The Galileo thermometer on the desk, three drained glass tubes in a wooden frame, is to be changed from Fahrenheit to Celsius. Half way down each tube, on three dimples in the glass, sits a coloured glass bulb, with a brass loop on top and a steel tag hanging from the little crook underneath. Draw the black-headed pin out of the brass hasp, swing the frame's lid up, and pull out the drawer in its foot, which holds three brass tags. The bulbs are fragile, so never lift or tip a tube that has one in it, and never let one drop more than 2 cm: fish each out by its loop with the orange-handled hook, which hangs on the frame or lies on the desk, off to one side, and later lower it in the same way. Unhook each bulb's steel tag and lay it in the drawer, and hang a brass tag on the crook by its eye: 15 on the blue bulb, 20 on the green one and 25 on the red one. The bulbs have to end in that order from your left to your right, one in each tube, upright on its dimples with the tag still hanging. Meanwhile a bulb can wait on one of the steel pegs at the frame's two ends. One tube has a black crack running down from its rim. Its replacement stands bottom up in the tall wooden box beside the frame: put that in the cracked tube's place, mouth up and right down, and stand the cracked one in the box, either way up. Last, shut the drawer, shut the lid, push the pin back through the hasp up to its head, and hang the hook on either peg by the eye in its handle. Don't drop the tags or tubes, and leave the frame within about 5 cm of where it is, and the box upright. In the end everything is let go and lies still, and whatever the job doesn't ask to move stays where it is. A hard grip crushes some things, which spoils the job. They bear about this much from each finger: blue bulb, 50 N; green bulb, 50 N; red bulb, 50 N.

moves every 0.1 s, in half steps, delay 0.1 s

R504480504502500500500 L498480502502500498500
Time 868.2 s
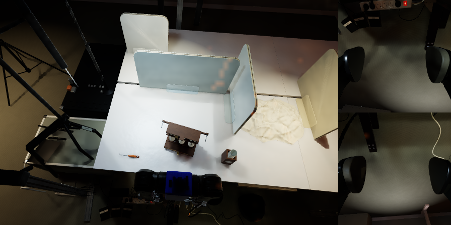C561 R557898264505599488599493490084e554793268 L466898276487599501598513485085e473793272

R509460511506498502500 L498460506
R515418511512498501500 L492416504508496494500
R520382507516498503500 L488380503510496491500
R529342514522496503500 L485342509513494487500
R537308524526496502500e542402327 L481310515515494485500e431400348
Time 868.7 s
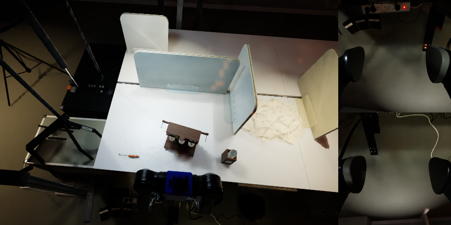C561 R559887269504600495599496490084e554787249 L466886279490599505599510487085e468786253

R544284531532494504500e556388338 L479286523519496483500e425388360
R544266539536490504500e567380354 L482270531525500480500e424380376
R528260562551482509500e569376374 L495268556540510474500e426378396
R517262581565478512500 L507272576554518467500
R504290600577472515500 L518306593566526464500
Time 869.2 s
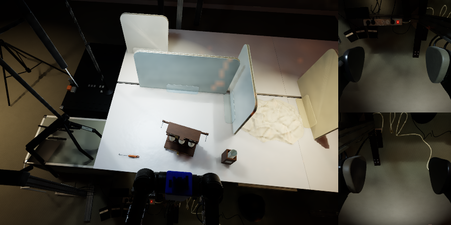C561 R566857278502599517600500491084e560774229 L464854287502598521600500491085e458773235

R496328608583470515500 L522352595570532470500
R492386595573472512500 L521406585565530474500
R489428583565476510500 L523432583559526474500
R487432591567478512500 L523436587561526474500
R488434595567478512500 L524434595563526474500
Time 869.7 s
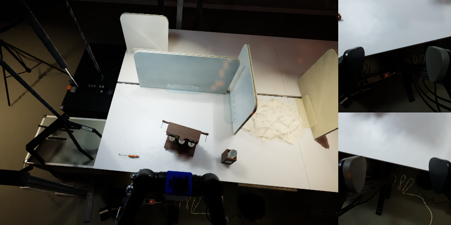C561 R563823304478562575598512518084e570764222 L472822312540561568590485460085e447763234

R488432603569478512500 L524436595563526474500
R484432605571478512500 L526434597565526474500
R482434601569478512500 L528436595561526474500e459548593
R482436597565478512500e541556584 L526438593559526474500e458546607
R487448579551482509500e541542576 L520452573547522483500
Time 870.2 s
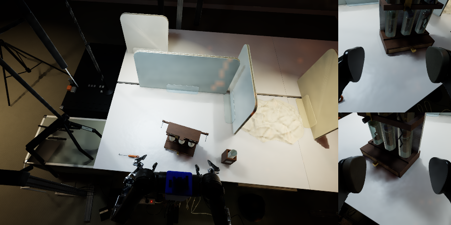C561 R560807327460508591592506540084e575773233 L478807333565509576576494435085e441773248

R490460561538486504500 L514464559535514486500
R494478534520492503500 L508478534517508491500e487512545
R497490516508496502500 L503490518506502498500e485500523
R496496506 L500496506
R496496502 L502496502
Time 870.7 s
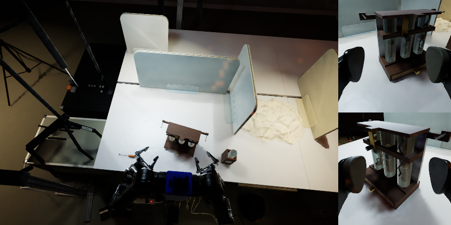C561 R559802334455493589589501545084e579779242 L480803339570495571571500430085e437777259

R496496502 L502496502
R496496502 L500496502
R498496502
hold
hold
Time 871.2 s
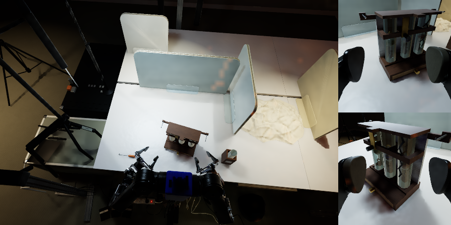C561 R559802335454493589589500546084e579779242 L480802340570494571571500430085e438777259

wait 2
L517502511490496501494
L531506520478492503494
L562506530462486504484
L582508539448482505487e535528508
L601504544442480503479e554544531
L609502550442482505485
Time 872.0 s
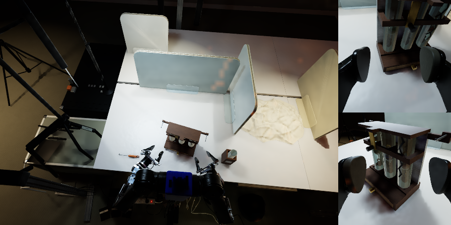C561 R559802335454493589589500546084e579779242 L492808348558530576582481445062e445782262

L609494554446482501480
L606490556450482501487
L585486549464486500487
L567484540476490497493
L535488524488494499500
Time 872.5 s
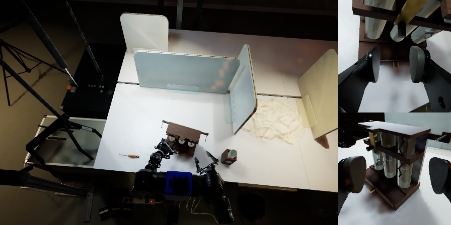C561 R559802335454493589589500546084e579779242 L512810357545562564589467469037e462792277

L517494511
L506498504
hold
hold
hold
hold
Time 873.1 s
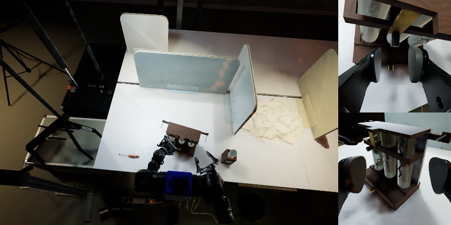C561 R559802335454493589589500546084e579779242 L514809359545563564589466471037e466793281

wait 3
L506506508
L513514515502500500500
L519522523502502500495
L522526527502502500495
L520524527500500500495e502498530
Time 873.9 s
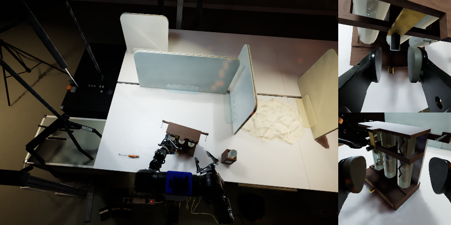C561 R559802335454493589589500546084e579779242 L517814362544564563590467471033e468793284

L519520523e498498530
L509510515502502500468
L498504508502500500469
L496500502500500500482
L500498500500500500486
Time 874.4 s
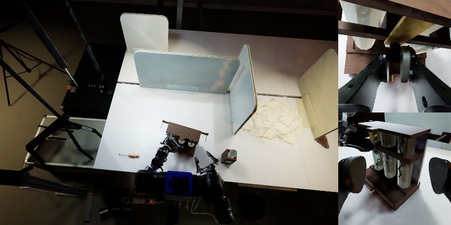C561 R559802335454493589589500546084e579779242 L519817365544563564590467471014e468793287

L500498500500500500486
L500498500502500500487
L495500490
L491502481
L488502469
L486502463
L488502463e472496474
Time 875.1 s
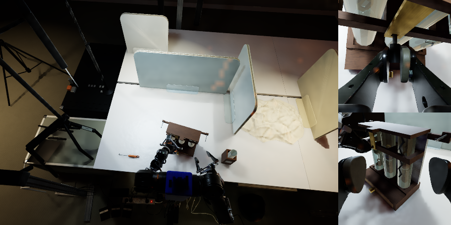C561 R559802335454493589589500546084e579779242 L518817361545563564589466470014e466793284

L488504469e473496480
L489504481
L493504490
L496502496
hold
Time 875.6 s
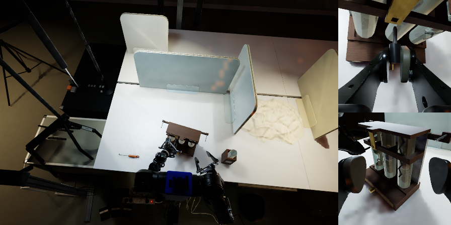C561 R559802335454493589589500546084e579779242 L517817357545563564590467470014e463792281

hold
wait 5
L486510505498500502490
L473520510496500506490
L445538517497502516490
L427550522497502520490
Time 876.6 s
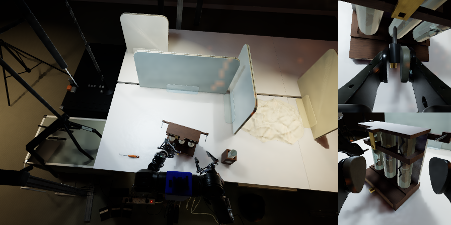C561 R559802335454493589589500546084e579779243 L512821357543566562590469470014e460792281

R485504511496502498491e506500506 L407562528496502526490
R471508520494502496491e499506510 L401568528496502526490
R442510536490500493473 L398570530496502528490
R427512550486502493477 L398570528496502528490
R406510562484502495461 L401568528496502528490
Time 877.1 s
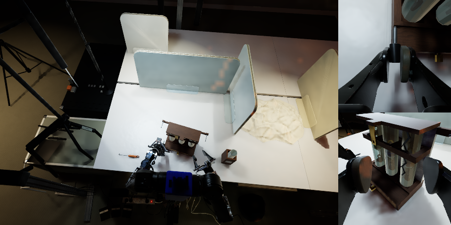C561 R551806340455503589589500545057e576782246 L491837362529576558594487469014e452789286

R400508568484504493472 L403568528496502528490
R404504568486504495464 L431568520497502520490
R408502564488502497477 L461566514499502512490
R429502550490502497477 L486554505
R446500539494502498488 L504540502
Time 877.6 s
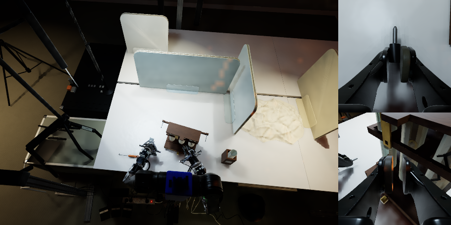C561 R530809354457519588590499544003e564790256 L474853366517581556595501469014e450788291

R475500522 L508520504
R489500509e503502512 L510506503
Re508500506 L506500504
R498504498 L506500502
L506500502
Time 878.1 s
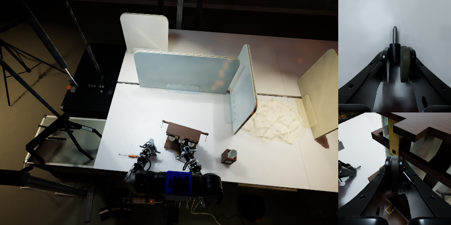C561 R526809356458520588590499543000e561791260 L475855366518580557595501469014e452788293

L506498502
L504500502
hold
hold
hold
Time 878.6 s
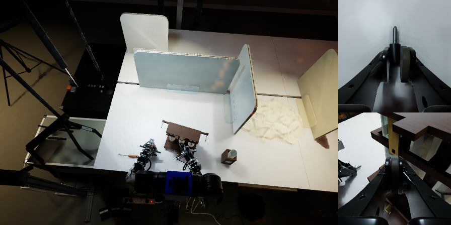C561 R526809356458520588590499543000e561791261 L475855367518580557595501468014e452788293

hold
R505500510
R509498517
R512490529500500500500
R514482533
R511468523e519500523
R507458510500500498500e521498511
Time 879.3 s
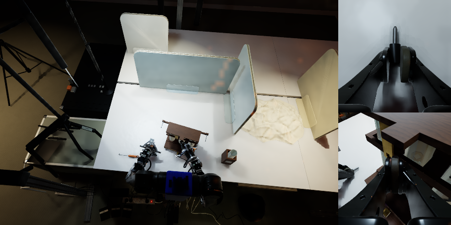C561 R528808361458522588590501543000e562792264 L475855367518580557595501468014e452788293

R500442504498498496500
R498428506498500498500
R501410518502500500500 L500500500500500500521
R506402528500500500500 L500500500500500500521
R513404543500500498500 L500500500500500500517
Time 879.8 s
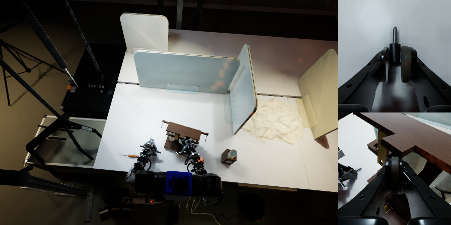C561 R528798361458531585590501544000e565792269 L475855367518580557595501468024e452788293

R517404557502502496500e516498593
R522416569500502496500e520490605 L495486488
R525426575500500494500 L491474479498498500500
R525442579500500494500 L471456456494500502500
R529454582500502494500 L450444439488500505500
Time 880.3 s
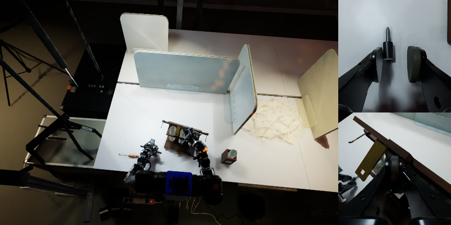C561 R532782374459539582590502544000e567791288 L476852364520581556594500466034e451788291

R526468573500502496500 L504460440481506509500
R524476561500502496500 L569482450475510514500
R519486545498502498500 L628492464476512507500
R516492535 L645490479482508503500
R514494529500502498500 L645492485484506503500
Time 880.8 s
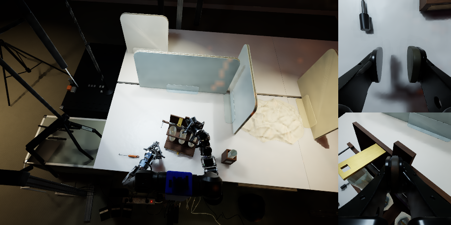C561 R536779388460543581590501544000e569786303 L489846351512592537592503462034e453788289

R512496525 L645494485484508501500
R507494516 L639496486484508501500
R504494508 L629496486484506503500
R502494504 L602494490488504503500
R502494504 L576494493492504500500
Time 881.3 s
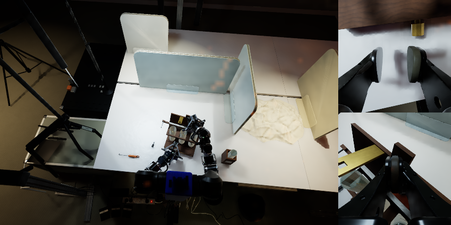C561 R537779390461544581590500543000e569784305 L519846347511597523590500456034e472792297

R502494502 L538496500
R502494502 L512498501
R502496502
R502496502
hold
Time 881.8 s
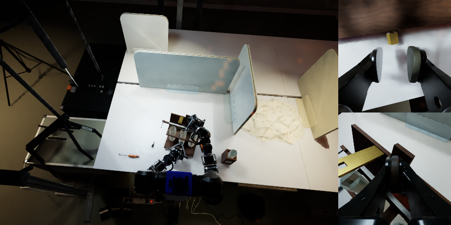C561 R538779391461544581590500543000e569784305 L523845347511597522589500455034e478791299

hold
hold
R507494486 L502518504
R514488471 L505534510
R530480440500502500514 L507544512500498498500
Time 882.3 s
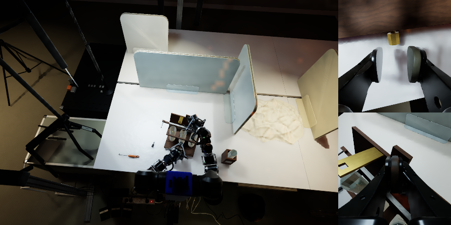C561 R539777390461542582590500543000e570785303 L523848347510597522590501456034e478791300

R539482416500502500506 L509542513
R546516399518506505512 L504526508498498498475e503492522
R546554393533512510508 L502508504498498498475e493494520
R543600381531512512521 L498498506502502502485
R542612373533514516516 L502498504502504500492
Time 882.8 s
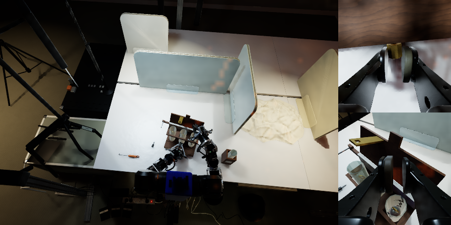C561 R549776370464520591593496537018e574788279 L523855349509597520591500458018e480790302

R542618367535514518523 L498498492500502500492
R542626363533514520516 L493500478496502502491
R540620367531514520522 L490500461494502502490e473504492
R539610375531514518515 L485500451492502504490e469504486
R530590404521512515514 L483498445492504504490
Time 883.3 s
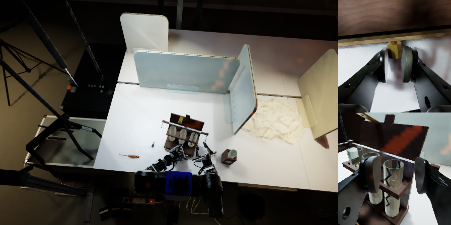C561 R558792347472482594596496528048e569786249 L522855344508598519591501458018e478791301

R520568437511510511508 L480500441490502505490
R506534470506504506505 L482500439490502503490
R497516490 L480500437490502505490
R494504498 L482500437488502505490
R494500500 L482500439488502505490
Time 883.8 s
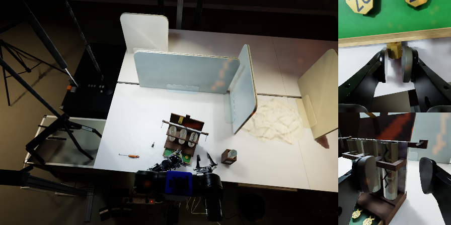C561 R562803336479472594598499522058e567785245 L518855331504599511591501458019e472792295

R494502498 L487500451490502503490
R496502498 L488500461494502502490e492504468
L495500476e499504476
L499500486
L500502492
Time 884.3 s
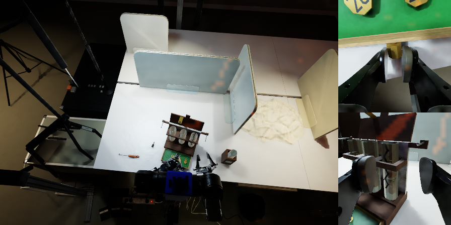C561 R562803336479472594598500522058e566785245 L515854324502600507590501457019e470793290

L498502492
L498502494
L498502494
L498502494
L498500494
L498500496
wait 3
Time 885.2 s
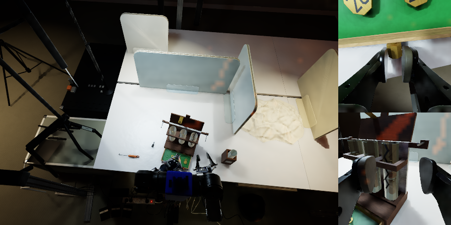C561 R562803336479472594598500522058e566785245 L515854323502600507590501457019e469793290

L502500498498500498516
L502500500500500498516
L500500502502498500513
L500500504
hold
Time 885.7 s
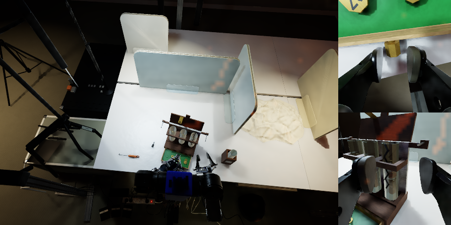C561 R562803336479472594598500522058e566785245 L515855322502600505590500456033e469793290

hold
hold
L500484506
L503470510
L475460522502512502500
L448456527506524504500
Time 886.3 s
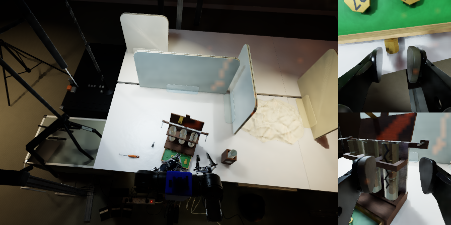C561 R562803336479472594598500522058e566785245 L515850323503600505589500454033e466792291

L408470534508538508500
L386486533509548510500
L368494536511550513500
L364494536511550515500
L366492534509550515505
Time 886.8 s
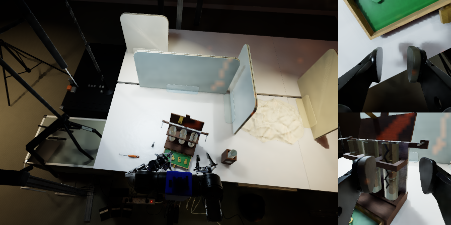C561 R562803336479472594598500522058e566785245 L491846330500599511564508424033e447784295

L366492532509548515505
L364492532509548515500
L362492532509550515500
L360492532509550517500
L360492530507548518500
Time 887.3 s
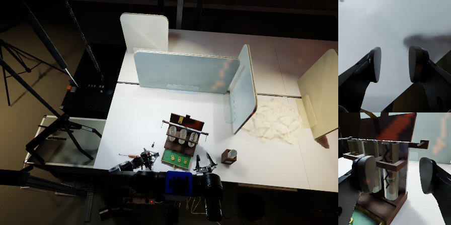C561 R562803336479472594598500522058e566785245 L465844337499598519528518406038e429771296

L367492526505544516500
L373490526505542516500
L399492518505532512500
L421494513503522510500
L458496507500512506500
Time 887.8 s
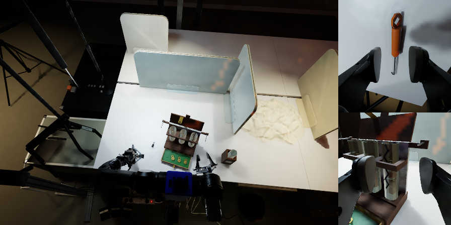C561 R562803336479472594598500522058e566785245 L438843343497597526489525404038e419758296

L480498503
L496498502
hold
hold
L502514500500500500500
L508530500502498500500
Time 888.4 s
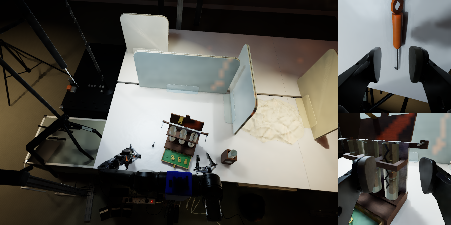C561 R562803336479472594598500522058e566785245 L435843343496597525487525404038e419758296

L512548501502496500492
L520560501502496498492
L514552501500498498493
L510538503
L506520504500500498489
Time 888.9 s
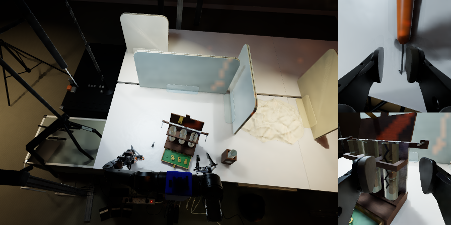C561 R562803336479472594598500522058e566785245 L436854344495596526489525404029e423764298

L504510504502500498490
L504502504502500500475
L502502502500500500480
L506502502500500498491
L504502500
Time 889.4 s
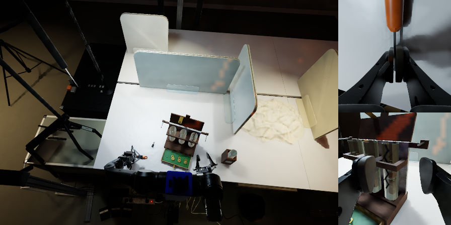C561 R562803336479472594598500522058e566785245 L436855345496596527489527404002e424765299

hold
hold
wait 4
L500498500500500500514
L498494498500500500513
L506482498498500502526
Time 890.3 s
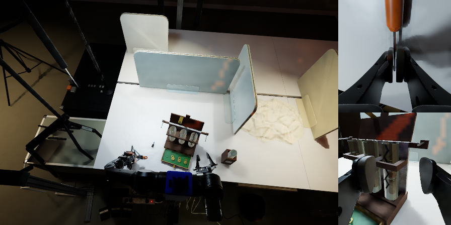C561 R562803336479472594598500522058e566785245 L436855345496596527489527404009e424765299

L514470497498500502517
L548468491498500500511
L573472488496500500500
L579482485494502498500
L569488488494504496500
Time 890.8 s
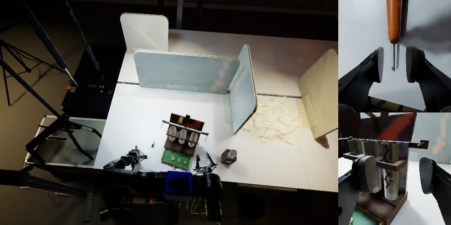C561 R562803336479472594598500522058e566785245 L448849342494597523490522403031e424765298

L536492494
L514496499
hold
hold
L498508506492498500500
L499516510484498499500
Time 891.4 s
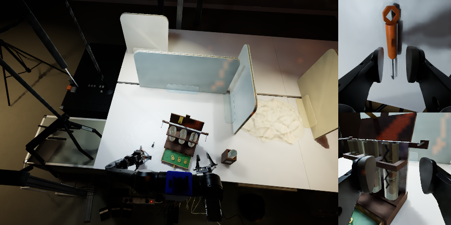C561 R562803336479472594598500522058e566785245 L453849340496598518488518402031e427767300

L501524518480498497500
L501526520478498497500
L501524518486498499493e526506540
L501520516496500500493e518502529
L499510510502502502485
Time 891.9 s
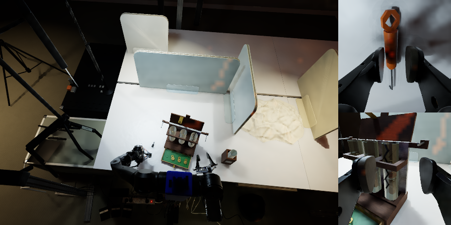C561 R562803336479472594598500522058e566785245 L453855342497600503490503401025e431769306

L498504506502500502488
L498500502502500500493
hold
hold
hold
L498500500500500500490
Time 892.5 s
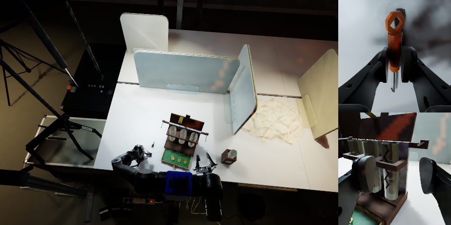C561 R562803336479472594598500522058e566785245 L453855343497600504490504401017e432770307

L498500502500500500490
L500500502500500500491
hold
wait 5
L498484500
L498468500
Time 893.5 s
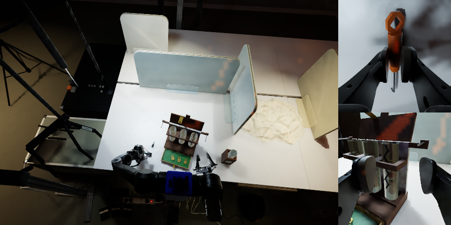C561 R562803336479472594598500522058e566785245 L453855343497600504490504401016e431768307

L502434502
L502410504502498498490
L527398514507496486490
L547398519509494477490e466448502
L574406524512490465490e476456507
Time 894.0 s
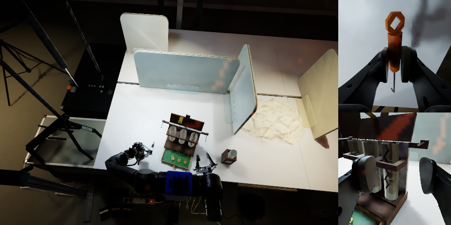C561 R562803336479472594598500522058e566785245 L457839343504600504494504400016e425763305

L588412531516488459490
L598416528513486455490
L604416526513486453490
L604418526513488453490
L604418524511488453490
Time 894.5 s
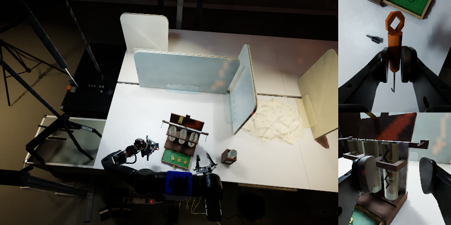C561 R562803336479472594598500522058e566785245 L482817349540590517511514402016e423758307

L605418522511486453490e511508513
L609418521513488451490
L607418520513488451490
L607418518511488451490
L609418515509488451490
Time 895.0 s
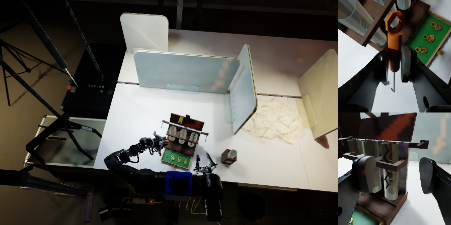C561 R562803336479472594598500522058e566785245 L506798356568566533530516406016e428762310

L611420515509488451490
L611418515511488451490
L611416513511490451490
L609416513511490449490
L609416515511488449490
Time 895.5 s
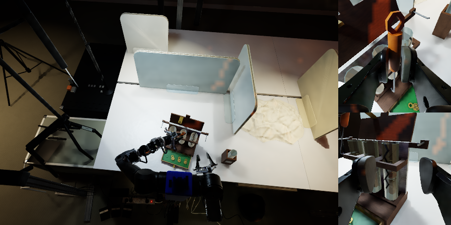C561 R562803336479472594598500522058e566785245 L532778361583531546546510412016e442773314

L601428514507488453490
L595432510507490455490e606548502
L564472504504494472490e576536489
L538506498499498482490
L514520499498500494490
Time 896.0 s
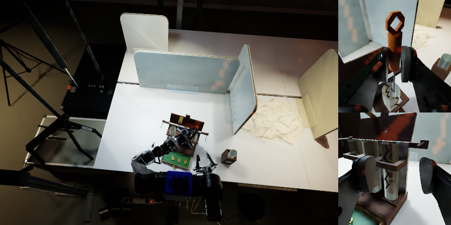C561 R562803336479472594598500522058e566785245 L550767364584503554554500416016e460782315

L506512498
L504498496
L502496496
hold
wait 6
L502516498
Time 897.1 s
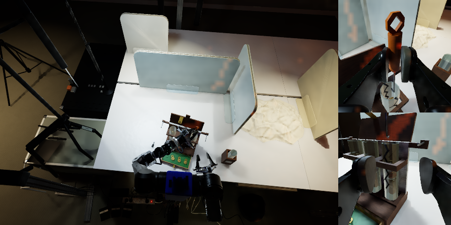C561 R562803336479472594598500522058e566785245 L550769365584504555555499416016e461783314

L500532498
L500554498
L498566498
L498568496
L498564496
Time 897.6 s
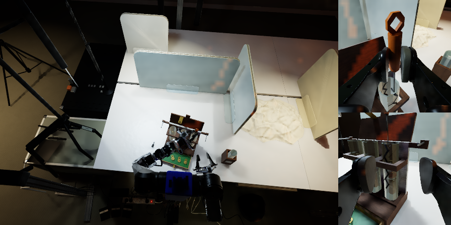C561 R562803336479472594598500522058e566785245 L550777364584501554554500416016e461785311

L498552498
L500542500
L500532500
L500530500
L500522500
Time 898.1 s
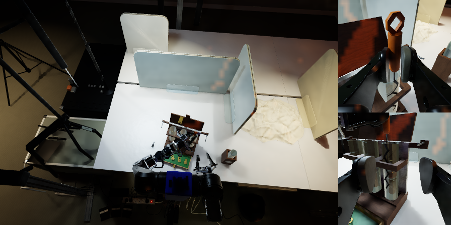C561 R562803336479472594598500522058e566785245 L550787364584502554554500416016e461786308

L500512500
L502502506
L505498514
L505498518
L503496520
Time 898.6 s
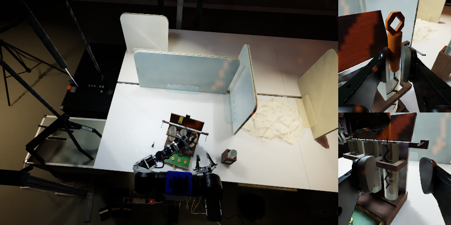C561 R562803336479472594598500522058e566785245 L551789364584503554554500416016e462786309

L503496520
L503496520
L501496514
L500498508
L498494506
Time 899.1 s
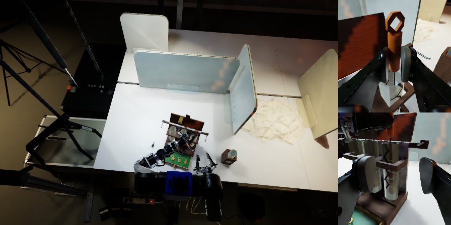C561 R562803336479472594598500522058e566785245 L551789367584503554554500416016e463786310

L496488504500496500490
L494480504
L494474502
L494460502
L494444502
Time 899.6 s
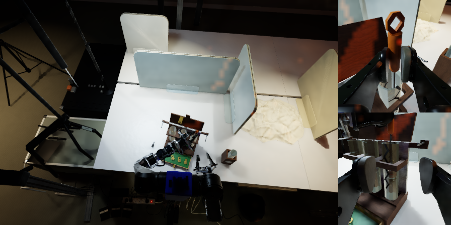C561 R562803336479472594598500522058e566785245 L552785366584505554554499416016e463785311

L494420504
L496404504
L496392506
L496388506
R487496513502502500500 L498388504504500498490
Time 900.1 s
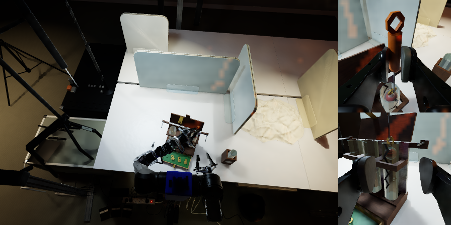C561 R562803336479472594598500522058e565785246 L551766366583506555555499416016e463781317

R473494526504504500500 L500386502
R453488545506506502495 L500384502506502496490
R441480560510508503495 L500384502506502496490
R434474566514508505492e465526554 L482404501506490496490
R434474568514508505494e468524560 L468422496506480496490
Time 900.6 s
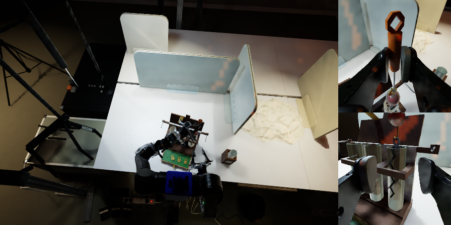C561 R552800345484466593599498516054e559789252 L550743366583506556556499417016e466775327

R432478566512506503492 L451464489504470498490
R434476566514508503494 L441492486502466500490
R445478555512506503494 L451508483500474500490
R458480543510504503500e493510551 L463512488498480500490e510532469
R479488523506502502500e510506529 L480506495500490500490e517528475
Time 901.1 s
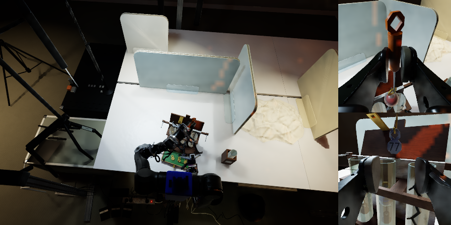C561 R539797358492459591600500509045e551792263 L538739365566504575575502434016e465774327

R487494509 L496502494
hold
hold
hold
hold
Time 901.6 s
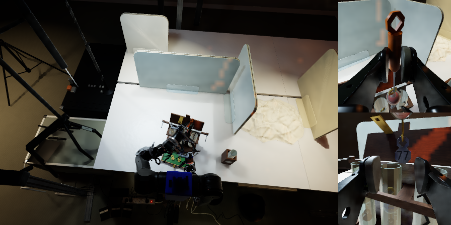C561 R537796359490458590599500510045e552793266 L538740364565504576576500435016e466777324

hold
hold
hold
hold
hold
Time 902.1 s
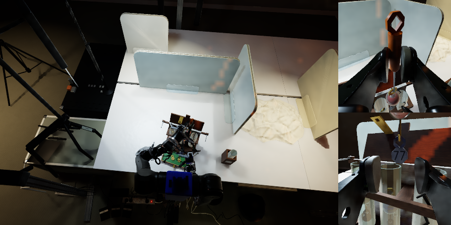C561 R537796359490457590599499511045e552793266 L537740364565504576576500435016e467777324

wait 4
R503494516500506500495
R504490530498510500495
R502486538498510502492
R500482538500510502494e506502536
R499488524500508502478e512502525
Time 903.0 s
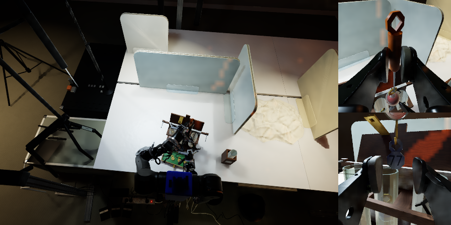C561 R538794365498458591600501503038e551793269 L537740364565504576576500435016e467777324

R493494510500500498480
R498502502500500498488
R500502502500500500494
R500502502498500500494
R500502500498500500494
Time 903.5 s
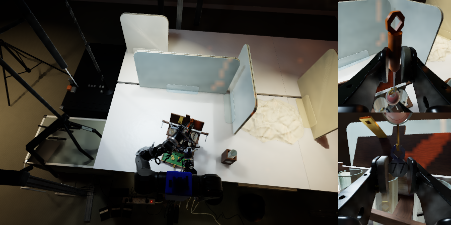C561 R537793366498457590600500502024e552793272 L538740364566505575575500434016e467777324

R500502500498500500504
R500504500
hold
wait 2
R500500496490496501500
R500500494480492499500
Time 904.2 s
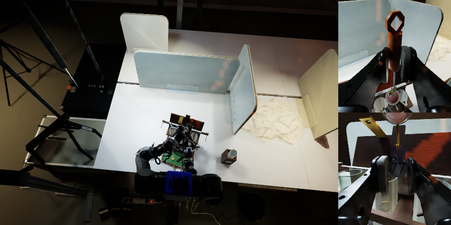C561 R537793367497459591600500503024e553793271 L538740364566505575575500434016e467777324

R499502486472490500500
R499502484466490498500e552494467
R499500484464488498500e558492472
R499498484466486498500
R501496486468490500500
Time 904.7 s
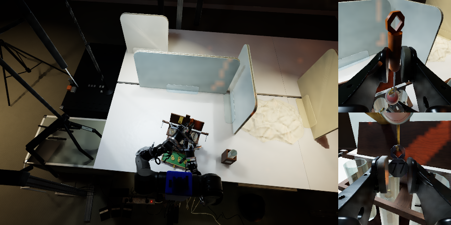C561 R538793365489488599599501511024e562792265 L538740364566504575575500434016e467777324

R499496486470490500500
R499494486476490499500
R499492486480492499500
R501490486490496499500
R501488486
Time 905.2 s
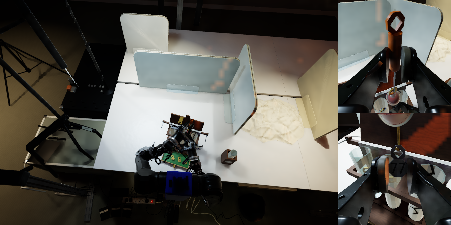C561 R538792363483508598599504517024e567791263 L538740364566504575575500434016e467777324

R503494484
R503496484
R511498483
R517498485
R515498491
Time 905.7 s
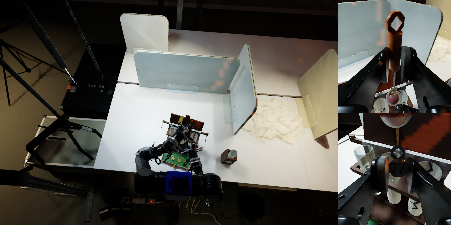C561 R539792359482509598598504517024e569790261 L538740364566504575575500434016e467777325

R508496496
R502494498
R502496500
R502496500
R502496500
hold
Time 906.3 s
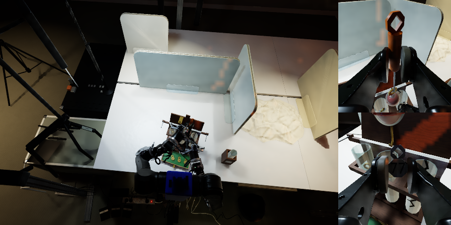C561 R540791359482509598598503517024e570789259 L538740364566504575575500434016e467777325

hold
hold
R506502492500492500500
R511504485500484500500
R499534476487474491500
R480560469475468483500
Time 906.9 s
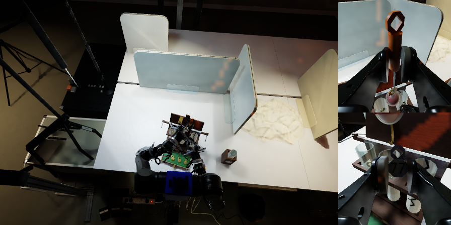C561 R540792357475509596597504525024e573788259 L538740364566504575575500434016e467777325

R452586471460470474500
R433598478456474469500
R419594485456474469500
R415588489458474472500
R415588489458474472500
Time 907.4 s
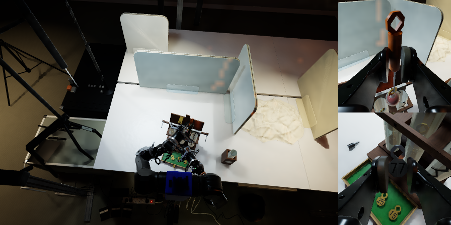C561 R526817349460553575587496549024e574789266 L538740364566504575575500434016e467777325

R415588489458476472500
R413586491458476472500
R413586491458474470500
R420580495462476474500
R428572496467480478500
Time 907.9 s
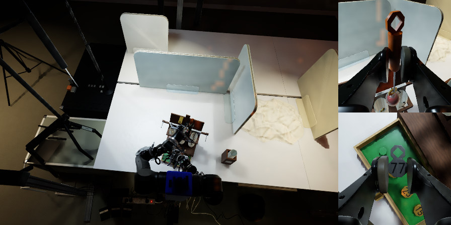C561 R510839344464583543575498566024e562793280 L538740364566504575575500434016e467777325

R452554503481488487500
R470540508494494494500
R486530507e496494530
R496526504e504494528
R498512508
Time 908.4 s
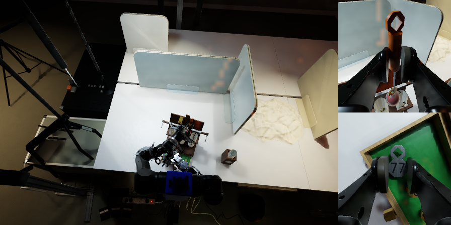C561 R501851342468590530570502571024e553792289 L538740364566504575575500434016e467777325

R506506508
R506504502
R506504500
R504504500
R504504500
R504504500
R504504500
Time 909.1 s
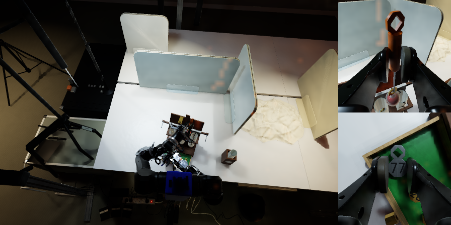C561 R501851344468589531569500572024e553792291 L538740364566504575575500434016e467777325

R504504498
hold
hold
hold
R502502498498500498514
R502502498498500498508
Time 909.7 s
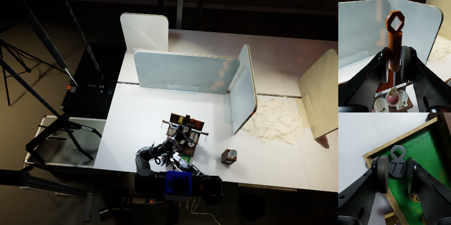C561 R501851344468589531569500572025e553791292 L538740364566504575575500434016e467777325

R502502500500500498505
hold
hold
hold
R500488494
R502474492
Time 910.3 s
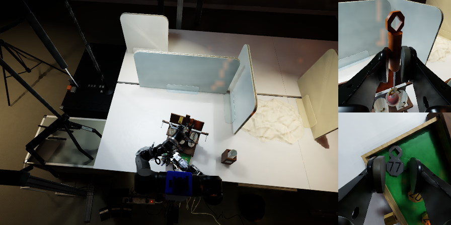C561 R502851344469590530570500572032e553792291 L538740364566504575575500434016e467777325

R502446498498512502500
R503422510500526504500
R515418513500542504500e512500495
R533428508500554502500e516500493
R556468493500550500500
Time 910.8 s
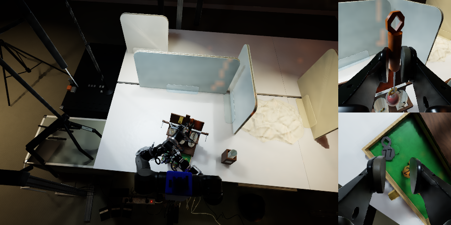C561 R507840343480593531584500554032e555792289 L538740364566504575575500434016e467777325

R565500478500546502500
R572528466498540500500
R568536464498534500500
R549526475500524502500
R533518484500518502500
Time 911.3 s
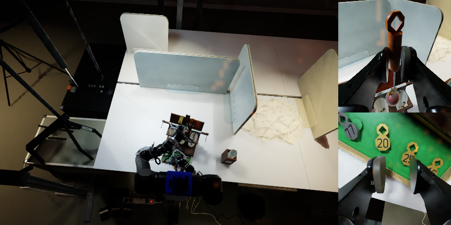C561 R524845335494594532598499521032e561793279 L538740364566504575575500434016e467777325

R514504497504510502500
R500496506504504504500
R497490510506502504500
R497490512506500504500
R495490512506500502500
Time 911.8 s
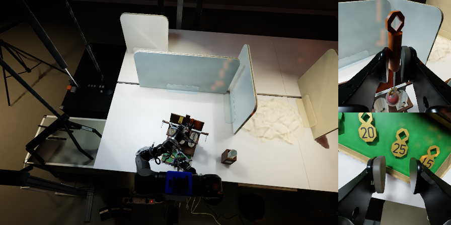C561 R526846333495595531599499517032e562793276 L538740364566504575575500434016e467777325

R495490512506502502500
R495492510
R496494508
R498496504
R498498502
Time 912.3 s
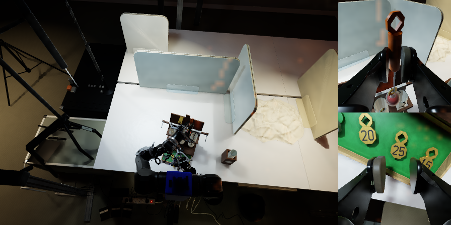C561 R526845334495594533599500516032e562793276 L538740364566504575575500434016e467777325

hold
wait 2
R499508510
R499516520500498502500
R503524522
R505526522
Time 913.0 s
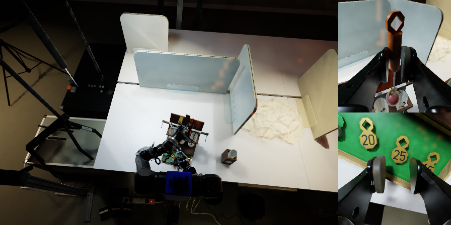C561 R526848337494594534599501517032e561793277 L538740364566504575575500434016e467777325

R503526512
R500522506
R498512502500500500484
R500504502500500500484
R500500502500500500490
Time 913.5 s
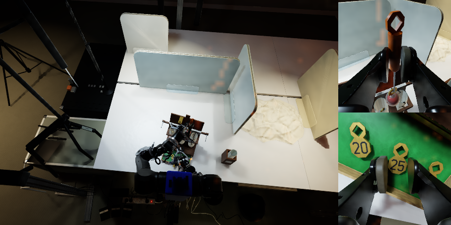C561 R526852338494594534599500517026e560793279 L538740364566504575575500434016e467777325

R500500502500500500492
R500500502500500500492
R500500502500500500491
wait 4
R502484498
R502470496500500498490
R508438504512496501490
R517416511522494503490
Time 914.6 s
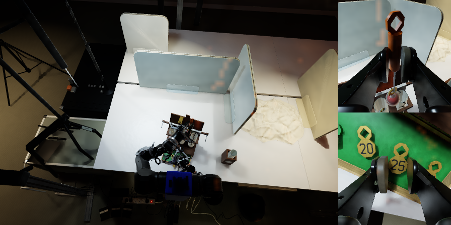C561 R525847339493593535599501517025e562793278 L538740364566504575575500434016e467777325

R530398528539488508490
R536394536547484511490
R542388540557490511490
R540386536561496510490
R530384524565502512490
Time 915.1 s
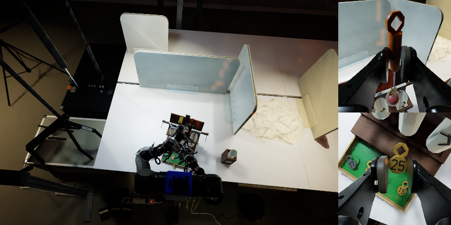C561 R532818351481567572597501526025e574790273 L538740364566504575575500434016e467777325

R525380519569508512490
R517394515559512512490e493496452
R513408515547510511490e482502469
R507436516525506509490
R501456516508502504490
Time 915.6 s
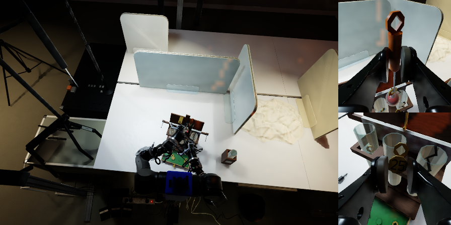C561 R536793357482526595598499519025e576789265 L538740364566504575575500434016e467777325

R499478510
R500484506
hold
hold
hold
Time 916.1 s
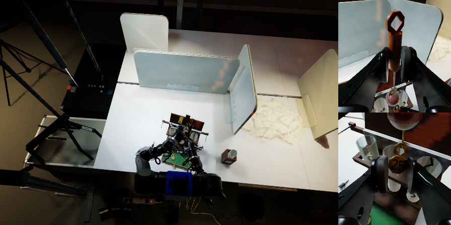C561 R536790358482525595598500518025e575789267 L538740364566504575575500434016e467777325

hold
R498496506506500502490
R497494510512500501490
R499500512508500502490
R499510510
R499508510
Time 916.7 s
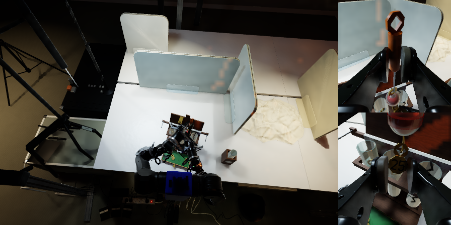C561 R536789359482521596598499519025e575789267 L538740364566504575575500434016e467777325

R499508510
R499508510
R501508510
R500506508510500503490
R500504508520500505490
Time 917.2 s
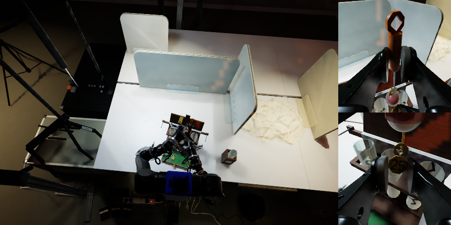C561 R536791362482517597598499519025e574790268 L538740364566504575575500434016e467777325

R500512504524500505490
R498518500526500506490
R500520500522500507490
R500518500518502505490
R500512500510502501490
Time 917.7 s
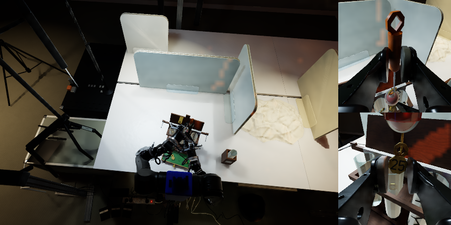C561 R536791364481493598598499519025e572790267 L538740364566504575575500434016e467777325

R498510498
R500504498
R500502498
R500502498
R500504498
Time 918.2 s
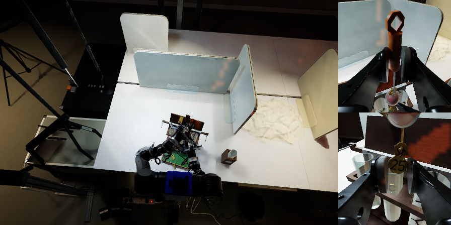C561 R536792364481492598598499519025e571790267 L538740364566504575575500434016e467777325

R500504498
hold
hold
hold
hold
R500500500500500500516
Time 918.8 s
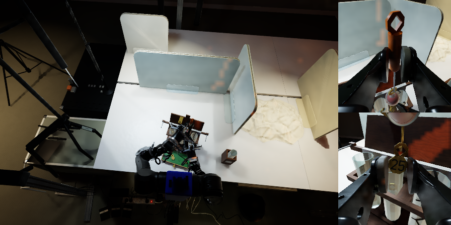C561 R536792363481492598598499519025e571790267 L538740364566504575575500434016e467777325

R500500500500500500516
R500500500500500500512
hold
hold
hold
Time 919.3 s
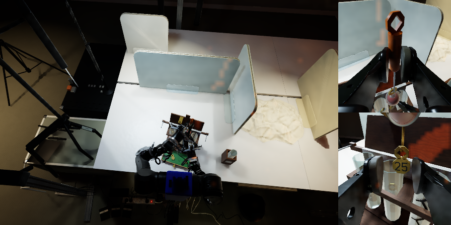C561 R536792363481492598598499519038e571790266 L538740364566504575575500434016e467777325

hold
R503500486
R506500474
R510486463500494500506
R514472463502490500506
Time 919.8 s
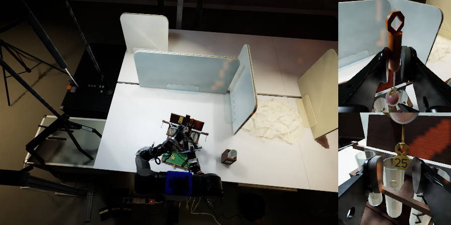C561 R536792360480492598598500520040e573789264 L538740364566504575575500434016e467777325

R515448479506484500512
R514434495508480502510
R514436503510482499510
R512450505508486498506
R506474506504494498500
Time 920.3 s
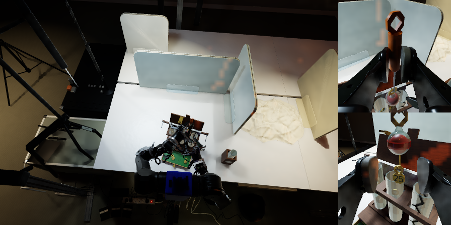C561 R539780357467486594594501533054e581786262 L538740364566504575575500434016e467777325

R502486504
R500496502
R500496502
hold
hold
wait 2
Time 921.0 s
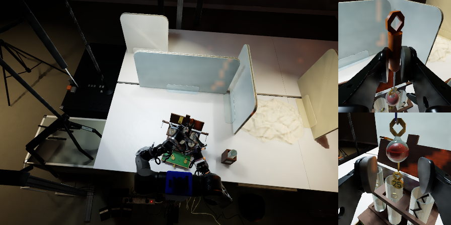C561 R539778357467486593594500534054e583785264 L538740364566504575575500434016e467777325

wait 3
R495498512
R489498523
R484494535500498500496
R483494543
R482490541502500502494
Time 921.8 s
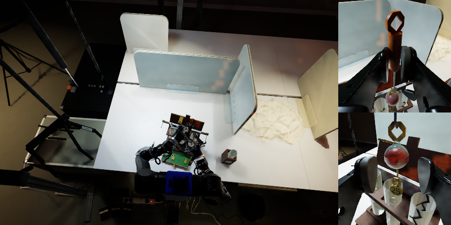C561 R538777362466486593594499534053e582786268 L538740364566504575575500434016e467777325

R484492537502500502495
R489496521500500502478
R494498508500500502479
R496500500500500502487
R496502500500500502493
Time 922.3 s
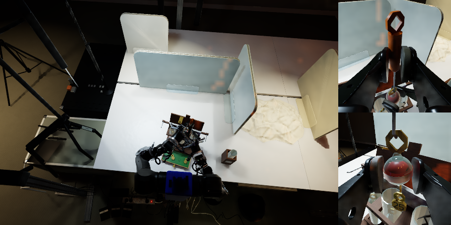C561 R536776367467485593594499534036e580788274 L538740364566504575575500434016e467777325

R496502500500500502493
R496502500498498500493
R496502500
hold
hold
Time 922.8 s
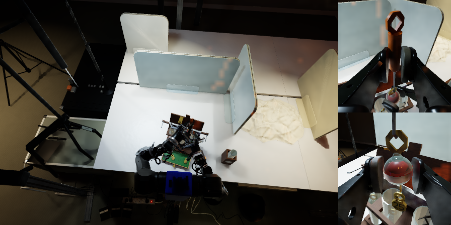C561 R536776368467485593594500534036e579788274 L537740364565504576576500435016e467777324

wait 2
L500504500
L500508502
L500510502
L500512500e513522475
L500510500e515520479
L500508502
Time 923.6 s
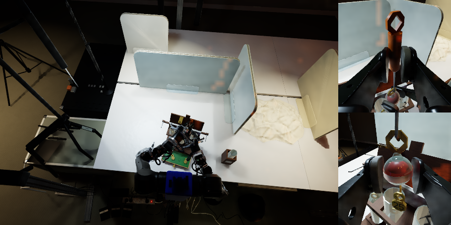C561 R535777368466486593594500535036e579788274 L538741364566504575575501434016e467779322

R504498502 L500506496
R504498502 L499504490
R504498502 L501506486
L501506482
L503506480e515512485
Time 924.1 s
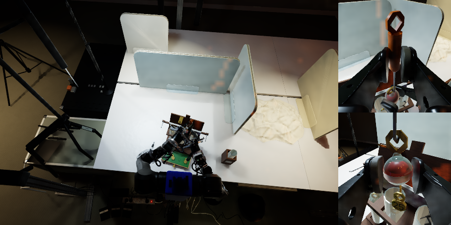C561 R535777367465487593594500535036e579788274 L537741362565503576576501435016e468781320

L503504484e517514485
L503506490
L500504496
L498504500
L500504500
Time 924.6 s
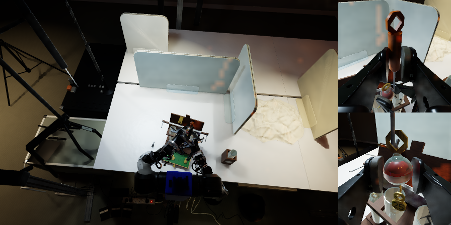C561 R535777367465487593594500535036e579788274 L538741359566502575575500434016e470782318

L500504502
L500504502
L500504500
R503504490502504500490 L500484498498504500490
R505510482 L500464496500510500490
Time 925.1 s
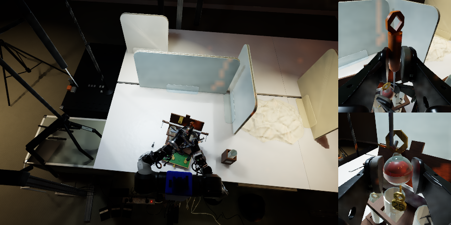C561 R535776368466486593594500534036e579788273 L538742359566504575575499434016e469782318

R508528463500508502490 L480492495504514498490
R511542449498510502490 L460536498504514498490
R518560437494514502490 L440602506498506504490
R526568432494516504490 L434632506496500504490
R538576440492518504490 L434654504490500507490
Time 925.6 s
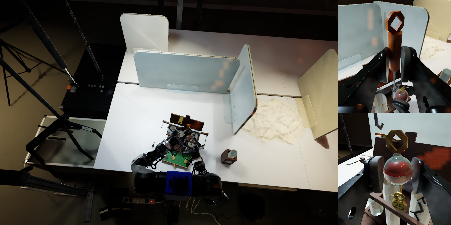C561 R540784357476484596597501525036e578787263 L530749358575498567567501425016e456783308

R547576447492520504490 L436656502488500507490
R558572464492520502490 L432650506490502507490
R561568478492518502490 L430644508492504506490
R566558498494518502490 L423636519494504506490
R567548510496516502490 L419630527494504506490
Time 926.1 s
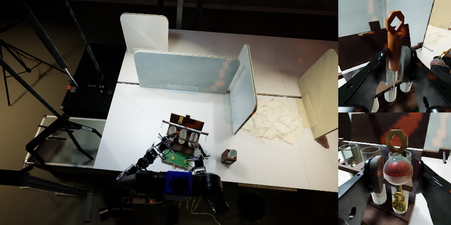C561 R554800351492487599600504509036e577786255 L516781359578500563563499422016e440782291

R563538518498512502490 L414618543496506506490
R560528526500510502490 L411606553498508506490
R543516523502508500490 L414586565500508504490
R529508518502506500490 L418572569500508504490
R513502509 L439546558
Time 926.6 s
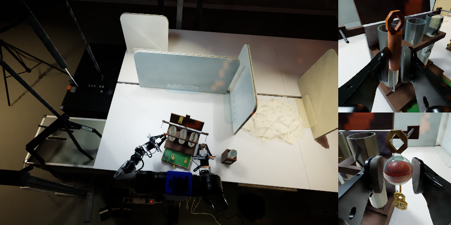C561 R566807355500490599600506500036e577787257 L496805370583503556556500417016e438780295

R504498504 L461526546500502502490
L485506525e502486540
L495500516e497488524
L500496506
L494496506
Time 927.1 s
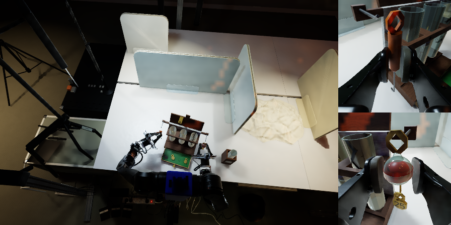C561 R566807355501489599600506500036e577787258 L492809375584504554554499416016e440778304

L494496504
L494496502
L496498502
hold
hold
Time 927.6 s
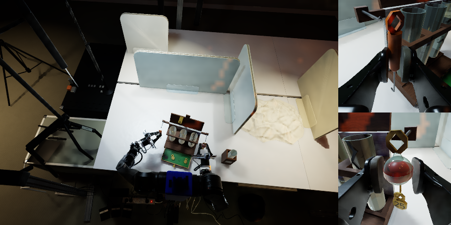C561 R566807355501489599600506500036e577787259 L491809375584504554554500416016e440778305

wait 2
R503500512502496498490 L503502510
R505500522504494496490 L503502520
R508500526502496496490 L506502526
R505500524 L514500527
R503504522 L513500523e512488535
R503506520 L513498519e508484534
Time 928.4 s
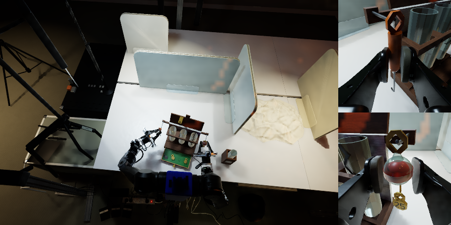C561 R568807360498487599600504503036e578787263 L492809381583503555555499417016e443777309

R503508518 L509504517
R501508518 L507504520
R499504512 L511504517
R496502506 L511504515
R494502500 L508504508
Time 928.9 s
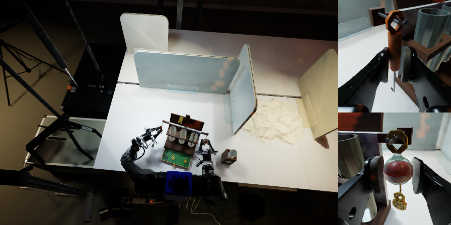C561 R570808363498488599600503502036e578788266 L492810385583503555555501417016e445776314

R494502500 L508502502e505494512
R494502500 L506502500e500494508
R494502498 L504502498
R496502500
hold
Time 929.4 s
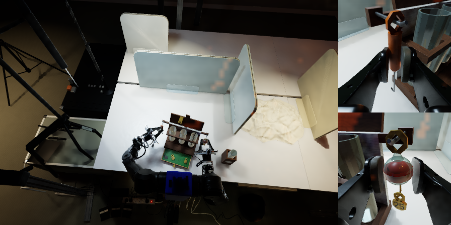C561 R570808363498488599600503503036e578788266 L494810385584503554554500416016e446775316

hold
hold
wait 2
R500500500502500500514 L498502500500500500521
R500500500502500500514 L498502500500500500521
R498500500500500500511 L500500500500500500516
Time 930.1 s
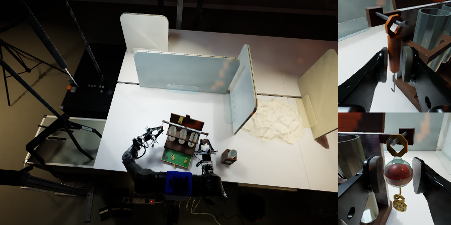C561 R569808363498487599600504503042e578788266 L494810385584503554554500416026e446775316

hold
hold
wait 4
R501504480 L488500493
R504506462 L475500483
R516510435496504500500 L452490461502492498506
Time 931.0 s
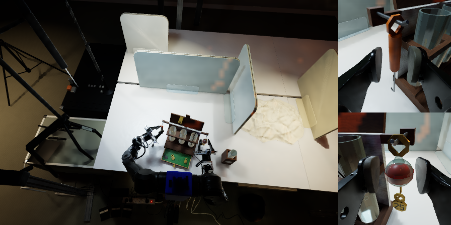C561 R568808361497487599600505503048e578787263 L492810384584503554554500416035e443775313

R531512418494508500500 L438484442504482496506
R575510415486524499512 L441468415508468492517
R609508419476536499512 L450458399509458487514e416476377
R626502422472540500516 L463456388509460485520e433472384
R625500420474540500511 L467460390507466488513
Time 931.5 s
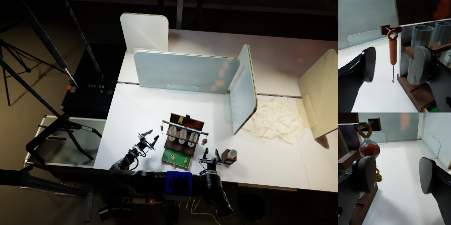C561 R586810344519500598598506481062e581781249 L481799368566489575575503434058e429772295

R620500423476538499514 L473470419505474490512
R614500427476536499510 L480482441502480492506
R589498445480528499510 L488492471500490496500
R566494460486520497506 L497498486
R533496480494510498500 L496500498
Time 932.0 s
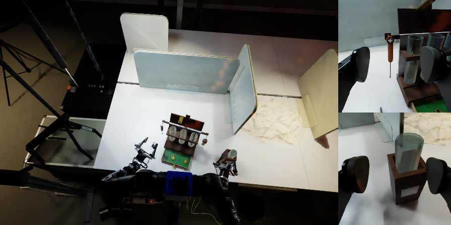C561 R609810330544515589590502456077e585774239 L478794356554483582584500445070e424768283

R513496491e496498494
R504498498
R504498498
hold
hold
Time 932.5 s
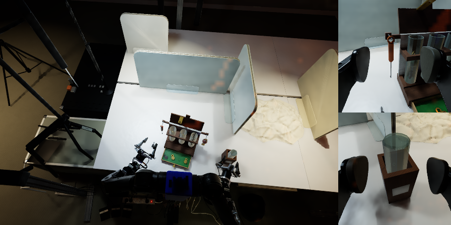C561 R612810328547517587588501452078e585773238 L477794356554483583584500445070e424768283

hold
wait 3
R507504518
R514508535
R521512557502498500491
R526510569502498500491
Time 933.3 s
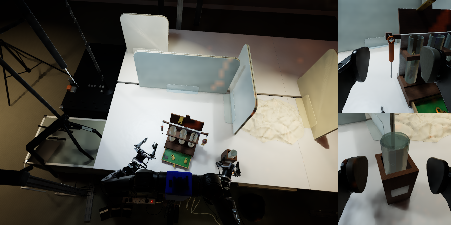C561 R614812332547518587588501453077e585775242 L477794356554483583584500445070e424768282

R528508566502498498490
R524502559504498498494
R514500537504500500463
R505496520502500500465
R500496508500500500477
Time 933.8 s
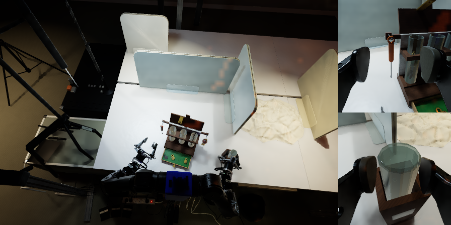C561 R618814342546517587588500453049e587779251 L477794356554483583584500445070e424768282

R500498506500500500485
R500500506500500500484
R498500504500500500484
R498498504
hold
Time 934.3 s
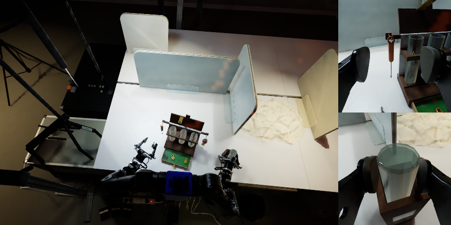C561 R618814342546517587588500453049e588779251 L477794356554483583584500445070e424768282

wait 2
R500486500
R502472500
R502460498
R504450498
R504446498
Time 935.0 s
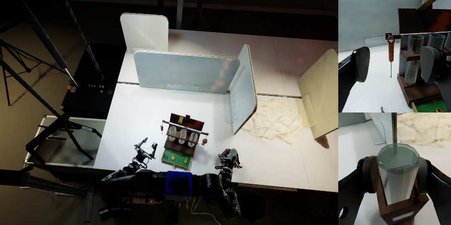C561 R618809342546520586588502453049e589777250 L477794356554483583584500445070e424768282

R504446498
R504444498
R504442496
R504432496
R504424498
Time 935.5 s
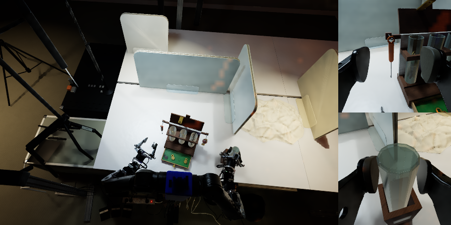C561 R618798342546520586588502453049e593772247 L477794356554483583584500445070e424768282

R504418500504500494490e511480485
R504418498504500494490e507484488
R504418498504500496490
R504418498
R504426498504500494490e508490496 L508492496497504488500
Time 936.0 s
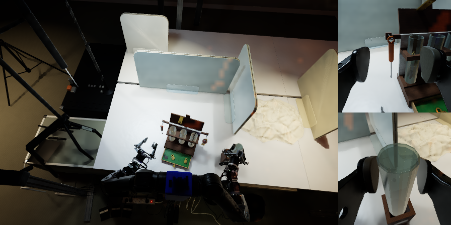C561 R618781342546520587588502453049e596768245 L477794356554483583584500445070e424769282

R502438498504500494490e498500496 L515484491497508476500
R504462498 L525470482495512458500
R504480498 L533464478493516446500
R488486495508494504490 L540458474492520436500
R472484494513488511490e469518482 L540456472492520434500
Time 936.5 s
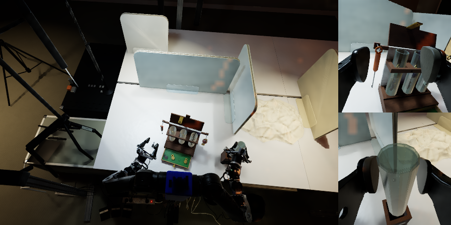C561 R617774342544520588589502455049e596767243 L482786352553467578572469438070e426771282

R445476487521480523490e454518467 L542456471490522432500
R427476480526474534490 L542456471490522432500
R414472477530468538490 L542454471492522432505
R416474477528468538490 L542454471492522430505
R415476479528470540490 L540456474492520434500
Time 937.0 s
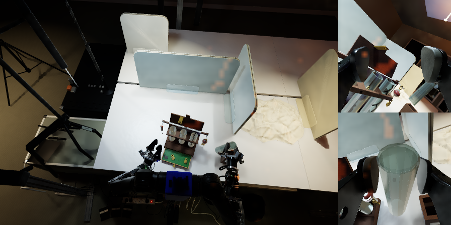C561 R600770340518511598593531480049e588770238 L490776346543446573536436432073e432776281

R413476485529470542490 L539458476492520436500
R409476491531470544490 L531466480493516450500
R410476497533472544490 L525474484496512462500
R412476503533474546490 L514486493497506480500
R412476509533474548490 L508496498498502492500e501500518
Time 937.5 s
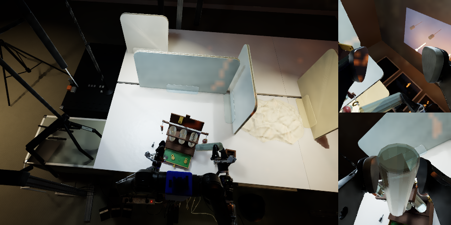C561 R577766339490488599576563515049e579773235 L497767342527435571498426433074e439782281

R413474515533474550490 Le493496520
R413472519535476550490 L504498500
R413472525535478552490e433556556
R412472531535480554490
R416472535533482554490
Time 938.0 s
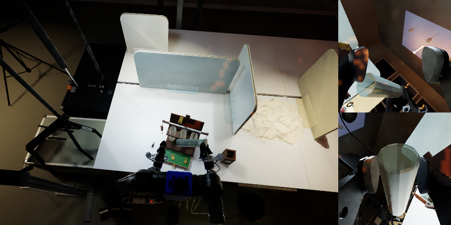C561 R551761343479454586535579550049e567785246 L497767341525435572495425434074e439782283

R418472537533482552490e447540581
R438476530526486540490e474528570
R453482523520490529490 Le497496512
R481486511511496515490 Le497496512
R496490506504500508490e499504514
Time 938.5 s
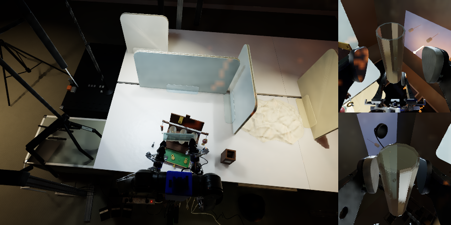C561 R537758350485435575506575566049e558791258 L497767341526435572495425434074e439782284

R504494500
R504496500
R504496500
R506494498
R504496498
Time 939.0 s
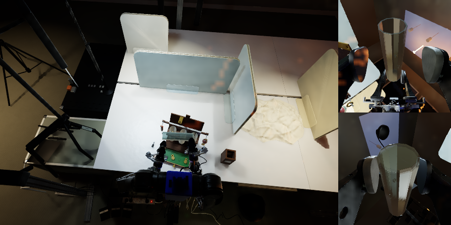C561 R537757350486435574505575566049e558792260 L497767341526435572495425434074e439782284

R502496498
hold
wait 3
L505488514
L510476527
L513460541504502500495
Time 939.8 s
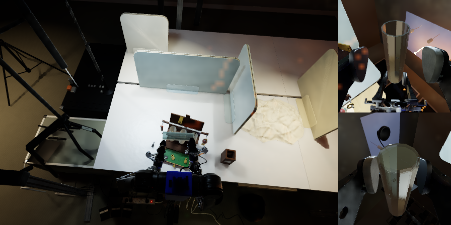C561 R537757350487434574505574567049e558792260 L498765344525436573496424435074e439782287

L515452547504502498495
L513452545504500498493
L510456537
L507472522504500498466
L504484508504500498468
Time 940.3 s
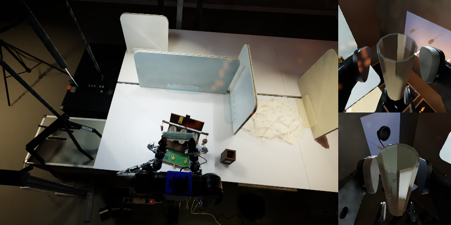C561 R537757350487434574505574567049e558792260 L500757353525435572495425434055e440781294

L502496502500500498479
L500498502500500498486
L500498502500500498486
L500498502500500498486
hold
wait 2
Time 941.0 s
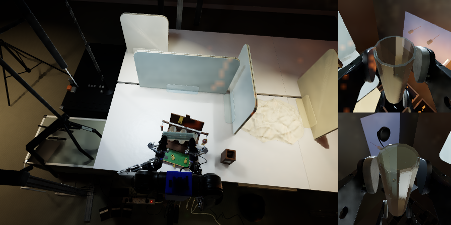C561 R538757350488434574505574567049e558792260 L500757353525435572495425434049e440781294

hold
R500500500500500500520
R500500500500500500520
R500500500500500500516
R500504502
R500504502
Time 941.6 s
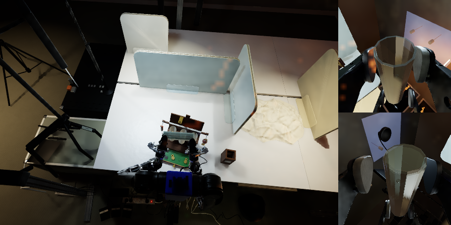C561 R538756349488433573505573568066e558791259 L501757354525436572496424435049e440781295

R500504502
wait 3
R503512490
R505522478
R508544459496502496500 L498502502501500514490
R513560447494504494500e590476471 L496506506502500530490
R510566473478510475500e595476478 L491512513501498550490
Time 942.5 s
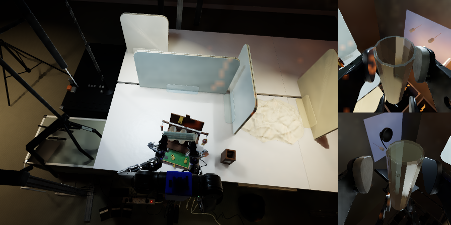C561 R540762343491433574507573568067e561790256 L501757354531436571499425433049e437779295

R506560504467516452500 L485516519502496562490
R513544523467526446500 L483518519502496566490
R516538529467528448500 L483516519502498566490
R516536533467528450496 L483514517502498566490
R516534533467528450500 L481512517504496566490e453440493
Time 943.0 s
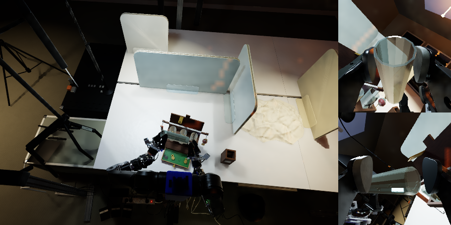C561 R542775349485464592552577538067e570787253 L499761358559460570539438432049e425767296

R516532533469528450500 L479512519504496566490e459444492
R516530535469528450500 L477510519504496566490
R514526537469528450500 L477510519506496566490
R512522539471528452500 L477506521506496564490
R508524540471528454495 L477506523506496564490
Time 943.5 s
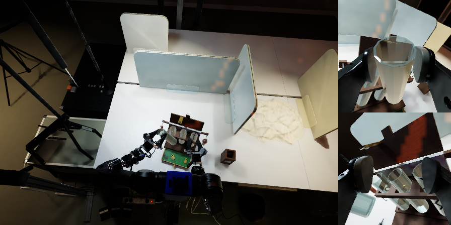C561 R547784356498496600586552504065e568789256 L496765361571493570565466432049e418755296

R509526542471528452495 L477506521506496564490
R506524540473526454495 L479502519507496550490
R504524540473524458500e443516556 L483498517506496538490
R500516532478518467500e432514536 L489498513503496522490
R501516524483516479500 L490496509500496508490
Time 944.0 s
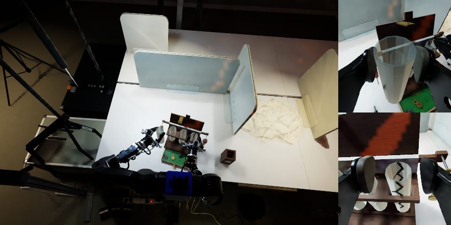C561 R550792364526518595596505473060e562792268 L493767364568522570572499431049e415748298

R501508514491508490500 L492498504
R498500508e482502507 L492502504e500506494
R498498504e486500499 L492502504e500506494
L492504504
L496506502
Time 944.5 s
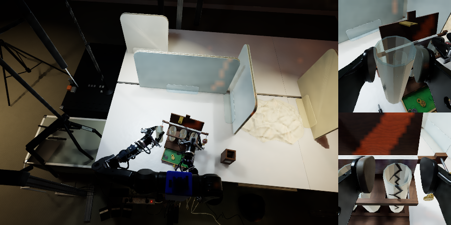C561 R550793366530520593595500469060e555793271 L492767365567522571573500431049e415747298

L496504500
L498502500
hold
hold
hold
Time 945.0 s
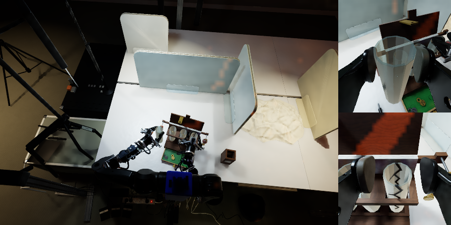C561 R550793366530520593595500469060e555793271 L492767365566523571573500432049e415748298

hold
hold
R502516504
R505530510
R507546514e480500497
R509552515e474500500
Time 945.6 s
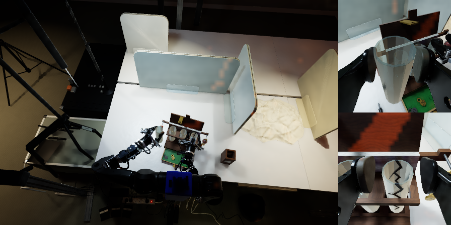C561 R550796368530520593595500469060e555793271 L492767365566523571573500432049e415748298

R507554514
R505550510
R502526506
R500506504
R498496504
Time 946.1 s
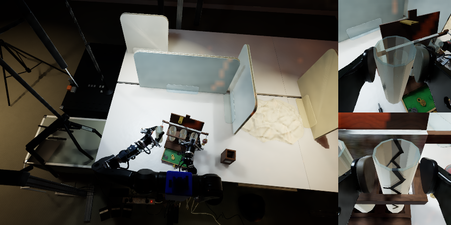C561 R551807369530521593595499469060e552793271 L492767365566523571573500432049e415748298

R500494504
R500494504502500502473
R500496504502500502473
R500496502502500500484
R500496502502500500486
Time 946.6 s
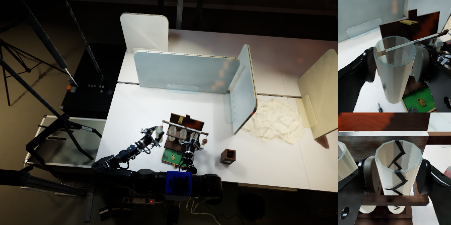C561 R551807370530521593595500469047e551793271 L492767365566523571573500432049e415748298

R500498502502500500486
R500498502502500500486
hold
hold
R500486500
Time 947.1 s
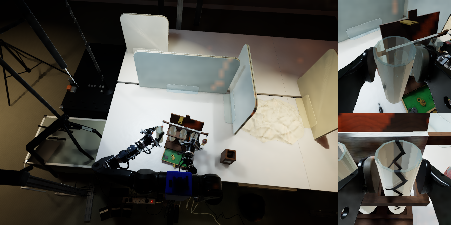C561 R551807370530521593595501469047e551793271 L492767365566523571573500432049e415748298

R500474500
R500456500
R498444500
R498436500
R500434500
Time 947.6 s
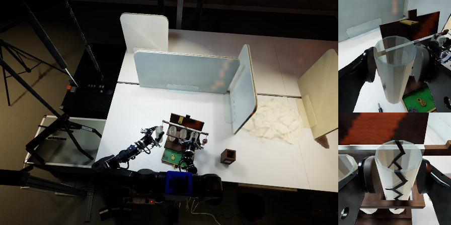C561 R551799370530523593595501469047e552793272 L492767365566523571573500432049e415748298

R500434500
R498434502
R498436502
R498434502
R498432500
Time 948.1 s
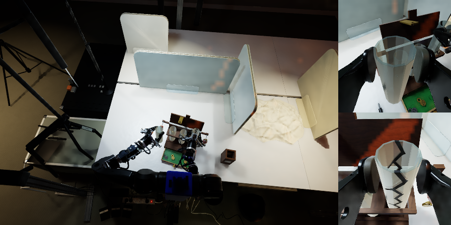C561 R551786370530523593595500469047e552793276 L492767365566523571573500432049e415748298

R498432500
R498430500506500498490
R498428498506500498490
R498434494510500497490e512496535
R498440492512500497490e520498529
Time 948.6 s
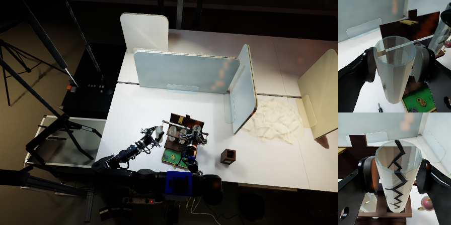C561 R551771369530521593595500469047e550793282 L492767365566523571573500432049e415748298

R498466496508498498490
R500482498
R500496500
R500496498
hold
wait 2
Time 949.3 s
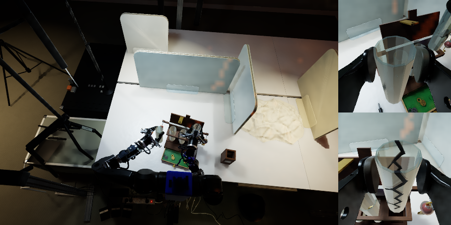C561 R550767369530518594595500470047e554793284 L492767365566523571573500432049e415748298

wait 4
R501498490502492500490
R503498480504482502490
R511492457510466501490 L516494493502504498490
R516494441514452503490 L533488484504508494490
R535494420516446501490 L568476466507514490490
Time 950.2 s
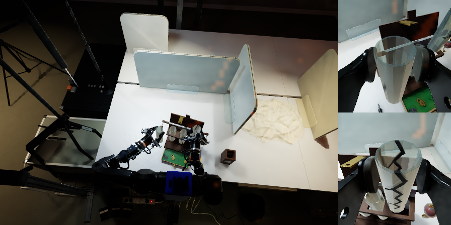C561 R549764363505510599599508494047e567789274 L495766364568521570572500431049e417750300

R549502407514444497490e667408348 L593470454507518488490
R570522400506454492490e646368337 L619468447507522484490
R586540399496464492490 L631466450509520481490
R594552398490470493490 L640478466507510484490
R600550394490470495490 L645490479505500486490
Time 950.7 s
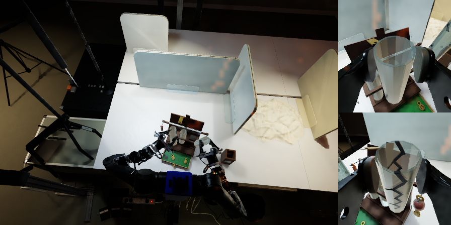C561 R562764343468499595595506532047e595768246 L520761355576510565565500424049e431764308

R618544405488486499490 L636508504501484486490e667610538
R637540416486502503490 L628520522497472486490e681604507
R649534449484534505490 L584530537489460479490
R647526481484556505490 L549534543489458477490
R627508506488566507490e467522480 L520524537493464480490
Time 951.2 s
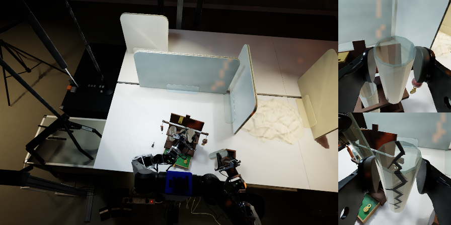C561 R591771329478506597597510521047e599750231 L542765363556501583583493444049e462784313

R615498521492570506490e472544498 L510522529491472485490e576538439
R604486530498570508490 L507514514493486490490
R600482534500568508490 L506506502498496496490
R582502525503554510490 L506500496
R565522518507542512490 L504496498e522512467
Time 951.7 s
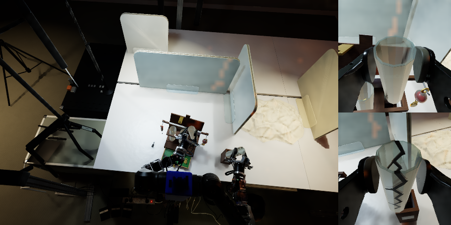C561 R617772334535513593592515463047e595758233 L543768367544502590589484457049e474790304

R539532508509522510490 L504498498e528514458
R518532499510508507490 L504504496
R508520496508502504490 L504504496
R506510496
R504500498 Le511504485
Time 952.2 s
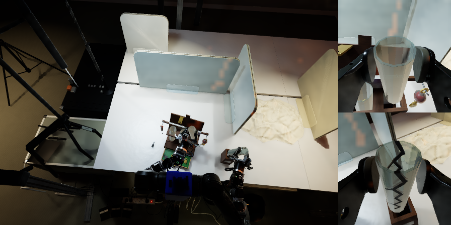C561 R622778335543511590587522456047e593765237 L543768366545501590588484456049e476791300

R504498500 Le511504485
hold
hold
hold
hold
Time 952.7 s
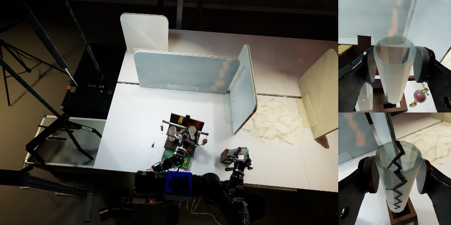C561 R622779335543510590587522456047e593765237 L543768366545501589588485456049e477792298

hold
R502504500 L500508500
R500512500 L502516500500500498490
R500518498 L498520498
R502520496 L494518496e502506474
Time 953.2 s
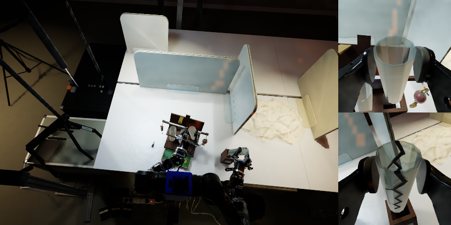C561 R622780335543509590587522456047e592765237 L543770366545500589588484456049e477792297

R504516494496500500490 L492514496498500504490e503506476
R502514492494500498490 L494512498496498506490
R494510502490500495490 L508508502494500508490
R491510511488500493490 L516504507495500510490
R485510515488498493490 L519504509495500510490
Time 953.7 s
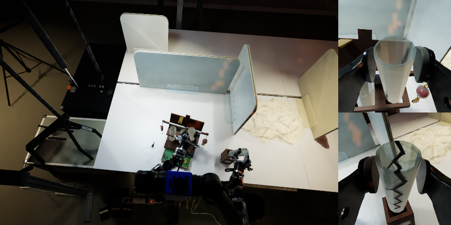C561 R623782334544511589587519454047e592766237 L543772366545504589589487456049e479792295

R485506517488498493490 L521504509495500512490
R487504517488500493490 L519506509495500512490
R485508519488498493490 L519508511495500512490e523494511
R485510519488498493490 L519510511495500512490e523494511
R487510517488498493490 L521510509495500510490
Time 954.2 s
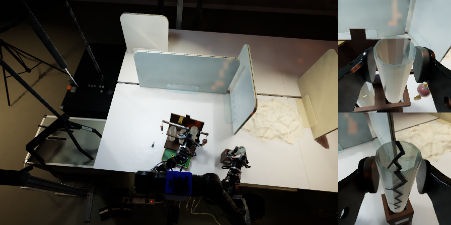C561 R619784338545518588588509453047e595766241 L548773368544513589590495456049e483791299

R487508517488498493490 L519510509495500510490
R487508517490500493490e499516518 L519508509497500512490
R491506513494500494490e493516512 L512502505498500508490
R496502504 L506498504
hold
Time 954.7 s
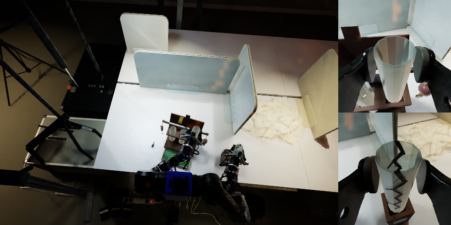C561 R617785341546520587588501453047e596768244 L551775370542519589590500457049e487790301

hold
hold
hold
R500512502496500500490 L502510502498500500490
R498524504 L502520504
R500538504 L502536504496500500490
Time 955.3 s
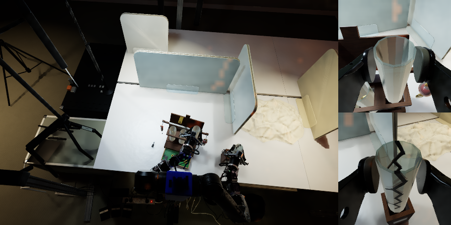C561 R617787342546522586588501453047e595769244 L551776370543520588590500457049e487790301

R500546504498500500490 L500546502
R498556502e468534508 L498562500
R498558502e464536508 L496572498
R500562500 L496578498
R502562500 L496576496
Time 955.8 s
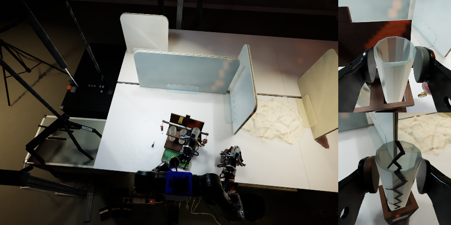C561 R617800342546523586588500453047e590774246 L552788371542519589590500457049e486791298

R500560502 L496568496
R500562502 L496560496
R500554502 L496554498
R498544502 L496548498
R498524502 L498530498
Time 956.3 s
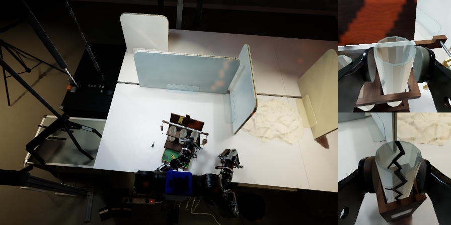C561 R617813342546523586588500453047e586779249 L551800370543520588590500456049e485792295

R498510502 L498514496
L498506496
L498506498
L498506498
L498506498
L498504498
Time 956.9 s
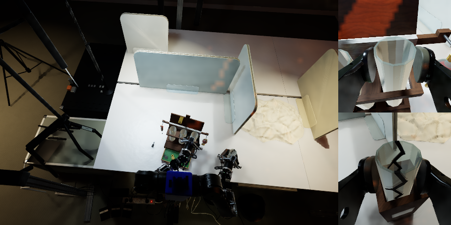C561 R617814342546523586588500453047e585780250 L551801370543520588590500456049e485792295

L500504498
L498504498
L500504498e494500506
L500504498
hold
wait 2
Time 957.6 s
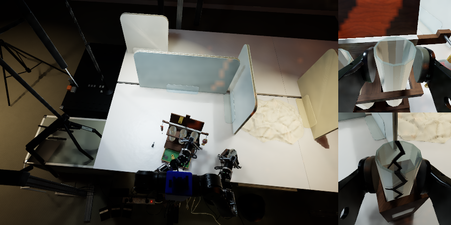C561 R617814342546523586588500453047e585780250 L551801371542520588590499457049e485792295

L500506498502500500490
L500510498506500498490
L500508498
hold
L500504500
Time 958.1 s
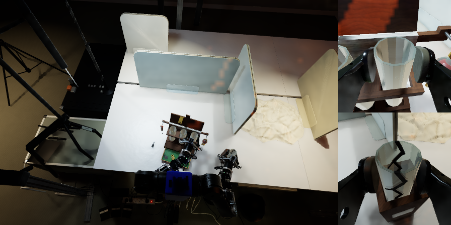C561 R617814342546523586588500453047e585780250 L551803370542518589590500457049e485792294

L500508500
L498512500
L498514502
L500510500
L500504500
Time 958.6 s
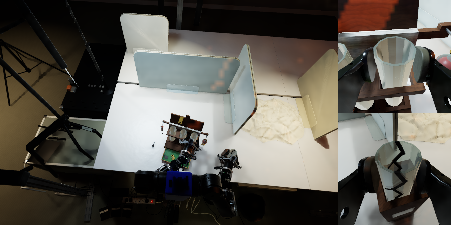C561 R617814342546523586588500453047e585780250 L551804370543517589590501456049e485792294

Le496500506
hold
hold
hold
hold
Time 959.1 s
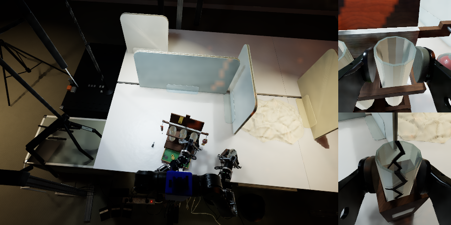C561 R617814342546523586588500453047e585780250 L551805370542517589590500457049e485792295

R500500500500500500521 L500502500500500500514
R500500500500500500521 L500500500500500500509
R500502498498500500517 L500500500500500500506
R500504498
R500504498
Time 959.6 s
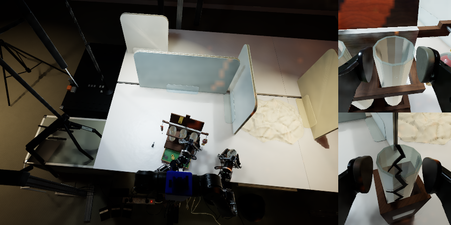C561 R617813343546521586588501453066e585780250 L551805370543518589590500457058e485792295

R500504496
R500504496
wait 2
R493496482 L498484496
R488492467 L495468490
R474488439 L487446485
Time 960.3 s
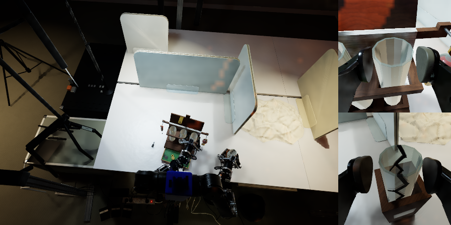C561 R616813341545522587589501454066e585779248 L552803369543518588590499456058e484792295

R461488420500498500500 L481438481
R429496412514478497496 L441448480502506500500
R406506409526460494500 L402464476502514500500
R392518462526456496493 L370482476502516502500
R387522517522458497495 L358484476502514502500e361480452
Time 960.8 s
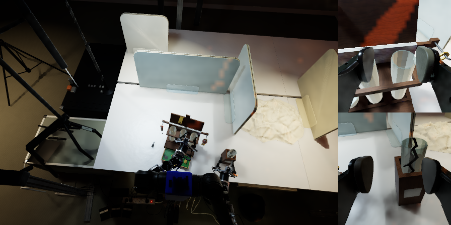C561 R601809326529507596596502471064e580774237 L540790364550516585587498450058e470792293

R392506575524462497494 L355492483504514502493e361466450
R402496600524468499495 L355500489504516502494
R414494605520474499495 L358526511504518506493
R420492603520478499500 L364544530506520506500
R443492580516484499500 L379570555506520506495
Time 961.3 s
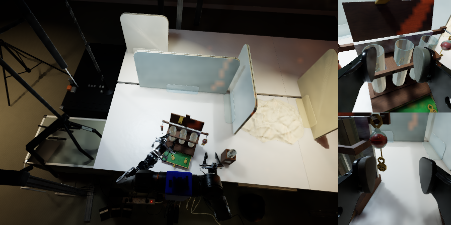C561 R575811344498490600600500502057e578783248 L507790363567510574574496433049e440782288

R459492559512490501500 L396582570506520504500
R482494531506496502500 L421582581504516502495
R491496515 L441578582504516502500
R496498504 L468556562504512500500
L481534549504506498500
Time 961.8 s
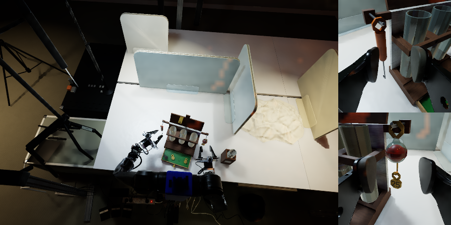C561 R570810352494485599600500506057e576787257 L488810378577509563563500423043e437778299

L496514528
L503506514
L504500502
L504498498
hold
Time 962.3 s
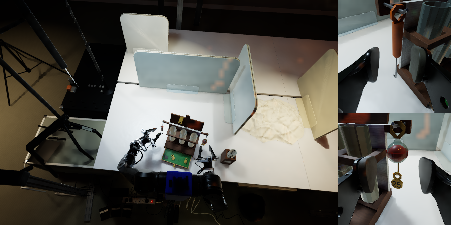C561 R570810352494485599600500506057e576787258 L488811381578507562562500422043e443779306

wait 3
R499498512 L517504511498500502494
R499498524 L532506524498500502494
R499494542500500500493 L544504531500500500491
R497494554498500498493 L544502533502500500494
R497492550500500500494 L529500522502500500464e518494529
R499490542 L513498511502500500467e503490520
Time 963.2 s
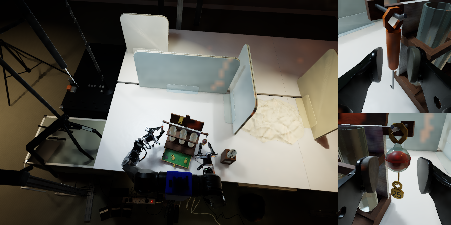C561 R569810359494486599600500506051e575788262 L495812386579508561561500421027e447779310

R497496524500500500478 L502500504500500502480
R499498510500500500479 L496502502500500502484
R500502502500500500487 L496504500500500502484
R500502500500500500493 L498502500500500502484
R500502500498500498493
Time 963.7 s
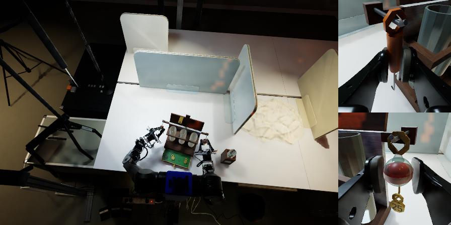C561 R569809364494485599600500507036e575789266 L497812387579507561562500421017e448778312

R500502500498500498493
R500504498
R500504498
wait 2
R502494498 L496496496
R502488496 L492490492500498498490
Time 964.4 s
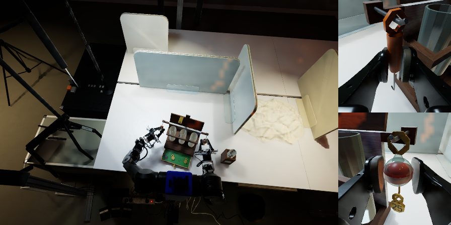C561 R569809364494485599600500506036e575789266 L496812387579507561561500421017e447778312

R499490488 L489488487
R497490480 L489492481
R496490474 L486492471
R496490470 L484494463e460488472
R494488462 L481496443500496500490e449486453
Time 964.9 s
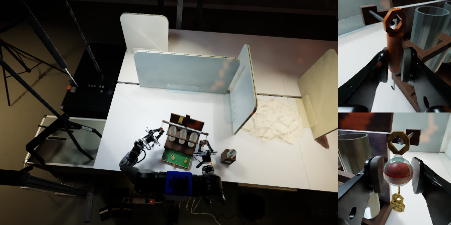C561 R567807360493486599600500507036e575788261 L494810382578507562562500422017e441777306

R489490455504500500490 L481500423498494502490
R473478446504494500490 L495482416496492500490
R456468441504488502490 L507468417496490500490
R443454451504482502504 L526442440498492498490
R438448466502482502500 L538430460498494498490
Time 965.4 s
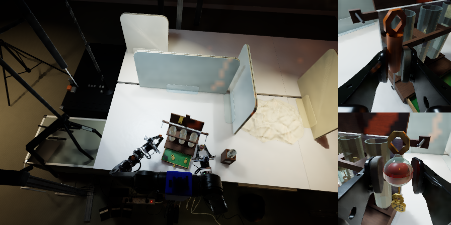C561 R558802349485486598599500515036e575786254 L495804365574509567567501426017e431774294

R442436499504484502490 L545422477
R445430523506488502490 L545418485500496496490
R452428543508490502504 L546420493
R455424553510492503500 L548416495502498496490
R459426557510494503490 L548416499
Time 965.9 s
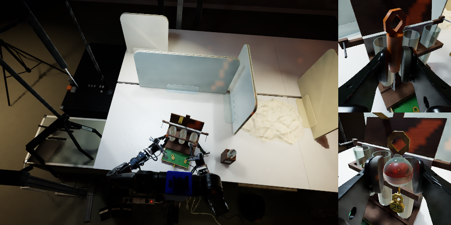C561 R545790354474487596597499526036e576786255 L505788361571512569570500428017e429773293

R459428559508494504490 L550412499504498496490
R463430556508496504504 L552412499504498496490
R467432554510496503500 L554412499504498494490e540524536
R476446539510496505490 L554412499504498494490e547524543
R484458529508498504490 L552410499506498494490
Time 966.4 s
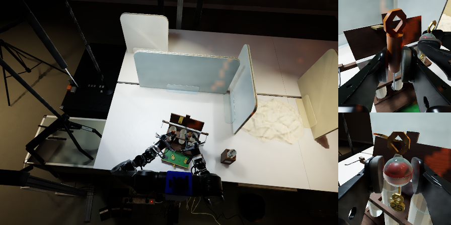C561 R537779366470486594595499530036e573790267 L517771361569513571572500431017e436776301

R493474514506500504504 L552408499506500496490
R496480506506500504500 L554410497504500496490
R500486502506500504490 L556410495506500494490
R500486502 L558408493506502494490e590506569
R500488502504500504504 L556410493504502496490e602500568
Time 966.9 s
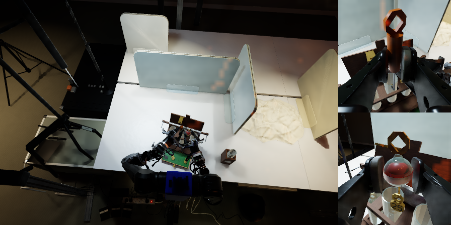C561 R536777367470485594595499531036e572791270 L526755361566514573574501433017e448777314

R500488502 L556406495504500492490
R500490502504500502490 L554420497504496492490
R500494500 L554436497506492494490e607486542
R500498500500500500504 L538478496504492496490e582516497
L524514495500492494490
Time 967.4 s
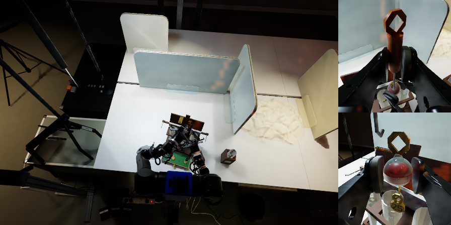C561 R536776368470483594595499530036e572791270 L538739361562510578578501438017e469776326

R500500500500500500490 L508526498496494498490
L506518498
R502500500500500500504
hold
R500500500500500500490
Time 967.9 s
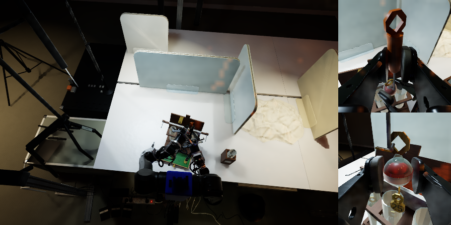C561 R536776368470483594595499531036e572791270 L538743361559512580580501440017e473779323

L502498500
R500500500500500500504 L502498498
hold
R500500500500500500490
hold
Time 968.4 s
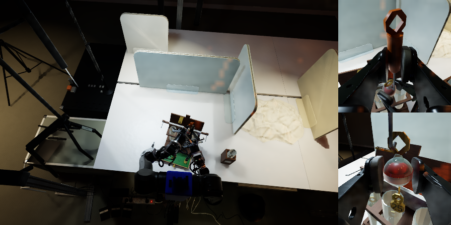C561 R536776368470483594595499531036e572791270 L539743361559511580580501440017e473779323

R500500500500500500504
L498500508
R500500500500500500490 L497502514
L495500520
R500500500500500500504 L495498520e506508492
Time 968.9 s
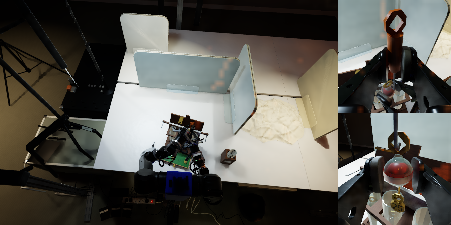C561 R536776368470483594595499531036e572791270 L539743362560511579580499440017e474779323

L495496520e508508492
R500500500500500500490 L499498516
L501500510
R500500500500500500504 L500500504
L500494500
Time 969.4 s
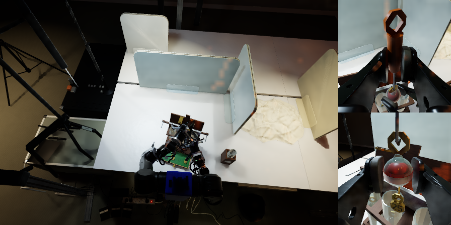C561 R536776368470483594595499531036e572791270 L538743366559511580580500441017e474779323

R500500500500500500490 L500488500
L500490500
R500500500500500500504 L500492500
L498494500
R500500500500500500490 L498496500
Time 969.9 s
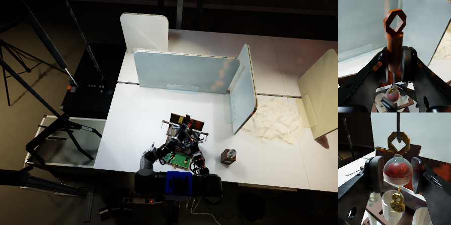C561 R536776368470483594595499531036e572791270 L539742366559512580580500440017e475779323

L498496502
R500500500500500500504 L498496502
hold
R500500500500500500516
R500500500500500500516
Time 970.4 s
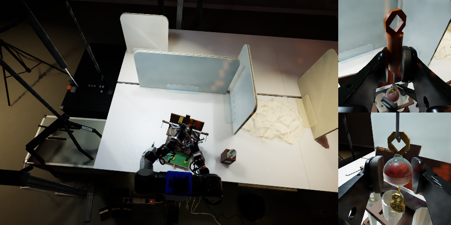C561 R536776368470483594595499531039e572791270 L538742366559512580580500441017e475779323

R500500500500500500512
hold
hold
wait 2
R505502488
R511506475
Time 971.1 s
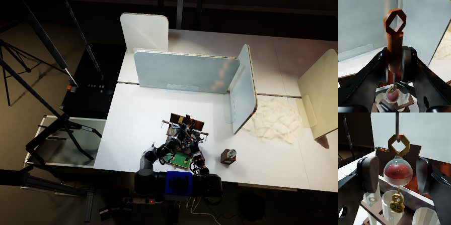C561 R536775367470482594595499531050e572791270 L538742366559512580580500440017e475779323

R516512461
R519520451
R517518453
R514518461
R511512477
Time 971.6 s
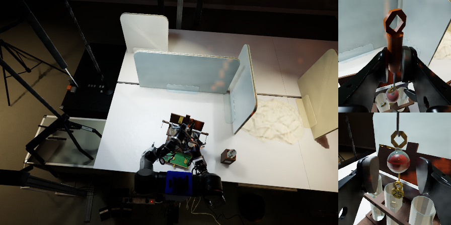C561 R538776359469481593595499531050e574789263 L538742366559512580580500440017e475779323

R505510490
R504506496
R504506498
R504506498
R504506498
R502504498
hold
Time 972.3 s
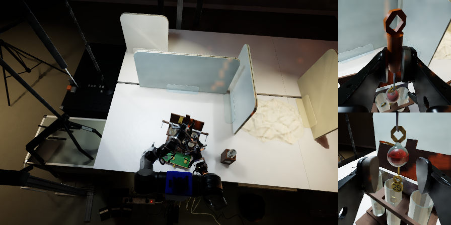C561 R539777357469482593595499531050e576788259 L538742366559512580580500440017e475779323

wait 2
R510512491500502500500
R519524483
R536548466502504500505 L508500500500504500490
R549564453504506502505 L514500501500508500490
R559582440502506502506 L520500505500514500490
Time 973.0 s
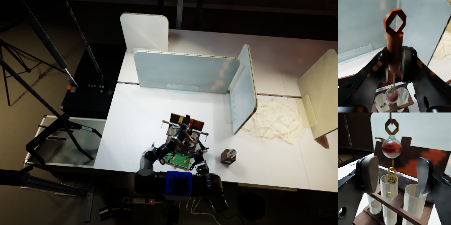C561 R545782352473476593596499528053e577785255 L540741365562511578578500438017e475778324

R564588436502506500500 L527502508500516500490
R562586438502506500505 L533502510500518500490
R559580444502506500500 L539504512500522500490
R544560457 L537502512500520500490e489480521
R532544470498504500500 L531500510500518500490e487478525
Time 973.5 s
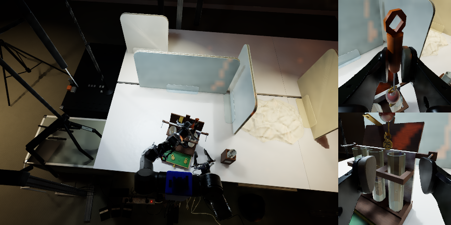C561 R558799339477472593597499524057e579782248 L548742367574511567567499426017e475777325

R515520485 L522502507502512502490
R504510496 L514502507502508502490
L510504501
L504502500e492492508
L502514500e486496503
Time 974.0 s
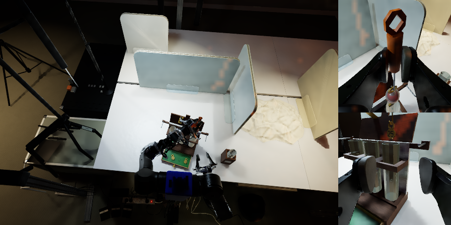C561 R561802336478473594597499523058e579782247 L552742368579510560560500420017e473775328

L498526500
L498544502
L498556500
L500566498496498504490
L498568498e477516477
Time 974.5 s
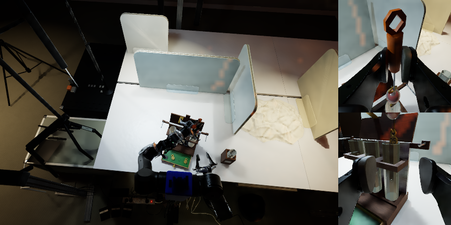C561 R561803336478473594597499523058e579782247 L552749368579509560561500420017e470777325

L500566498e477514479
L498564500
L498552498
L500544496
L500526498
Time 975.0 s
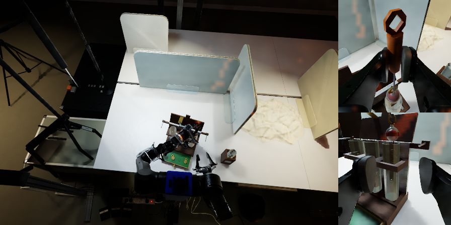C561 R561803336478473594597499523058e579782247 L552760368579510561561500421017e467780321

L500514498
L500506498
L500506498
L500506498
L500506498
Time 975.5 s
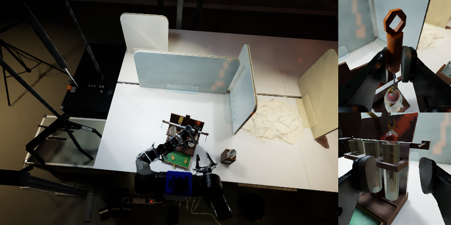C561 R561803336478473594597499523058e579782247 L552762368579511561561500421017e467781320

L500504498
hold
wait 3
L500504500
L498510500
L500510504
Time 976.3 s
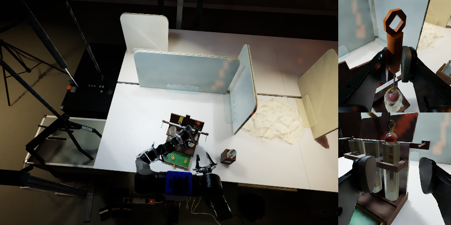C561 R561803336478473594597499523058e579782247 L552762368579511561561500421017e467781320

L502510508
L505506512
L507502512
L505498510
L504494504
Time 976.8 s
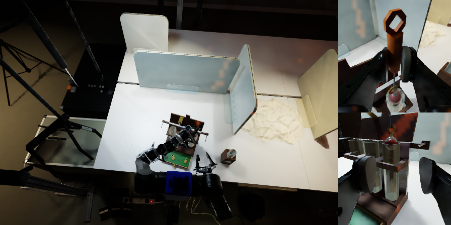C561 R561803336478473594597499523058e579782247 L552765370578512561561501421017e466781319

L504494502
L504494500
L504494500
L504494500
L502494500
hold
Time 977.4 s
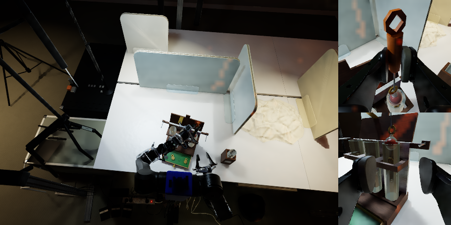C561 R561803336478473594597499523058e579782247 L552765370578512561561501421017e467781320

hold
hold
L500512496
L498526492
L495542490
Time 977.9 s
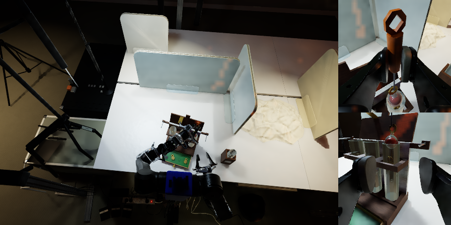C561 R561803336478473594597499523058e579782247 L553764370579509560561500420017e467781319

L493552488
L492570492
L494582496
L494590498496500504490
L496588496496500504490
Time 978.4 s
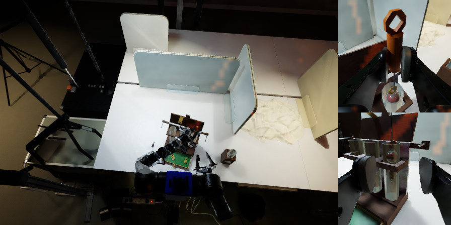C561 R561803336478473594597499523058e579782247 L552778368580509560560500420017e465784314

L494568496496498504490
L496548496
L498530496
L498528498
L498526496
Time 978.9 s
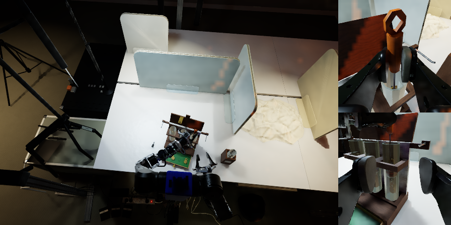C561 R561803336478473594597499523058e579782247 L552788368579510561561500421017e465786310

L500526496
L500520496
L498516496
L500510496
L500510496
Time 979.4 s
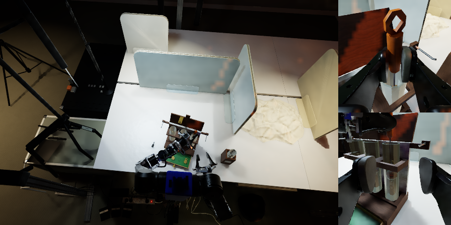C561 R561803336478473594597499523058e579782247 L552790368579509561561500421017e465786310

L500510498
L498510498
L500508498
L500506498
hold
hold
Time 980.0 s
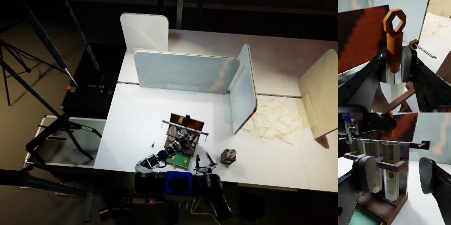C561 R561803336478473594597499523058e579782247 L552791368579510561561500421017e465787309

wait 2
L498500496
L496502494
L494502492
L493502490
L493502490
L493502490
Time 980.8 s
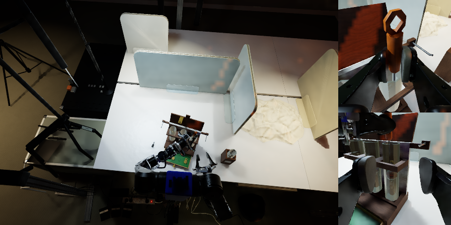C561 R561803336478473594597499523058e579782247 L552791366579511560560500420017e465787308

L496500494
L496500498
L496484502
L494468504
L496458506
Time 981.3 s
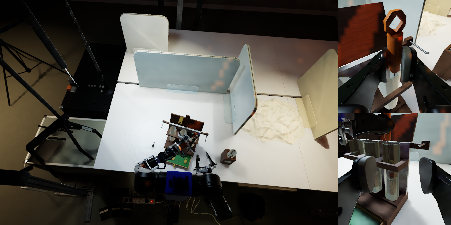C561 R561803336478473594597499523058e579782247 L551790364580511559560500420017e464787308

L496456506
L496470506
L494484506
L494494506
L494496506
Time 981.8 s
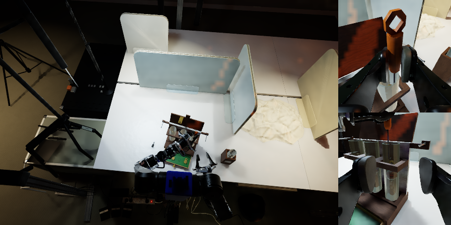C561 R561803336478473594597499523058e579782247 L552785364580511559559501420017e464786309

L494494506
L494494506
L496496504
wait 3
R480500507 L500484502
R459498514 L500468502
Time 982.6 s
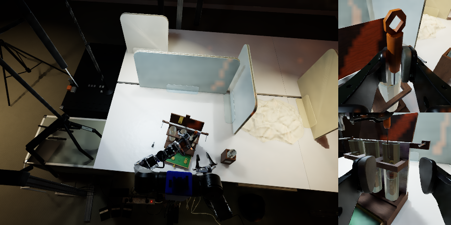C561 R561803336478473594597500522058e577782248 L551784365579511560560500420017e463786310

R429498524 L502434502
R410494533 L502414504
R420494531 L469416514
R439494526 L437432524
R469496514 L410470533
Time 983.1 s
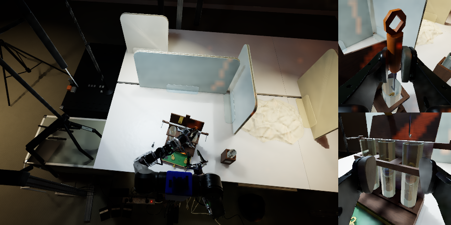C561 R545803341478473594597500523058e570786250 L548769366580511560560498420017e462783314

R486498507 L404492534
L433520524
L465534514
L490532501
L498518496
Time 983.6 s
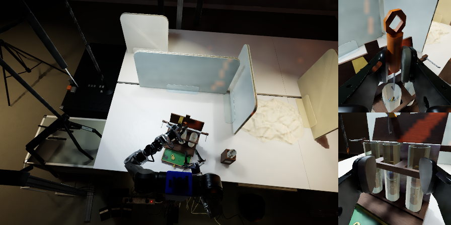C561 R543802342478472594597501523058e568787251 L533769372579510561561500421017e450779313

L502508496
L502506496
L502506496
L502506496
L502504498
hold
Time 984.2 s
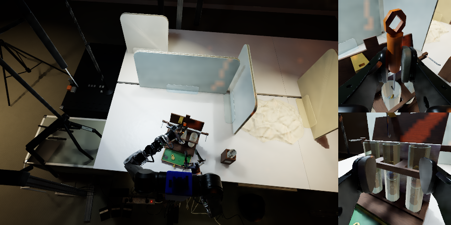C561 R542802342478472594597500523058e568787251 L532770372579510560561500421017e449780312

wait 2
L502518498
L502534496
L502554494
L502562492
L500564494
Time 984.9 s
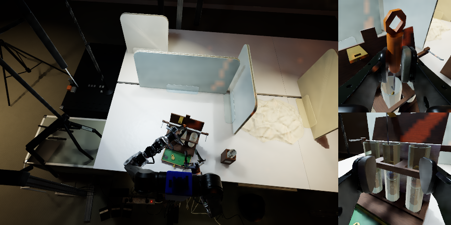C561 R542802342478472594597500523058e568787251 L532777372579510561561501421017e449781310

L502558494
L504546496
L504536496
L504528498
L504526498
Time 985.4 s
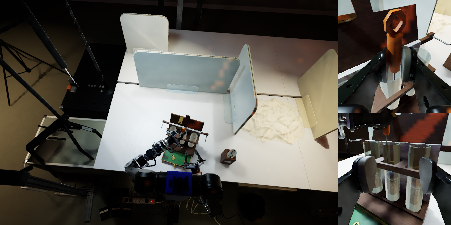C561 R542802342478472594597500523058e568787251 L532788371579511561561501421017e450783306

L504514498
L504506498
L504496506
L507494514
L507492518
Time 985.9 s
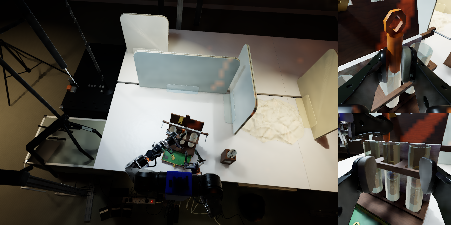C561 R542802342478472594597500523058e568787251 L532792371579512560561501421017e451783306

L509490519
L509490517
L507492518
L505492512
L502492506
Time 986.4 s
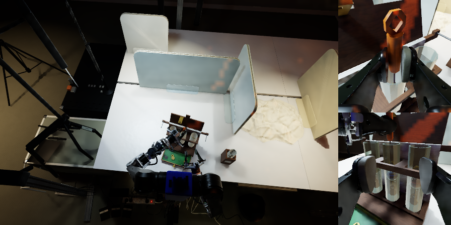C561 R542802342478472594597500523058e568787251 L533791374579512560561501420017e453783308

L502488502
L500484502
L498476502
L498468502
L496454502
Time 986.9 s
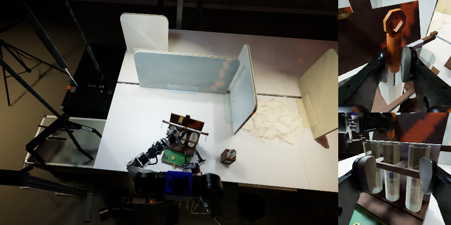C561 R542802342478472594597500523058e568787251 L534789373580512559560500420017e452783309

L496444502
L498418504
L498402506
L498388506504500496490
L498386506504500496490e508482534
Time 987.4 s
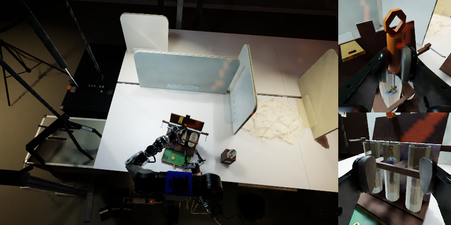C561 R542802342478472594597500523058e568787251 L534774373579515559560499420017e451780313

L500384504506500496490e512480539
L500384504506498496490
L504382500508500496490
L504380502508500494490
R495492516506504502500 L510394491508492496490
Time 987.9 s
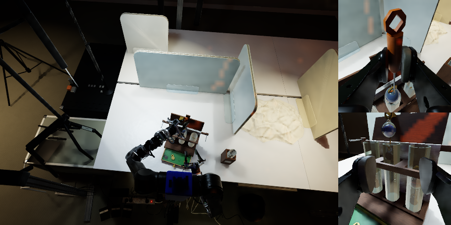C561 R542802342478472594597500523058e567788253 L533752374579515560561499421017e454774322

R492486533510506501500 L515408481508484496490
R482472561518512503490 L528444460506476496490
R477460580524516505490 L537476450504468496490
R476462574522514505489 L539494448502478496490e582524499
R482468559518510503494 L535494456500490496490e577530487
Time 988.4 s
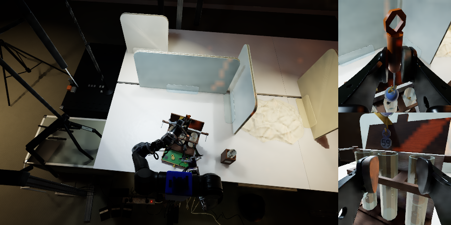C561 R539798355488461591599500513048e561791261 L536742368561513579579502439017e463772329

R492482533510506501500 L521496475498496494490
R497490512 L513496485
R500496502e508500506 L504494496
Re510500503 L502494498
L500494498
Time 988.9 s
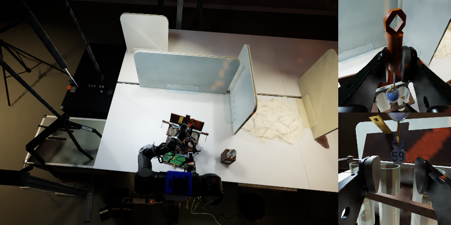C561 R537796359491458590599500510046e557793267 L539742366559513580580501440017e471775328

R504498498 L500494498
L500494498
L502496498
hold
hold
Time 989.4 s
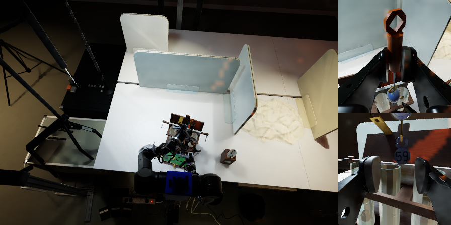C561 R537796359490457590599499510046e558793268 L539741365560512579580500440017e471775328

hold
hold
hold
hold
hold
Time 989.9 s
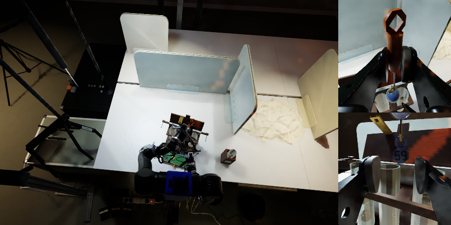C561 R537796359490457590599499511046e558793268 L539741365559512580580500440017e471775328

hold
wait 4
R501494516498502500494
R500490530498504500494
R500482538500506502492
R500478540502506502494
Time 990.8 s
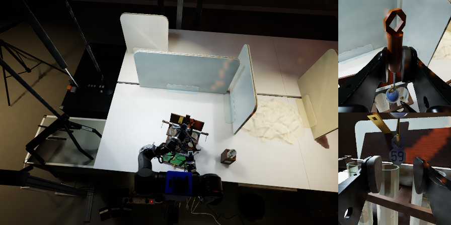C561 R538795362491458590600499509040e558793269 L539741365559512580580500440017e471775328

R500486526500504502478e506500526
R501492514500502500480e511500515
R496498504500498498488
R500500504500500500494
R500500504500500500494
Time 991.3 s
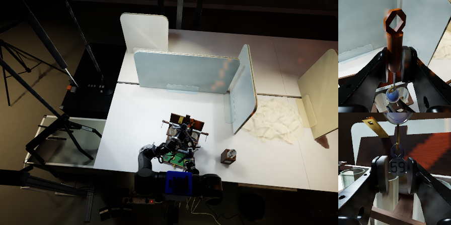C561 R538793366494457590600500507024e559793273 L539741365559512580580500440017e471775328

R498498504500500500494
R498498502500500500504
hold
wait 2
R500500496490498501500
R500502494478496499500
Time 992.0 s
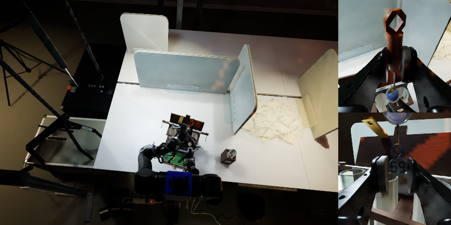C561 R538793366494459591600500507024e559793273 L539741365559512580580500440017e471775328

R501500488470492500500
R503502482466492500500
R501498482466492500500
R499498482466492500500e541490478
R499496484468492500500e539490486
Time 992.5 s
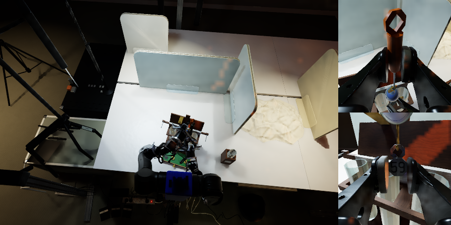C561 R537793365488488599599503512024e566792267 L539741365559512580580500440017e471775328

R501496484470492498500
R501494484476494499500
R501492484480496499500
R501492484488496499500
R501492484
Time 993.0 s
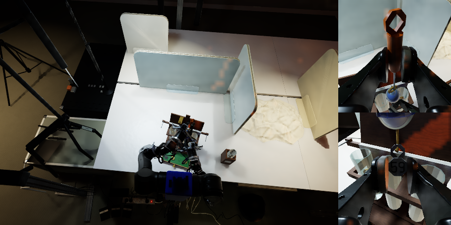C561 R538791363484507598599505516024e571790265 L539741365559512580580500440017e471775328

R503498482
R503500482
R511502481
R517504483
R513506487
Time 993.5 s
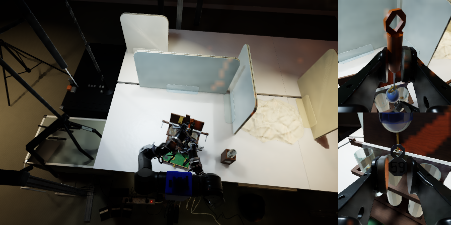C561 R539791359483508598599505516024e573789263 L539741365559512580580500440017e471775328

R510502493
R504500496
R504500498
hold
hold
hold
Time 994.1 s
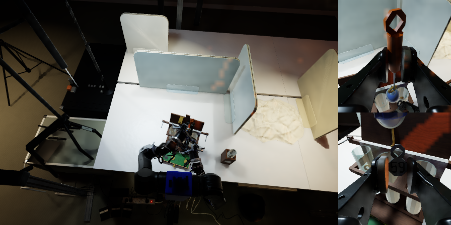C561 R540791359484509598599505516024e575788262 L539741365559512580580500440017e471775328

hold
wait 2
R505504490500492502500
R513508481498482502500
R512540473474484494500
R504566468451490487500
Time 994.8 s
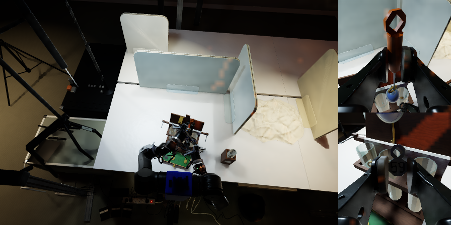C561 R541793356477511597597507523024e578787261 L539741365559512580580500440017e471775328

R484586469433502486500
R472594474423510485500
R457596477423512487500
R451594479427512488500
R446606471433512488500
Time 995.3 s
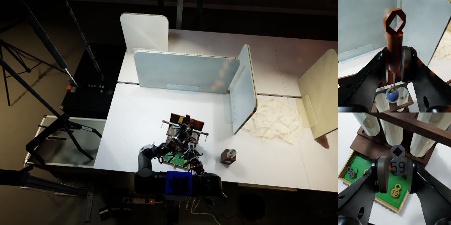C561 R538818347486570571599506514024e575789267 L539741365559512580580500440017e471775328

R446606469441510490500e406524544
R446604463449508491500e409516527
R446602461454510495500
R461578476472506498500
R473556492488502501500
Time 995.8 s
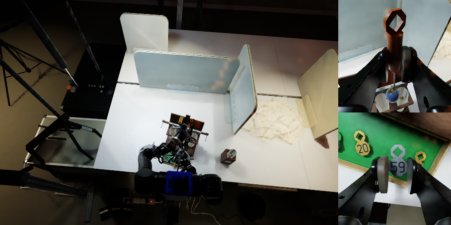C561 R528846336499595530600500503024e558793275 L539741365559512580580500440017e471775328

R488538505
R492530504
R496514506
R494502506
R494496506
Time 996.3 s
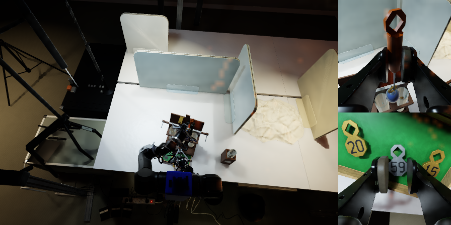C561 R527852336499596529600500503024e555793276 L539741365559512580580500440017e471775328

R494496506
R496498504
R498498502
hold
hold
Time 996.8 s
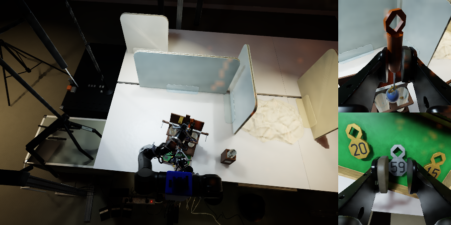C561 R526852337499595530600500503024e554793277 L539741365559512580580500440017e471775328

hold
R500500500498500500514
R500500500498500500508
R500500502500500500505
hold
hold
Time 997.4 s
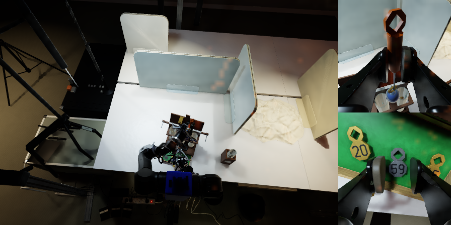C561 R526852337499595530600500503032e554793276 L539741365559512580580500440017e471775328

hold
R502484496
R504466492
R533462486506522498500
R567474474508542496500
R568490466506542498500
R554498471504532498500e489496447
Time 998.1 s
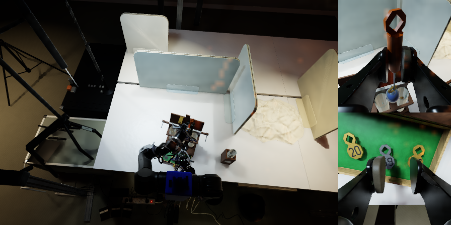C561 R534845335505594533598501482032e555793272 L539741365559512580580500440017e471775328

R529502482502516498500e484498465
R507504488500506502500
R496502494
hold
hold
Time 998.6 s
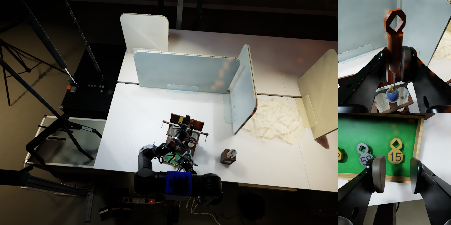C561 R538845333509594534597499476032e555793267 L539741365559512580580500440017e471775328

hold
R496510504
R494520508
R492528508
R497528512
R499522510
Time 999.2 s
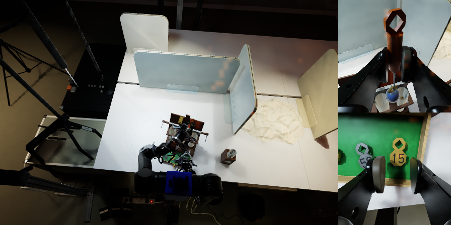C561 R537850333509594534597500476032e553793267 L539741365559512580580500440017e471775328

R500520506
R500510506500500500483
R500504504500500500483
R500498506500500502490
R500498506500500500493
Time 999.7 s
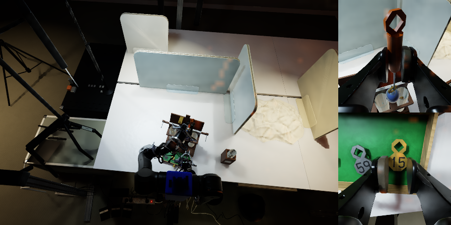C561 R537852334509594533597500476024e552793268 L539741365559512580580500440017e471775328

R500498506502500500493e492500500
R500498506502500500493
hold
hold
hold
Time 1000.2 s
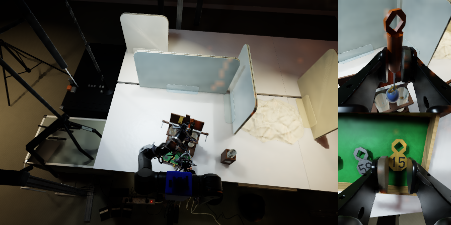C561 R537852334508594534597501475024e553793267 L539741365559512580580500440017e471775328

hold
R500484496
R500468492
R518458499522488501490
R534460498540478500490
R558468499558470497490
R562474500566466498490
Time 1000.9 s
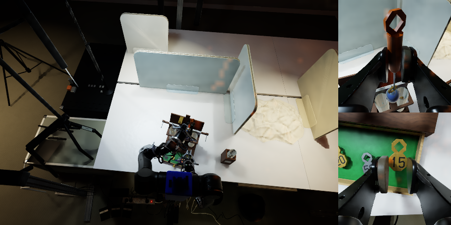C561 R540842338501581559599507489024e559791260 L539741365559512580580500440017e471775328

R545442511566470496490
R519410521562476494490
R490384535554482497490
R474376540546486497490
R466374542544488499490
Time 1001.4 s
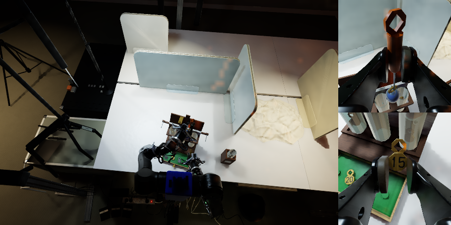C561 R544821345488543590599504511024e569787252 L539741365559512580580500440017e471775328

R463372544544488501490
R469378546538490502490
R473384548532492502490
R484416539520496501490
R492442531510498499490
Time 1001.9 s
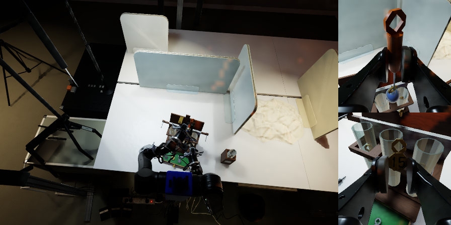C561 R538797354482518597598500518024e570788256 L539741365559512580580500440017e471775328

R495470516
R496482508
R498494502
R498496502
R498496502
R498496500
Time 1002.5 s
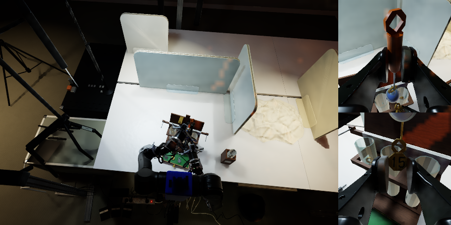C561 R538792357482516597598499518024e570790259 L539741365559512580580500440017e471775328

hold
hold
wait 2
R500496506498500500490
R501490510494500500490
R501492514
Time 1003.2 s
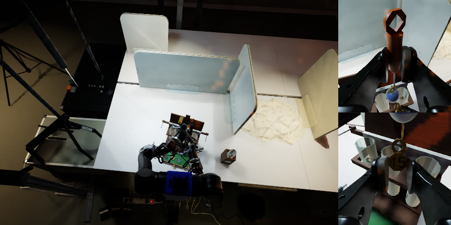C561 R537791358482519597598499519024e569790260 L539741365559512580580500440017e471775328

R503496516
R503506514
R503508512
R503506512
R505506512
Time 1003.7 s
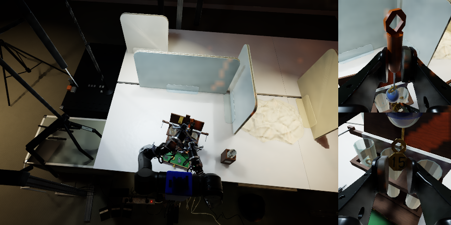C561 R537792360481519596598499519024e569790263 L539741365559512580580500440017e471775328

R505506512510502501490
R505504510518502503490
R502510508524500505490
R502512506528500506490
R504516506526502506490
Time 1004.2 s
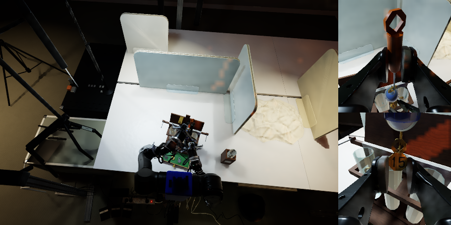C561 R537791363480499598598499520024e568791264 L539741365559512580580500440017e471775328

R504516504522502505490
R504512504510502503490
R504508502
R504500502
R504498502
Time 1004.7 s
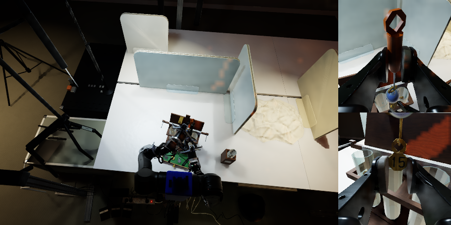C561 R537794363481491598598500519024e567791264 L539741365559512580580500440017e471775328

R504498502
R504498502
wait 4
R500500500500500500517
R500500500500500500517
R500500500500500500513
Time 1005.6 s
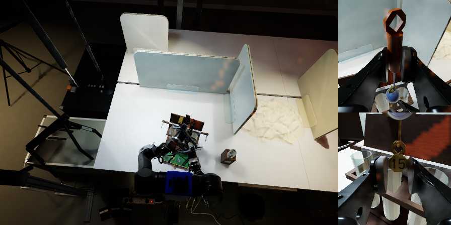C561 R537794363481490598598500519031e567791264 L539741365559512580580500440017e471775328

hold
hold
hold
hold
R503502486
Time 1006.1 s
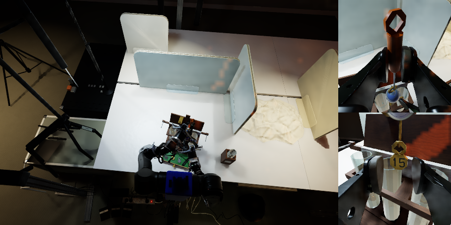C561 R537794363481490598598500519038e567791263 L539741365559512580580500440017e471775328

R506504472
R510488463500496498506
R512474461500490498506
R513448477502484498512
R510434491504478498510
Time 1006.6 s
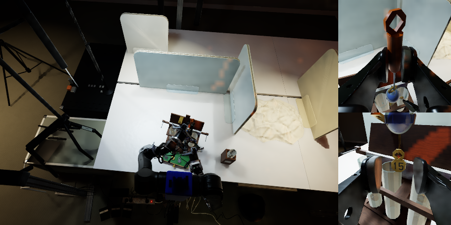C561 R539787358476488596597501525045e571789260 L539741365559512580580500440017e471775328

R508436500506482498510
R506452504506488498506
R502476502502494498500
R502492502
hold
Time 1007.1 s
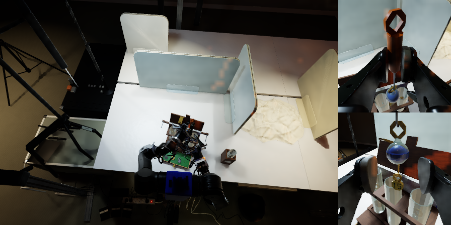C561 R540778358467485593594500533054e578787261 L539741365559512580580500440017e471775328

hold
hold
R495502510
R489500523
R486496535500498500496
R480496541
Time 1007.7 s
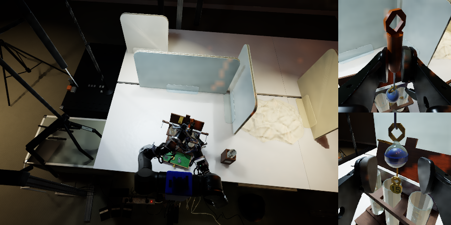C561 R539777361467486593594499533054e577788264 L539741365559512580580500440017e471775328

R482492539500500502494
R482492535
R489496521500498500478
R492500508500498500479
R496502500500500500487
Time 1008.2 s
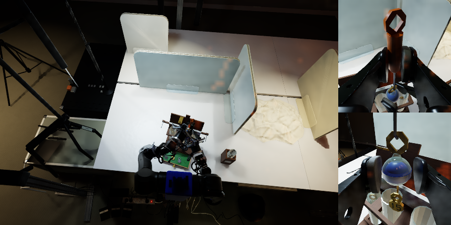C561 R536776368466485593594499534036e575790271 L539741365559512580580500440017e471775328

R496504500500500500493
R496504500498500500493
R496504500498500500493
R496504500
R496504500
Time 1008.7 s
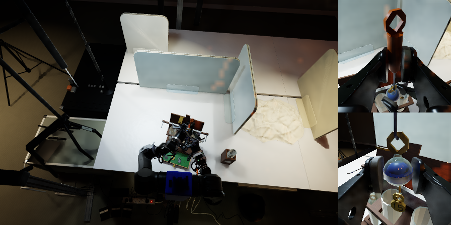C561 R536776368467485593594500533036e574790271 L539741365559512580580500440017e471775328

R498504500
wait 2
L500504500
L500510500
L500514502e510526471
L500516502e514530467
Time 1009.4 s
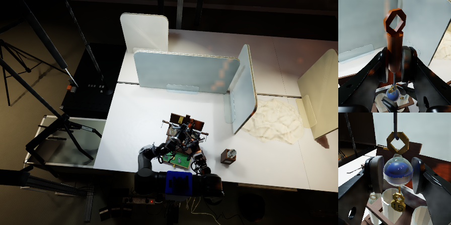C561 R536777368467486593594500533036e574790271 L539742365560511580580501440017e471776326

R500496498 L500514500
R500494498 L500510500
R502494500 L500506494
L497506490
L499506484
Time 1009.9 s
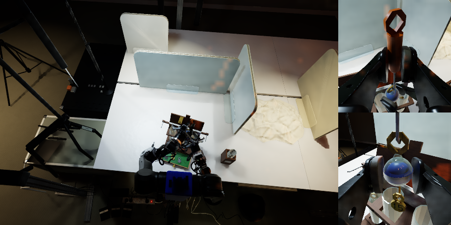C561 R536777368467486593594500534036e574790271 L539743365559511580580500441017e473779323

L501506484e515514483
L503506484e517516481
L501508484
L499508490
L500508496
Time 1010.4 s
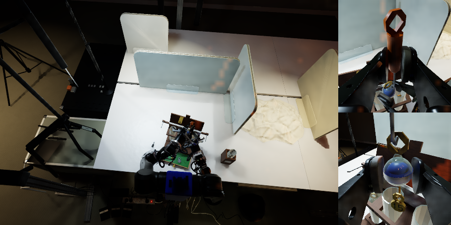C561 R536777368467487593594500534036e574790271 L539743361560510580580500440017e475781321

L500508500
L500508500
L500506500
L500506500
hold
hold
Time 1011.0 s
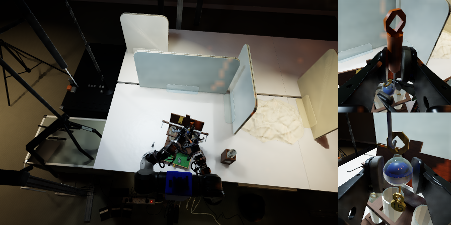C561 R536777368467487593594500534036e574790271 L539743361559511580580500440017e475781321

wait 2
R503508490 L500484498500506500490
R505514478502502500490 L500468496500510500490
R509530457500506500490 L477476513504516500490
R511544443498508500490 L456496529506520498490
R516560429496508500490 L423544553502512500490
R521568421496510500490 L412582563498508502490
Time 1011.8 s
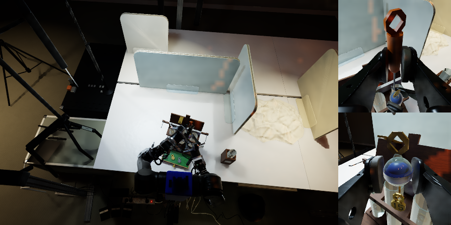C561 R538781358471483594595500530036e574788261 L535742363573508568568500426017e465779320

R534578426494514498490 L408604566496506506490
R542582433494516498490 L410608562494508506490
R557578456496518500490 L419600553494508504490
R569574476494520500490 L427594548496506504490
R574558506496520500490 L454572529
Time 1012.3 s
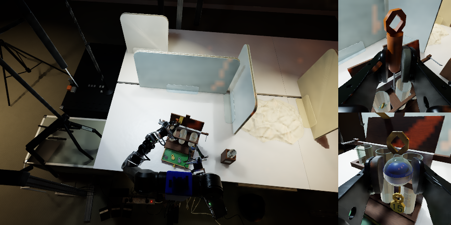C561 R549799346483485597599500517036e574785250 L517763375580509559560501420017e446780308

R574544524500518500490 L475554516
R569528540502514500490 L492524502
R563518548502514500490 L498510500
R545508541504510498490
R532502530504506498490
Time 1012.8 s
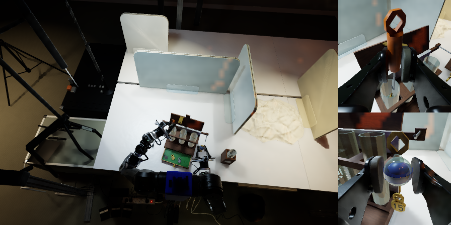C561 R565807353496487599600500504036e574787255 L514770377579511560560500420017e444780305

R515498517
R506496508
R502498504
hold
R502498502
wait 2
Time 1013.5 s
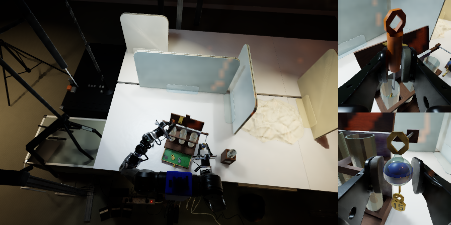C561 R566807355497486599600500503036e574788258 L514770377579511560560500420017e444780305

hold
R507498512504506502490
R511500521506512506490
R510500525504510506490
R501500524
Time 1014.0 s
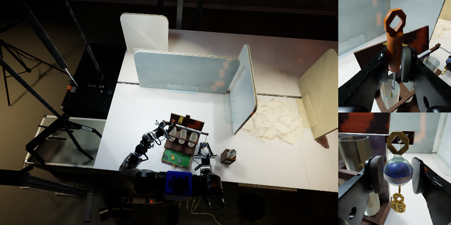C561 R568807358501483599600502499036e573789260 L514770377579511560560500420017e444780305

R503502522
R503504522
R503506520
R503506520
R501506512
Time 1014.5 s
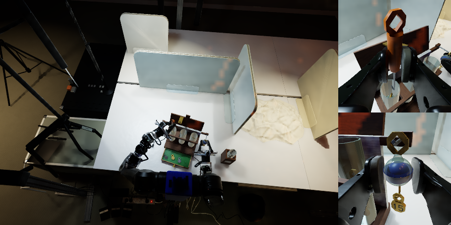C561 R569808362502483599600502498036e572790264 L514770377579511560560500420017e444780305

R498502504
hold
hold
hold
hold
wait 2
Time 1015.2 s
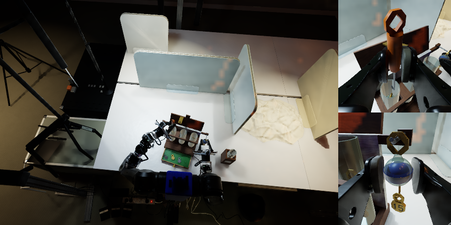C561 R569808363502483599600502498036e572790265 L514770377579511560560500420017e444780305

hold
hold
R500500500500500500514
R500502500500500500514
R500502500500500500511
hold
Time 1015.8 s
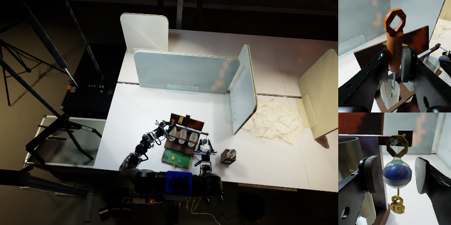C561 R569808363502482598600502498047e572790265 L514770377579511560560500420017e444780305

hold
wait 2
R499504484
R498506468
R496510440
R495514422498498498500
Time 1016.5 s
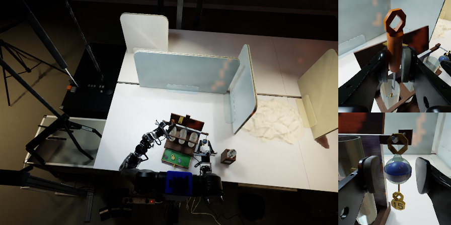C561 R569808358502481598600503498048e572789261 L514770377579511560560500420017e444780305

R472508401498490498500
R449500389500482498500
R422494397504474498507
R407492411504470498507
R392488464504470500507
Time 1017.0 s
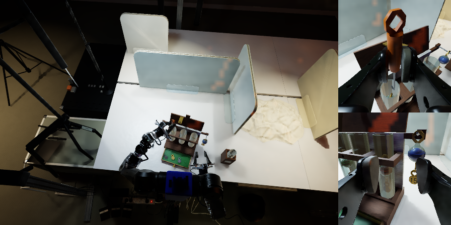C561 R555806337487478597599501513053e571786249 L514770377579511560560500420017e444780305

R384484509506470502505
R392482543508474502505
R407480560508480502500
R435486550506486502500
R454488537506490502500
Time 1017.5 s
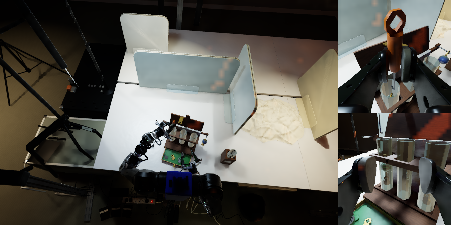C561 R532803344469473591595501533057e567788253 L514770377579511560560500420017e444780305

R477496519502494500500
R490498509
hold
hold
hold
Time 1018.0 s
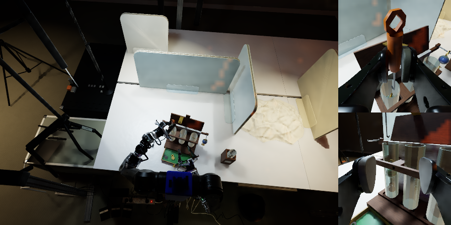C561 R530803346467472590594501535057e566790257 L514770377579511560560500420017e445781304

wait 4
L500514500500490500490
L500530500500482500490
L504550496498474498490
L506560492498468496490
L509564487496472496490
L511562487494478496490
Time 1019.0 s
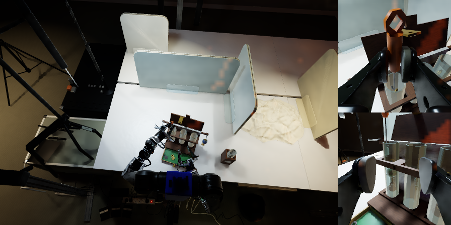C561 R530803346467472590594500535057e566790257 L513780378564510576576502436016e449785298

L508548492496488498490
L506540494
L504532498
L502530500
L502518498
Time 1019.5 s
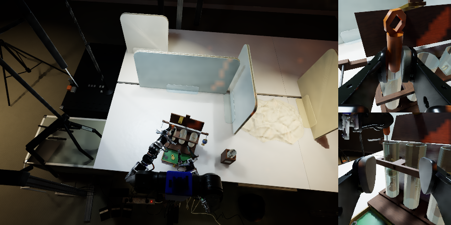C561 R530803346467472590594500535057e566790257 L514789377559511580580500440016e452788293

L504508498
L504498506
L505496512
L503496516
L503494518
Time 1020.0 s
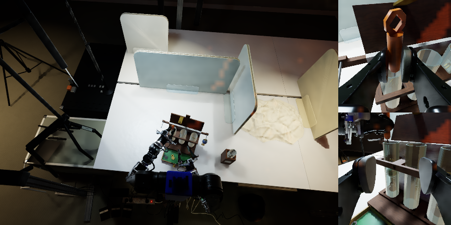C561 R530803346467472590594500535057e566790257 L514791378559511580580501440016e453788294

L503494518
L501494518
L503494512
L502494506
L502490502
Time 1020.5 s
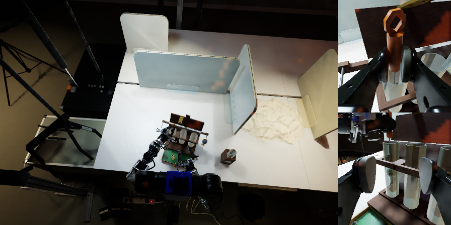C561 R530803346467472590594500535057e566790257 L514790381559511580580501440016e454788296

L500486502
L498478500
Re510500505 L498468500
Re510500505 L498450500
L496436502
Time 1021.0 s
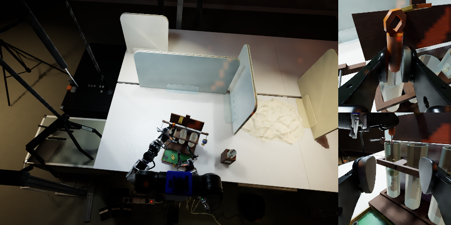C561 R529803346466472590593500536057e566790257 L515788380560513579579500439016e453788297

L498410502
L496396504
L498384504506500498490
L498382506508500498490
L498380504508500498490
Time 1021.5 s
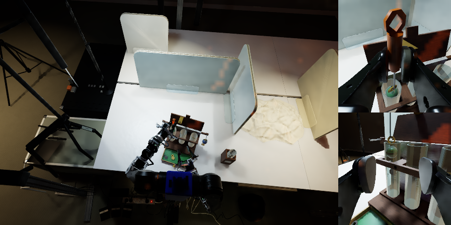C561 R529803346466472590593500536057e567790258 L515769380560515578579499439016e453785303

L498380504508498498490
L498378504508500498490e518468571
L500378502508500498490
L519402491508500496490
L541428478510500495490
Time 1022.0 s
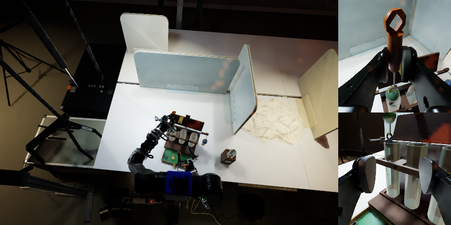C561 R529803346466472590593500536057e567790258 L514744380559514579580499440016e456779318

L554464467506502498490
L564484460
R509492511506508502500 L564494458
R520484525510516501500 L566494458
R531474548516528505490 L566496458
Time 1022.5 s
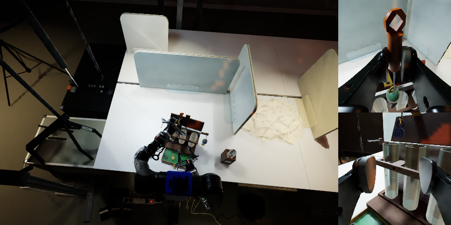C561 R531802348469470590595499532057e565790260 L527741373558513580581501441016e466778323

R538464564522536507490 L566496458
R532468558520530507489 L554496463
R523474545514522505494 L544496467
R511486523506512504500e495504524 L525496482
R505492510504506502500e503502514 L513496489
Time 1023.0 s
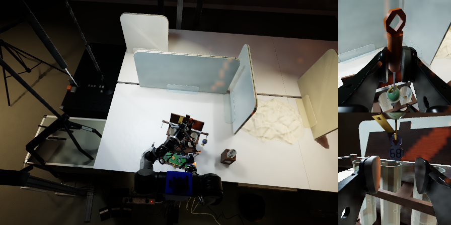C561 R538796359492458590600500509046e560793267 L538741366560512579580501440016e475779323

R494498500 L502496498
L500496498
L500496500
L500496498
L500496498
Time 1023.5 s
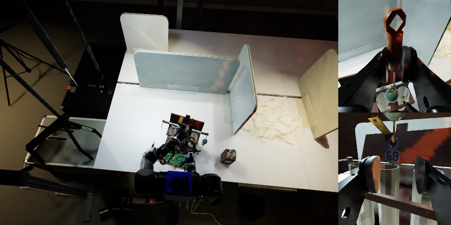C561 R538796359492457590600500509046e560793268 L538741365560512579580501440016e476779323

L502496500
hold
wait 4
R497494514498496500494
R494488526498492500494
R494482534500490500492
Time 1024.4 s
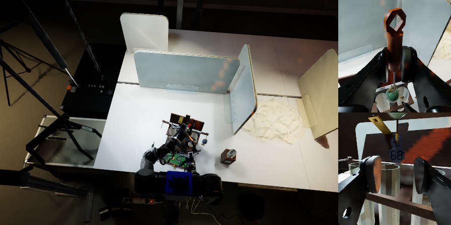C561 R537795360490458590599500511043e560793269 L538741365560512579580500440016e476779323

R494480536502492500495
R497486524500494500478
R499494510500498500480e513498511
R502500502498500498488
R500500500500498498494
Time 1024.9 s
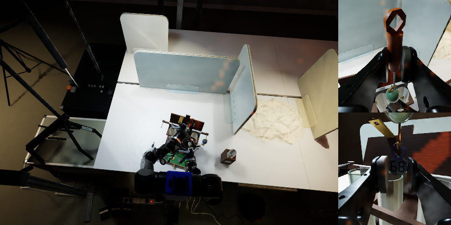C561 R536793366486457589599500516024e562793274 L538741365560512579580500440016e476779323

R502500502500500500494
R500500502500500500494
R500498500500500500504
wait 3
R500502496488498501500
R500502494478496499500
R499500488472494500500
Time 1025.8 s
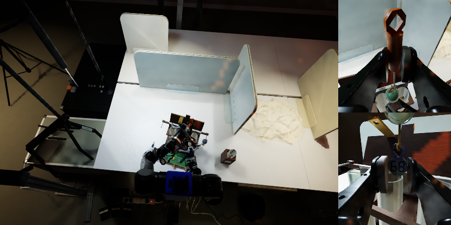C561 R536792366485464592599501517024e564792272 L538741365560512579580500440016e476779323

R499502484466492500500
R499500484464492500500
R501498484464492500500
R501496484468492500500
R501494484470494498500
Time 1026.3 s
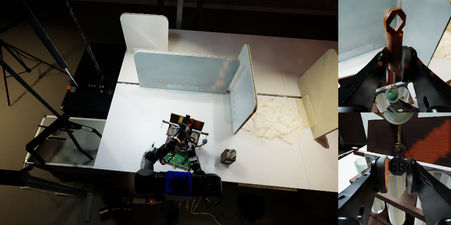C561 R536792364479490597597506521024e570791267 L538741365560512579580500440016e476779323

R501496486476496497500
R501492486480496499500
R501494486488498499500
R503492486
R505498486
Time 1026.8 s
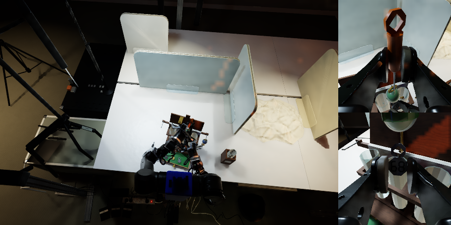C561 R536790362476506597597509523024e575789266 L538741365560512579580500440016e476779323

R507502484
R513502483
R519502485
R515504489
R508502494
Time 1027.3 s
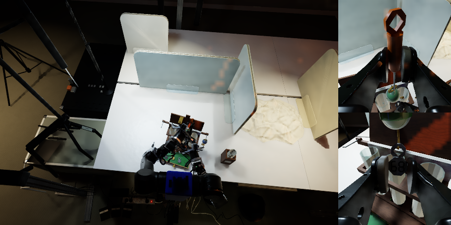C561 R538790359476508597597509523024e577788263 L538741365560512579580500440016e476779323

R502502498
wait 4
R509506487500490502500
R517510479498480500500
R532552464478488495500
R537588456459500492500
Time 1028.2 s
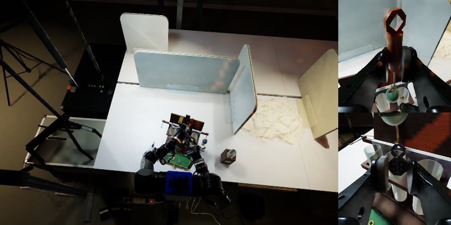C561 R541793355468510594595511530024e581785260 L538741365560512579580500440016e476779323

R531620448442512493500
R529632448435520492500
R521634449434524494500
R513632447432526494500
R497628448427528492500
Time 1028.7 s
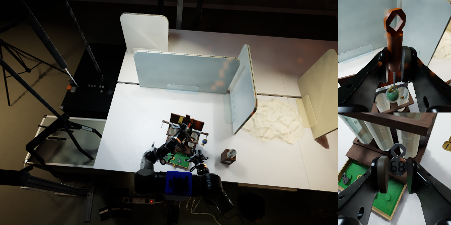C561 R549824342486561578599515506024e579785258 L538741365560512579580500440016e476779323

R483620455427530490500
R446584473435530492500e397546558
R419554485439528492500e376544572
R418538501462520500500
R441534516482510503500
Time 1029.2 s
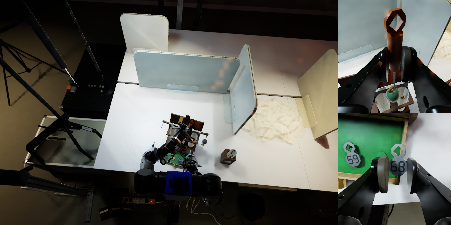C561 R539846332506594534597502477024e563792266 L538741365560512579580500440016e476779323

R474534508492504500500
R488530507e460502502
R492514506e468502496
R492506500
R494502496
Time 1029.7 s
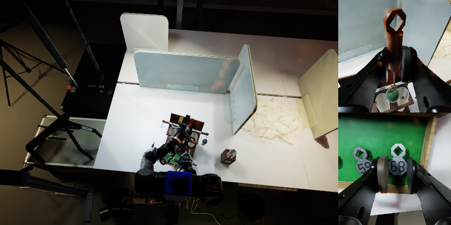C561 R537852334508595532597500475024e554793270 L538741365560512579580500440016e476779323

hold
hold
hold
hold
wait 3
R500500500500500500514
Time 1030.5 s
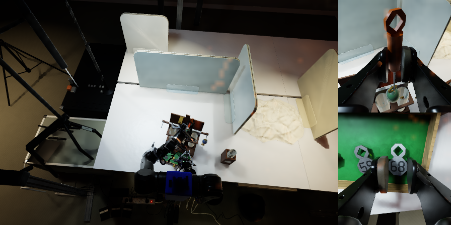C561 R537852334507595532597501475024e554793270 L538741365560512579580500440016e476779323

R500500500500500500508
R500500500500500500505
hold
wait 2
R500484496
R502468494
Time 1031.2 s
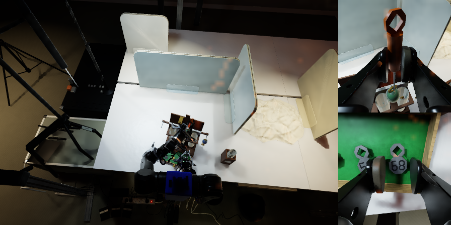C561 R537851333508595531597500476033e555793270 L538741365560512579580500440016e476779323

R492444496500478500500
R486432499502456500500
R457452515506440500500e521500521
R434478530506436500500e505502542
R412504535504444500500
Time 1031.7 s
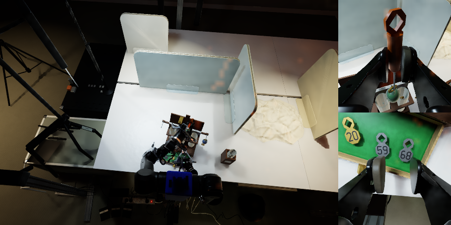C561 R529841334496595532599500511033e558793272 L538741365560512579580500440016e476779323

R406516542506452502500
R424516537506466502500
R446512529504476500500e491496553
R473504520502488500500e502496538
R493498514504496500500
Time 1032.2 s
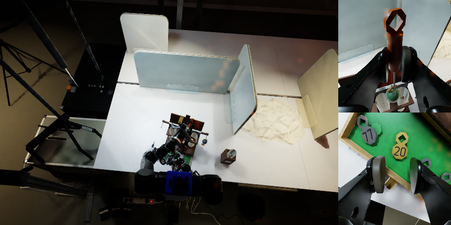C561 R512845338485594530592502538033e554793281 L538741365560512579580500440016e476779323

R501496512
R502498506
R502498506
R502498506
R502498506
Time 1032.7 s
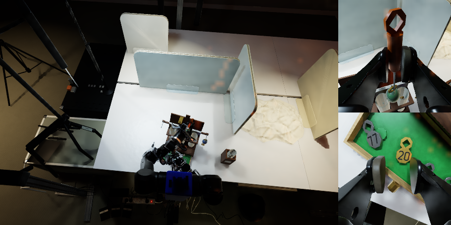C561 R512845339485594531593502537033e554793283 L538741365560512579580500440016e476779323

R502498504
hold
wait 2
R504510504
R509520510
R511528511
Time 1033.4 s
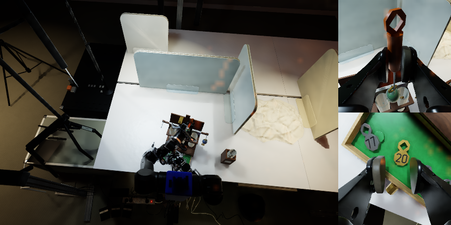C561 R513846341486593533593501538033e555793284 L538741365560512579580500440016e476779323

R509530510
R504526504e509496517
R500522502e511496519
R502510504500498498483
R504504504500500498483
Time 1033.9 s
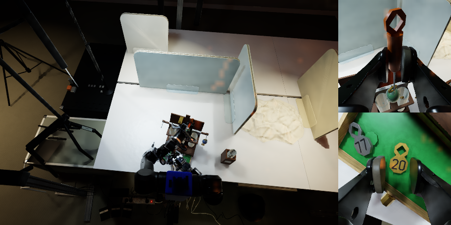C561 R514852342486594532593501538027e556793286 L538741365560512579580500440016e476779323

R500500500500500500489
R500500498500500500492
R500500498500500500492
R500502498500500500492
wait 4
R500484498
R502470496500500498490
R510438501506502500490
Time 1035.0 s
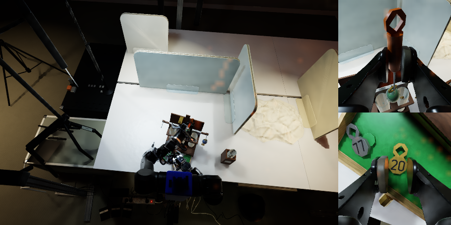C561 R514850342486594532593501537024e557792287 L538741365560512579580500440016e476779323

R518416505510502503490
R535398518522504507490
R548392527529506508490e562490492
R558388531531508508490e562488494
R558388533530508506490
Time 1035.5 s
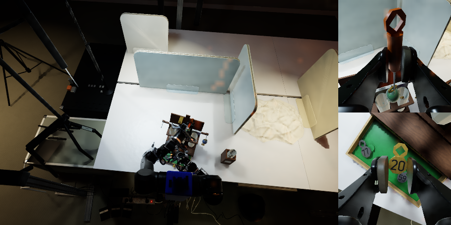C561 R522825346483585549594499534024e567791284 L538741365560512579580500440016e476779323

R556384535537508510490
R556384535543510511490
R554394529555514515490
R547408517565514518490e523496416
R532442504557512517490e504500406
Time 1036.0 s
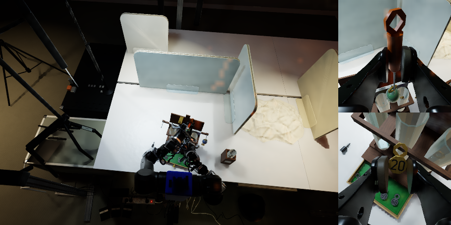C561 R533797356480552583597498525024e577789279 L538741365560512579580500440016e476779323

R522470497547512515490
R510482501525508509490
R506484508506506504490
R503484512
R503486510
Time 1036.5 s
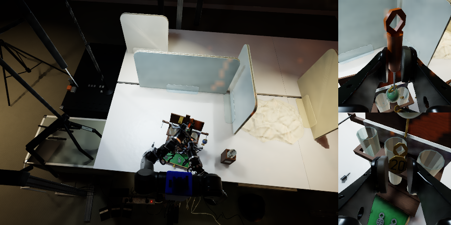C561 R536791356482533593598500519024e577789269 L538741365560512579580500440016e476779323

R502492504
R502494504
R502496504
R502496504
hold
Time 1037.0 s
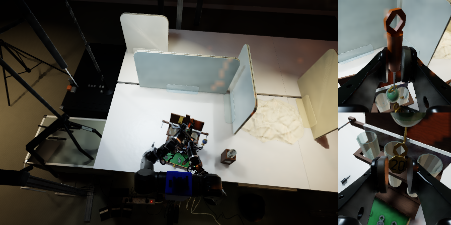C561 R536790357482532593598500519024e577789270 L538741365560512579580500440016e476779323

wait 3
R500496504502498500490
R501492510504498500490
R501496512
R501502512
R501508512
R501510512e490504499
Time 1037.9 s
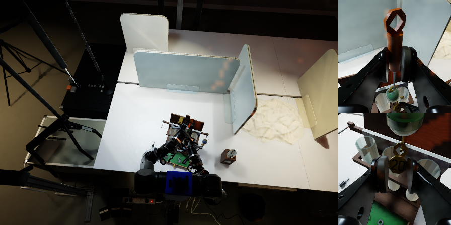C561 R536789359482530594598500519024e577789271 L538741365560512579580500440016e476779323

R499510510e488504497
R498510508
R498512506510500503490
R498510504518500505490
R500516500522500505490
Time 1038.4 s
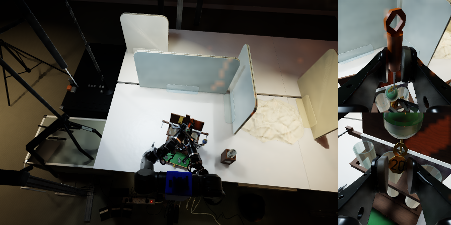C561 R536789363482521596598499518024e575790271 L538741365560512579580500440016e476779323

R498520498524500507490
R500522500522500505490
R498522498518500505490
R500516498510500501490
R498512496
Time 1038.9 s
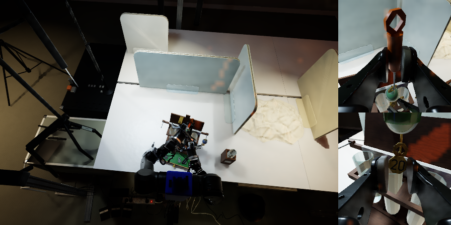C561 R536791364482501598598499518024e573790268 L538741365560512579580500440016e476779323

R500508496
R500506496
R498506496
R498506496
R500506496
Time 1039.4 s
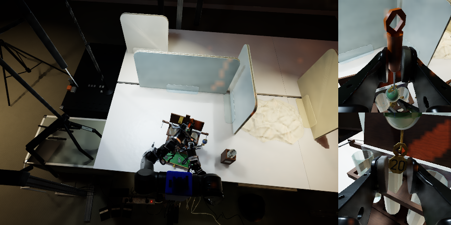C561 R536792364482501598598499518024e573790267 L538741365560512579580500440016e476779323

R500502496
R500500498
hold
hold
R500500500500500500516
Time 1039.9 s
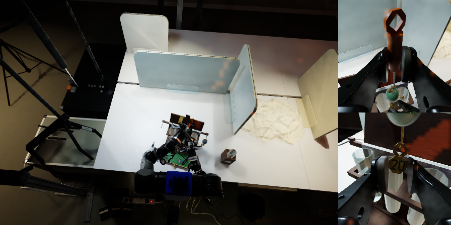C561 R536792363482502598598500518024e573790267 L538741365560512579580500440016e476779323

R500500500500500500516
R500500500500500500513
hold
hold
hold
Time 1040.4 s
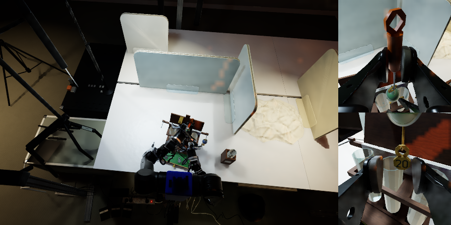C561 R536792363482502598598500518038e573790266 L538741365560512579580500440016e476779323

hold
R503500486
R506498472
R510498461
R512500459
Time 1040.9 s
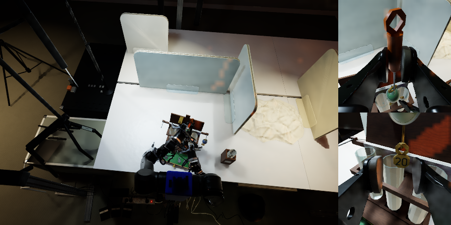C561 R536792359481502598598501519038e573789264 L538741365560512579580500440016e476779323

R508502473
R505502488
hold
hold
hold
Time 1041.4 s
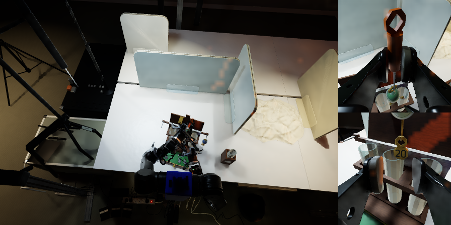C561 R537792356481503598598501519038e575788260 L538741365560512579580500440016e476779323

hold
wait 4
R503512488508498502506
R508522473516498503506
R519552449524496505514 L496500506500504500490
R524566432533494508512 L493500512500510500490
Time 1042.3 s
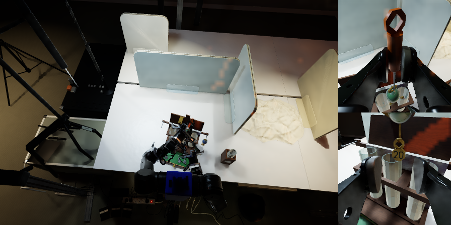C561 R539792351480485597598500520047e575787257 L539741365562512578579499438016e474779323

R522568441524496505513 L481502525502516500490
R517556457514498503507 L474504534502520500490e432486508
R507526480508500504500 L466506540502520500490e428482506
R500512494 L465504544502520502490
R498504500 L470502538502516502490
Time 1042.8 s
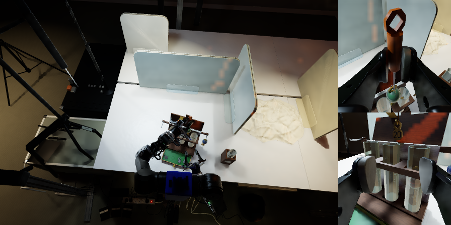C561 R543802342478472593597499523058e574786254 L536742370577511563564499423016e465777324

L478500529502510502490
L489500515
L494496506
L498508500
L498520500
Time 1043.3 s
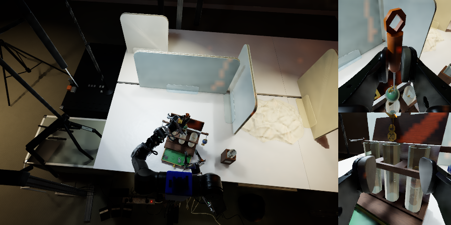C561 R542802342478471593597499523058e574787254 L533742374579511560560500420016e460776323

L498540500
L498552500
L500560498
L500562496
L500562496
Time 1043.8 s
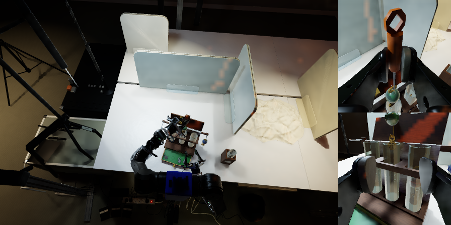C561 R542803342478472593597500523058e574787254 L533752374579509560560500420016e458780318

L500562498
L498550498
L500538498
L500522498
L500508496
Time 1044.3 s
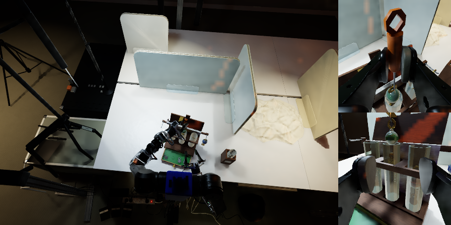C561 R542803342478472593597500523058e574787254 L533762374579511560561499421016e457783313

hold
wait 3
L500504496
L500508496
L500512498
L500514500
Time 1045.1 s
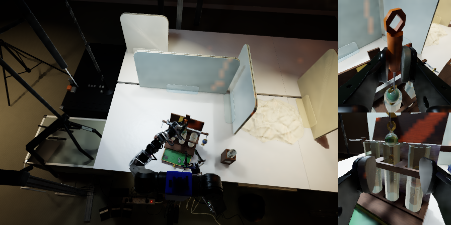C561 R542803342478472593597500523058e574787254 L533763374579510560560499420016e457783312

L502510506
L505506510
L505504512
L505500512
L506498508
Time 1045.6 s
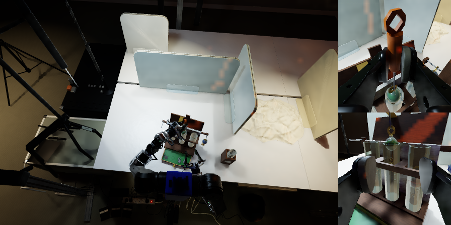C561 R542803342478472593597500523058e574787254 L533765376579512560561499421016e457783312

L504498504
L504498502
L502498502
L502498502
L502498502
L502496502
hold
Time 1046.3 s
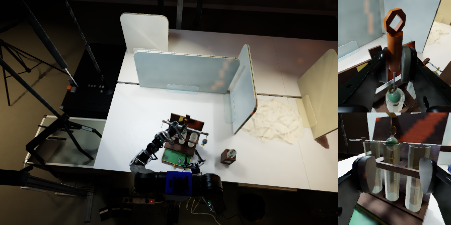C561 R542803342478472593597500523058e574787254 L533765376579511560561499420016e457783312

hold
hold
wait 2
L498514496
L498526492
L495542488
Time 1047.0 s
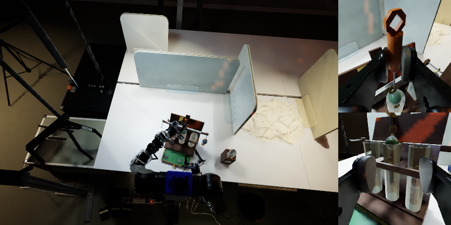C561 R542803342478472593597500523058e574787254 L534765375579509560560500420016e458783311

L495550486
L495566490
L496578492
L496586494
L496584494
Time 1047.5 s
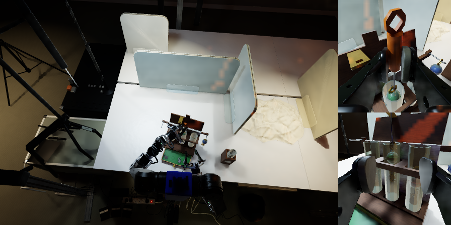C561 R542803342478472593597500523058e574787254 L533779374579509560560501420016e457786306

L498562494
L498542494
L500524496
L500522496
L502522496
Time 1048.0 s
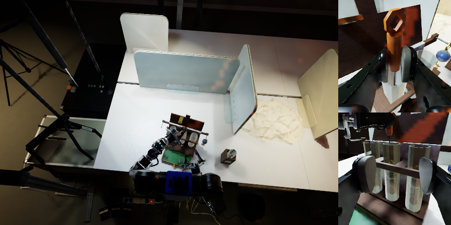C561 R542803342478472593597500523058e574787254 L532788374579511560561500421016e457787303

L502522496
L500516496
L500512496
L500508496
L500508496
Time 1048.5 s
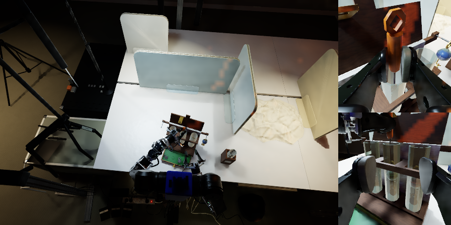C561 R542803342478472593597500523058e574787254 L533790374579510560561500420016e457787303

L500506496
L500506496
L500506496
L500504498
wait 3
L498502498
L496502494
L495504490
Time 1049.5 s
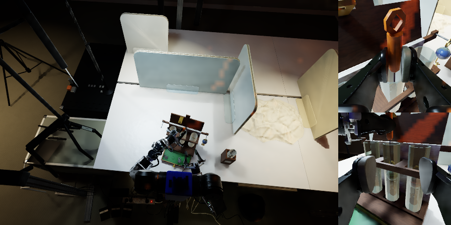C561 R542803342478472593597500523058e574787254 L533791373579511560560500420016e457787302

L493502490
L493500490
L493500490
L496500494
L498500498
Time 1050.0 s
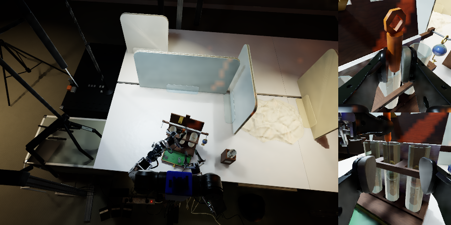C561 R542803342478472593597500523058e574787254 L532792370580511559560499420016e456788300

L498484502
L496468502
L496456504
L496454506
L496470506
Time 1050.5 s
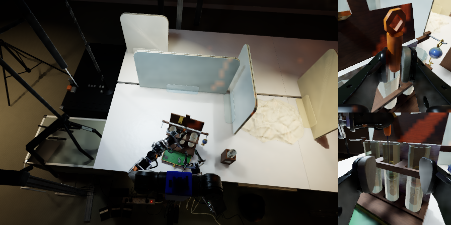C561 R542803342478472593597500523058e574787254 L533787370580511559559499419016e455787301

L496484506
L494494504
L494496504
L496494504
L496496504
L498496504
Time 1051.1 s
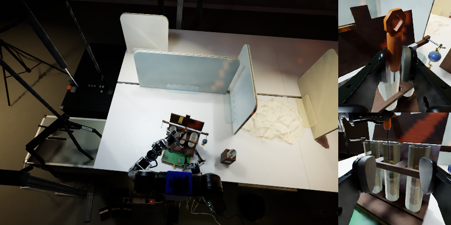C561 R542803342478472593597500523058e574787254 L532784370580511559559500419016e455787302

L498498504
hold
hold
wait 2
R516504507496502500500 L500482500
R533510516494506498500 L500466500
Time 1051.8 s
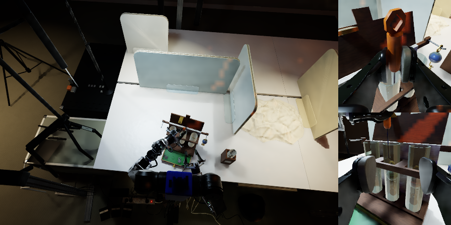C561 R543803342479472594598501522058e574787254 L532784371580511559560499420016e455786303

R566518526490512497500 L500432502
R590526535488514497500 L500412504
R602526538488516495496 L506398496504496498490
R603526540488516495500 L511400487504492500490
R580518531490512495500 L518406473504492498490
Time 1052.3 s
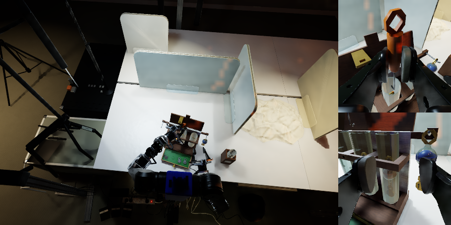C561 R560808348489481598599502512057e578786256 L532769371577513562562499422016e456785308

R560512524494508496500 L522408469506492498490
R529504512 L524412465506490498490
R512500507 L526412464504490496490
R504498504 L528410460504492496490
R502498504 L526410462506492496490
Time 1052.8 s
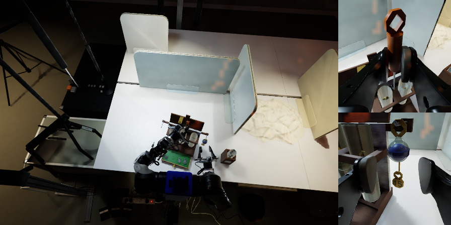C561 R569811351493485599600501507056e581785259 L534750365569514571572500430016e465783316

R502498504 L524420466506496496490
R502498502 L522434471506498496490
L515460483
L511480489e505484518
L504496496e497492510
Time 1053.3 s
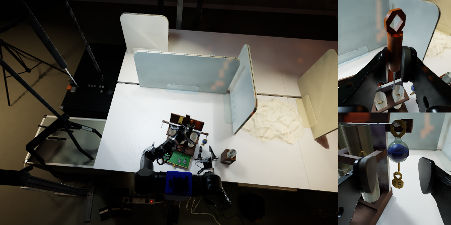C561 R569811352493485599600501507056e581785259 L538736360566511575575499434016e475777326

hold
hold
hold
R499498512
R498496526
R495494542500500500494
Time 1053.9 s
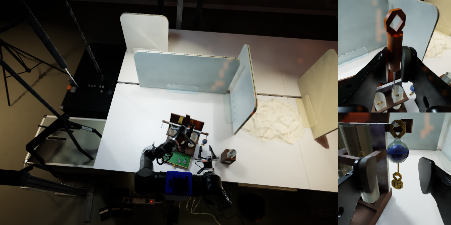C561 R570810354493486599600500507056e581786261 L538736360566510574575500434016e475776327

R491492551500500500494
R491492547500500502494
R488494539
R491498523500498502478
R492500508500498502479
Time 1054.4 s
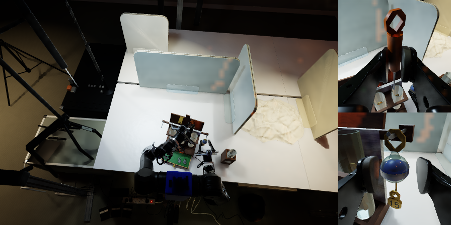C561 R570809363494486599600500506042e580787267 L538736360566510574575500434016e475776327

R494502500500500500487
R494502498500500500493
R494504498500498502493
R494504498500498502493
R494504498
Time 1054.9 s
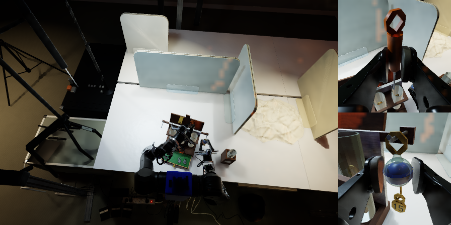C561 R570809363493485599600500507036e580787268 L538736360566510574575500434016e475776327

R494504498
R496504498
R496502498
R498502498
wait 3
R500496498
R502490494500502500490
R499490486
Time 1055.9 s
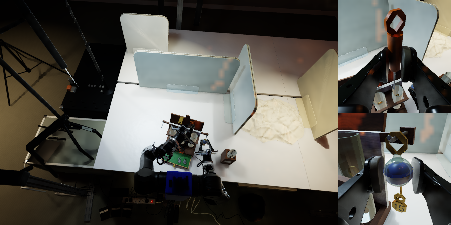C561 R569808363494486599600501506036e580787267 L538736360566510574575500434016e475776327

R499488480
R498490472
R498490466502500498490
R487492457
R479490451502498498490 Le494494506
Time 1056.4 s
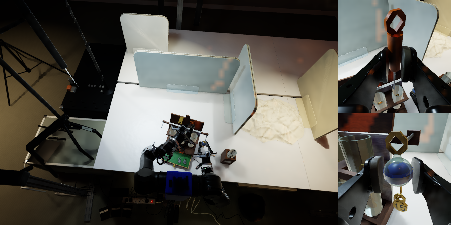C561 R566807357493486599600501507036e580786261 L538736360566510574575500434016e475776327

R455484451502494502490 Le494494506
R437480450502492504490
R428470462502490504490
R426460474502490506490
R440442506504490506490
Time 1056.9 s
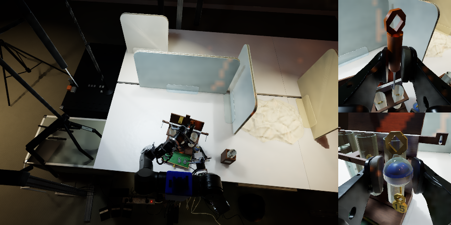C561 R550803348484487598599502516036e578785255 L538736360566511574575500434016e474775327

R452430527504490506490
R465422546506492504490
R473416556508494504490
R480418559508494504490
R484418559508494504490
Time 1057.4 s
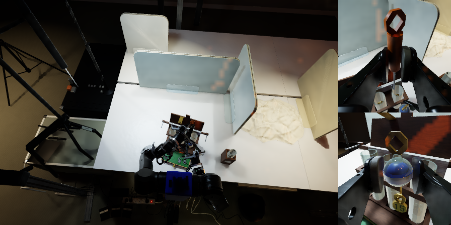C561 R539790356476488596597505525036e577787261 L538736360566511574575500434016e474775327

R488424559508494506490
R489426555510496505490
R493442543508498504490e489508543 L500514502500496500490
R496452530508498504490 L500528504500490500490
R505470518506502504490 L500544506496488500490
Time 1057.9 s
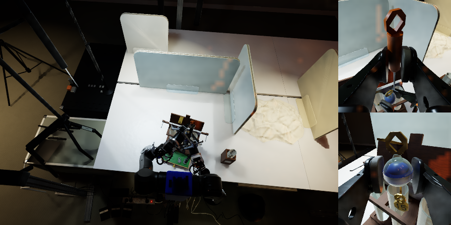C561 R534778366470486594595506531036e576789271 L538737360564509576577501436016e474776326

R511480511506504502490 L502548504496488502490
R510486505 L502532502496492502490
R510488505 L504518498e511516481
R510488505 L500506500e509510487
R510488505 L502504500
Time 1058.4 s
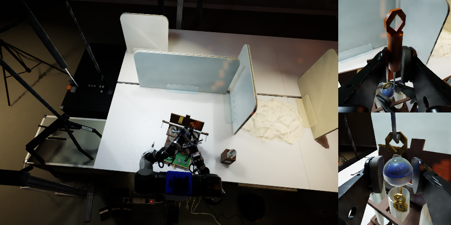C561 R534777367471485594595506531036e576790272 L538743360560511579580500440016e474780322

R508490504
R506492502
R504496500
hold
hold
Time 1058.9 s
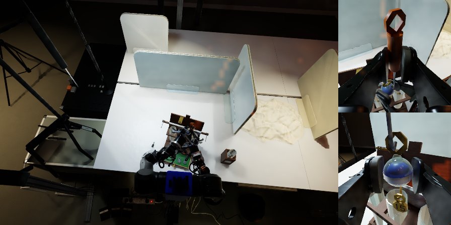C561 R535776367471484595595506530036e576790272 L538743360560510580580500440016e475781321

hold
hold
L496502506
L493502512
L493502516
L493500518
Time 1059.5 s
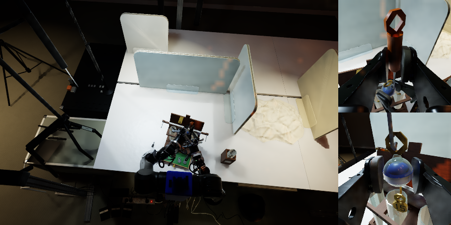C561 R535776367472484594595506530036e576790272 L538743361560511579580499440016e475781321

L497498518
L497496518
L497496510
L496498504
L500494500
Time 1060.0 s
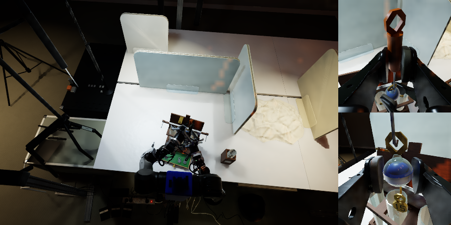C561 R535776367472484594595506530036e576790272 L538743365559511580580499440016e474780322

L500490498
L500490498
L500492500
L500496500
hold
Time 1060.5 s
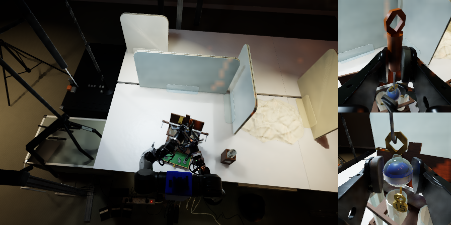C561 R535776367472484594595506530036e576790272 L538742365559511580580500440016e474779322

hold
hold
R500500500500500500516
R500500500500500500516
R500500500500500500513
hold
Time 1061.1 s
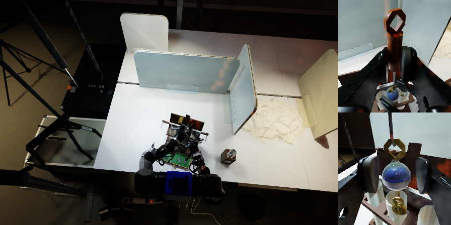C561 R535776367472483594595506530049e576790272 L538743365559512580580500440016e474779323

hold
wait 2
R503502488
R509504477
R514510461
R517514451
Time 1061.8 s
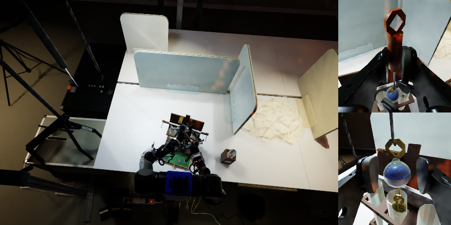C561 R536775365472482594595507530050e577789270 L538742365559512580580500440016e474779323

R515516453
R512514461
R507510478
R503506490
R502504496
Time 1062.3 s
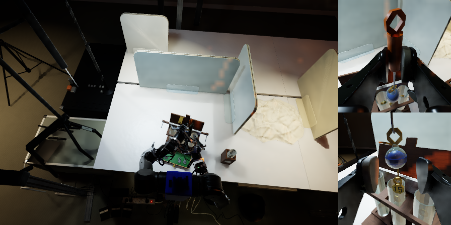C561 R539777357472483594595507530050e580787262 L538742365559512580580500440016e474779323

hold
hold
hold
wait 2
R492516492502498498500
R485532487504498498500
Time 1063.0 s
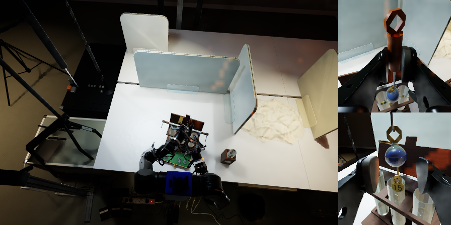C561 R539777356472481594595506530050e579787261 L538742365559512580580500440016e473779323

R472568476506496498505 L492498504500504500490
R462590464508494500505 L487498509
R458604460506494500507 L471498520502504500490
R460604460506494500505 L465500522502508500490
R466582470504494500500 L452504533500508502490
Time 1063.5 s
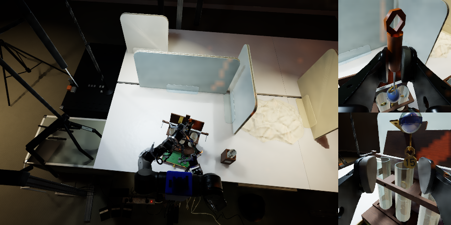C561 R533795349468472591594501533057e574788259 L535741366566510575575499434016e468779322

R473560480502496500500 L444506539498510502490
R484526493 L438508542500510502490
R490508501 L437506544500508502490
R494498504 L438508542498508502490
R494498504 L440506542498508502490
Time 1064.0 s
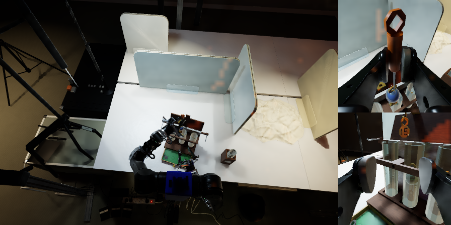C561 R530803346467472590594500534057e570789259 L525741372574510566567499425016e456776321

R494496504 L446506535500508502490
R494498502 L452504531500506502490
R494498502 L463502524500504502490
R496500500 L471500520500504500490
L485500511
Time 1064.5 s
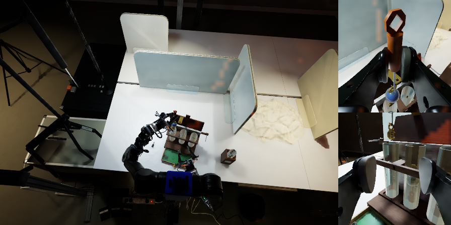C561 R530802346467472590594501534057e570789260 L515742378580510559560500420016e447773319

L490500509
L496512504
L496524502500498502490
L498542500
L498554500
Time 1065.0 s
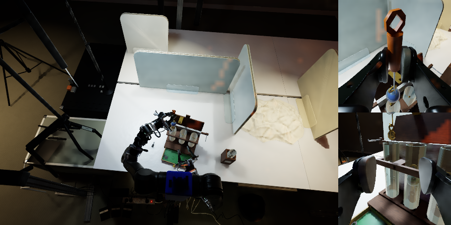C561 R530803346467472590594500535057e570790260 L514743379580509560560501420016e447774318

L500562500
L500566500
L500566498
L500564498
L502552498
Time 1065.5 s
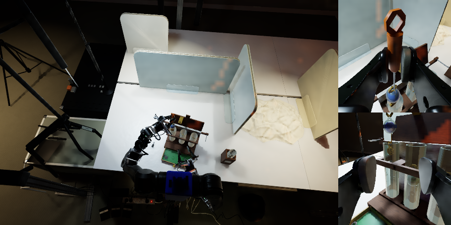C561 R530803346467472590594500535057e570790260 L513755380579509561561502421016e446778312

L502540498
L502524498
L502512498
L502506498
L502506498
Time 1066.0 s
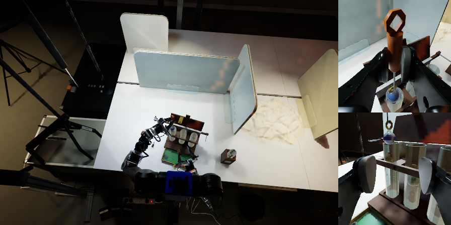C561 R530803346467472590594500535057e570790260 L513762380579511561561500421016e447780309

L502506498
L502504500
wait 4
L504504500
L508506500
L508510500
L504512500
L502510506
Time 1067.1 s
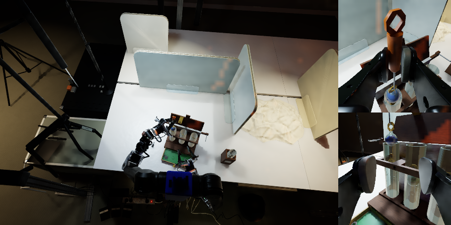C561 R530803346467472590594500535057e570790260 L515763380579511560561500421016e448781309

L503504510
L503502512
L505498514
L503498510
L502496504
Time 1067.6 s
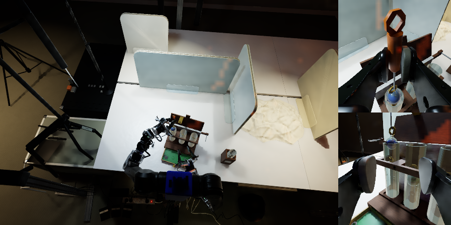C561 R530803346467472590594500535057e570790260 L515765382579511560561499421016e449781309

L500496502
L500496502
L500496502
L500496502
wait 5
L498512496
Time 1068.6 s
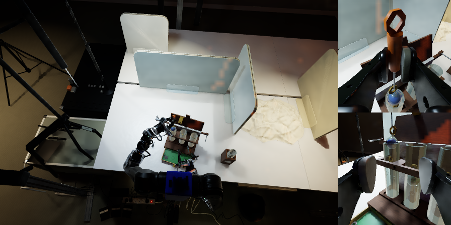C561 R530803346467472590594500535057e570790260 L515765382579511560561500421016e449781309

L498524492
L495542488
L495550486
L495566490
L498578492
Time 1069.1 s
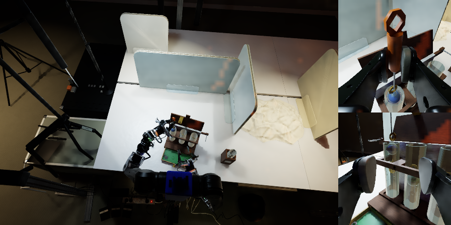C561 R530803346467472590594500535057e570790260 L515771381579509561561502421016e449783306

L500584494494502500490
L502580492494502500490
L500560494
L500540494
L502526496e490496501
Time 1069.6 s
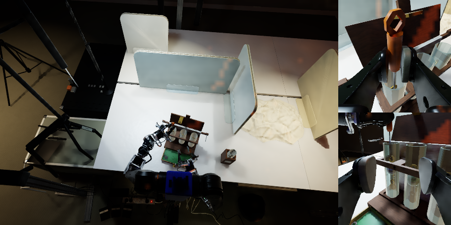C561 R530803346467472590594500535057e570790260 L514787380579511560561500421016e450785302

L502522496e486492503
L498522498
L494520500
L494518500
L496512498
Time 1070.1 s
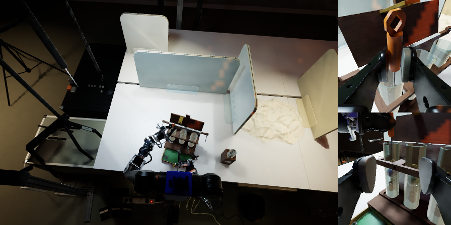C561 R530803346467472590594500535057e570790260 L515790379580510560560500420016e449784302

L498508498
L498508498
L498508498
L498508498
L498506498
L498504498
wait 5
L496500498
L496502494
L494502492
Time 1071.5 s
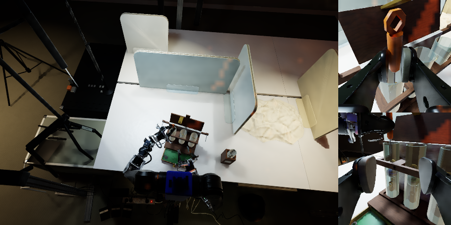C561 R530803346467472590594500535057e570790260 L515791379580511560560500420016e449784302

L493500490
L495498490
L495498490
L498498494
Le490494501
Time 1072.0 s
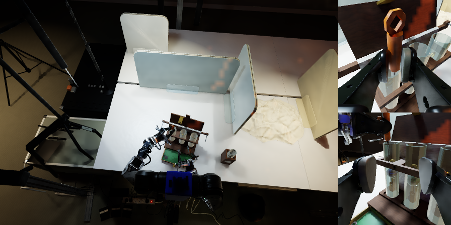C561 R529803346467472590594500535057e570790260 L514792376580511559559500419016e447784300

L498482502e488492505
L500470502
L500454504
L500454504
L498468504
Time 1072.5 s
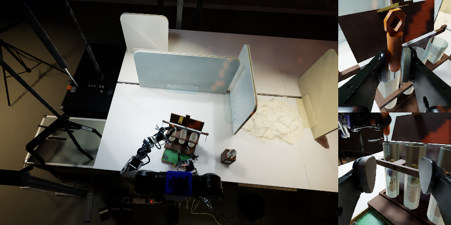C561 R530803346467472590594500535057e570790260 L514787376580512559559499419016e446783300

L498482504
L498494504
L498494504
L498494504
L498494504
L500494504
L500496502
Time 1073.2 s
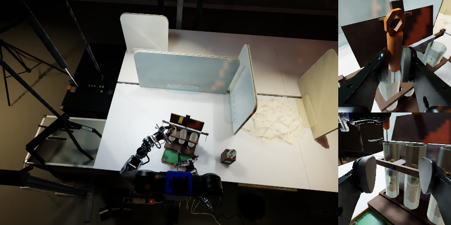C561 R529803346467472590594500535057e570789259 L514784377580511559559500420016e445782301

hold
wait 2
R502512494488498493500 L500482500
R501526486475498487500 L500466502
R504544468461496480488 L500434504
R505562456446494475488 L498416504502498500490
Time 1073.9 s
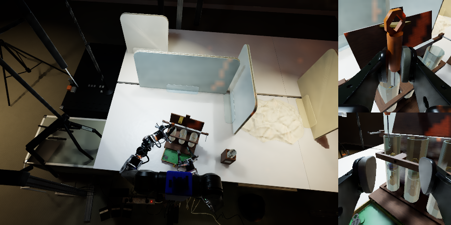C561 R529806345465484592593500536056e572788258 L514780377580512559560499420016e444782301

R505568448438492470481 L471420478
R507568445436492470488 L443440449
R507568444436492470482 L421508447
R507568445436492470487 L415560453500498506490
R505564450438492470481 L433610480494498506490
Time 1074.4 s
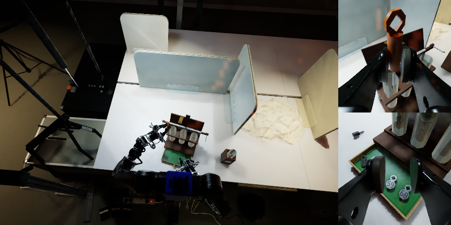C561 R530826332464549579590498543027e579784253 L502768369580507560560501420016e436777297

R503562454438492470487 L452634501492500504490
R502560460440492472485 L469638520492500500490
R502560464442492471491 L482634527492500500490
R497566478457494481489 L490624529494500498490e530514536
R495574490473496488494e464522530 L492608531e527508550
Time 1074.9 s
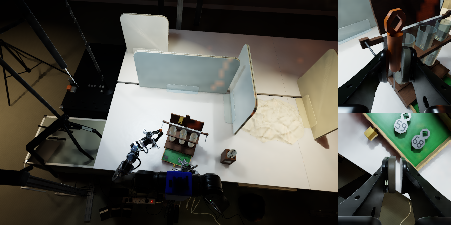C561 R532841320476587544587499549003e578786258 L493796372579510560561501420016e436779292

R498564498488498495500e471514516 L493582524
R498550500 L497556520
R500524508 L505524510
R502508506 L506510502e501496512
R500498506 L504504498e494494506
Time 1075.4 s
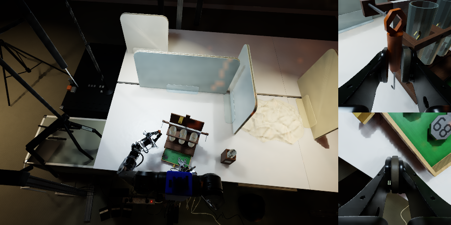C561 R531854318479591535586501551000e573789262 L491811377579510561561500421016e441781300

R500498506 L504504498
R500498506
R500498506
R500498504
hold
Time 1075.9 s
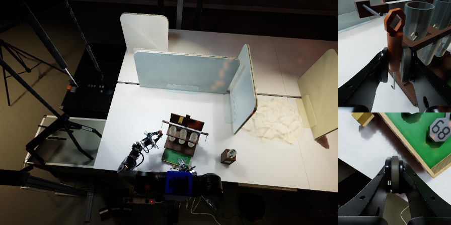C561 R531853319479591535586500550000e573789262 L493811377580510559560500420016e441780301

hold
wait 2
R505498512502506500500 L501500510
R509498523506512502500 L503498520
R514498539510520503500 L508496526
R519502545512524503500 L514494527e506488536
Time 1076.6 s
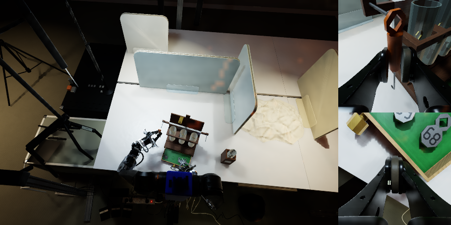C561 R532853322479590539589500546000e572789262 L491811379579511561561500421016e441780302

R521500553514526503500 L515498523e504486534
R521500555514526503500 L511498521
R521500557514526503500 L507498520
R522498559514526503500 L509502519
R522498559514526503500 L511506517
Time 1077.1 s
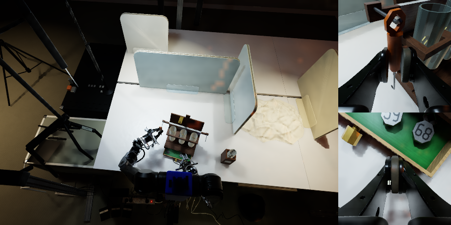C561 R536853335486583553597500525000e568791265 L493811384579511560560500420016e443778309

R521498557514526503500 L511506517e510490527
R519498547510520503500 L509504510e501488522
R514498539508514502500 L506502504
R512498529504508500500
R509500521
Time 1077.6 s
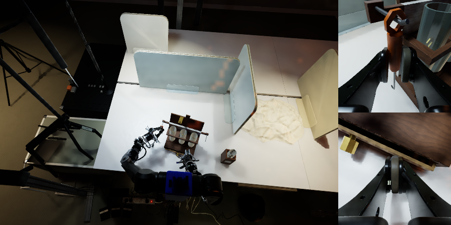C561 R539853345492579561599501511000e564792269 L495812386580510559560500420016e445777313

R507500514
R504500506
hold
hold
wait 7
R508488492 L500500500500500502521
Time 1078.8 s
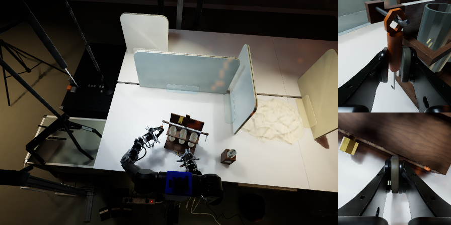C561 R540853346493579561599501510000e564792270 L495812386580510560560500420016e445777313

R515476483 L500502500500500502521
R524456465500498500514 L500500500500502500517
R535444452500498498506
R553434441504498500516 L485500489
R566428438508498502512 L471498478e465484486
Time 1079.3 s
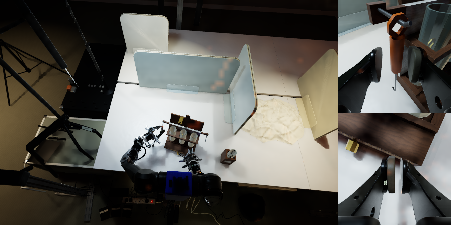C561 R546840343493576565600500509009e572789262 L494811386579511560560501420035e442775310

R575430441510496499525 L457488445492494506500e425472448
R573434444510496499518 L451484417485488515500
R551452455506496500516 L463468384477484519506
R536470462502496498508 L472462369469478524506
R512490473498496500505 L513438387464476526507
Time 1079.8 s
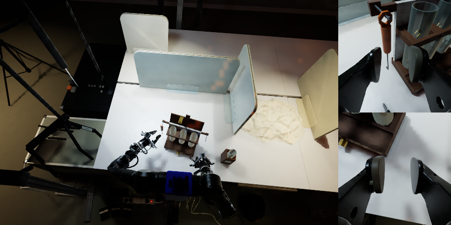C561 R561826335494569572600499509036e584781250 L487806372572523566568498427039e429769300

R503502482 L545418409460474530505
R495506486 L582402463466478526505
R495506488 L609392507473482518500
R495506488 L621392553488488507500
R495506488 L621402575496494504500e625536643
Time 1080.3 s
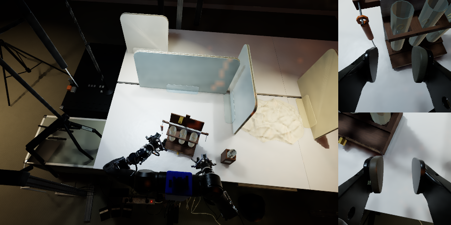C561 R563824333494569572600499510038e586779248 L501790364545560566584496446046e430765306

R495504490 L617410583496494504500e639512638
R498502494 L617414581492492502500
L615412579492492504505
L613414577492492508505
L605430576494494508500e635440574
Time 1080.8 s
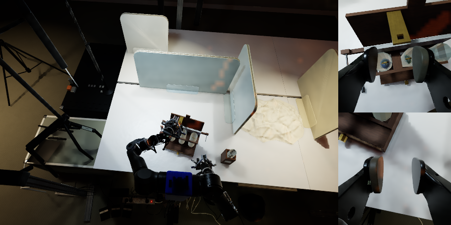C561 R562825332493570571599500510038e586778248 L525774382534570562589498454050e458763333

L597446574496494508500e627446548
L567486550494498504500
L540510532
L515514515
L504510504
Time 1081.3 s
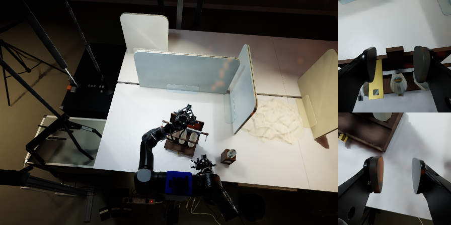C561 R562825332493570571599500510038e586778248 L537771393529573562590501457051e477756342

L504502500
L504500500
L504502500
hold
hold
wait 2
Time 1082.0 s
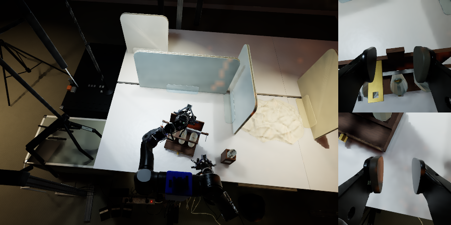C561 R562825332493570571599500510038e586778248 L538771393529573561590501456051e478757341

hold
L502516504
L502534508
L504548508498500500495
L504552506498500500495
L502534502498500500490
L500516498498500500490
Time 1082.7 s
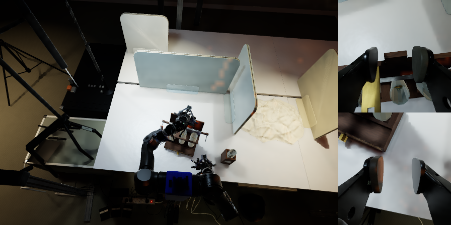C561 R562825332493570571599500510038e586778248 L539780395530573561590500456044e478760339

L500502498500500500490
L500500498500500500490
L500500500500500500490
L500502500500500502492
L498500500500498502494
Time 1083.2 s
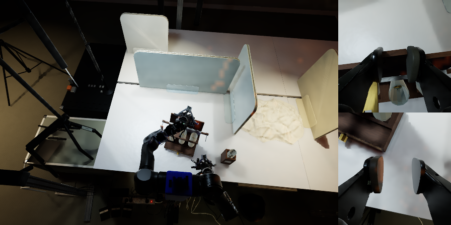C561 R562825332493570571599500510038e586778248 L539780395530573561590500456032e479761339

L500498500500500500495
L500498500500500500495
L493496490502498500505
L489492479
L485488455510502495500
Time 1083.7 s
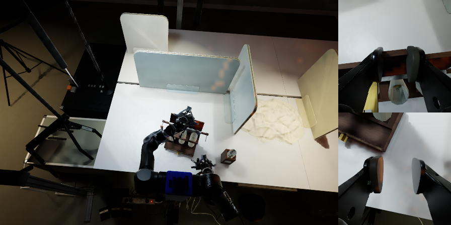C561 R562825332493570571599500510038e586778248 L538779393530573562591499458031e477762338

L478488437516502493500
L473500423512502495500e462552460
L473514415506502498500e471558454
L475532417502502496500
L475546417500502496500
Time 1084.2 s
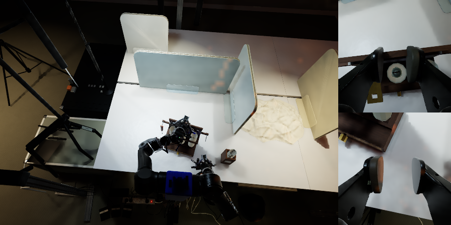C561 R562825332493570571599500510038e586778248 L533778378533564570590502457031e470772329

L475560425502500496500e475572415
L478574431504500494500e476578395
L482592439500500494500
L485602445498500496500
L487600457492502500500e488544401
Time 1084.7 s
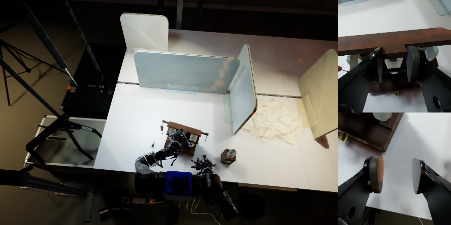C561 R562825332493570571599500510038e586778248 L529787366537550578591500457032e465785312

L490596465488502505500e501536410
L493574476490500503500
L497552486494500500500
L498530492e510510469
L500520492494500502500e511508479
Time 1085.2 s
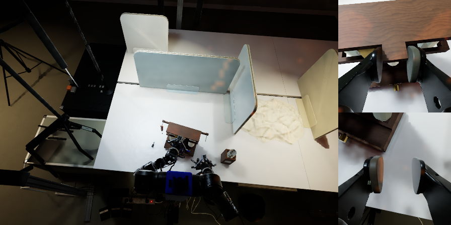C561 R562825332493570571599500510038e586778248 L528801362537552577590501456033e464790299

L500514492494500502500
L500512494494500500500
L498510494
L500512494
L500510494
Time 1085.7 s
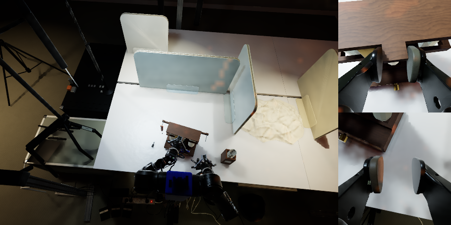C561 R562825332493570571599500510038e586778248 L528801362537553577590501456033e465791297

L500508494
L498506496
L500504496
L500504496
L500504498
L500504498
L500504498
L500504498
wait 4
L500502498500500500517
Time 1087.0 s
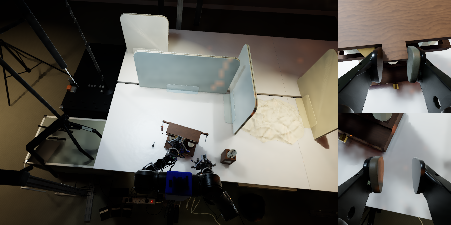C561 R562825332493570571599500510038e586778248 L528802362537553576590500456033e465791296

L500500498500500500517
L500490506506500500512
L499484512508500500500
L499486510506500500500
L500490508
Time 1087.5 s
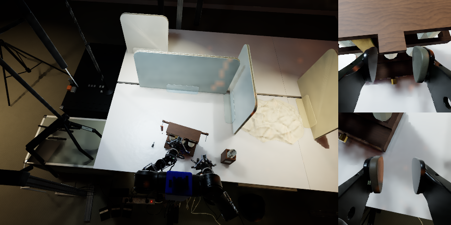C561 R562825332493570571599500510038e586778248 L528804360537557573590498456048e465791296

L500494506
L498480500
L496466494
L477472483500502500500e495504476
L458488472498502500500e477504457
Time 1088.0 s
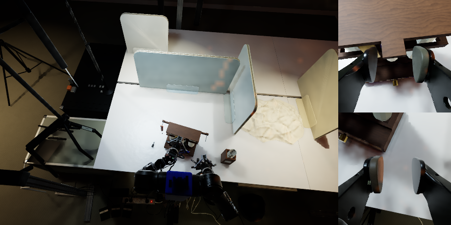C561 R562825332493570571599500510038e586778248 L527799360538555574589500455048e463791296

L432536464494502500500
L418572461494506502500
L401594458492506508500
L397600456490506509500
L399598456490506509500
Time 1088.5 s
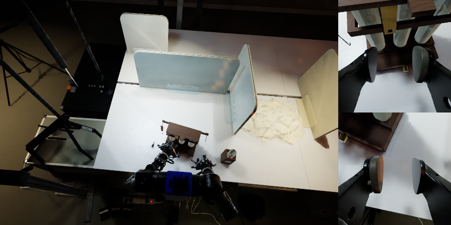C561 R562825332493570571599500510038e586778248 L510810352543555571586498449048e448787282

L397598456490504509500e436460440
L399596456490506509500e447462449
L399596454490506507500
L400596462490502507500
L398596468490500509500
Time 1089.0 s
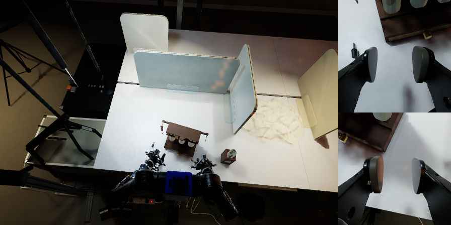C561 R562825332493570571599500510038e586778248 L491829344546559567583499444048e436780273

L408590504487488509494
L414584535485478509494
L448550575488468507494
L482524595490462507500
L509502584496470502500
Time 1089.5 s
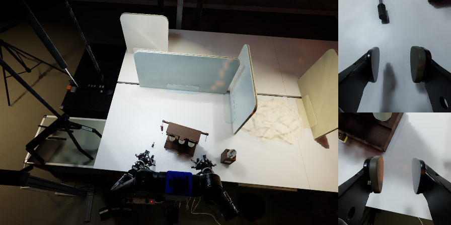C561 R562825332493570571599500510038e586778248 L471848349530570565590500457042e437780276

L516494563498478498500
L508496532498488498500
L505498514
hold
hold
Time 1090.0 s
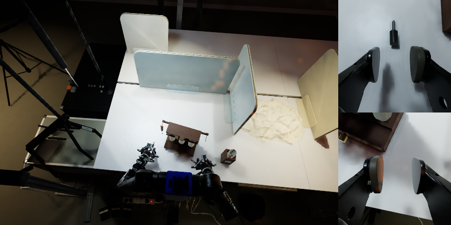C561 R562825332493570571599500510038e586778248 L473847360522571567595500468041e443785283

hold
L504510508
L507516518
L512524529502498500493
L514528535502500500493
L518528531500500498494
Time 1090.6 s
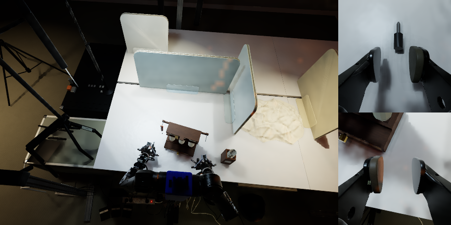C561 R562825332493570571599500510038e586778248 L473852364520571567596501471035e446786287

L516522529
L511510519502500500466
L508502508502502500467
L506500502500502500480
L502502498500502500487
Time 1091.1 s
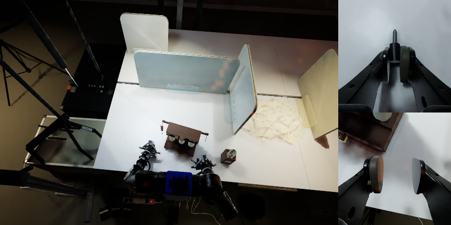C561 R562825332493570571599500510038e586778248 L474855368520571568596500472013e450788291

L504500500500502500488
L504502498500502500488
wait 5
L498488496
L496474496498498500490
L508442494500496494490
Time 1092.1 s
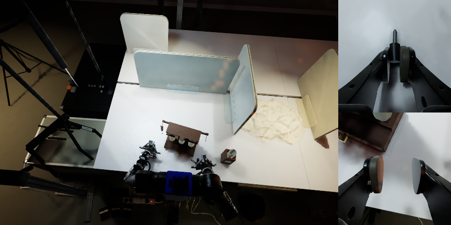C561 R562825332493570571599500510038e586778248 L476854367521571567595500470013e450788291

L515422491501496490490
L551414483507496478490
L576422471510494465490
L592430462510496459490
L598432460508496459490
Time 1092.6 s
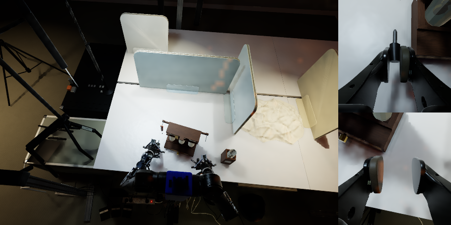C561 R562825332493570571599500510038e586778248 L490835363534563570594481472013e448787282

L598428464507494457490
L598426464507494457490
L590436471506494462490
L585442477506494464490
L558464501503496478490
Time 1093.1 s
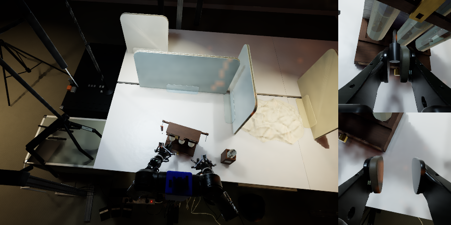C561 R562825332493570571599500510038e586778248 L511820357547546575586456473013e456790275

L533484518499498490490
L509494521
L501498512
L498500504
hold
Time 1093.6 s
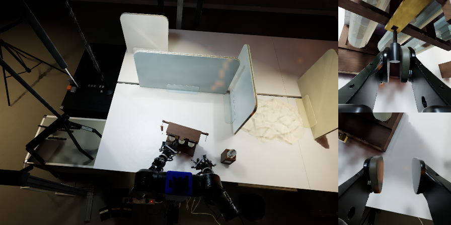C561 R562825332493570571599500510038e586778248 L517816358550541576582450473014e461792276

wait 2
L498500506
L499500510
L501500512
L503498512
L503498512
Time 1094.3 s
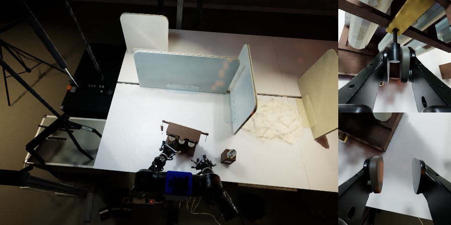C561 R562825332493570571599500510038e586778248 L517816360550541576582450473014e461792277

L503498512
L502500508
hold
hold
hold
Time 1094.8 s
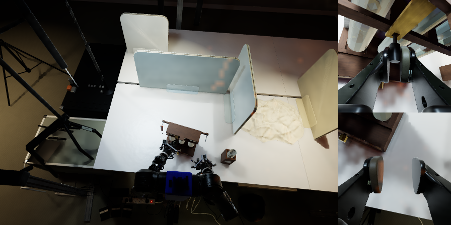C561 R562825332493570571599500510038e586778248 L518816362550541576582450473014e462792279

hold
L502498508
L505498516
L507498522
L507498524
L505498516
L502500508
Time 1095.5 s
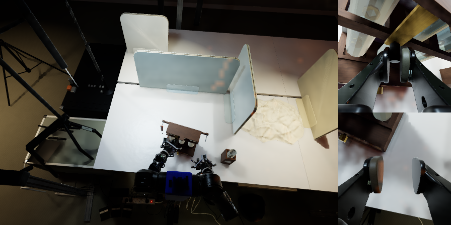C561 R562825332493570571599500510038e586778248 L519816365550541577582450474014e463793281

L500500504
L500500504
L500500504
L500500504
L500500504
L500500504
L500500504
L500500504
L500500504
L500500504
L500500504
L500500504500500500521
L500500504500500500521
L500500504500500500517
hold
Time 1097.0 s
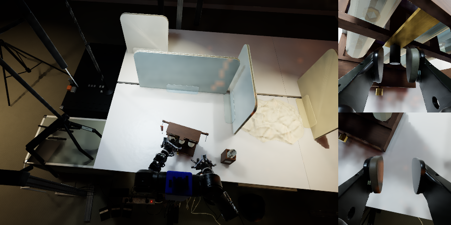C561 R562825332493570571599500510038e586778248 L519816366549541577582450474033e464793282

hold
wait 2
L491496487
L482490475
L465478456504506508500
L449474445509510517500
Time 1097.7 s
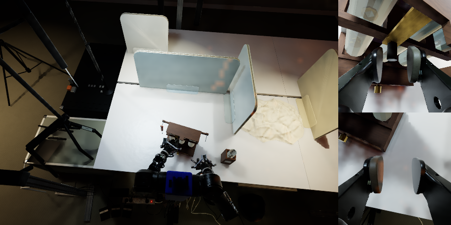C561 R562825332493570571599500510038e586778248 L518814363551540576582449472033e461792280

L441472451522522535500
L444476461531532546500
L450478471531536546506
L452480475529534544506
L463484482522524535505
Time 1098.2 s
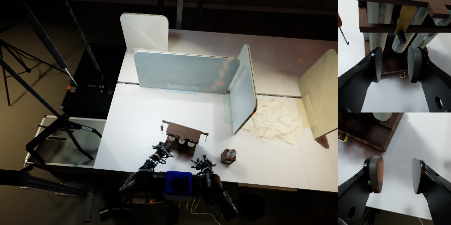C561 R562825332493570571599500510038e586778248 L505806354555540574583487445038e443785276

L473488486515518523500
L487494489507510512500
L494500492502504506500
L500500496
L500502496
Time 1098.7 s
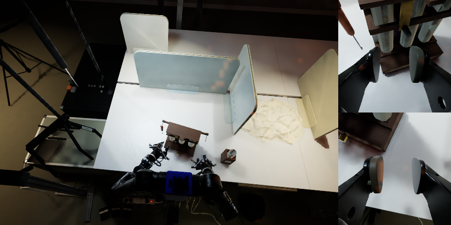C561 R562825332493570571599500510038e586778248 L502805353556541572579499439040e436780277

hold
hold
hold
hold
hold
hold
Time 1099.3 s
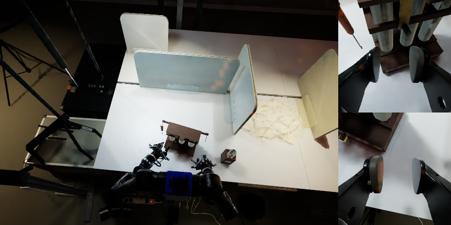C561 R562825332493570571599500510038e586778248 L501805352556542572579500439040e436780277

hold
hold
hold
hold
hold
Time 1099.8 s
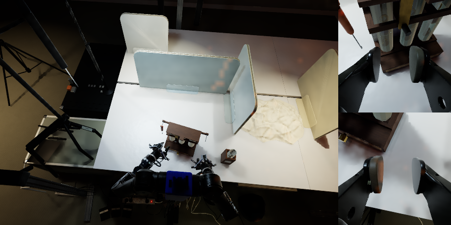C561 R562825332493570571599500510038e586778248 L501805352556542572579500439040e436780277

hold
hold
hold
hold
hold
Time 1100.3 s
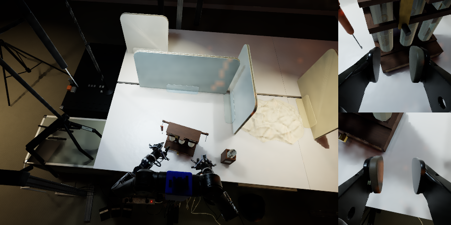C561 R562825332493570571599500510038e586778248 L501805352556542572579500439040e436780277

done
